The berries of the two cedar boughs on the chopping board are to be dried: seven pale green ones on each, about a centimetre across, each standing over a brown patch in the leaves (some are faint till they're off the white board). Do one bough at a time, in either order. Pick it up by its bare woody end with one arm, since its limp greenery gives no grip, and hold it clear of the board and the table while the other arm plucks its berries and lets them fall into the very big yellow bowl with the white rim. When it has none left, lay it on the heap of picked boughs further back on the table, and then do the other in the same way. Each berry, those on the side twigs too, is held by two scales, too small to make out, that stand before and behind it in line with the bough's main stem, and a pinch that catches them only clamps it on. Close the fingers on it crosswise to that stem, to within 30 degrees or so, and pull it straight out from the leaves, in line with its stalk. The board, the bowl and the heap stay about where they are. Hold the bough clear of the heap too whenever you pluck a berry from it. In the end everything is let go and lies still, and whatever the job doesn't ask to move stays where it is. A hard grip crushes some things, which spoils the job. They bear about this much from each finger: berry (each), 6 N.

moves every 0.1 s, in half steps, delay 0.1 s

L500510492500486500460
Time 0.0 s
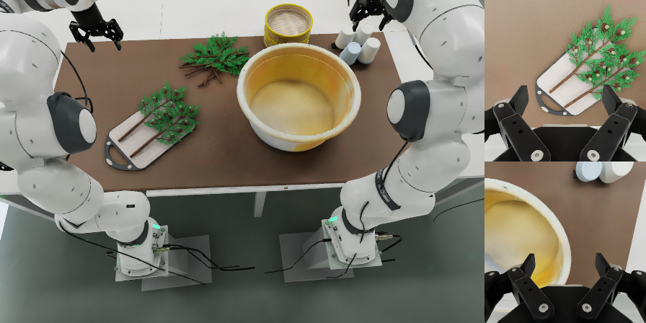C565 R606674455499600499600501504087e605618338 L385679439503600495600498504087e399619324

L501520486500472498460
L501538472498454498460
L504552460500442498475
L506564444502432496490
L509570432502426494500
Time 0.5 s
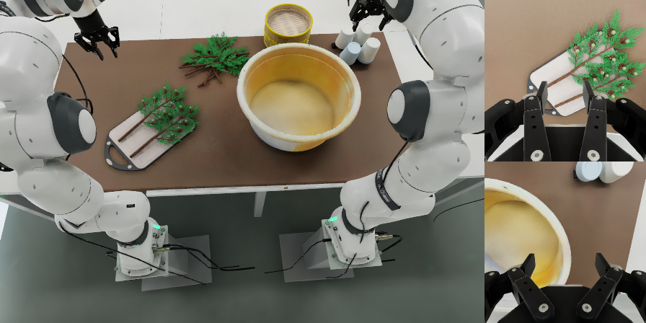C565 R606674455499600499600501504087e605618338 L385685437503600493597499526045e399618322

L512572420504420494500
L512574416504414494500
L514576417504410494500
L516576417504406492500
L516578419504404492500
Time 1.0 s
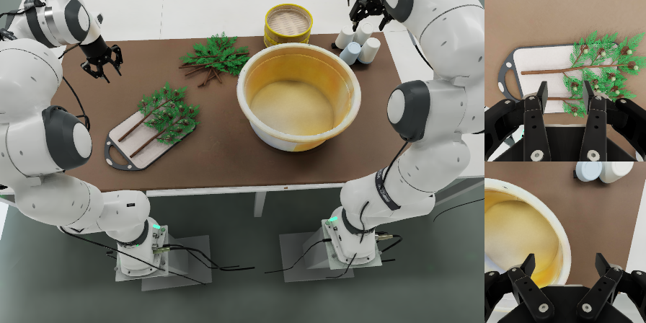C565 R606674455499600499600501504087e605618338 L385700426507600494571499570045e400617313

L516576421504402494500
L516576421504402494500
L515574423504402494500
L515572427504402496500
L513572431504404496500
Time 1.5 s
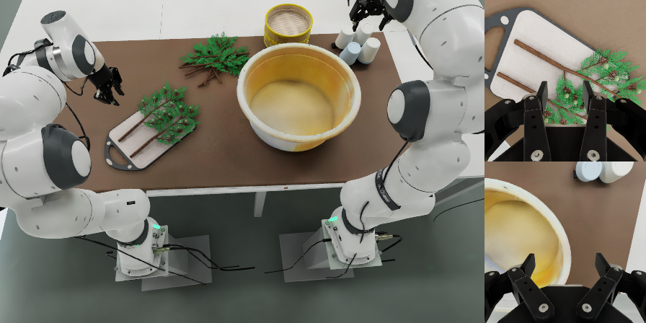C565 R606674455499600499600501504087e605618338 L385716414511599499517499599045e402616302

L513568441504406496500
L512566448504410496500
L510562460504414496500
L507558468504418496500
L507550478504424496500
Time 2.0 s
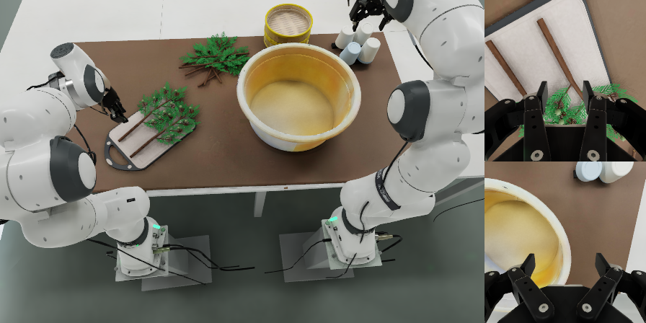C565 R606674455499600499600501504087e605618338 L386731406511599505461500592045e406617297

L505544484502430496500
L505538488502442498500
L504534494502452498500
L504530498504468498500
L504526500504480498500
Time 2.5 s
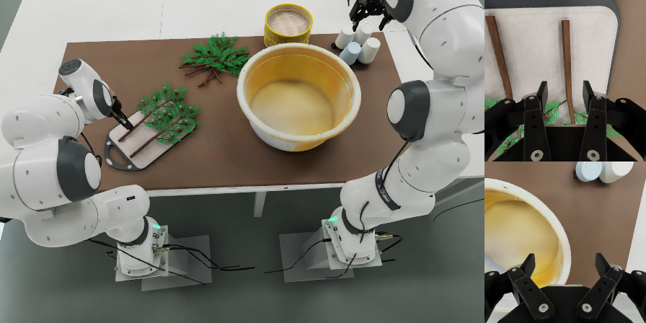C565 R606674455499600499600501504087e605618338 L386739403509599508430500571045e408617298

L504520502502488498500
L504514502502492498500
L506508504502494496500
L506506506502494498500
L506506506502494498500
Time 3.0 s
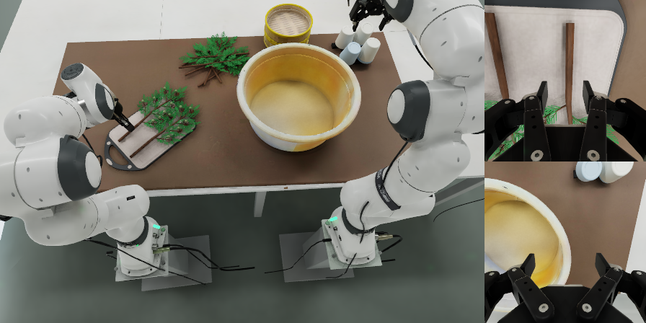C565 R606674455499600499600501504087e605618338 L386742403508599509427500568045e408617298

L504504506502494498500
L504504504
L502504502
hold
hold
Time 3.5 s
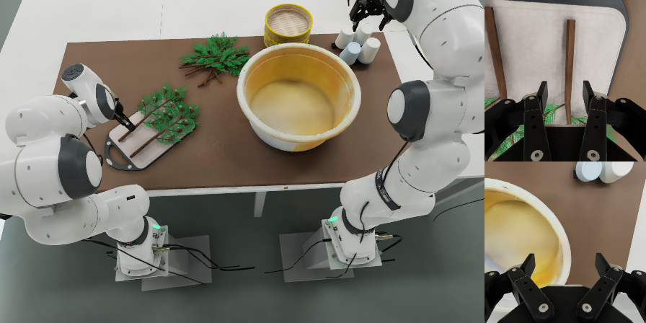C565 R606674455499600499600501504087e605618338 L387742404509599510425500567045e408617299

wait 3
L500504502
L502508506
L502512510
L502512510
L502514508
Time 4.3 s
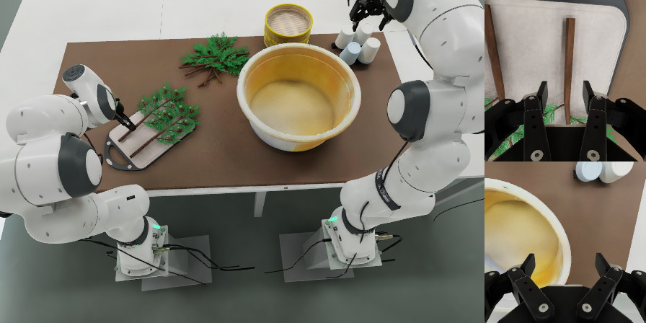C565 R606674455499600499600501504087e605618338 L387743404509599510425500566045e408616300

L500516506
L500516504
L500518504
L502518502
L502518502
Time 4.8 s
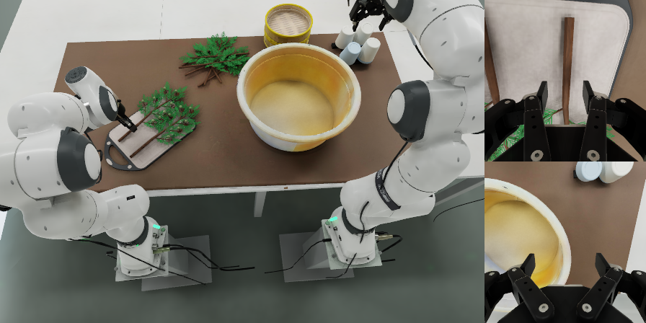C565 R606674455499600499600501504087e605618338 L387746405509599510425500566045e407616303

L502518502
L502520500
L502518500
L502518500
L502518500
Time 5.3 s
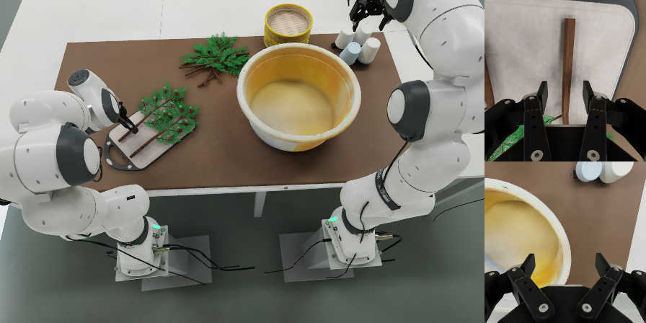C565 R606674455499600499600501504087e605618338 L387750405509599510424500565045e406616306

L502518502
L502520502
L502520502
L502518500
L500500500500500500500
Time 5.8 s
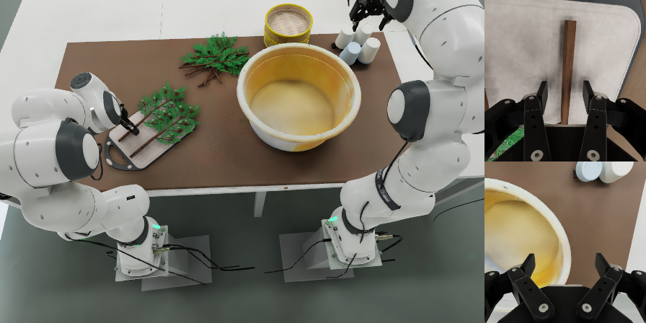C565 R606674455499600499600501504087e605618338 L387752405509599510424500565045e405616308

hold
L500498500
L500496498
L500494498
L500494496
L500492496
L500490494
L500490494
L498486496500506500500
L496484500500512500500
L496484500500512500460
L496484500500510500460
L496484500500508500460
L494488498500508500472
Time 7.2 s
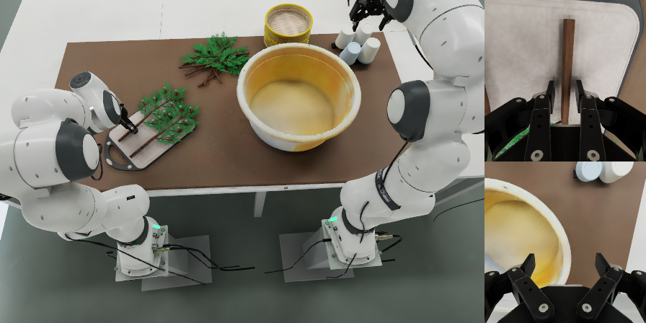C565 R606674455499600499600501504087e605618338 L387752405509599510425500566020e405616308

L494488498500508500487
L494488498500508500490
L496488498500506500490
L496488498500504500490
L498490498
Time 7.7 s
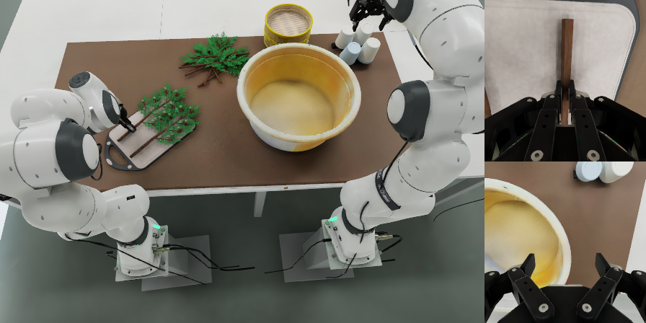C565 R606674455499600499600501504087e605618338 L386752405509599510427500568010e405616308

L500490496
L502494496
L502496498
R474500493496512504460 L500476498
R447498484492524506460 L500456498
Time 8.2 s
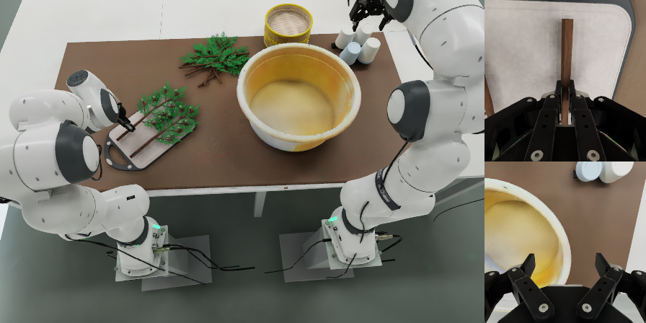C565 R606674455499600499600501504087e605618338 L386750405509599510427500569010e405616306

R399498469488540509460 L502412500
R360494460485548513461 L502376500
R336492453481558515478 L532356507502500502490
R330490446479562517485 L558350511502500504490
R332492444477568519500 L591364518500510506490
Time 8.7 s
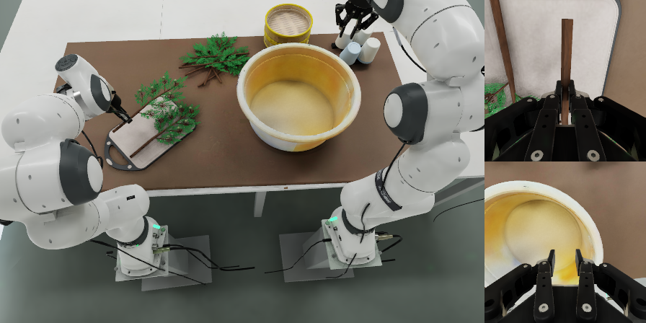C565 R585674450492599493597506477033e603618338 L390732406512599510429502570010e409617295

R336494445477572519500 L619378525500518506490
R338500443477576519500 L635392532500528506490
R338508441475576519500 L639400536498534504490
R338516441477576521500 L646414539498538502490
R340522441479578519500 L650424543498542502490
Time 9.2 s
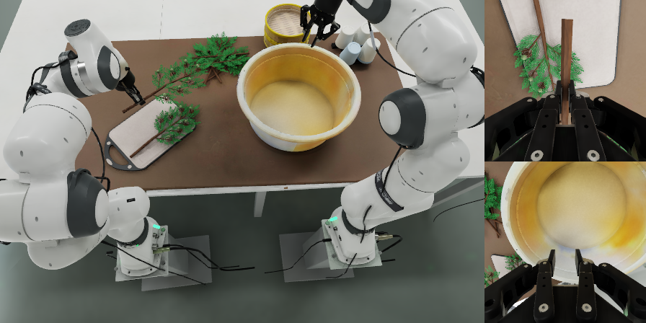C565 R552674442475596486575510435032e600618337 L412707409512599509443499582010e413619285

R352524441479576519500 L654452547498544502490
R365524440479574517500 L654476553496548500490
R386520445481568517500 L638502554494548500490
R404518452483564515500 L622518555492546500490
R430512461485558515500 L596524550492540500490
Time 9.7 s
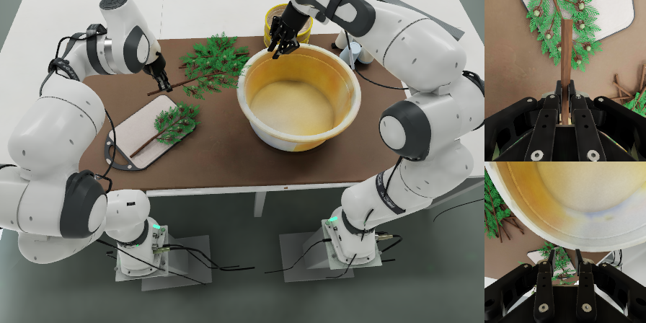C565 R524679434459590488538505408032e598617331 L440695412513599507469497595010e412618289

R447508468487552513500 L576526545494536500490
R471504477492536510500 L546522536494524500490
R489500481496522506500 L527518529496514500490
R497496486498514504500 L513516525496506502490
R499494488500510504500 L509516520
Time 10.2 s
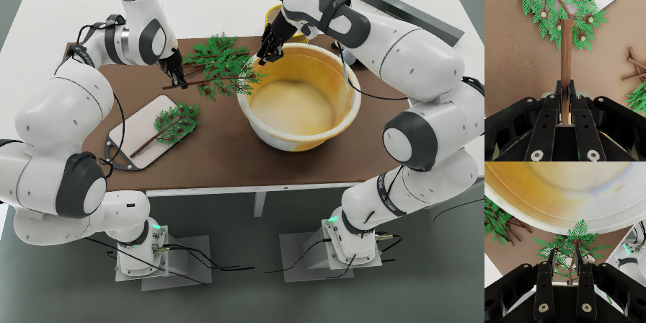C565 R515681431452588492516500401032e598616326 L450696416515599503485499599010e411617298

R498494490500508504500 L507516518
R498496490500506504500 L507518518
R498496490 L509518518
R500498492 L509514516
R500498496 L507508512
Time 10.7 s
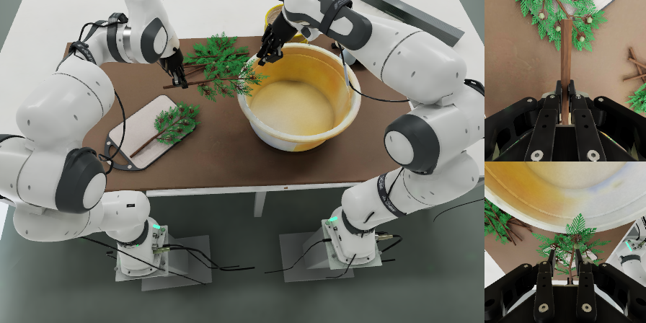C565 R515680430451587494513500401032e598616325 L450697417514599501487500599010e411617301

L504502508
hold
L500496498
L500496498
L498498496
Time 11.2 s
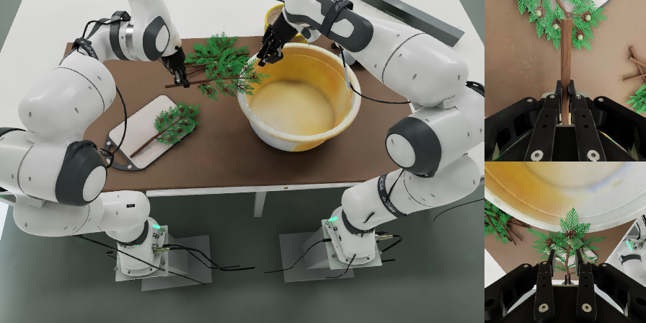C565 R515680429451587494512500401032e598616323 L452698419514599500487501599010e410617304

L496498496
L496498496
L496498494
L496498494
L496498494
L496500494
L496502494
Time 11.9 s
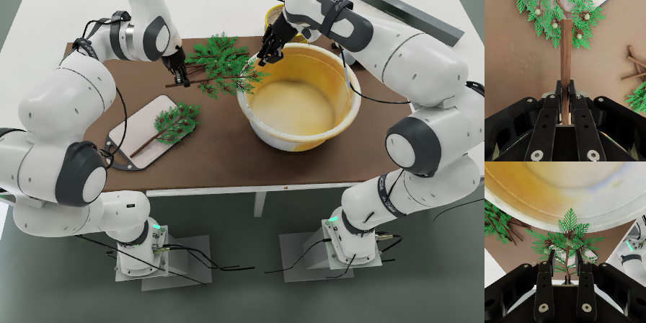C565 R515680429451587494512500401032e598616323 L452698419514599501487500599010e410617303

L496504494
L496504496
hold
hold
hold
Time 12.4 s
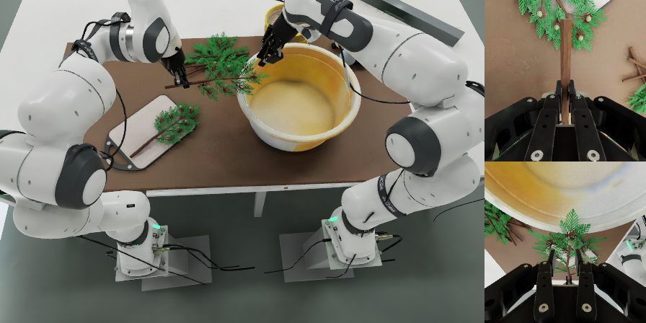C565 R515680429451587494512500401032e598616324 L451698418513599501487500599010e410617302

hold
hold
hold
hold
hold
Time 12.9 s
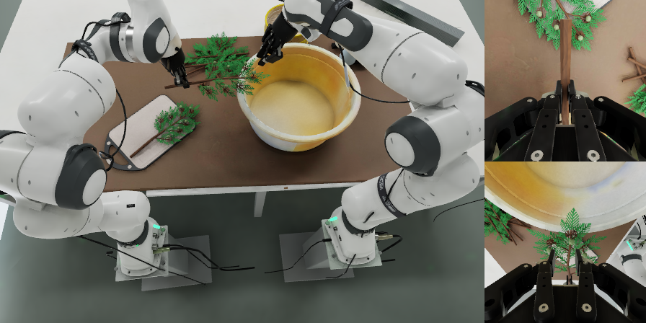C565 R515680429450587494512500401032e598616324 L451698418513599502487500599010e410617302

hold
R492522492
R483542485
R477558481
R475568479
R481562479
R487550481
R495530486
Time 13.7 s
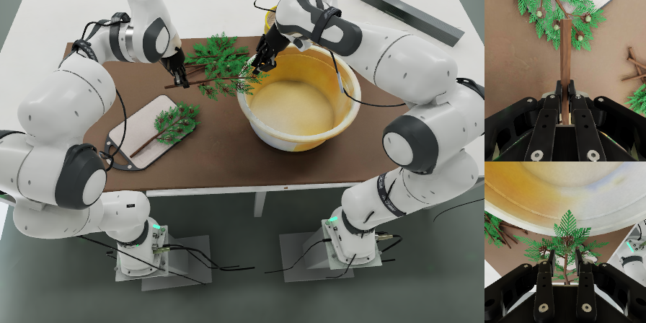C565 R510689427451587492512498401032e597616325 L451698418513599502486500599010e410617302

R500516490
R502508494
R502506494
R502506492
R504504492
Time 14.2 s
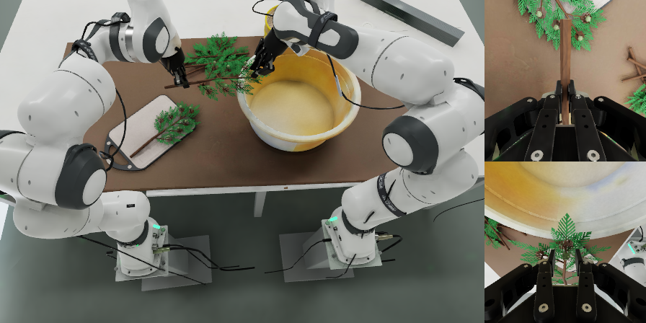C565 R509692427450587493512499401032e597616325 L451698419513599502486500599010e410617302

R506498492
R506496494
R506494496
R502496498
hold
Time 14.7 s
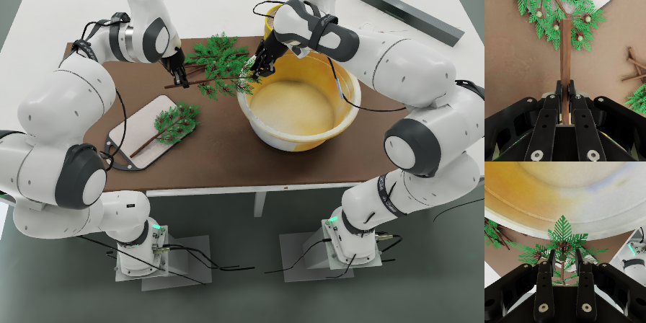C565 R510692426450587494512500401032e597616324 L451698419513599502486500599010e410617302

hold
hold
hold
hold
hold
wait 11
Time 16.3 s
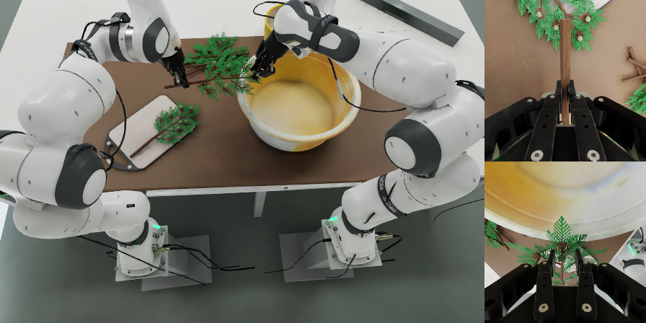C565 R510692425451587494512500401032e597616324 L451698419513599502487500599010e410617302

R498498502
R496496506
R494496510
R496496510
R496498506
R498500504
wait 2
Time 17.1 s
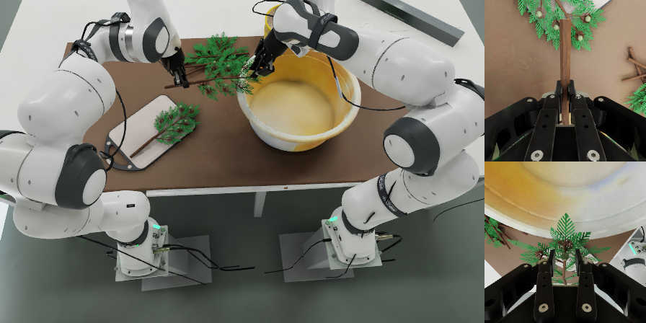C565 R509692426450586494512500401032e597616325 L451698419513599502487500599010e410617302

hold
hold
R502500500500500500479
R502500500500500500479
R502500500500500500479
R502500500500500500495
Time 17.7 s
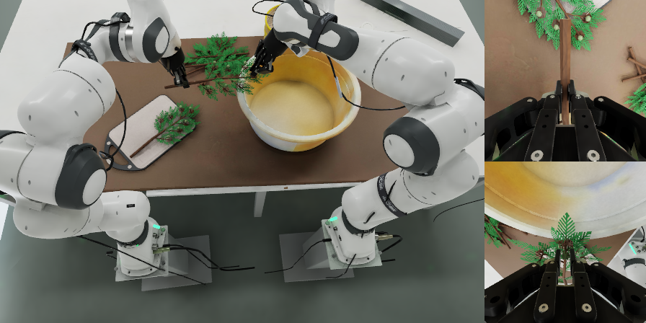C565 R509691427450586494512500401014e597616325 L451698419514599502487500599010e410617302

hold
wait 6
R504472502
R506444504
R536442540
R567450575
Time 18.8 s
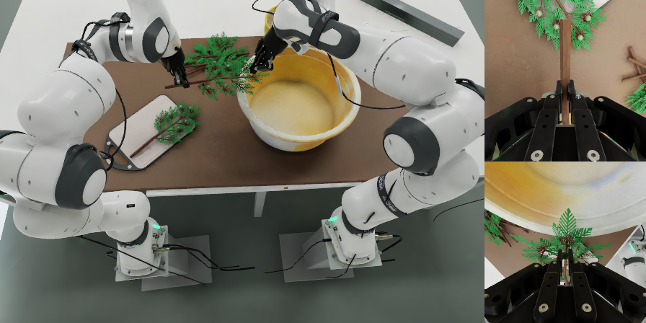C565 R509688427449586494513501401011e597616325 L451698419514599502487500599010e410617302

R576474585
R572498583498500494500
R544512556498496494521
R521512529498496492521
R508508510500494492521
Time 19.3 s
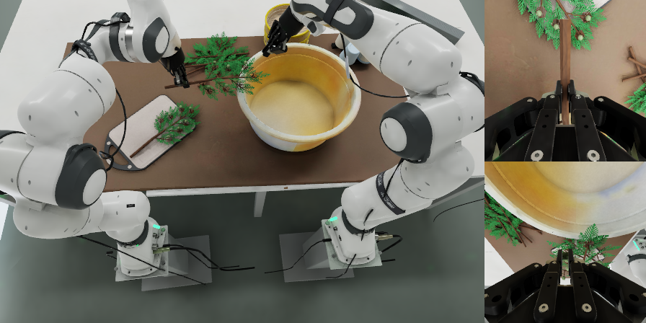C565 R520683440447585495510500401018e598617331 L451698419514599502487500599010e410617302

R506502500500496492508
R508500496502496492500
R508502496502496492500
R506502496500498494500
R502502496
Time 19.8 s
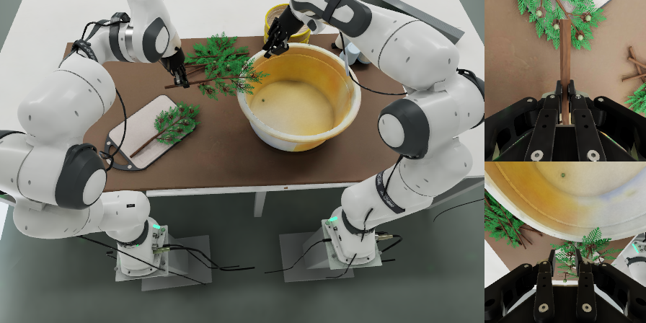C565 R520683441449586494512500401032e597617333 L451698419514599502487500599010e410617302

hold
hold
hold
R474498493
R447496486
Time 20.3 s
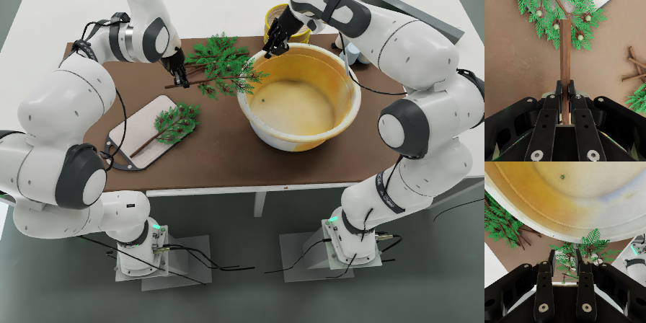C565 R520684441450587494513500401032e597617333 L451698419514599502487500599010e410617302

R419506480
R405518484
R416538494
R434552503
R456552510
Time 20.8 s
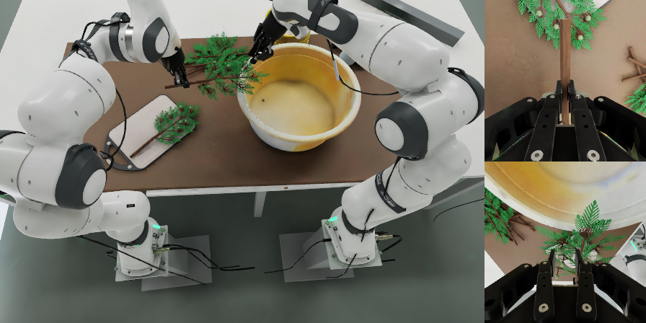C565 R507685436451587492514499401032e595618334 L451698419514599502487500599010e410617302

R471546513
R486530509
R494518508
R498508506
R498506504504504500500
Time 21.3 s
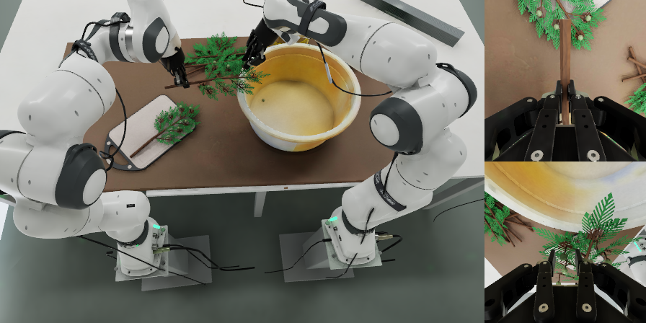C565 R502691436451587491514498401032e593619338 L451698419514599501487500599010e410617302

R498506504
R498506504
R498506502
R500506500
R502504498
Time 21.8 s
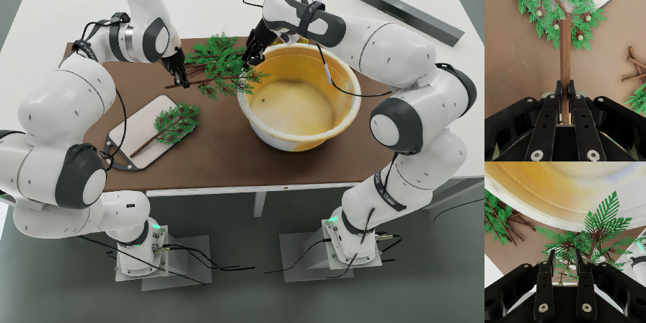C565 R502692437450587493513499401032e593619338 L451698419514599501487500599010e410617302

R504500498
R504498498
R504496498
R504496498
R504498498
R504498498
hold
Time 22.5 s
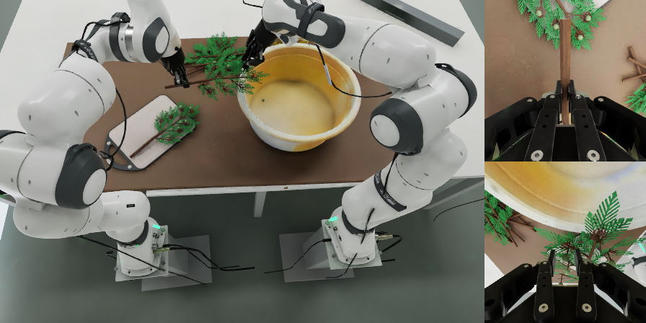C565 R502692437451587494512500401032e593619337 L451698419514599502487500599010e410617302

hold
hold
hold
hold
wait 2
R498500500500500500479
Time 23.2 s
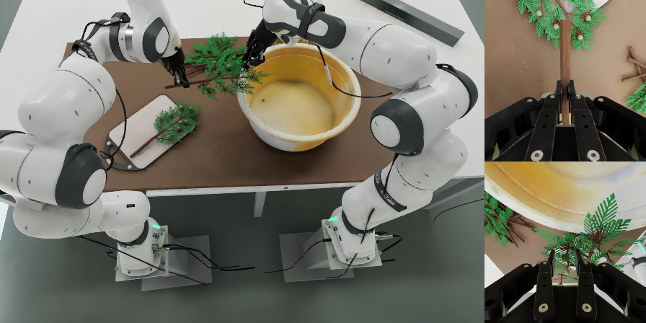C565 R502692437451587494512500401032e593619337 L451698419514599501487500599010e410617302

R498500500500500500479
R498500500500500500479
R498500500500500500495
hold
hold
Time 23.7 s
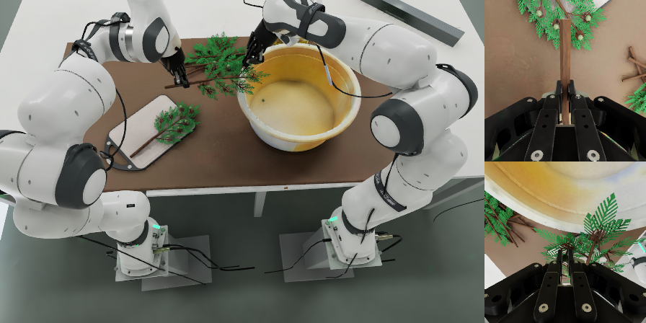C565 R502692437451587494512500401011e594618336 L451698419514599501487500599010e410617302

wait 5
R502472498
R502444494
R526440447
R549444398
R568466361
R579484337
R569494353
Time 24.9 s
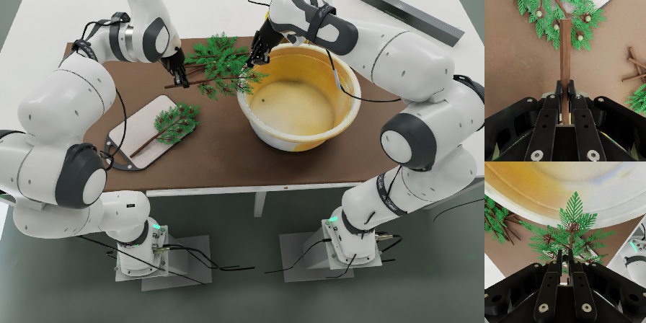C565 R508684426453588495512500401011e597616325 L451698419514599501487500599010e410617303

R556500376498498508500
R534500419500496508521
R514500453498496510521
R499500478498494510520
R490498490498494510508
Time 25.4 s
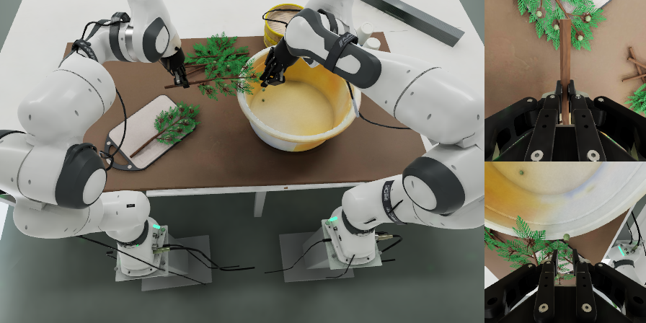C565 R517684409454589496509501400028e602616305 L451698419514599501487500599010e410617303

R486496493498494510500
R486494493498494510500
R490496496498494508500
R494498498498496506500
hold
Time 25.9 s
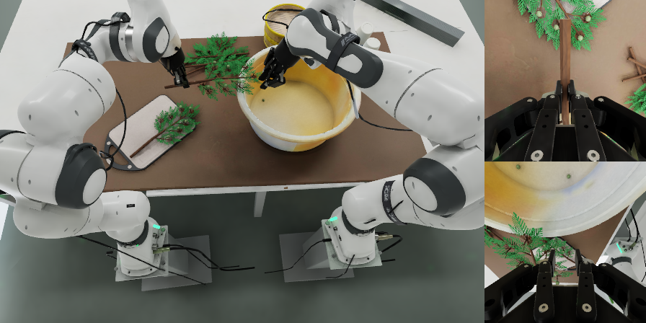C565 R516684408451587495511500401032e602616304 L451698419514599501487500599010e410617303

hold
hold
R473500519
R448500538
R419506554
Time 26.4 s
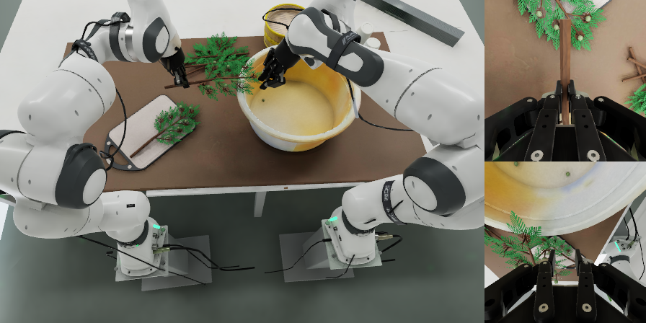C565 R516684408450586494512500401032e602615306 L451698419514599501487500599010e410617303

R397514569
R401534560
R414548544
R437546529
R455536518502506496500
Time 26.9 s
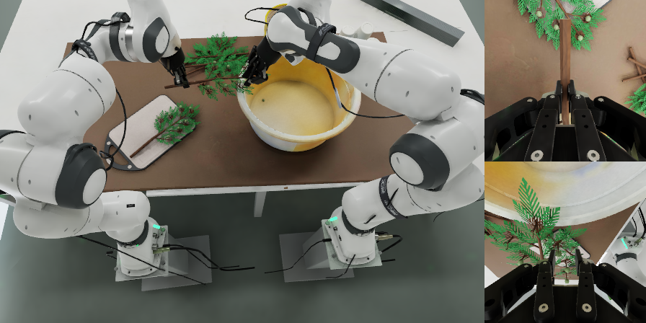C565 R502690415449586492514499401032e597615318 L451698419514599501487500599010e410617303

R471514511502506496500
R482500509504506496500
R486492509504506496500
R488490509504506496500
R488492509504506496500
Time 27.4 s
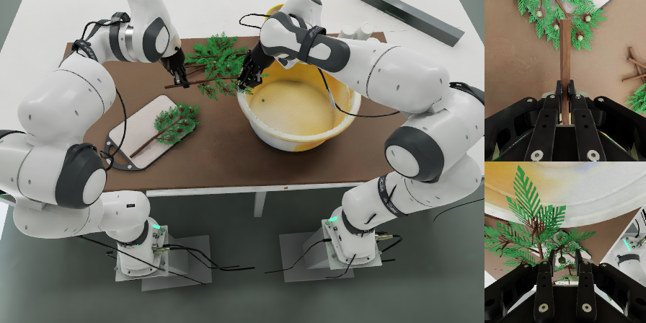C565 R499694416449586491515499401032e596616322 L451698419514599501487500599010e410617303

R488494507504506496500
R492496506502506496500
R496500506502504496500
R500502506
R502502504
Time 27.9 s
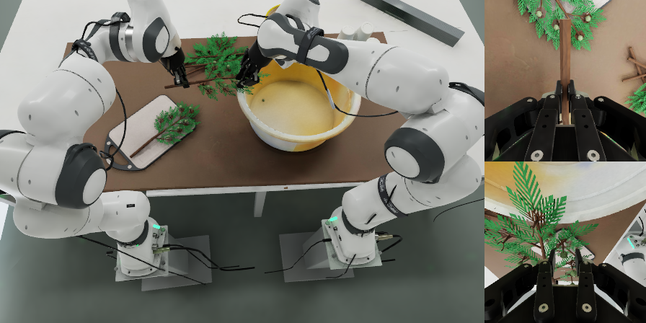C565 R497692416449586494512500401032e596616322 L451698419514599501487500599010e410617303

R502502502
hold
hold
R500502502500500500479
R500502502500500500479
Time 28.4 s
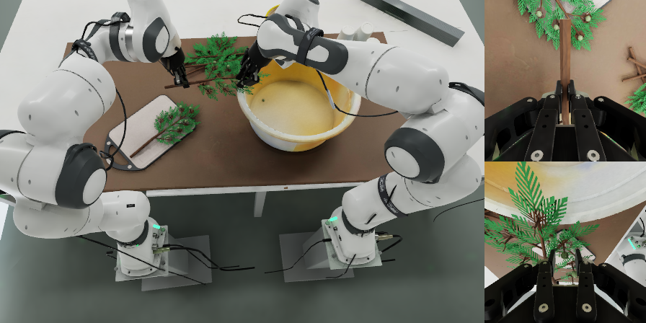C565 R497693417450586494512500401032e596616322 L451698419514599501487500599010e410617303

R500500502500500500479
R500500500500498500495
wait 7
R502480498
R502458498
R533446483
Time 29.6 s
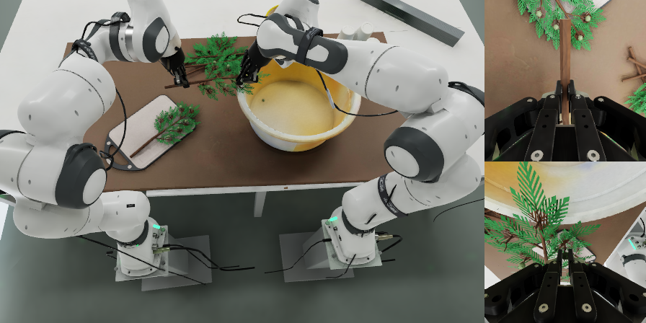C565 R497692417450586494512500401011e596616321 L451698419514599501487500599010e410617303

R563442469
R596460456
R615474445
R607492443
R591502444
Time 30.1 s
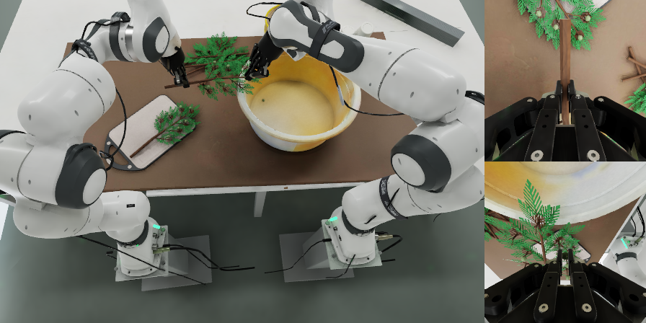C565 R507684414451587493513499401011e598615316 L451698419514599501487500599010e410617303

R560504455502502502521
R536504466500502504521
R521502473500500504521
R515500481500500506508
R513500483
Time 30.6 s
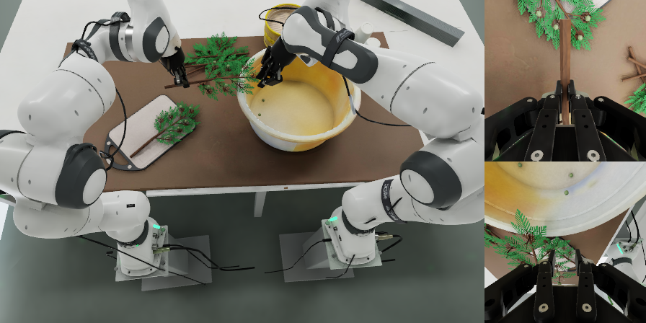C565 R514685410452588494512500401032e601615307 L451698419514599501487500599010e410617303

R513498483
R509496484
R507494486
R504496490
R500498494
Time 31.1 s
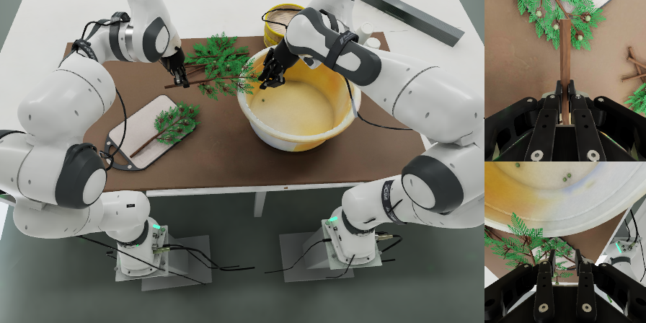C565 R516685408451587494512500401032e602615305 L451698419514599501487500599010e410617303

hold
R479500523
R460500546
R426500583
R395500619
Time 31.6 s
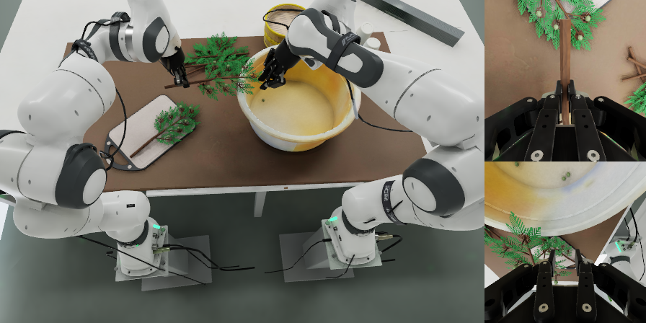C565 R515684409450586495512501401032e602616306 L451698419514599501487500599010e410617303

R380506639
R377512647
R388526633496502494500
R395534613498502494500
R412546580498504494500
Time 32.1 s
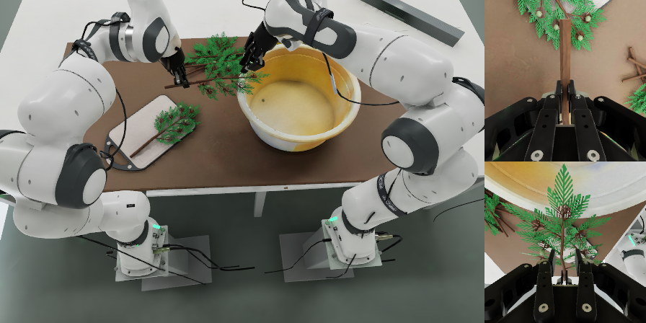C565 R499684426448585493514500401032e595616327 L451698419514599501487500599010e410617303

R424552553500504494500
R440548533502504494500
R453542522502504494500
R467528519502506494500
R475518519502506492500
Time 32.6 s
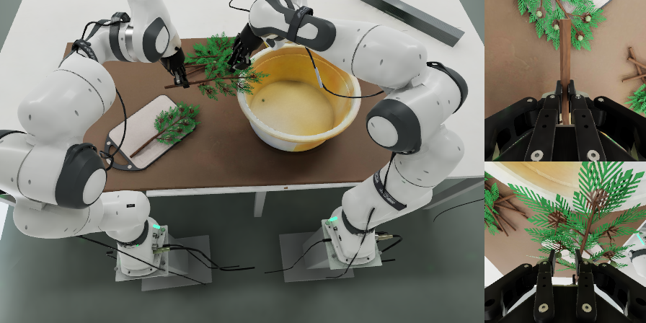C565 R489691432448585491515499401032e591620339 L451698419514599501487500599010e410617303

R479514519502506492500
R481512519504506492500
R481512519504506494500
R481512519504504494500
R481512515502504494500
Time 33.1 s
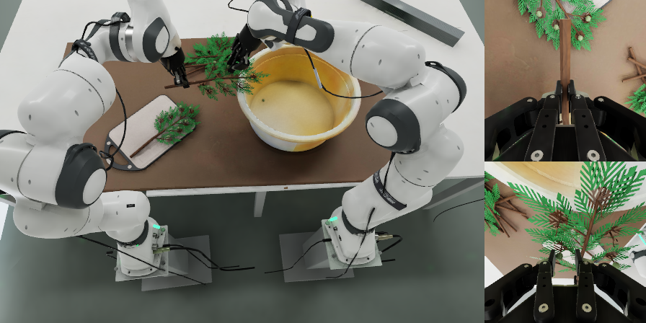C565 R489692433449586493513500401032e591620339 L451698419514599501487500599010e410617303

R485510513
R491506512
R498502508
hold
R504498498
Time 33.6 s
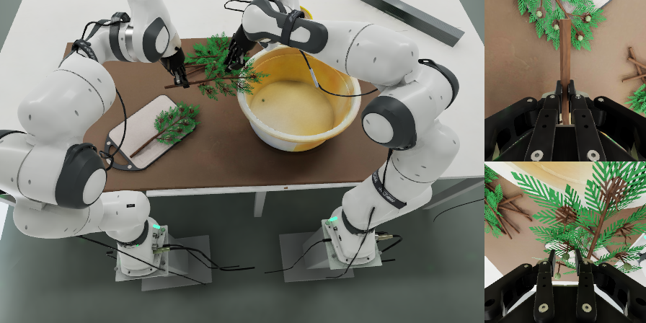C565 R486694435450587494512500401032e589621342 L451698419514599501487500599010e410617303

R504498496
R506498496
R506498496
R506498496
R504498496
R506498496
R504498496
R504498496
R504500496
R504500496
R504502496
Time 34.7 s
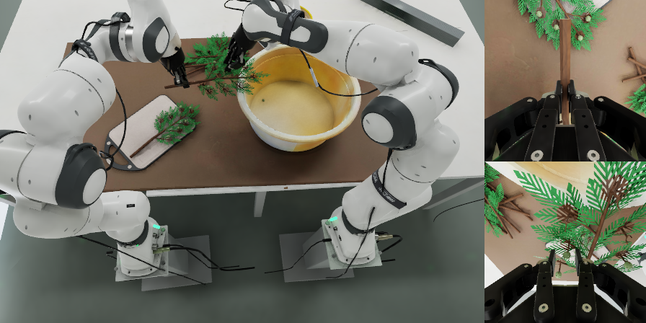C565 R486693435450587494512500401032e589621342 L451698419514599501487500599010e410617303

R504504496
R504504496
R504504496498500500479
R504502498500500500479
R504500498500500500479
R502498498500500500495
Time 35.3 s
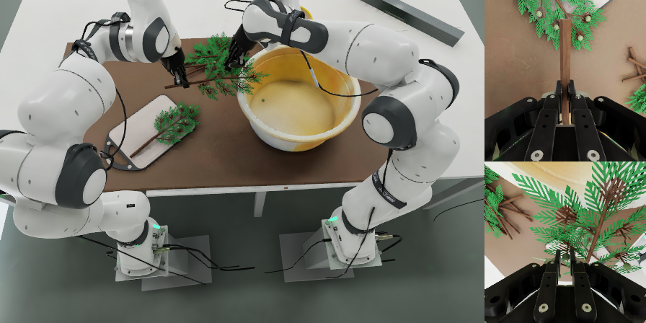C565 R487693435451587494512500401014e589621342 L451698419514599501487500599010e410617303

hold
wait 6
R500476500
R500450500
R531440471
R560438447
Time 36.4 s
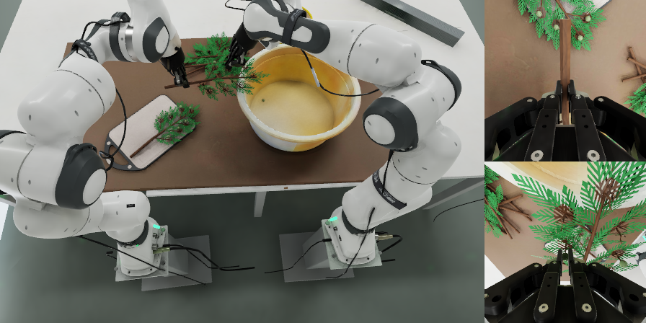C565 R487691434451587494512500401011e590620339 L451698419514599501487500599010e410617302

R594458416
R615478393
R619494383
R619502383502498506500
R594502404502498508500
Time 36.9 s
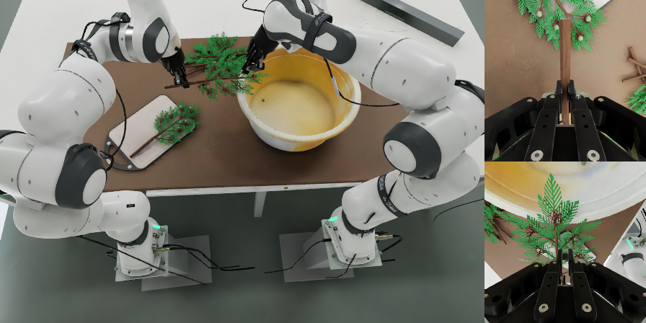C565 R505684420453588493511498401011e597616322 L451698419513599501487500599010e410617302

R571500425502498508500
R538498456504498508521
R513496477502496510521
R496494492502496510521
R490494502502496510508
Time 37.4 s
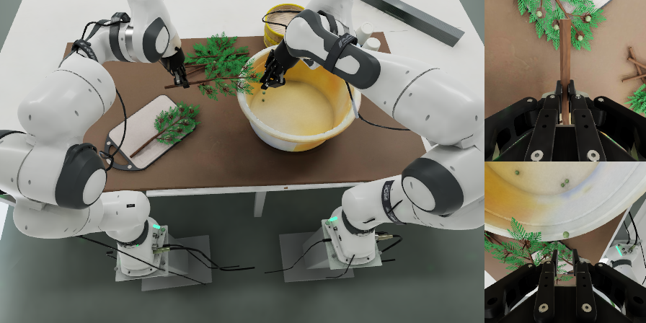C565 R517685408454589495510499401028e602616304 L451698419514599501487500599010e410617302

R488492503502496510500
R486490505502496510500
R490492506502496508500
R494496506
R496498504
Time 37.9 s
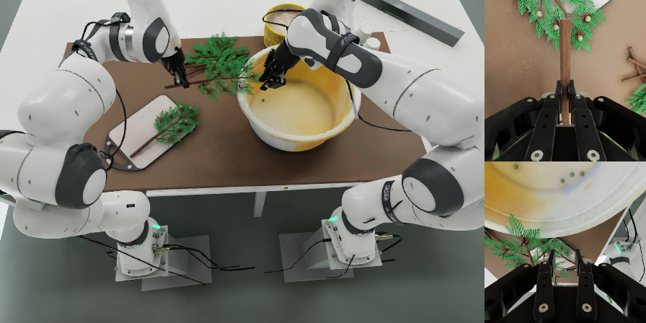C565 R517685408451587494512500401032e602616304 L451698419514599501487500599010e410617302

R496500504
R496502504
R468498509
R439496511
R395492517
R363488522
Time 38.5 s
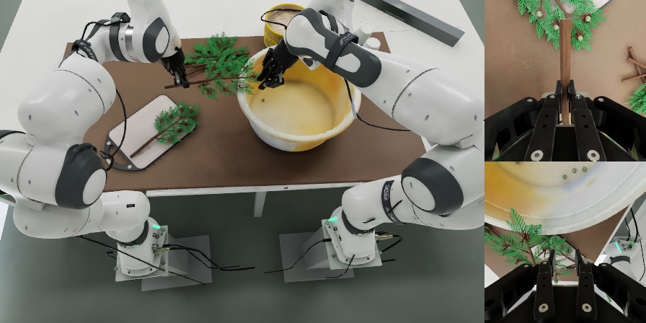C565 R513684408450586495513501401032e601616305 L451698419514599501487500599010e410617302

R355498524
R363510524494502498500
R395532521496502496500
R423546519496502494500
R449544514498504494500
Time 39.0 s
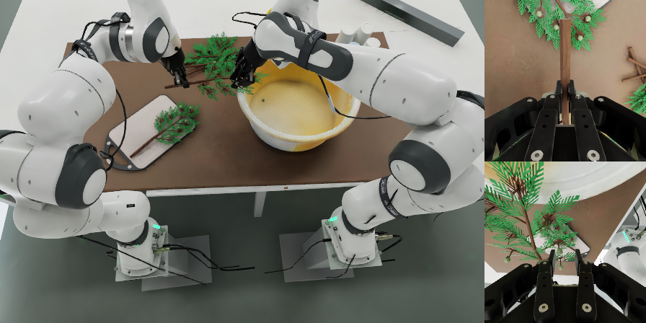C565 R491686410448585493514501401032e596615317 L451698419514599501487500599010e410617302

R464538508500504494500
R476520505500504492500
R484508503502504492500
R490500502502504492500
R492498504502504492500
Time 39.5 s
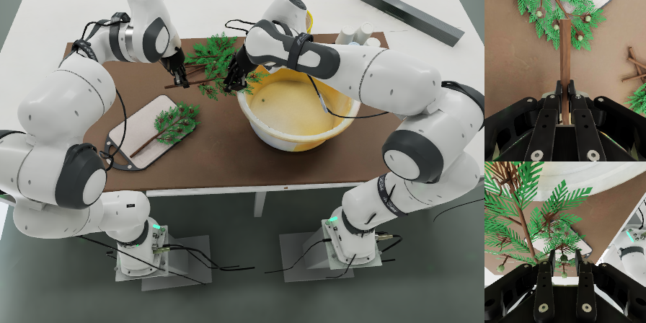C565 R487691411448585492513499401032e594616322 L451698419514599501487500599010e410617302

R492500504502502492500
R492500504502502492500
R492500502500502494500
R492502502
R496504504
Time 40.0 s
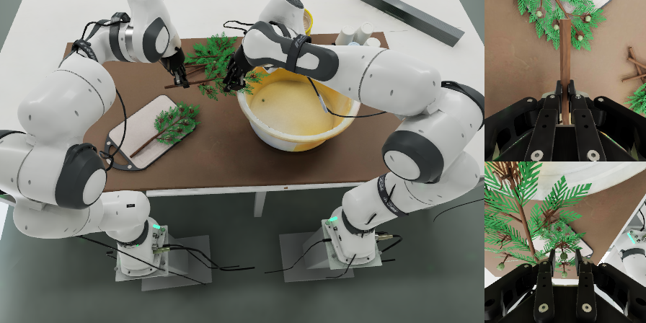C565 R486691411450586494513500401032e594616322 L451698419514599501487500599010e410617302

R498504504
R500502504
hold
hold
hold
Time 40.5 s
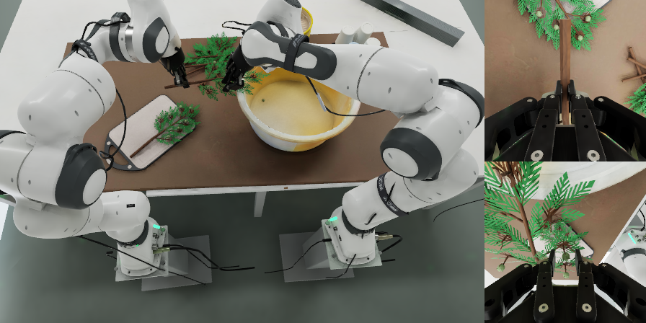C565 R485691411450587493512500401032e593616324 L451698419514599501487500599010e410617302

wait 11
R504498496
R506498496
R506498496500500500479
R506500496500500500479
R506500496500500500479
R506502496500500500495
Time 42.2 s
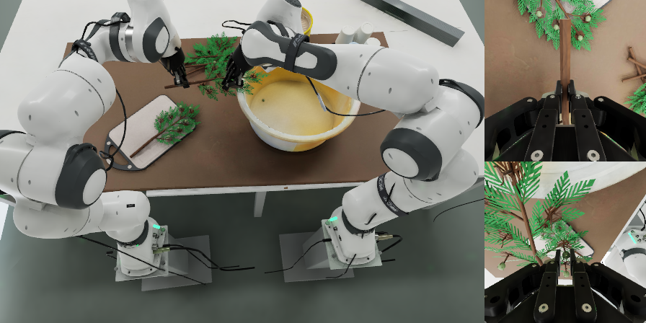C565 R485691411450586494512500401014e593616323 L451698419514599501487500599010e410617302

R506502496
R504502496
R504502496
R504502496
R504502496
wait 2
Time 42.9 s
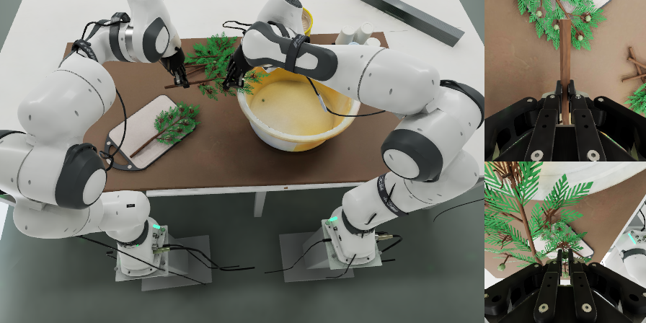C565 R486691411450587494512500401011e594616323 L451698419514599501487500599010e410617302

R502474498
R502446498
R552440494
R599444490
R635464488
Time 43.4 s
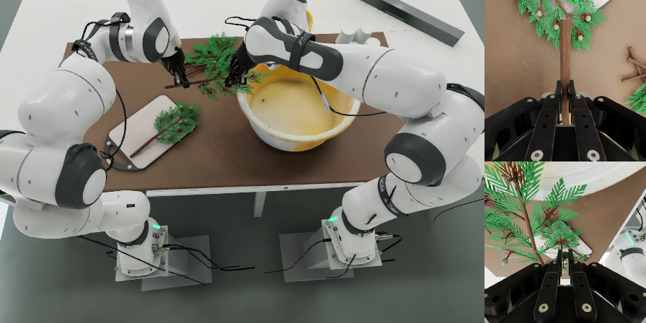C565 R490686411451587494512500401011e595616319 L451698419514599501487500599010e410617302

R651482483
R625496478
R595500478
R547500482500498506521
R515500487500496506521
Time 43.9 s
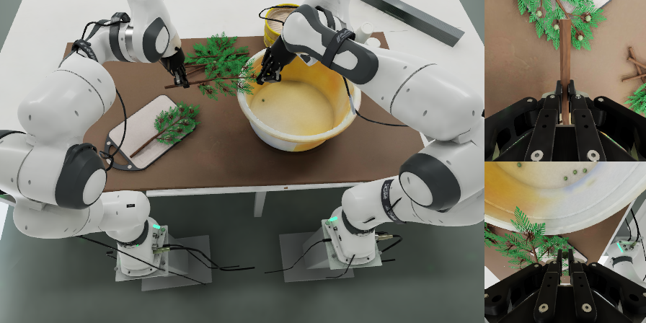C565 R516683409453588495511500401011e601615306 L451698419514599501487500599010e410617302

R494498492500496506521
R488498495500496506508
R486496497500496506500
R486496497500496506500
R488496499500496506500
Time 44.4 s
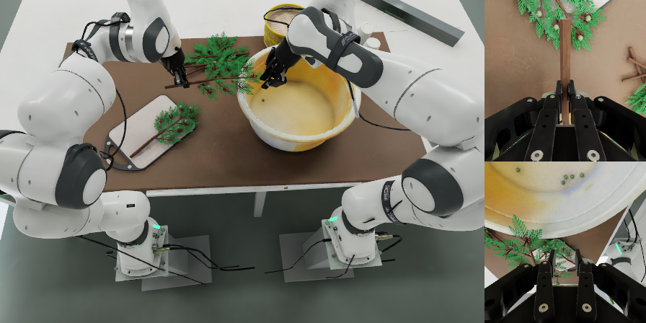C565 R517683408452588495511500401032e602616304 L451698419514599501487500599010e410617302

R492498500
R494500502
hold
hold
R477502519
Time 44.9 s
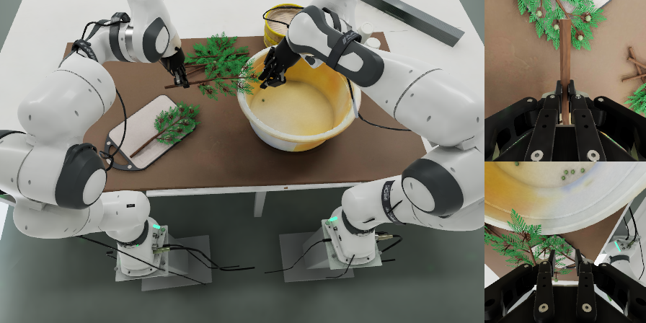C565 R516683408450586494512500401032e601616305 L451698419514599501487500599010e410617302

R458500534
R421498567
R389496599
R369496620
R362500632
R370502630498504494500
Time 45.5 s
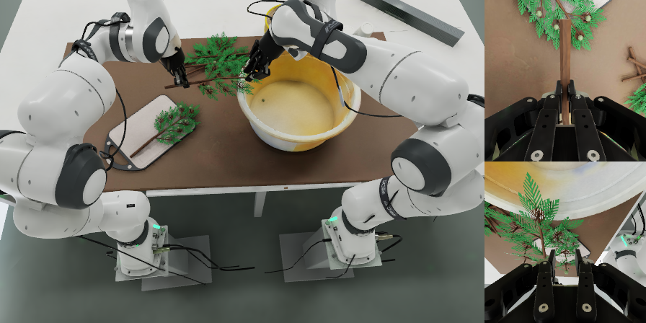C565 R502682416449585493514501401032e597616317 L451698419514599501487500599010e410617302

R376500625500504494500
R387510603500504496500
R396522583500506496500
R417536556502506496500
R434546537502506494500
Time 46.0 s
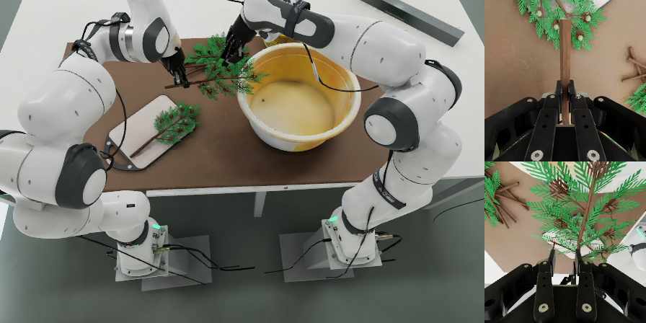C565 R483684433448585491515499401032e590621341 L451698419514599501487500599010e410617302

R453542524504506494500
R465534518504506494500
R475520517506506494500
R483510515506506494500
R487506515506506492500
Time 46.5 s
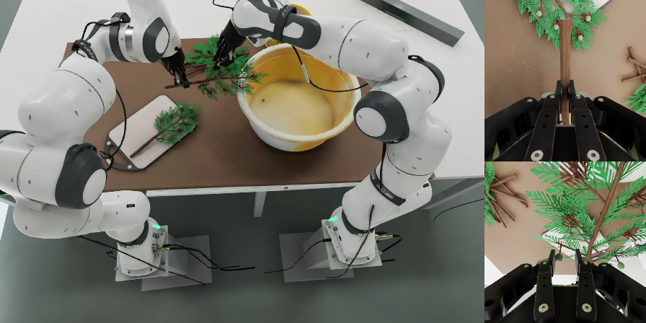C565 R476690434448585490515498401032e586624347 L451698419514599501487500599010e410617302

R489506516504506492500
R489506516504506492500
R489506516504506494500
R487506513504506496500
R492506510
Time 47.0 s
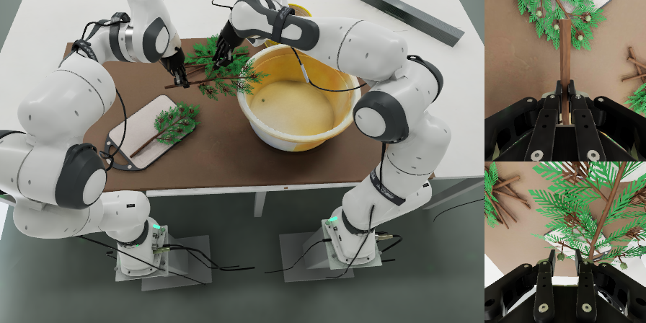C565 R476690435449586493513499401032e586624348 L451698419514599501487500599010e410617302

R496504508
R500502506
R502500504
hold
R504498500
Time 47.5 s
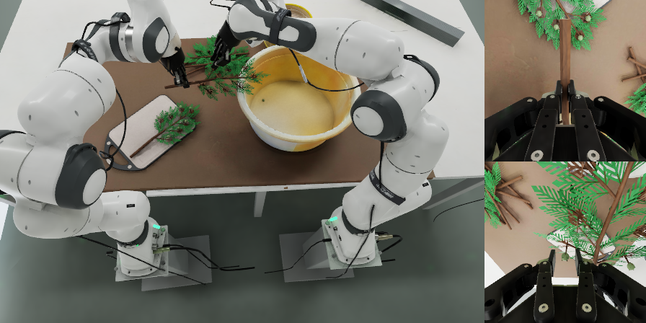C565 R474691436450586494512500401032e585625349 L451698419514599501487500599010e410617302

R504498498
R504500498
R504500498
R504500498
R504500498
R504500498
R502500496
R502500496
R502500496
R502500496
R502500496
R502500496
R502500496500500500479
R502500496500500500479
R502500496500500500479
R502500496500500500495
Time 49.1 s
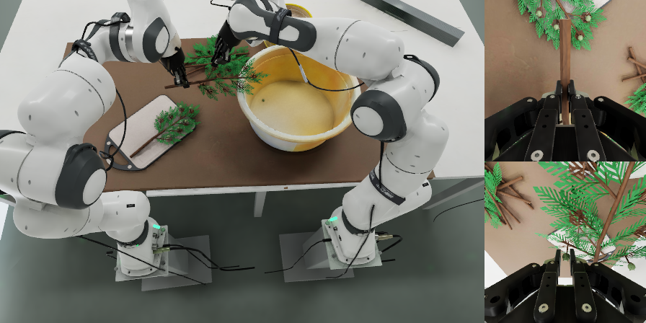C565 R474691437450586494512500401014e585625349 L451698419514599501487500599010e410617302

hold
hold
hold
hold
hold
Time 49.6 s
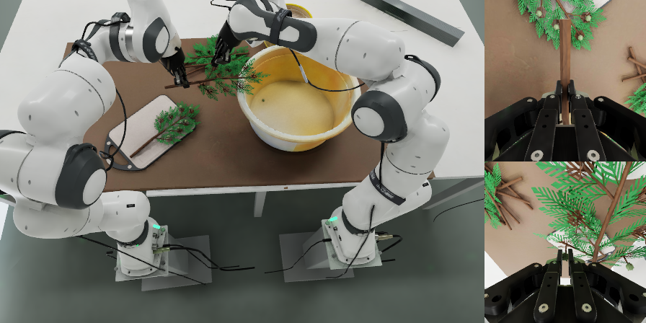C565 R475691436450587494512500401011e586624348 L451698419514599501487500599010e410617302

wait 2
R500476500
R502454500
R533444475
R566440449
R602458420
R629476402
R643492388
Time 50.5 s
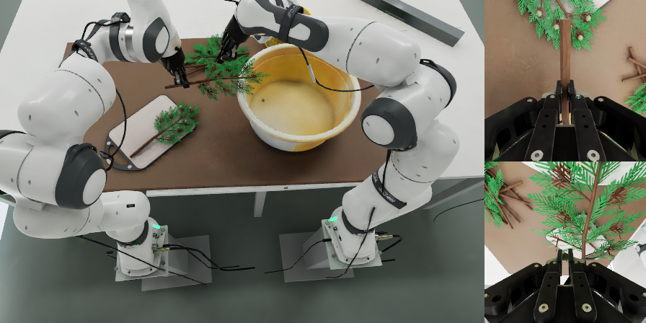C565 R483683431450586495511500401011e589620339 L451698419514599501487500599010e410617302

R647502384
R639504388
R627502394
R598500412
R573498431
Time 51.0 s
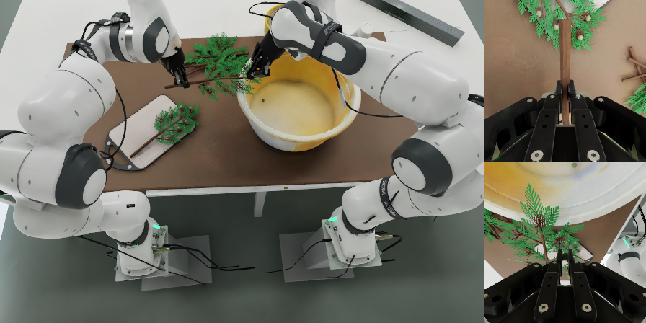C565 R508683414451587495510500400011e599615313 L451698419514599501487500599010e410617302

R540498456500494502521
R515496475500494504521
R501494488498494504521
R494494496498494504508
R492492498498494504500
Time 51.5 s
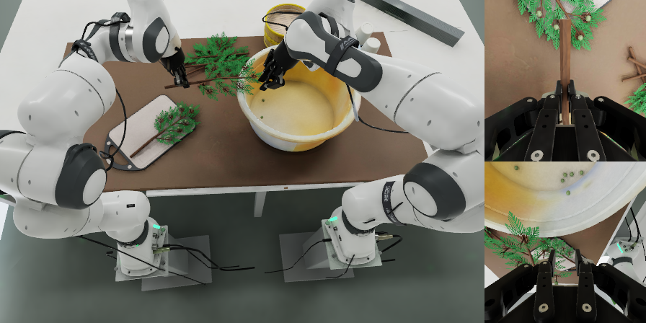C565 R516684407452588496509501400032e602616302 L451698419514599501487500599010e410617302

R492490498498494504500
R492490498498494504500
R494492500
R492492502
R492494504
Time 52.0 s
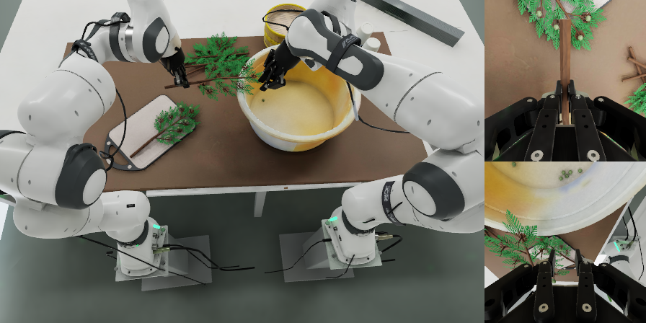C565 R516683406450587494512500401032e602616302 L451698419514599501487500599010e410617302

R494498504
R466500506
R438502509
R389500513
R351498521
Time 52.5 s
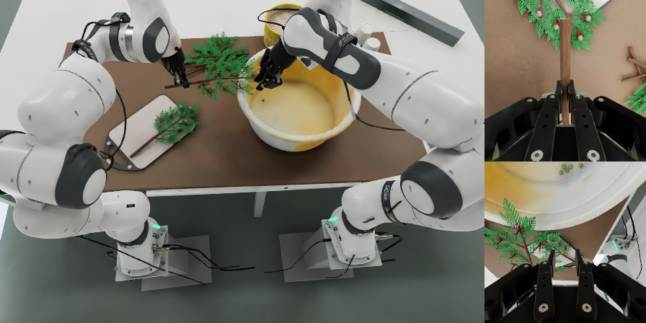C565 R511682405451587493514500401032e600616305 L451698419514599501487500599010e410617302

R335498527
R333500529
R355514530
R373524530500504496500
R403542526502506496500
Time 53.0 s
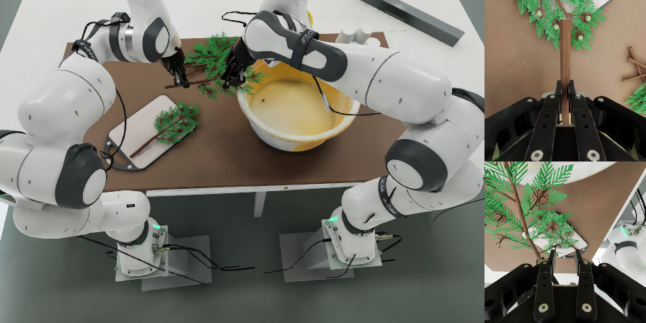C565 R483681406449586492514499401032e594616319 L451698419514599501487500599010e410617302

R427552519502506496500
R451550514504506494500
R466544508504506494500
R478528507506506494500
R486516505506506494500
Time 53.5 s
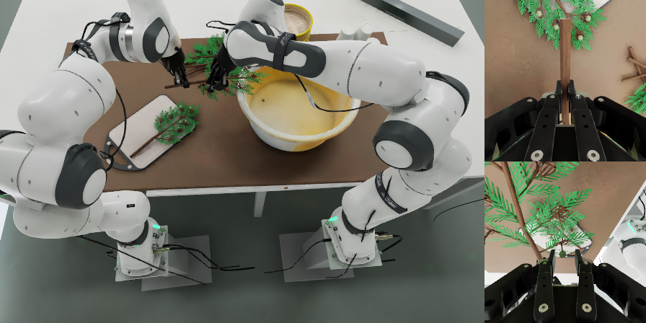C565 R472689408448585490514497401032e590618329 L451698419514599501487500599010e410617302

R492508506506506494500
R494506506506506494500
R494508506506506494500
R494508506506504494500
R494508504506504494500
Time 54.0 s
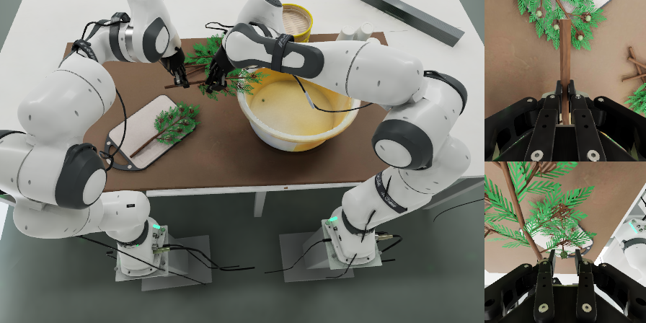C565 R471689409449585491514498401032e589618330 L451698419514599501487500599010e410617302

R498508504
R500506504
R504504504
R506504504
R504502502
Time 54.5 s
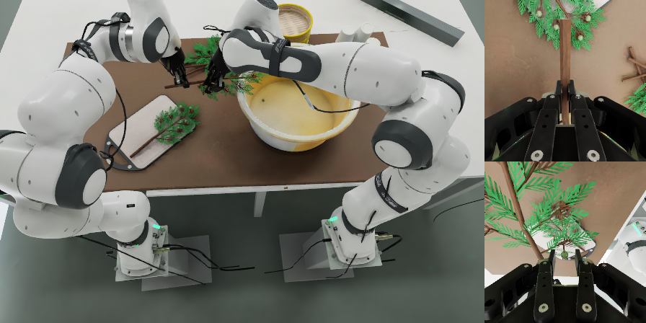C565 R470690409450587494512500401032e589618330 L451698419514599501487500599010e410617302

hold
hold
hold
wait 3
R502500500500500500479
R502500500500500500479
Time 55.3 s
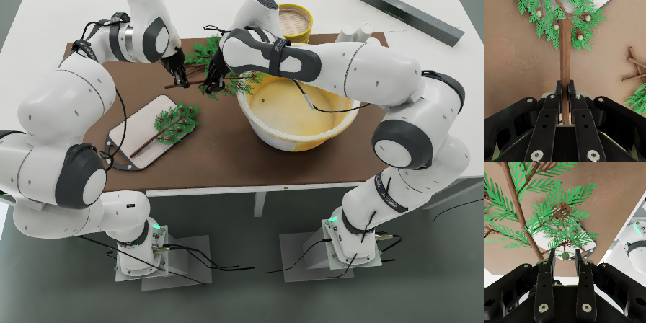C565 R470691409450587494512500401032e589618330 L451698419514599501487500599010e410617302

R502500500500500500479
R502500500500500500495
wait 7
R504472498
R508444498
R558438497
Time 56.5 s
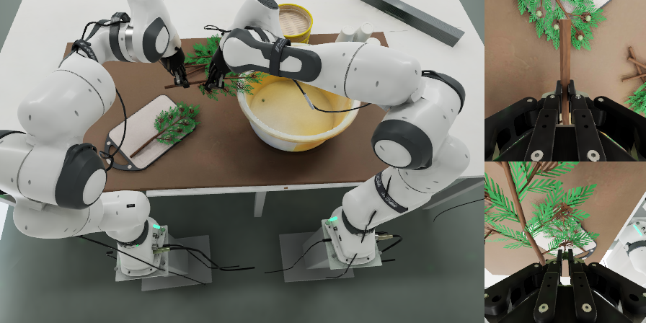C565 R471690409450587494512500401011e590618329 L451698419514599502487500599010e410617302

R610442493
R657460489
R683476482
R685490474
R676496468
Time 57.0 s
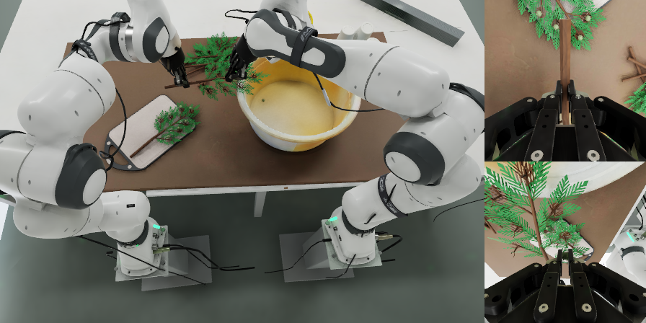C565 R492683412452588495511500401011e595616319 L451698419514599502487500599010e410617302

R638498466498498506500
R604496469498498506500
R555496472498496508521
R521494477498496508521
R499494480498496508521
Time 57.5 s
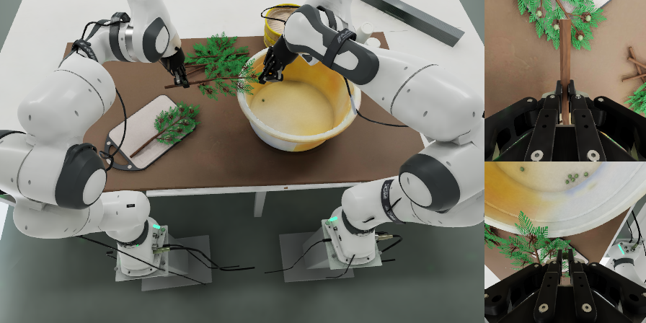C565 R516683410453588496510500401018e601615306 L451698419514599501487500599010e410617302

R493492482498496508508
R493490484498496508500
R493490484498496508500
R497492486500496506500
R498494490
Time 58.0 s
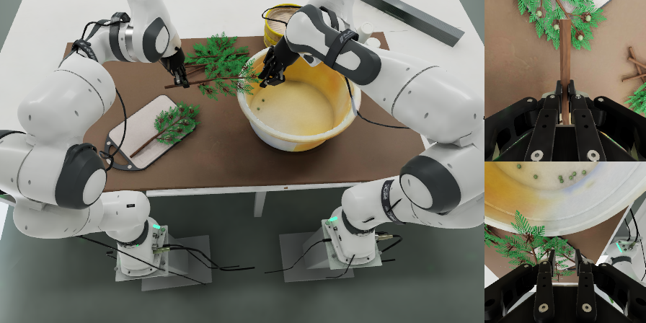C565 R516683409451587494511500401032e601616305 L451698419514599501487500599010e410617302

R500496494
hold
hold
hold
hold
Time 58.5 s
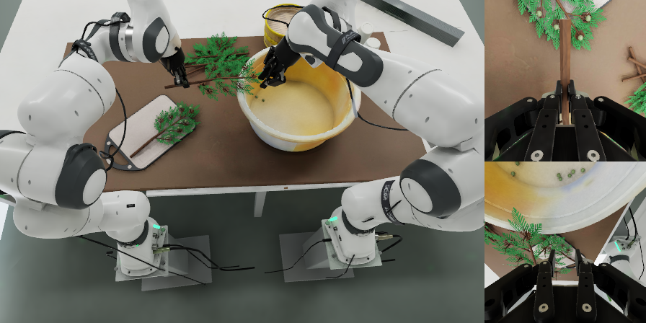C565 R516682408450587494512500401032e601616303 L451698419514599501487500599010e410617303

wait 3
L497500528500492500490
L496502556502484500490
L491504606502474498490
L491508652502466498490
L494514684500460496490
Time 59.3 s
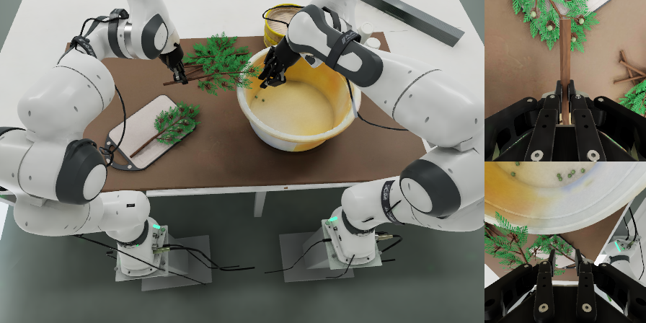C565 R516682408450587494512500401032e601616303 L449697424513599504480499598010e410617307

L499518702498456496490
L503520708498452494490
L505518710498450492490
L505532702500450492490
L505544694500450494490
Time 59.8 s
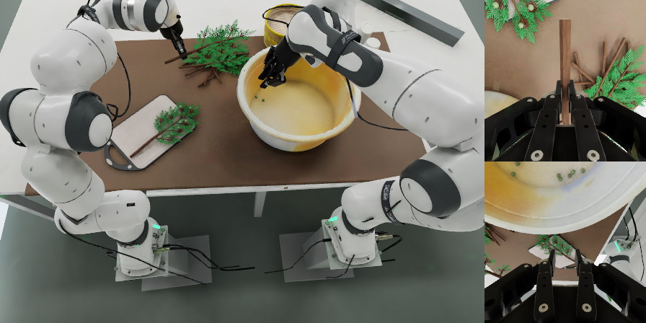C565 R516682408450587494512500401032e601616303 L446699456512599508455498589010e406623335

L513580667498450494490
L518610645498452494490
L521638607498454496490
L522650581502456496490
L521642557504460496490
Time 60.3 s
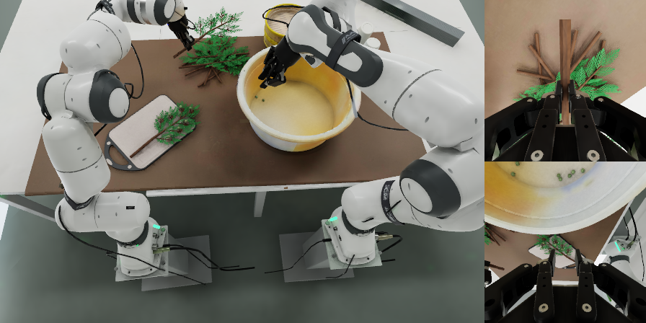C565 R516682408450587494512500401032e601616303 L445717481511599510431500572010e406637359

L518628541504464498490
L513606529504474498490e535532526
L509590520506484498490e535526518
L511568515504490498490
L516552511504492494490
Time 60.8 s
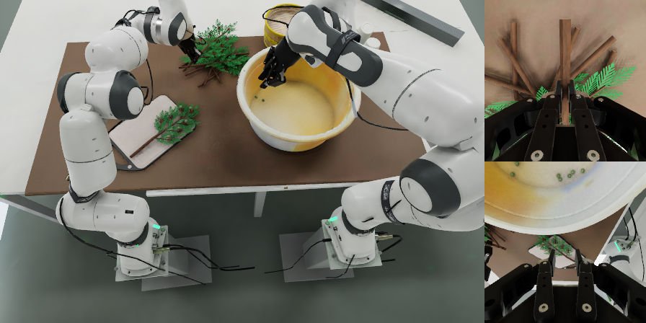C565 R516683408450587494512500401032e601616303 L447740487508599512421499562010e410646366

L516532509502492492490
L512518509502492492490e510506502
L510510506502492492514
L512506507502494492514
L514506507502494492514
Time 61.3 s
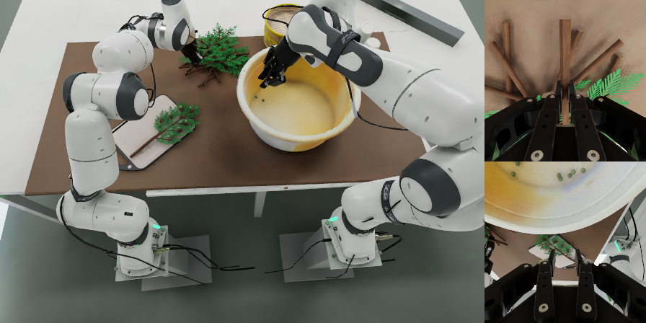C565 R516682408450587494512500401032e601616304 L447745487507599512421498561015e413647367

L514504507502496492505
L510506504502496494500
L506508502
L502508500
L502504500
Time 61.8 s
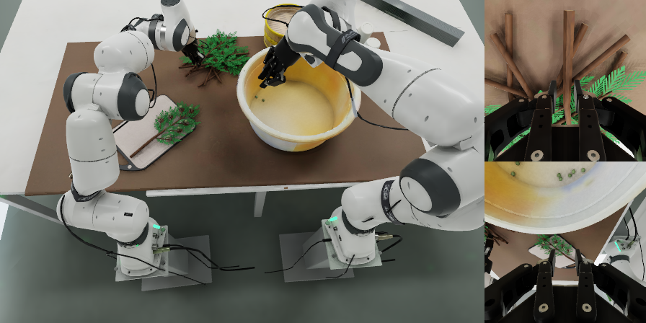C565 R516682408450587494512500401032e601616304 L449745488510599514419500559024e413648367

hold
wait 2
L498470498
L494440496
L483396473
L472360447e497422426
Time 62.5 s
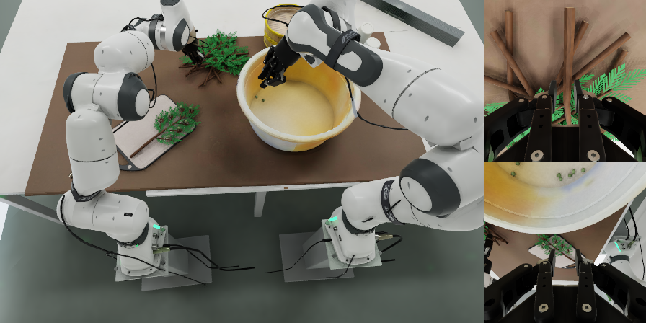C565 R516682408450587494512500401032e601616304 L449743489510598515419500559024e413646366

L449376396496502502521e487392389
L431408351496506504521
L420454312494506504520
L415486294494508502507
L415502290496508502500
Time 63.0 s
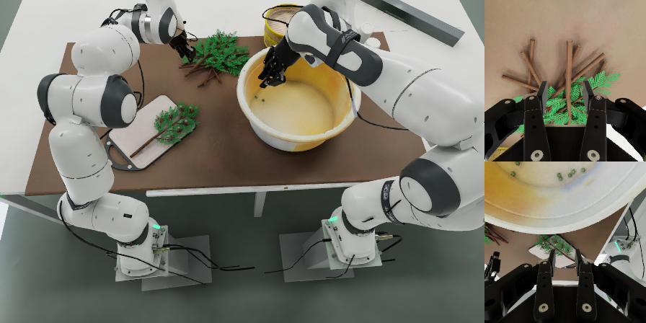C565 R516682408450587494512500401032e601616304 L440725474510598514420500560045e411632350

L415506290498510502500
L417504292498510502500
L419502296500510502500
L421498300500510502500
L423498302502510502500
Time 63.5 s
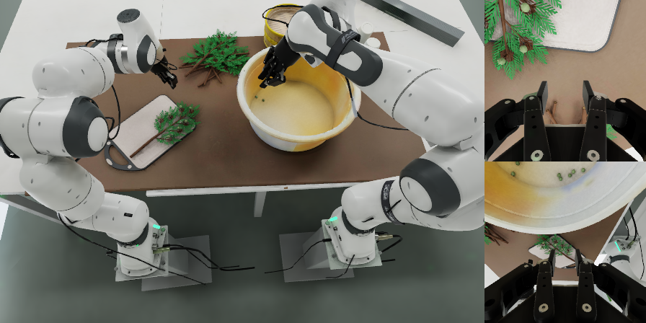C565 R516682408450587494512500401032e601616304 L425727441510599511422501563045e404619324

L423496304502512500500
L425496306504512500500
L424498308504510502500
L426498311504510502500
L432516327502510504500
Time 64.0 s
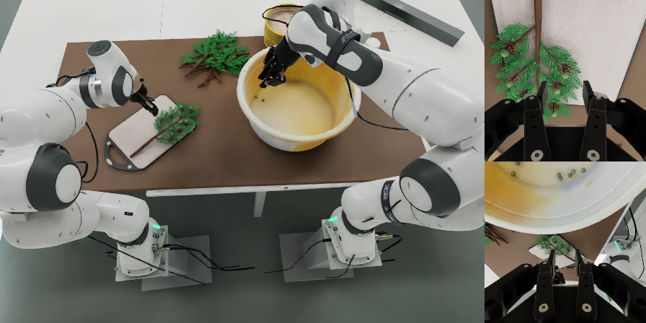C565 R516682408450587494512500401032e601616304 L411729409511599509425502566045e399617294

L435532343502510506500
L449554384502508508500
L462568418502508510500
L472566455504506510500
L477560477503506512500
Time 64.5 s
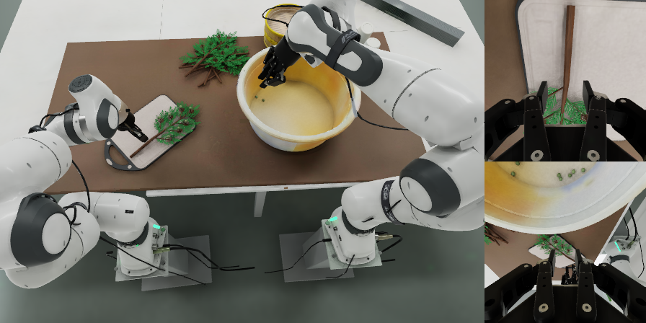C565 R516682408450587494512500401032e601616304 L404737387514599509427504568045e397622273

L478536489501506512500
L478520495499506512500
L480508499498506510500
L480504501498506510500
L480504501500506510500
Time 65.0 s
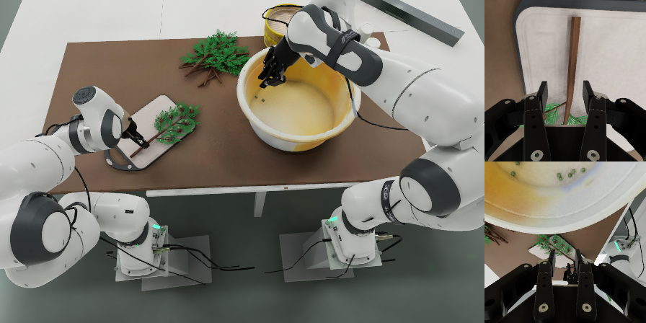C565 R516682408450587494512500401032e601616304 L404743385514598511427503568045e397622274

L480504501500506510500
L482504501500504508500
L486502501498502506500
L492502502
L496500502
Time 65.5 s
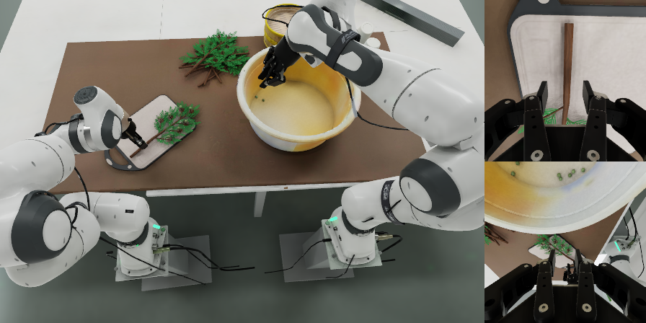C565 R516682408450587494512500401032e601616304 L401744385511599510428501570045e397622274

hold
L500496502
hold
hold
hold
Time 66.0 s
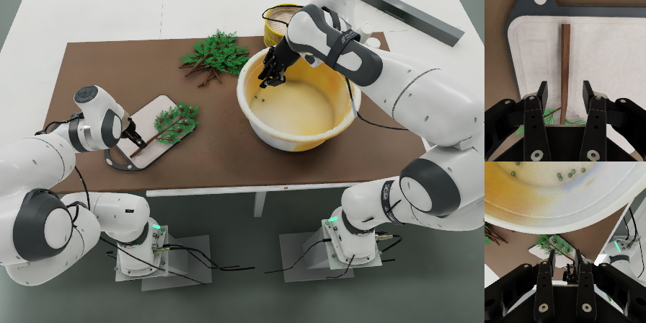C565 R516682408450587494512500401032e601616304 L401744385510599510428500570045e398622275

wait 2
L502518498
L502536498500502500500
L502544498
L504546498
L504536498
L506522498
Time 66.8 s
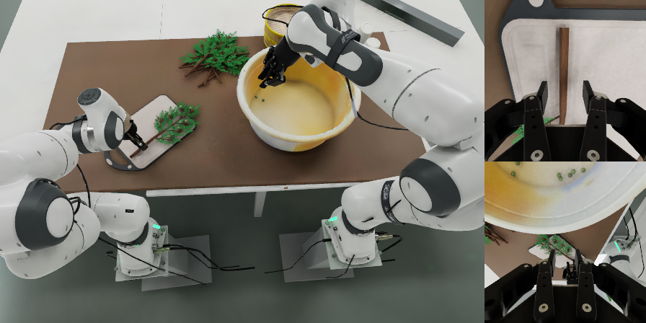C565 R516682408450587494512500401032e601616304 L400748385509599509428500570045e398620279

L508512498
L510506498
L510502500
L510502500
L510504498
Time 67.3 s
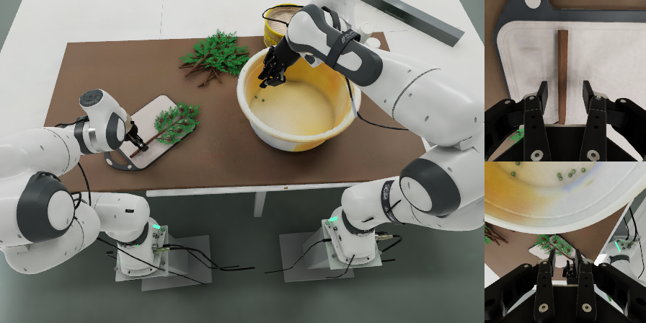C565 R516682408450587494512500401032e601616304 L400750386508599509429500570045e398619282

L510504496
L508502496
L506498498
L504496500
L502496500
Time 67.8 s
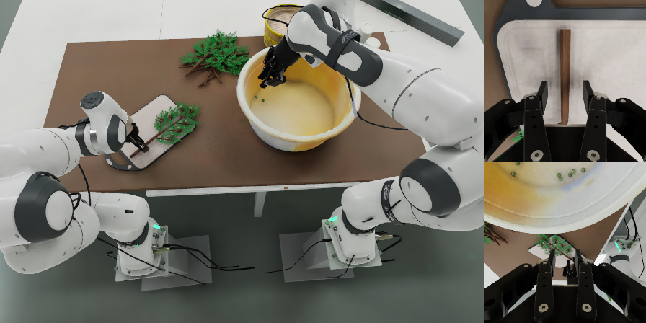C565 R516682408450587494512500401032e601616304 L401751385509599509429500571045e398619282

L502496500
L502496500
L502496500
L502496500
L502496500
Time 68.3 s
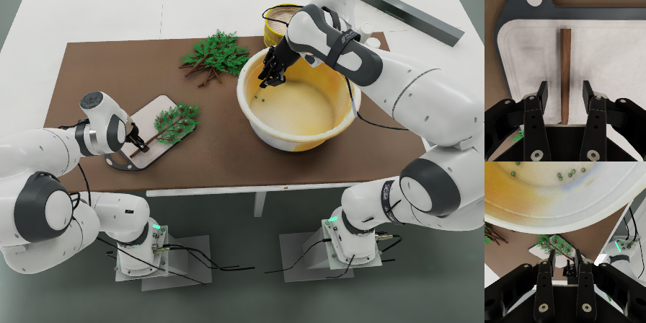C565 R516682408450587494512500401032e601616304 L401751385509599510429500570045e397619282

L502496500
L502496500
hold
hold
hold
hold
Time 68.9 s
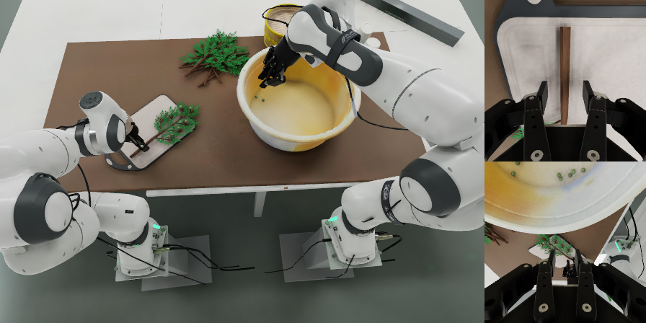C565 R516682408450587494512500401032e601616304 L401750386510599510429500570045e397619281

hold
L500502496
L500506498
L498512500
L498510500498502500492
L498510502500502500492
L498508504500502500492
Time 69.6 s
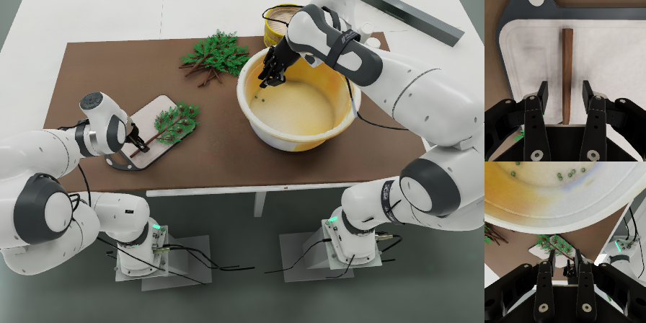C565 R516682408450587494512500401032e601616304 L401751385510599510429500571041e397619281

L498508506
L498506506
L498506506
L498506506
L498508504
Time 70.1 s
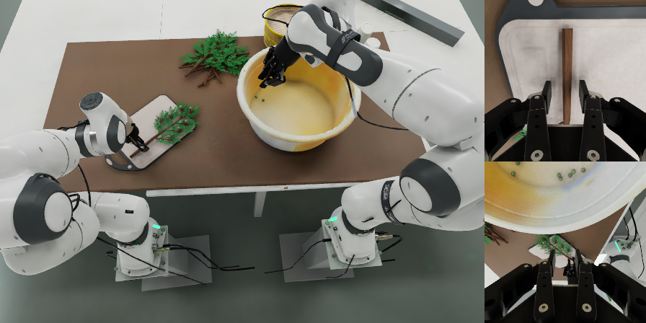C565 R516682408450587494512500401032e601616304 L401751385510599510430500571036e397619281

L498508504
L498508502
L498506502498500502463
L498504502498500500463
L498500504498500500465
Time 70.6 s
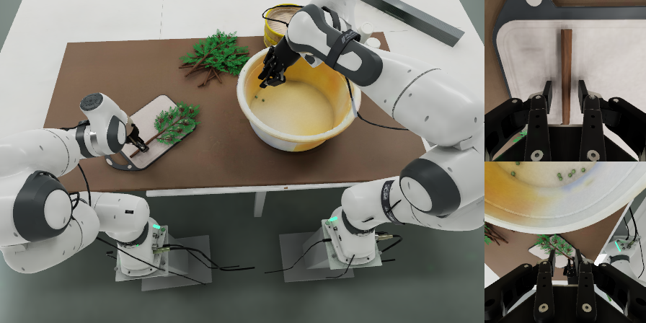C565 R516682408450587494512500401032e601616304 L401752385510599510430500571027e397619282

L498500504500500500481
L498498504500500502490
L498498504500500502490
L498498504500500502490
L498498504
L498498504
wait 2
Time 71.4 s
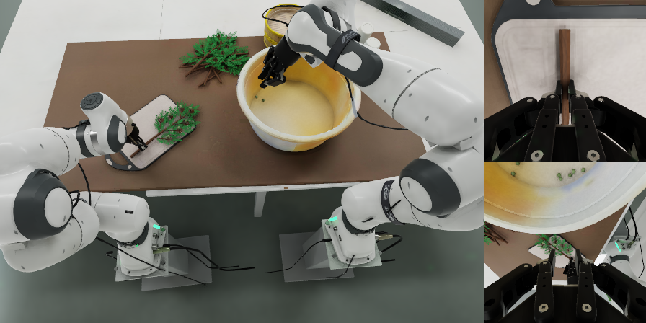C565 R516682408450587494512500401032e601616304 L401752385510599510430500571010e397619283

R499498518 L498476500
R498496536 L498454498
R495494566 L500410496
R492492594 L500372494
R489492604 L516338503
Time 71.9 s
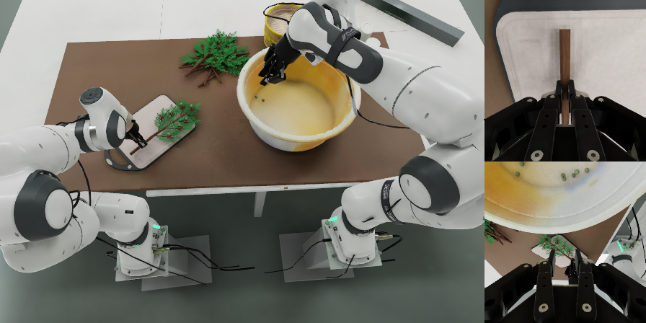C565 R516681412450586496511501401032e601616306 L402747387510599508431501572010e397620282

R487494606 L532324511504498502490
R488496590 L553328522504506502490
R491496574 L573340533502516502490e503510474
R494494548 L594356544500524500490e501492516
R499494528 L608368553498530498490
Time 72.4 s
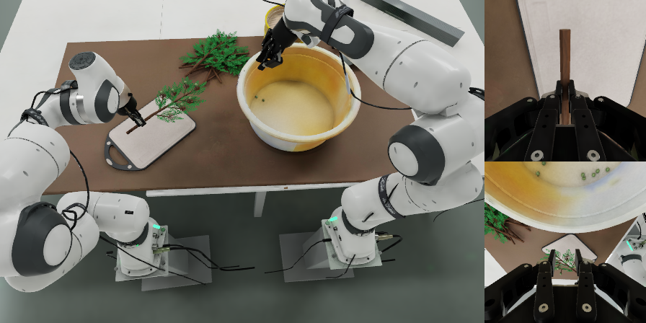C565 R514681426449586496511502401032e598615320 L411717394510599510436498577010e398623272

R503494514 L619396565496538498490
R506496506 L627422578492542498490
R506496504 L626458584490544500490
R506498504 L624482586490546500490
R504498504 L609496577490544500490
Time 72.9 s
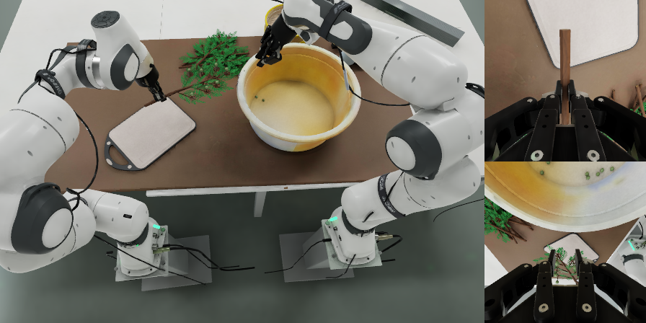C565 R514680429450586496511502401032e598615322 L434700407512599510457496590010e398619284

L593498566492540498490
L568494551494534498490
R496502500 L550488536496530498490
L525484517496520498490
L508482502496510498490
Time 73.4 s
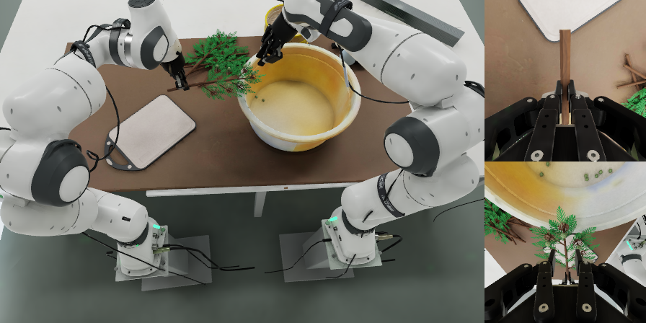C565 R514680429450587494512500401032e598616324 L451702420513599504481498598010e403616304

L496482492496504498490
L493482488
L493482486
L493482486
L491484488
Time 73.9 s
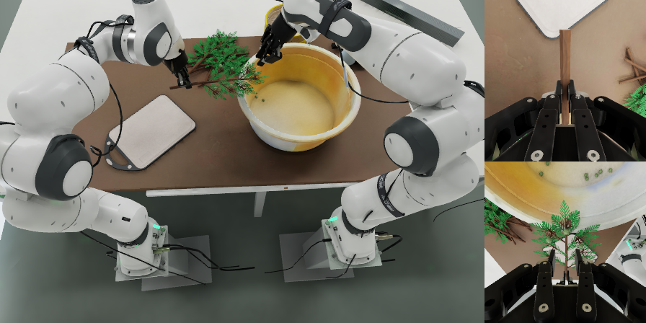C565 R514680429450587494512500401032e597616324 L453701421513599503484499599010e404616307

L490488492
L490492494
L492494494
L496496494
L498500494
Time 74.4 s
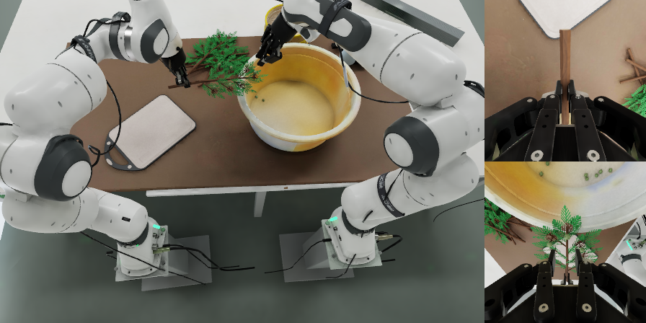C565 R514680429450587494512500401032e597616324 L452699420514599502484500599010e403616306

L498502494
L500506496
L500506496
L500504498
hold
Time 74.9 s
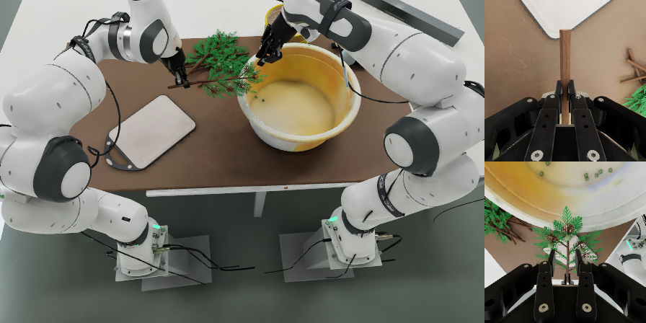C565 R514680429450587494512500401032e597616324 L451699419514599502484501599010e403616306

hold
hold
hold
hold
hold
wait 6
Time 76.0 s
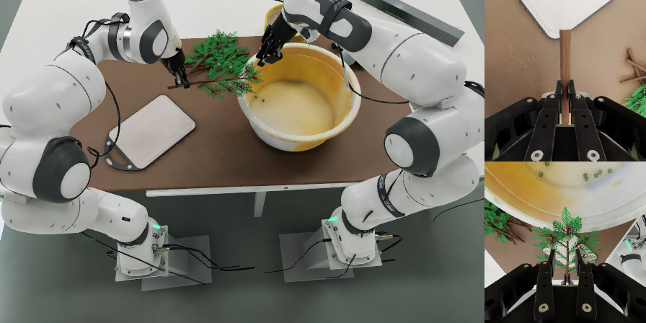C565 R514680429450587494512500401032e597616323 L451699419514599502484500599010e403616305

R492524498
R486548495
R478564493
R470570495
R468558497
R468546501
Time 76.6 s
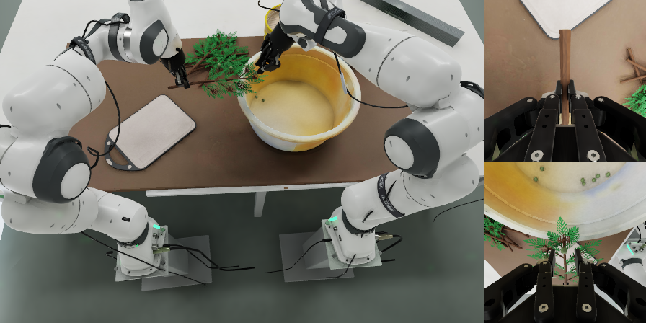C565 R514689427452588493511499401032e597616323 L451699419514599502484500599010e403616305

R472528505502498506500
R476514509502498506500
R475506511502496508500
R475504513502496508500
R475504513502496508500
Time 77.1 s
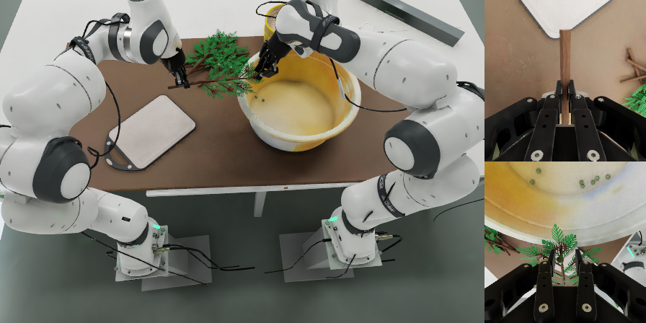C565 R513693425453588494511498401032e597616323 L451699419514599502484500599010e403616305

R475504513502496508500
R477502511502498508500
R482500509502498506500
R488498507
R494494506
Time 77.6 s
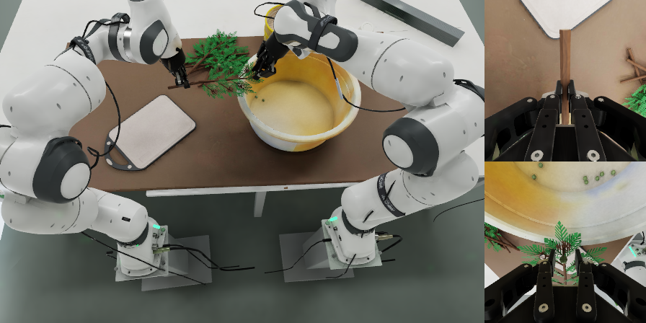C565 R511694427451587494512500401032e597616324 L451699419514599502484500599010e403616305

R496492504
R500494502
hold
hold
hold
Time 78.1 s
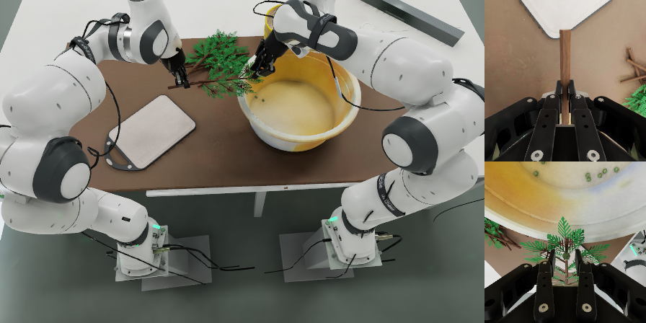C565 R510693427450587494512500401032e596616325 L451699419514599502484500599010e403616305

hold
hold
hold
R500500496
R500500496
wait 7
R502500500500500500479
R502500500500500500479
R502500500500500500479
hold
hold
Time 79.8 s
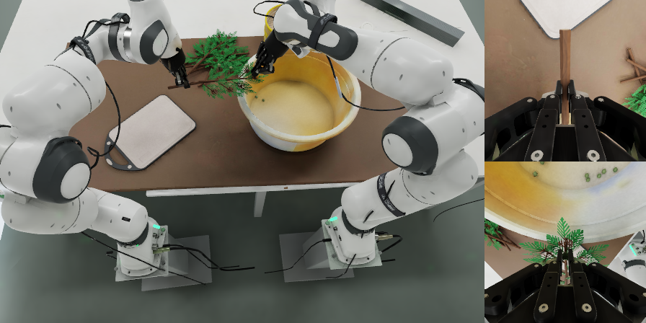C565 R510693427450587494512500401011e596616325 L451699419514599502484500599010e403616305

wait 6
R502470504
R504442506
R526440553
R548450596
R555476611
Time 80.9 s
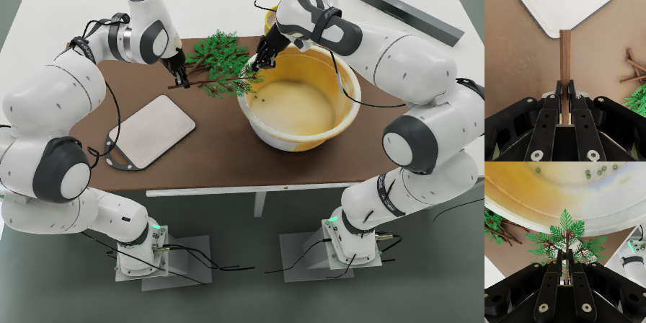C565 R511686429449586494513500401011e597616326 L451699419514599502484500599010e403616305

R551500610
R528514579498498494521
R512516551498498494521
R503512526500496492521
R505506514502496492508
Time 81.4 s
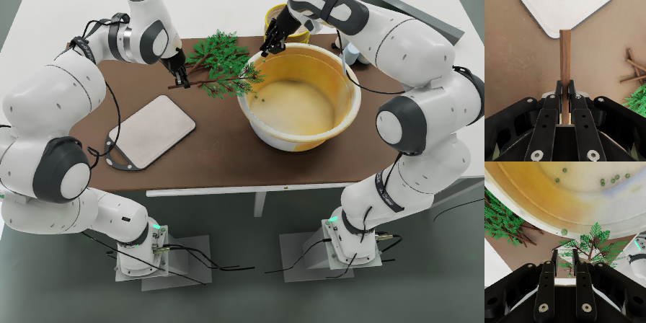C565 R518685443447585493511499401028e597618336 L451699419514599502484500599010e403616305

R506502508502498492500
R508502508504498492500
R504504506502498494500
R502504504
R500504504
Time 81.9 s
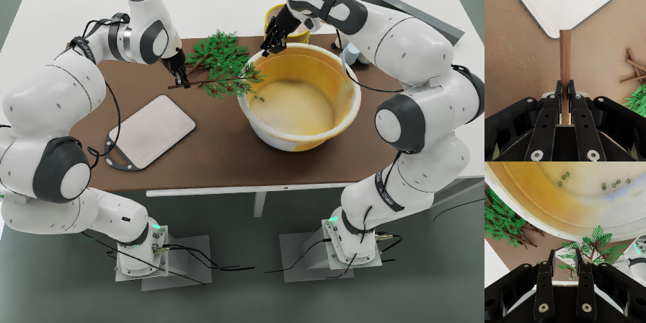C565 R519685444450586494513500401032e597618337 L451699419514599502484500599010e403616305

R500504504
R500502504
R481500483
R460496462
R436506447
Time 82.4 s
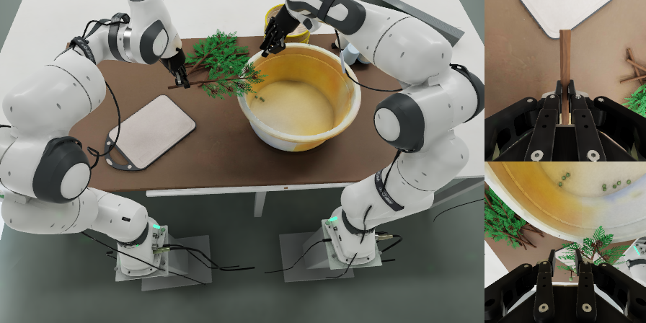C565 R517685444450586493513500401032e596618337 L451699419514599502484500599010e403616305

R425516439
R434534451
R449548466504506500500
R471548479504506500500
R482542489504506500500
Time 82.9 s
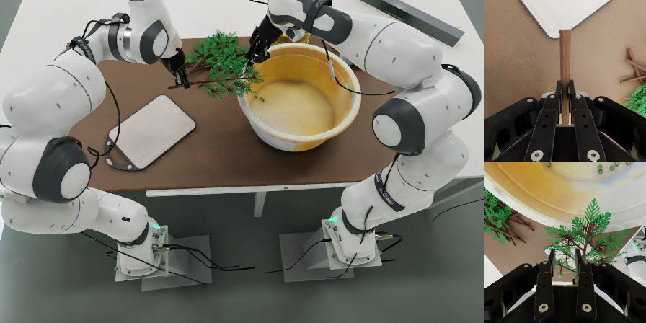C565 R505689436451587491515499401032e594618337 L451699419514599502484500599010e403616305

R490528494502506500500
R494518498502506502500
R496510498504506502500
R496508498504506502500
R496506496504506502500
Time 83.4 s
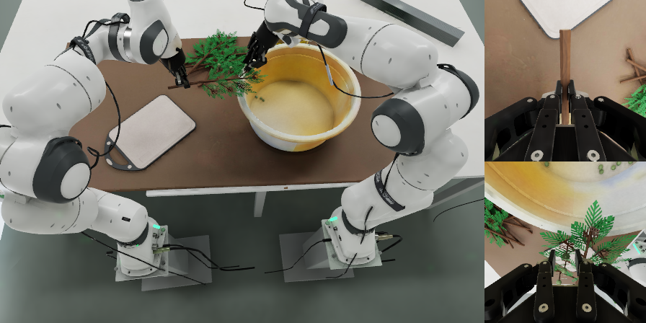C565 R504693436451587491515498401032e594619337 L451699419514599502484500599010e403616305

R496506496502506502500
R496504494
R500500492
R502496494
R504492494
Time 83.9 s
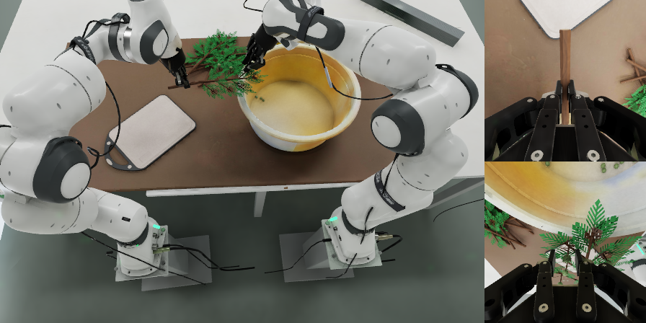C565 R503695436451587493513499401032e594619336 L451699419514599502484500599010e403616305

R502492496
R500494496
hold
hold
hold
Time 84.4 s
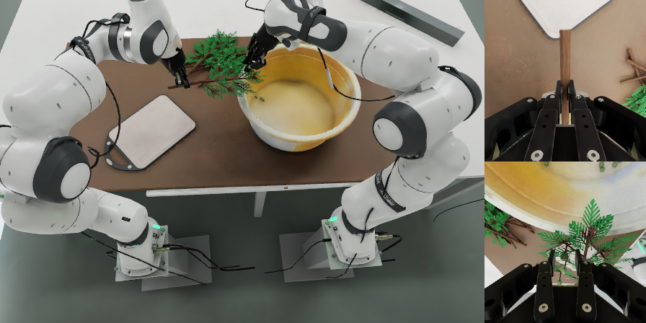C565 R503693435450586494511500401032e594618335 L451699419514599502484500599010e403616305

hold
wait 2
R500502502500498500479
R500500502500498500479
R500502502500498500479
R500500502500498500495
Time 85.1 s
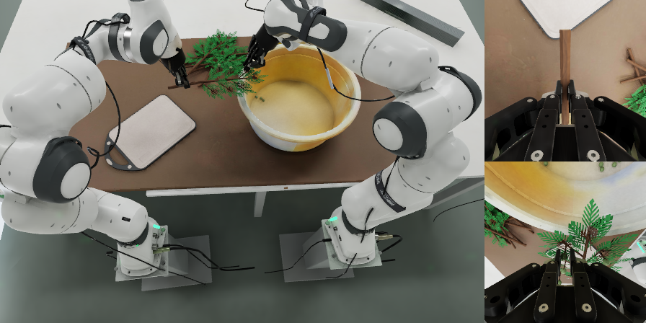C565 R503694435450586494511500401014e594618335 L451699419514599502484500599010e403616305

hold
hold
hold
hold
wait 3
R500474500
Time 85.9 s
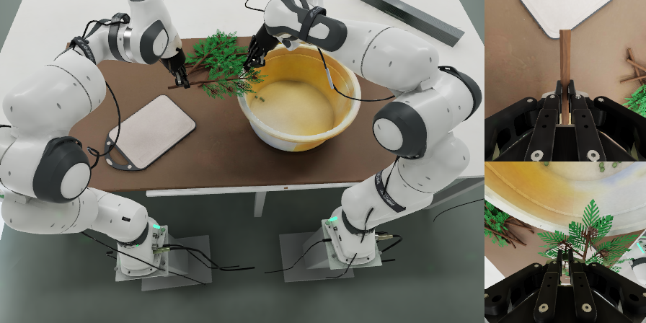C565 R503694435450586494512500401011e594618335 L451699419514599502484500599010e403616305

R500448498
R522442455
R546448410
R568466373
R583482350
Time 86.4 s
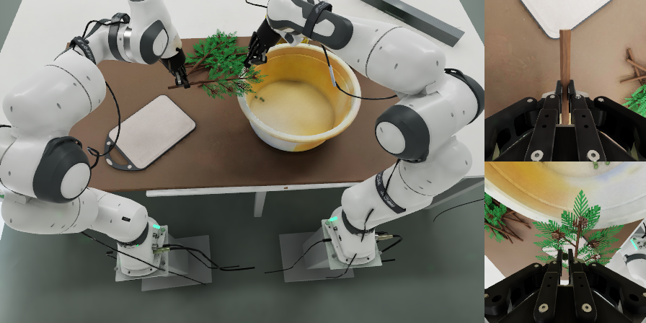C565 R504687430449586492514499401011e595617330 L451699419514599502484500599010e403616305

R580496361504504496500
R571504381504506496500
R552508422504506498521
R532510453502504500521
R519510477502502500521
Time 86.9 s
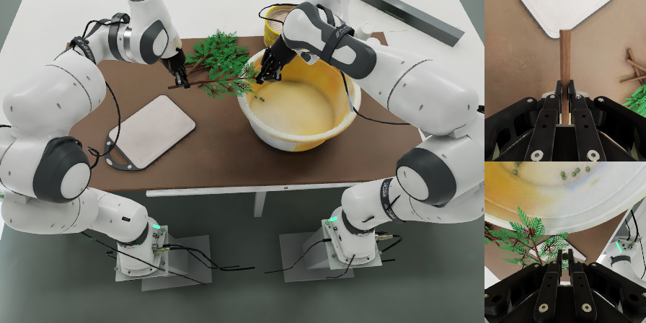C565 R514684411451587493513499401018e600615309 L451699419514599502484500599010e403616305

R512508491500502500508
R508506494
R506504494
R504502494
R504500494
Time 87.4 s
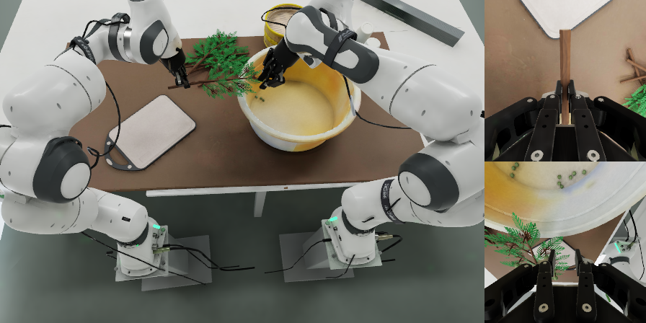C565 R516686409451587493513499401032e601615306 L451699419514599502484500599010e403616305

R504498496
R504498496
hold
R477500519
R452500540
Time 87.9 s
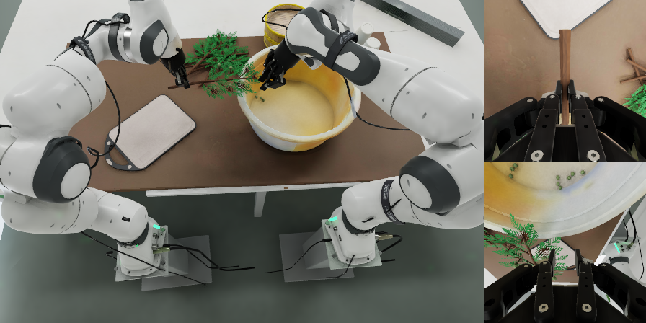C565 R516685408451587493513499401032e601615306 L451699419514599502484500599010e403616305

R423510555
R401522566
R401542558
R412556546
R434554533494502498500
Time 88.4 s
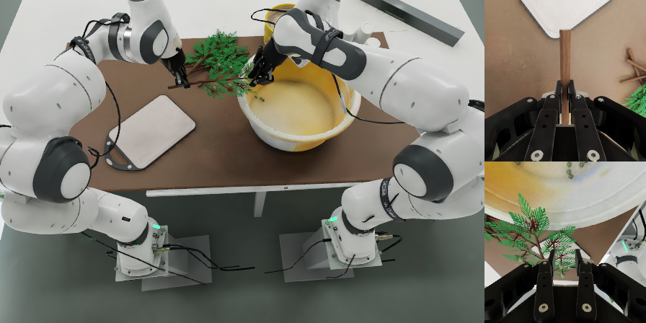C565 R506688414449586495513502401032e598615312 L451699419514599502484500599010e403616305

R451544524
R465524516
R473510515
R479502513
R479500513
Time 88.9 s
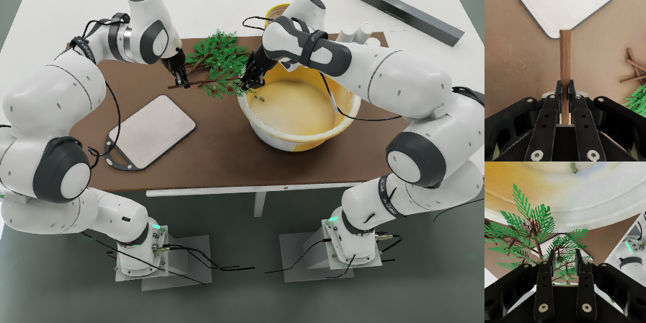C565 R501695416449586494513501401032e596615319 L451699419514599502484500599010e403616305

R481502513
R481502513
R483504513
R487506511
R496506510
R500504506
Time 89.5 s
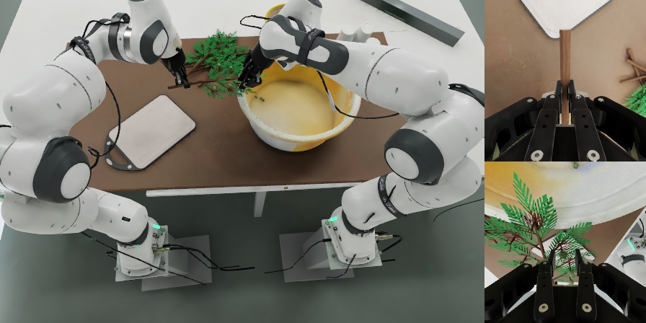C565 R499694417449586494512500401032e595616321 L451699419514599502484500599010e403616305

hold
R504500498
R504498496
R504498496
R504498496
R504498496
R504498496
R504498496
R504498496
R504498496
R504498496
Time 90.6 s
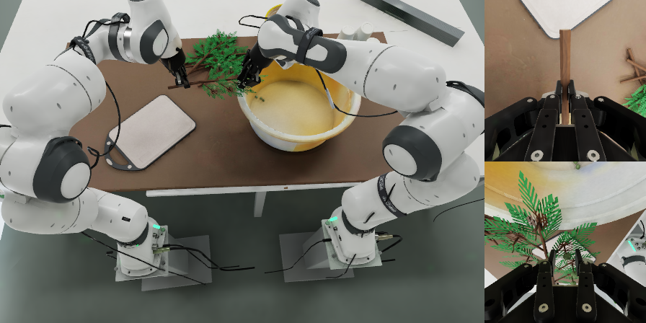C565 R498695418450586494512500401032e595616323 L451699419514599502484500599010e403616305

R504500496
R504502496
R504504496
R504504496
R502504496
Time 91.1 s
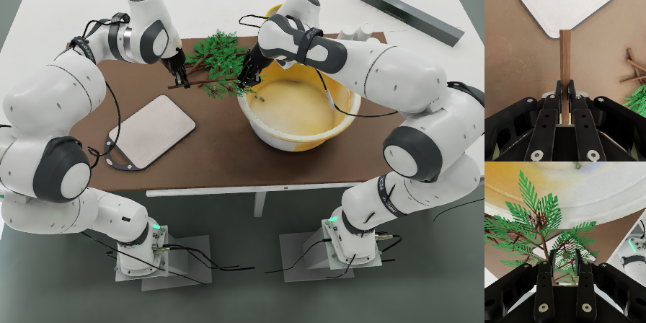C565 R498695418450586494512500401032e595616322 L451699419514599502484500599010e403616305

hold
hold
hold
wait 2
R500500500500500500479
R500500500500500500479
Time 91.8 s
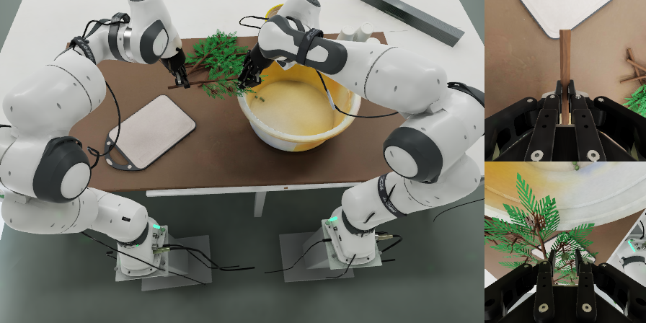C565 R499695417450587494512500401032e595616322 L451699419514599502484500599010e403616305

R500500500500500500479
R500500500500500500495
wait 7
R502468498
R506438498
R549434474
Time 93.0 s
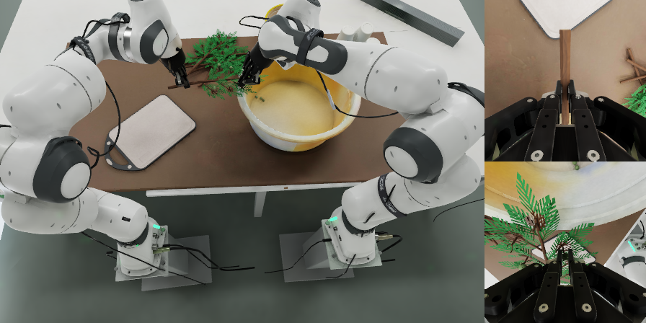C565 R499694417450587494512500401011e596616320 L451699420514599502484500599010e403616306

R594442452
R608464447
R604484447
R568496461502498504521
R533502475502496506521
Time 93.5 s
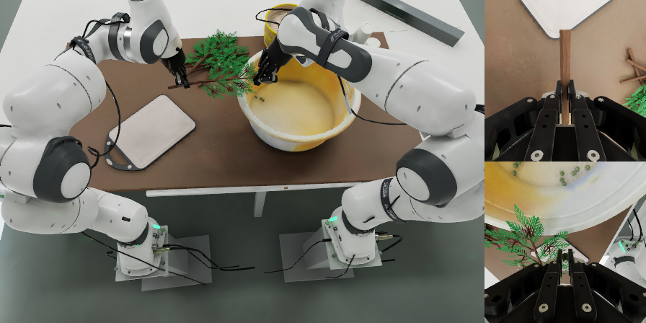C565 R513686410452588494510499401011e600615308 L451699420514599502484500599010e403616306

R509502488500494506521
R496500498500494508508
R494498502500494508500
R492496504500494508500
R494496504500496508500
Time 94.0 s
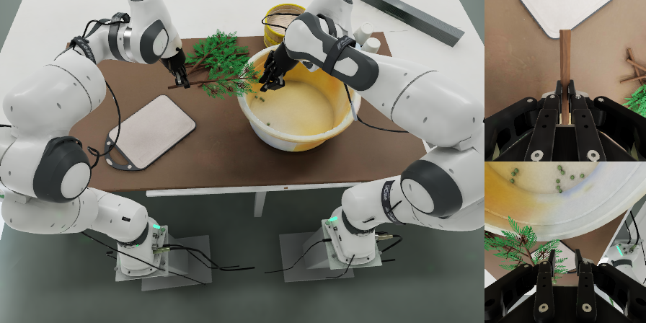C565 R517686408453588495511500401032e601616303 L451699420514599502484500599010e403616306

R496498502
hold
hold
hold
R479500521
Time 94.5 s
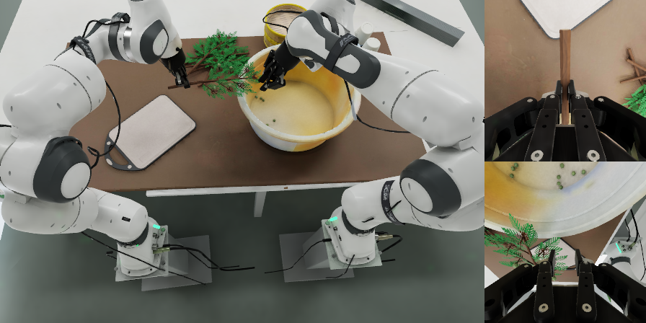C565 R516686408450586494512500401032e601616305 L451699420514599502484500599010e403616306

R464500542
R434498581
R409496616
R398500634
R400504640498502496500
R406516622498504494500
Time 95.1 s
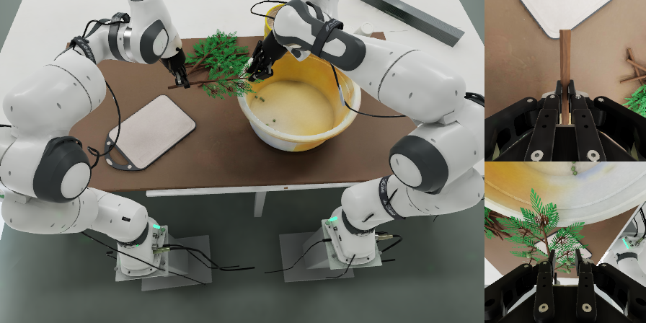C565 R505685419448585493514501401032e597616318 L451699420514599502484500599010e403616306

R413526602498504494500
R429536569500506494500
R440544543502506494500
R455538524504506492500
R465532514504506492500
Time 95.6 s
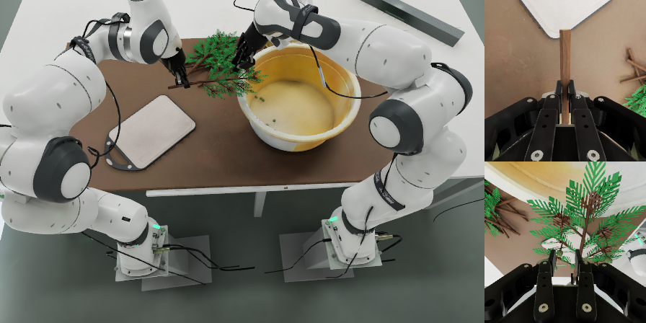C565 R492692432447585491514498401032e592619338 L451699420514599502484500599010e403616306

R477516511506506492500
R485508511506506492500
R491504514504506492500
R493504512504506492500
R493504512504506492500
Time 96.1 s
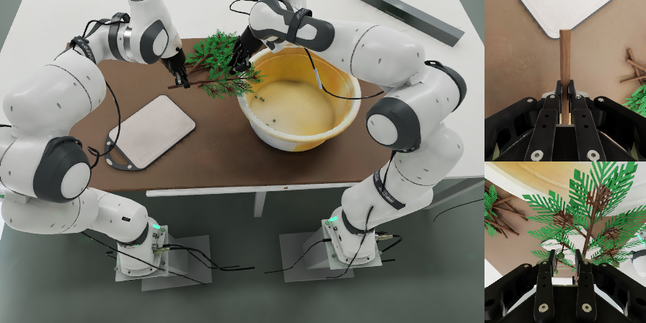C565 R490694433448585491514498401032e591620340 L451699420514599502484500599010e403616306

R491504512504504492500
R492502508
R496502508
R500502506
R502502504
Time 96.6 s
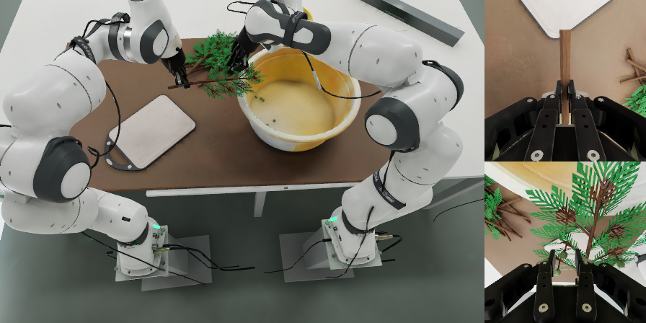C565 R488694433450587494512500401032e590620340 L451699420514599502484500599010e403616306

R504502502
R504500500
R504498500
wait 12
R502500496500500500479
R502500496500500500479
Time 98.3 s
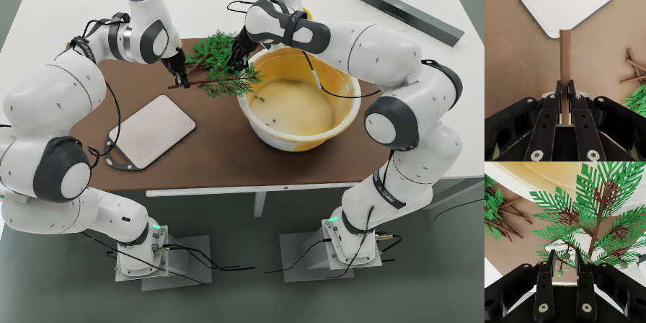C565 R489695434450587494512500401032e590621341 L451699420514599502484500599010e403616306

R502500496500500500479
R502500498500500500495
hold
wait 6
R502478496
R502454496
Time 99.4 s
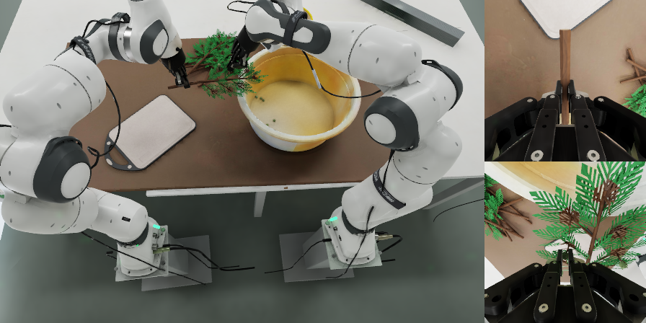C565 R489694434451587494512500401011e591620340 L451699420514599502484500599010e403616306

R529444471
R556440446
R586458418
R607476397
R613494389
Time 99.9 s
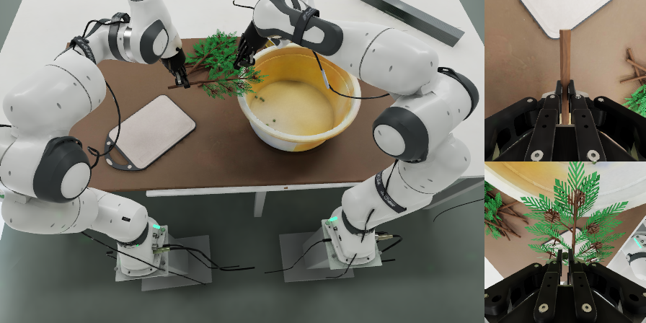C565 R497686427452588493513499401011e594618331 L451699420514599502484500599010e403616306

R611502391
R588504410502500506500
R567504429502500506500
R536502460502500508521
R513500481502498508521
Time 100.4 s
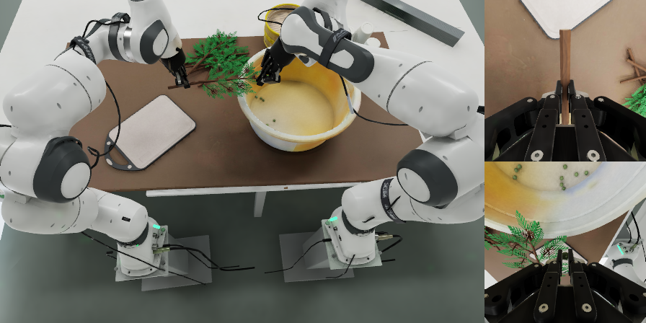C565 R515686410453588494511499401011e600615308 L451699419514599502484500599010e403616306

R498500496500498508520
R492498504500498508508
R490496506500498508500
R488496507500498508500
R490496508500498506500
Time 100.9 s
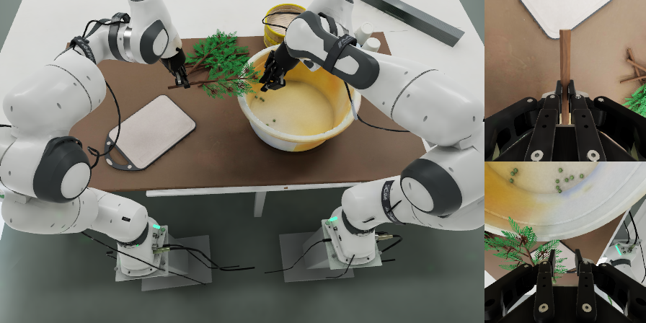C565 R517686408452588494511499401032e601616304 L451699419514599502484500599010e403616306

R492500506
R492502504
R494502502
R494502502
R470498509
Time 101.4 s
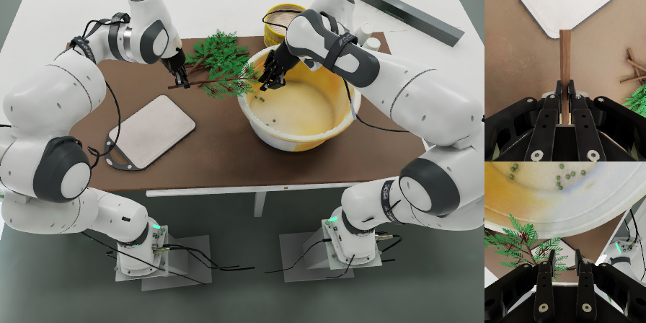C565 R516686408450587494512500401032e601616304 L451699419514599502484500599010e403616306

R445492516
R409486526
R382482537
R378496539
R386512537
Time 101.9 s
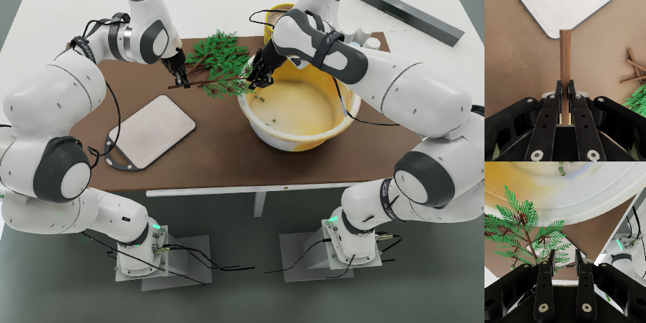C565 R504685409450586493514500401032e598615310 L451699419514599502484500599010e403616306

R413532530
R437544523500504496500
R459540516502504494500
R471532511504504492500
R484516509504504492500
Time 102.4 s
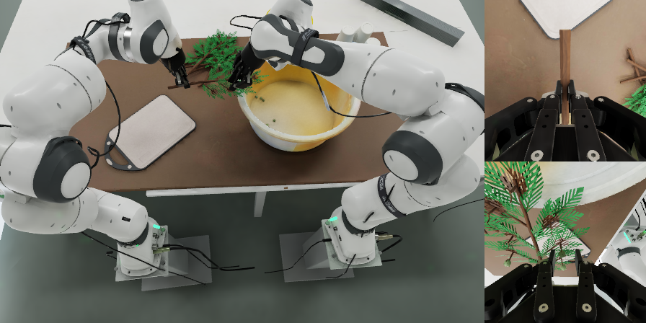C565 R490691412448585491514498401032e594616321 L451699419514599502484500599010e403616306

R490506508506506492500
R496500508504506492500
R496500508504506492500
R498500508504506492500
R498500508504504492500
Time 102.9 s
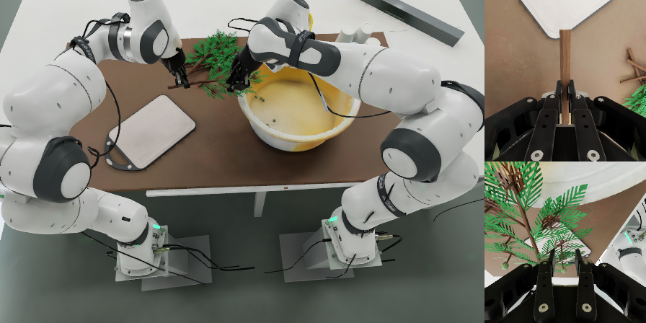C565 R489693412448585491514498401032e594616323 L451699419514599502484500599010e403616306

R496500506504504494500
R498500506
R500500506
R504502506
R504502504
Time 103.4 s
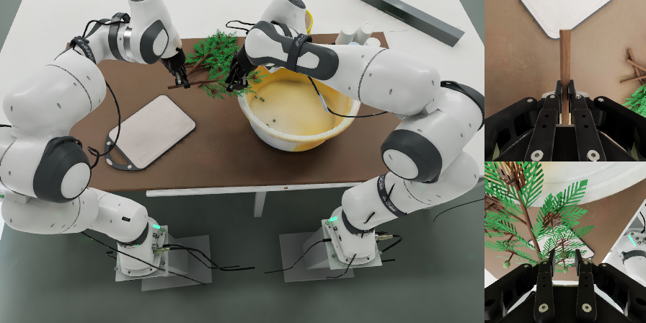C565 R488692412450587494512500401032e593616322 L451699419514599502484500599010e403616306

hold
hold
hold
hold
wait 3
R500498500500500500479
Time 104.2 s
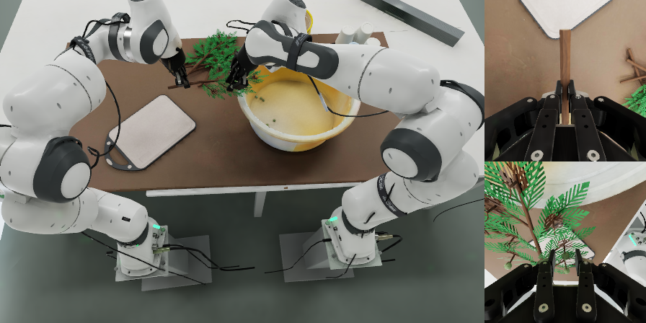C565 R488693413450587494512500401032e593616323 L451699420514599502484500599010e403616306

R500498500500500500479
R500500500500500500479
R502500498500500500495
hold
hold
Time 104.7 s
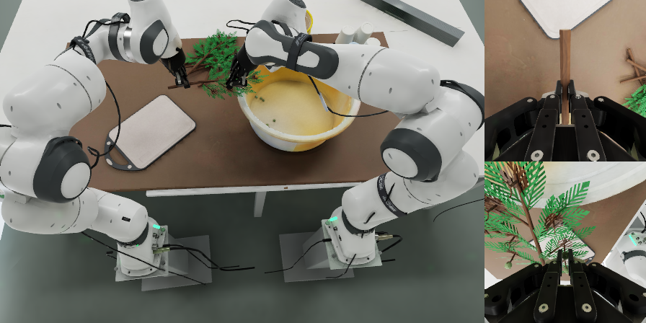C565 R488692413450587494512500401011e594616322 L451699420514599502484500599010e403616306

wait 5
R502476498
R504450498
R550442490
R597442480
R635462472
R654480465
R632496460
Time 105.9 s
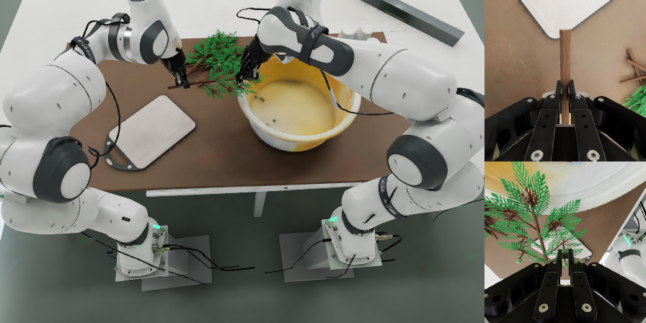C565 R500685413452587494512499401011e596615317 L451700419514599502484500599010e403616305

R602502458
R558502465500498506521
R525502473500498506521
R507500480500498508521
R501498484498496508508
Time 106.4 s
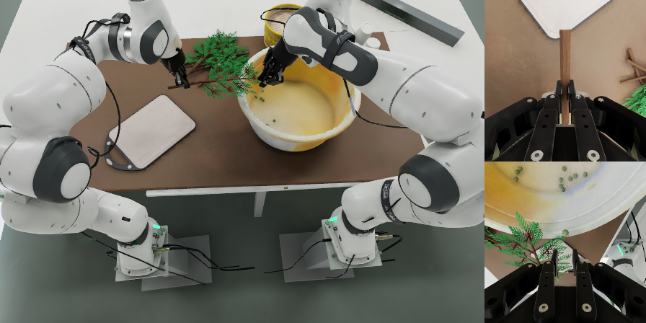C565 R516685410453588495511500401028e601615306 L451700419514599502484500599010e403616305

R499498488498496508500
R499496488500498508500
R502498490
R502498492
R502498492
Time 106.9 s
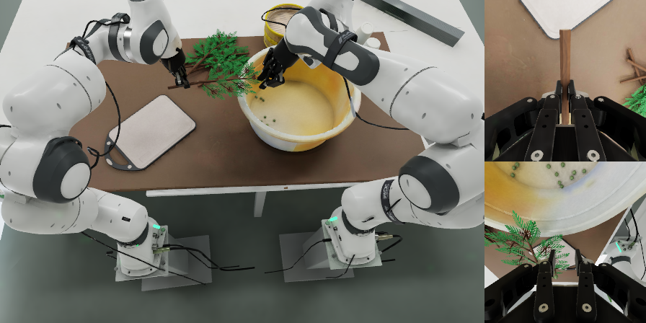C565 R516685409450587494512500401032e601616305 L451699419514599502484500599010e403616305

R500498494
hold
R475500521
R450500544
R410498582
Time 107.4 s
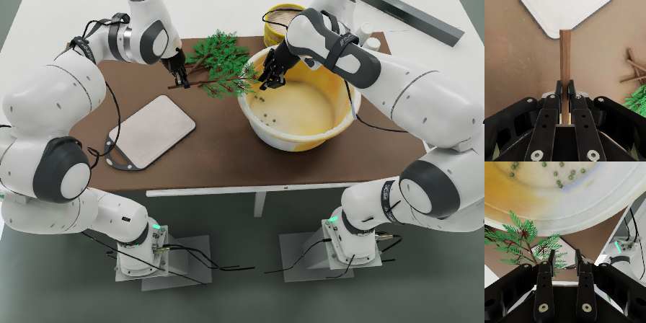C565 R516684408450587494512501401032e600616305 L451699419514599502484500599010e403616305

R375498619
R356502640
R353508652494502496500
R366518642494502496500
R374526627
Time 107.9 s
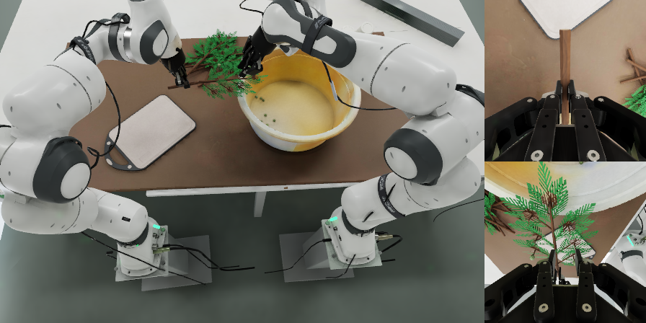C565 R497682422449586495513502401032e595616323 L451699419514599502484500599010e403616305

R396544593
R411556562
R434556539500504496500
R449550526502506496500
R467534523502506494500
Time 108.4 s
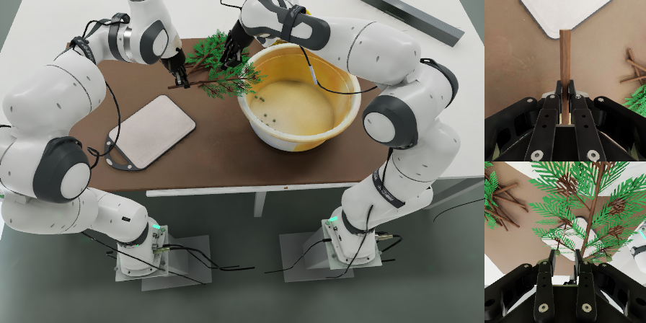C565 R482689432448585491515499401032e589621343 L451699419514599502484500599010e403616305

R477522523504506494500
R483518523504506494500
R483518523502506494500
R483518521502506492500
R483518521502506492500
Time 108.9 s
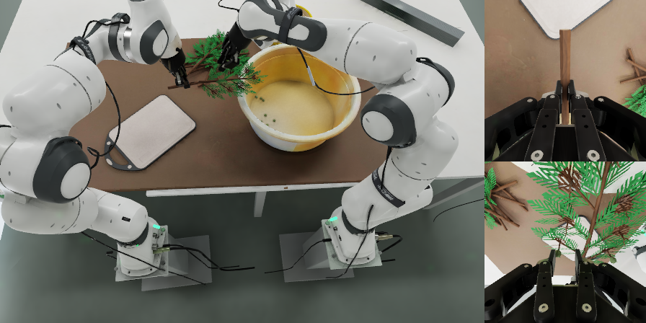C565 R481690433448585492514499401032e589622344 L451699419514599502484500599010e403616305

R483516519502504494500
R487514515
R493508512
R502504508
R504498504
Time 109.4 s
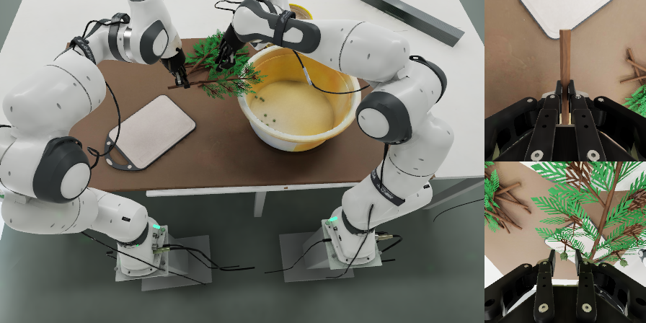C565 R478693435450587494512500401032e587623347 L451699419514599502484500599010e403616305

R506496500
R504496496
R504498494
R504498492
R504500494
R506500494
R506500494
R506500494
R506500494
R506500494
R506500494
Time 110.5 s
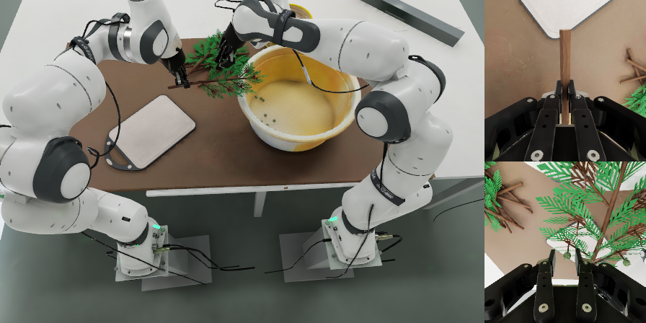C565 R478692436450587494512500401032e587624347 L451699419514599502484500599010e403616305

R504502494
R504502496
hold
hold
hold
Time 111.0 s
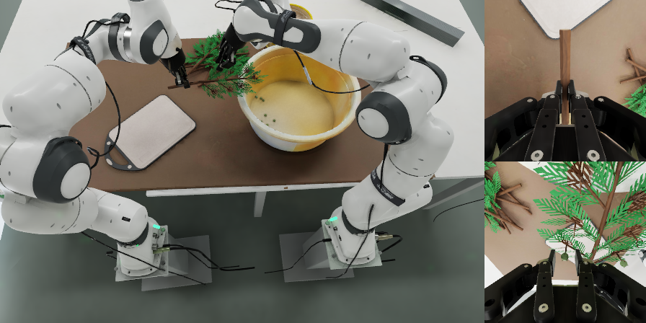C565 R479693435451587494512500401032e587623347 L451699419514599502484500599010e403616305

hold
hold
R498500502500500502479
R498500502500500502479
R498500502500500502479
R498500502500500502495
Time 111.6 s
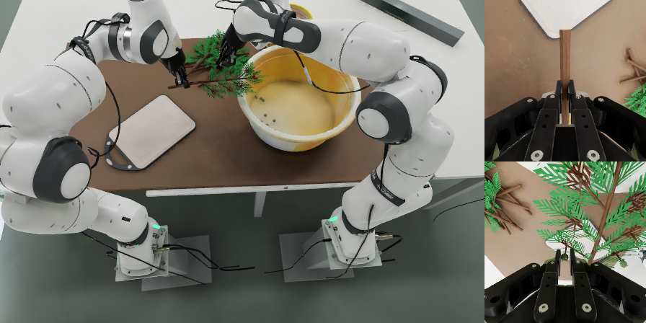C565 R479693435451587494512500401013e587623346 L451699419514599502484500599010e403616305

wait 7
R500472498
R502444496
R544438466
R585440434
R629460402
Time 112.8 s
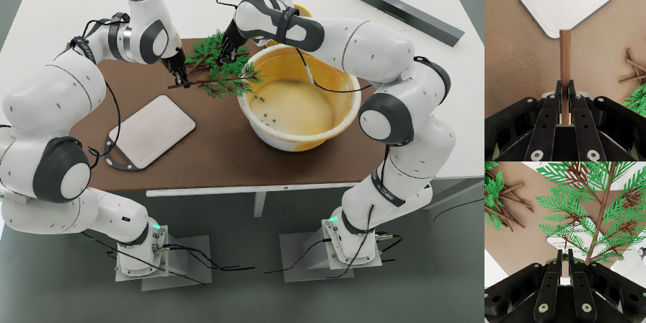C565 R481688434450586494511500401011e589622342 L451699420514599502484500599010e403616305

R657482383
R664496375
R660502375
R629502394
R600502414
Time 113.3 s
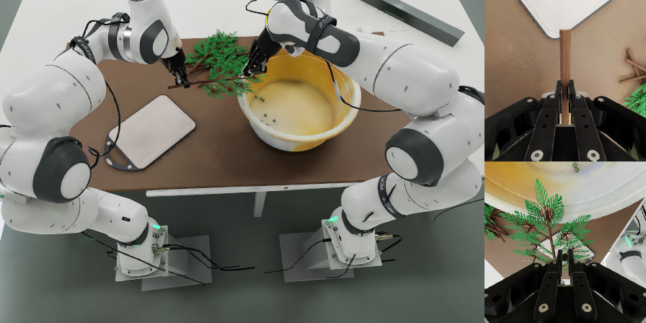C565 R506684417450586494511499401011e597615318 L451699420514599502484500599010e403616305

R559500445502498500521
R527498467500496502521
R507496482498496502521
R500494490498494502508
R498492494498494502500
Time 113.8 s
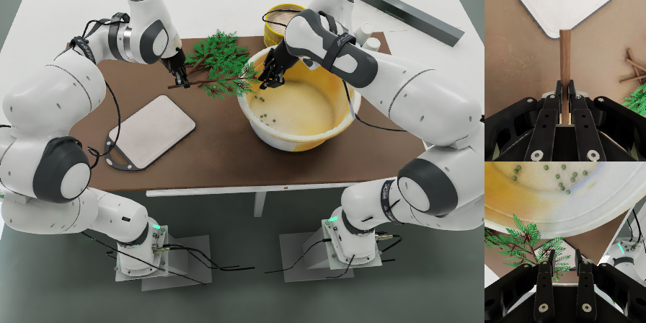C565 R516686409451587496510500400032e600616304 L451699420514599502484500599010e403616305

R498490494498494502500
R498490496
R498490498
R496490502
R496492502
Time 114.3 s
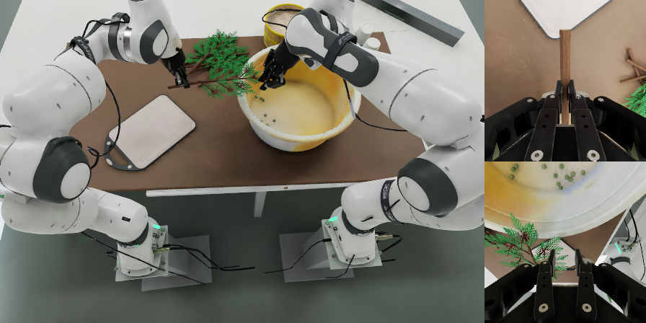C565 R516685408451587494512500401032e600616304 L451699419514599502484500599010e403616305

R498496502
R470500505
R444502506
R395502509
R355504516
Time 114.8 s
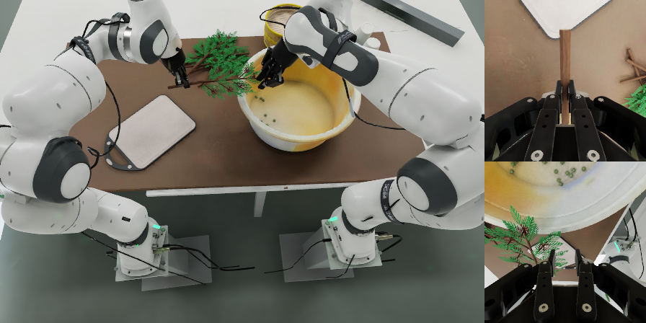C565 R513684408450587493514500401032e599616306 L451699419514599502484500599010e403616305

R337506521
R335508525
R357522526
R379534527
R407548522502504496500
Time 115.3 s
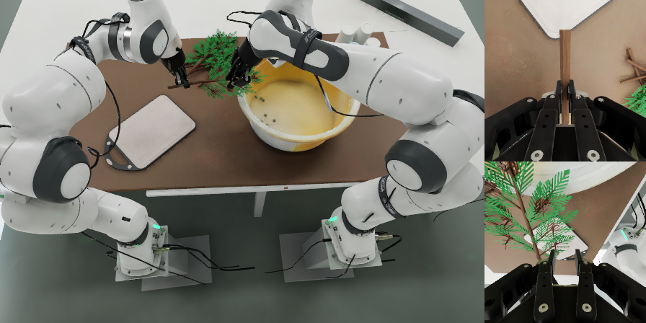C565 R487683408449586492514499401032e594616318 L451699419514599502484500599010e403616305

R427556517502504496500
R449552512504506496500
R462544508504506494500
R474528507504506494500
R480518505504506494500
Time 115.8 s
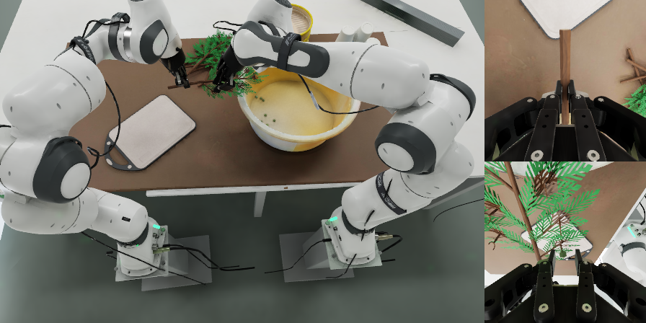C565 R477691410448585491514498401032e591617327 L451699419514599502484500599010e403616305

R484512505504504494500
R486510505506504494500
R486510505506504494500
R486510505504504494500
R486510503504504496500
R490508504
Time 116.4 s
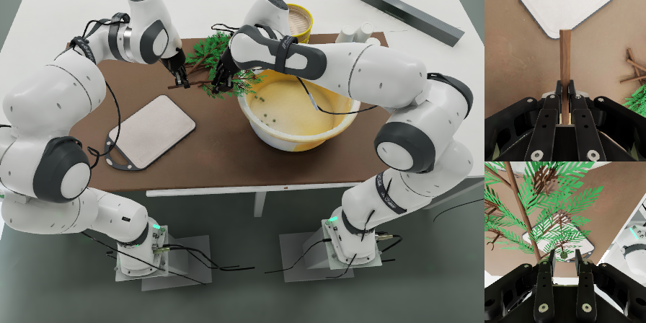C565 R476692410450586493513499401032e591617328 L451699419514599502484500599010e403616306

R496504504
hold
hold
hold
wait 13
R502500498500500500479
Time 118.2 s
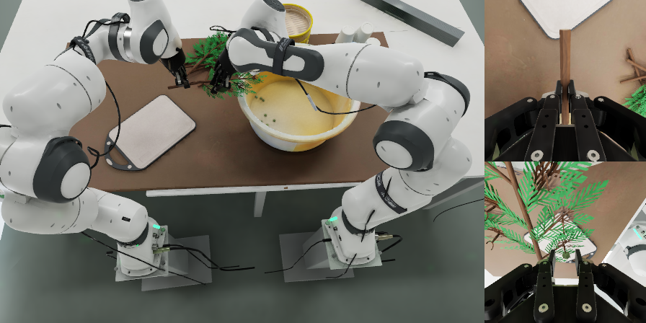C565 R475693411450586494512500401032e590618329 L451699419514599502484500599010e403616306

R502500498500500500479
R502500498500500500479
R502500498500500500495
hold
hold
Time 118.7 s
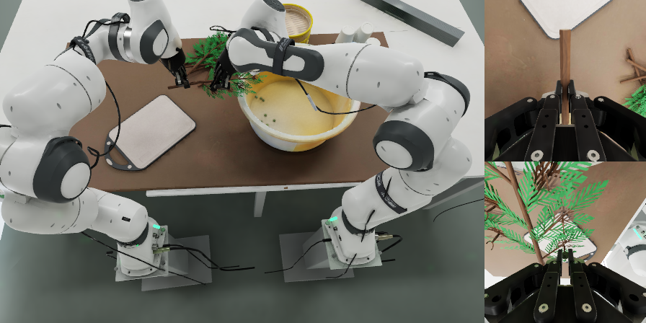C565 R475693411450586494512500401011e590617328 L451699419514599502484500599010e403616306

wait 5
R504476498
R506450498
R550444494
R592444492
R633462490
R657480485
R659496479
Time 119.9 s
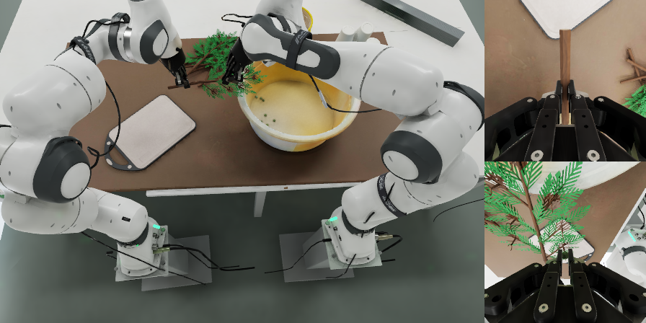C565 R489685412452587495511500401011e594616320 L451699419514599502484500599010e403616306

R651502477
R615504475500496506500
R585502478500496506500
R541500482500496506521
R511498486500496508521
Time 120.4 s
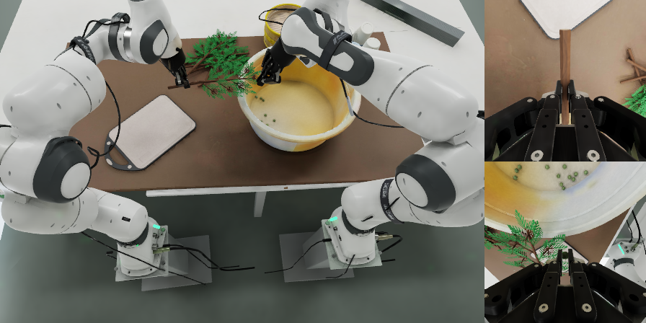C565 R516685410453588495510500401011e599616306 L451699419514599502484500599010e403616306

R492498490500496508521
R488496493500494508508
R488496495500494508500
R486496495500494508500
R490496496500496506500
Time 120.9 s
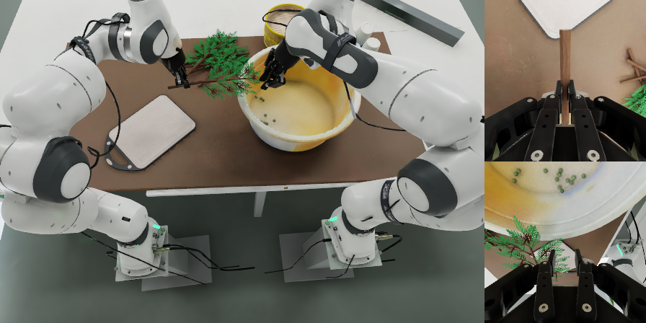C565 R517685409452588495511500401032e600616304 L451699419514599502484500599010e403616306

R494498498
hold
hold
hold
hold
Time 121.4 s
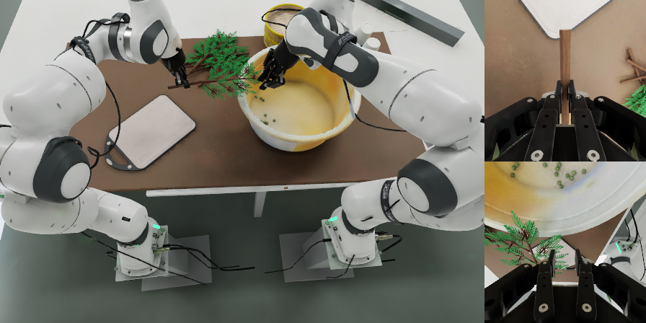C565 R516685408450587494512500401032e600616304 L451699419514599502484500599010e403616306

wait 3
R528496507 L503500530500494500490
R557490515 L505498560500488500490
R593484522 L509494615500480498490
R619478527 L513492661500474500490
R631476528 L513494693500470500490
R635478526 L513498711498468500490
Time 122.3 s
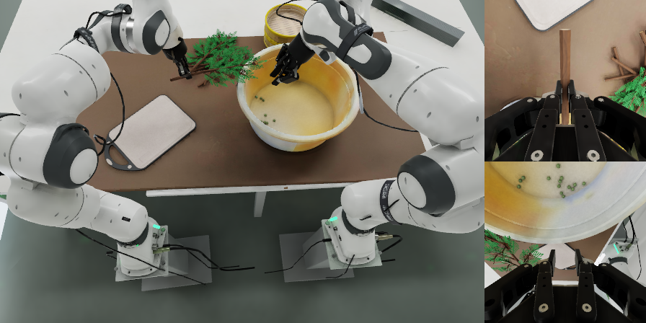C565 R528683412448585493512500401032e601616303 L453698432515599505473499596010e406618315

R637482526502500494500 L511516713498466502490
R637484526502500492500 L509530709496464504490
R637484528500500490500 L508572677496464504490
R635482530500498490500 L505606650496464504490
R633480534500498490500 L501640606498466504490
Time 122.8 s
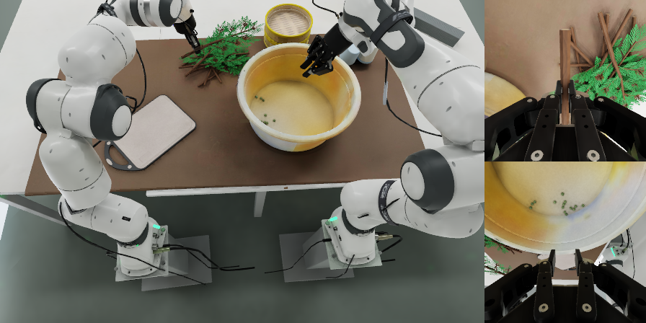C565 R553678417447584494511500401032e603616302 L458704465517598508452501588010e413628344

R629482536500498490500 L501658576502466504490
R611488535498498490500 L498650548502470504490
R591496534496498490500 L497638528502474506490
R559504529496498490500 L493614516502482506490
R537508524496498490500 L491596512504488506490
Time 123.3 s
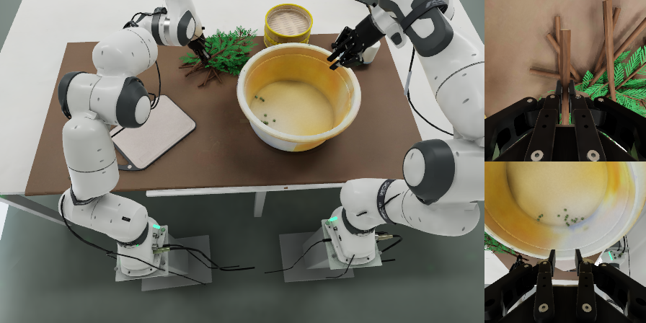C565 R572674420446584496511502401032e605616303 L461734477515598510435503576010e418639359

R523512519497498488500 L488570509504494506490
R519512515497498488500 L486552509502498504490
R517510513497498488500 L484528509
R517510513496498490500 L484512509
R511508513496498492500 L486502509504500504514
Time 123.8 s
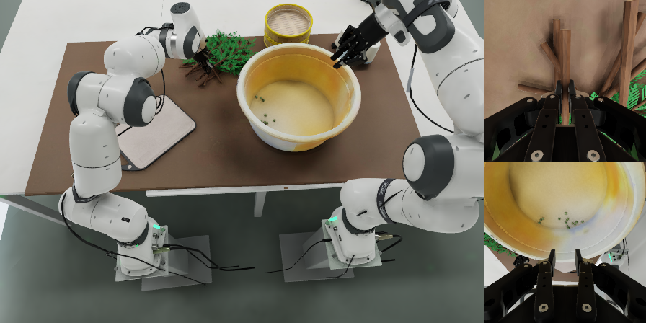C565 R575674421448585495512502401032e605615305 L461746477515598510432502574010e420643362

R506506510496500494500 L486500509504500504514
R502504506 L486500507504500504514
L486500505502500504505
R498498498 L490502502
R498496496 L494502500
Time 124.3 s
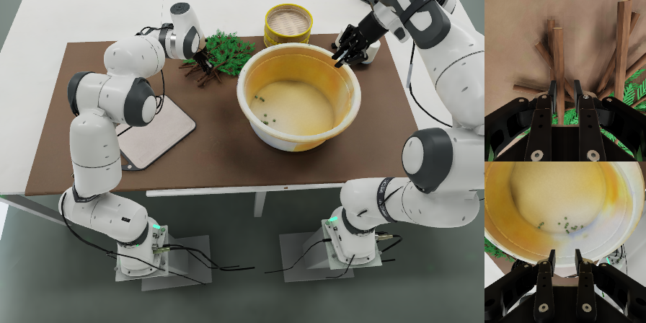C565 R576676423451587494513500401032e605615308 L460746478514598511432501574024e420643362

R500496496
R500498496
R500498496
R500498496
R500498496
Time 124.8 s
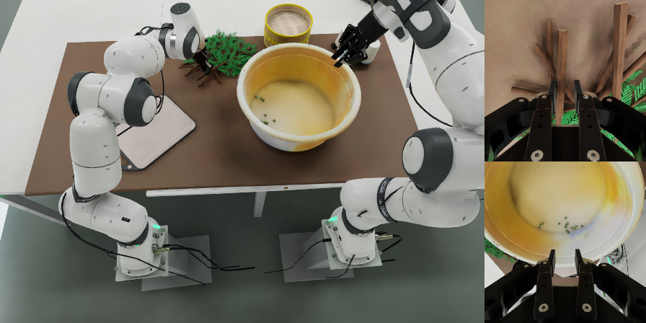C565 R576675423451587494512500401032e605615308 L460747478513599511432500574024e419643362

R500498496 L498474498
R500500496 L496448496
R500500496 L488402489
R500500496 L481362481
R500502496 L458346460496500500521
R500502496 L439348441496500502521
R500504498 L427376431496500502520e470428415
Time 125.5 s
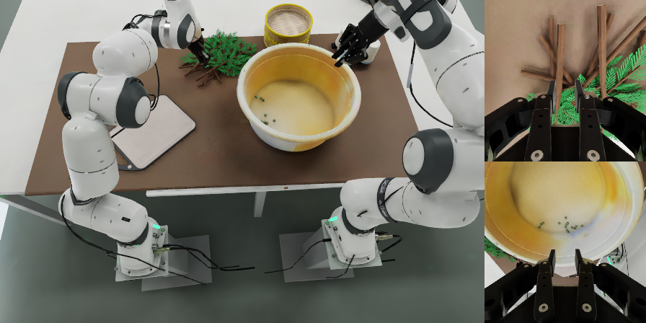C565 R576675423451587494512500401032e605615308 L457730478513598513432499573032e417637357

R500504498 L425408421496502500507
R500504498 L439440425496504500500
L459460432496506498500
L480476447494508498500
L496486460494508498500
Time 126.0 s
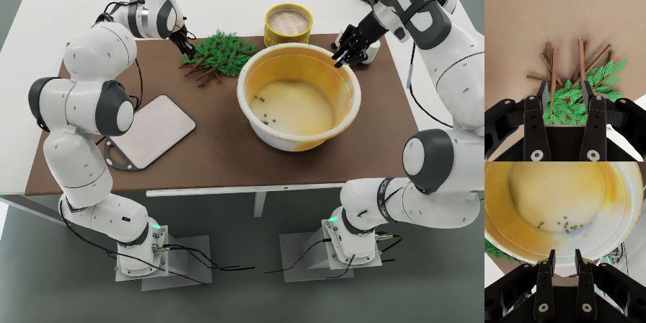C565 R576675423451587494512499401032e605615308 L445714470511598514430498571045e412628345

L503492472496508498500
L505494478496508496500
L505494480496508496500
L505492480496508496500
L507490482496506496500
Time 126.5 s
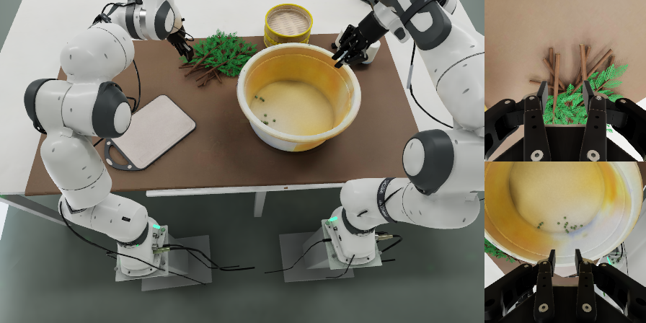C565 R576675422451587494512500401032e605615307 L444714467511599513431498572045e412627343

L507490486
L506492490
L504498494
hold
L502504500
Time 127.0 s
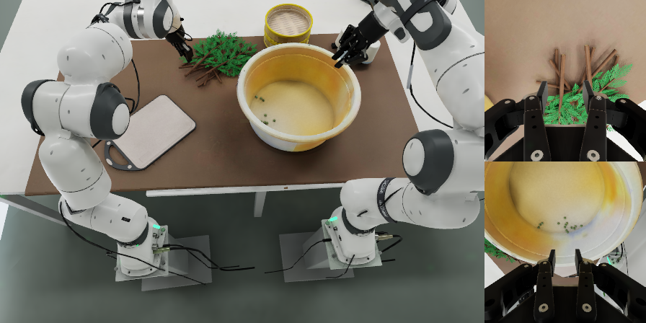C565 R576675422451587494512500401032e605615307 L444712465513599511433500574045e411626342

L502502502
L502502504
L500500504
L500500504
L500500504
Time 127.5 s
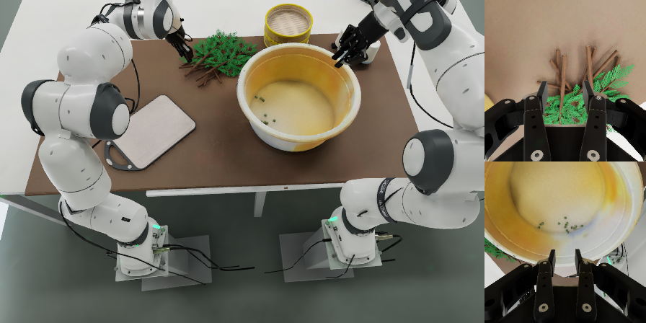C565 R576675423451587494512500401032e605615307 L444713465513599511433501574045e411626342

L500500504
L502500504
L502500504
L502500504
L502500504
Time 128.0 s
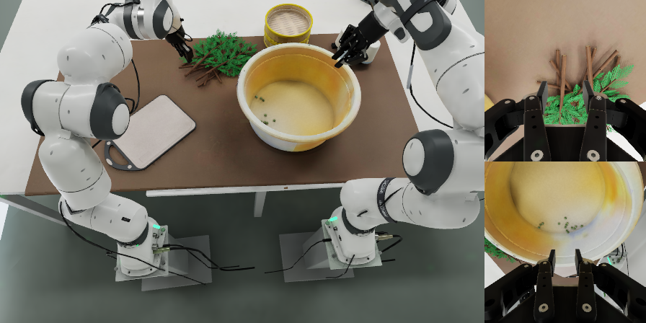C565 R576675423451587494512500401032e605615307 L444713465513599511432501574045e411626342

L502500504
L502500504
L502500504
L500500504
L500500504
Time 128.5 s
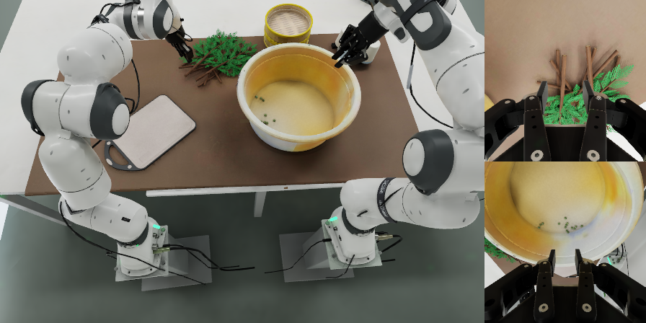C565 R576675423451587494512500401032e605615307 L444713465513599511433501574045e411626342

L500500504
L500500504
L500500504
L500500504
L500502504
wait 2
L500502504
done
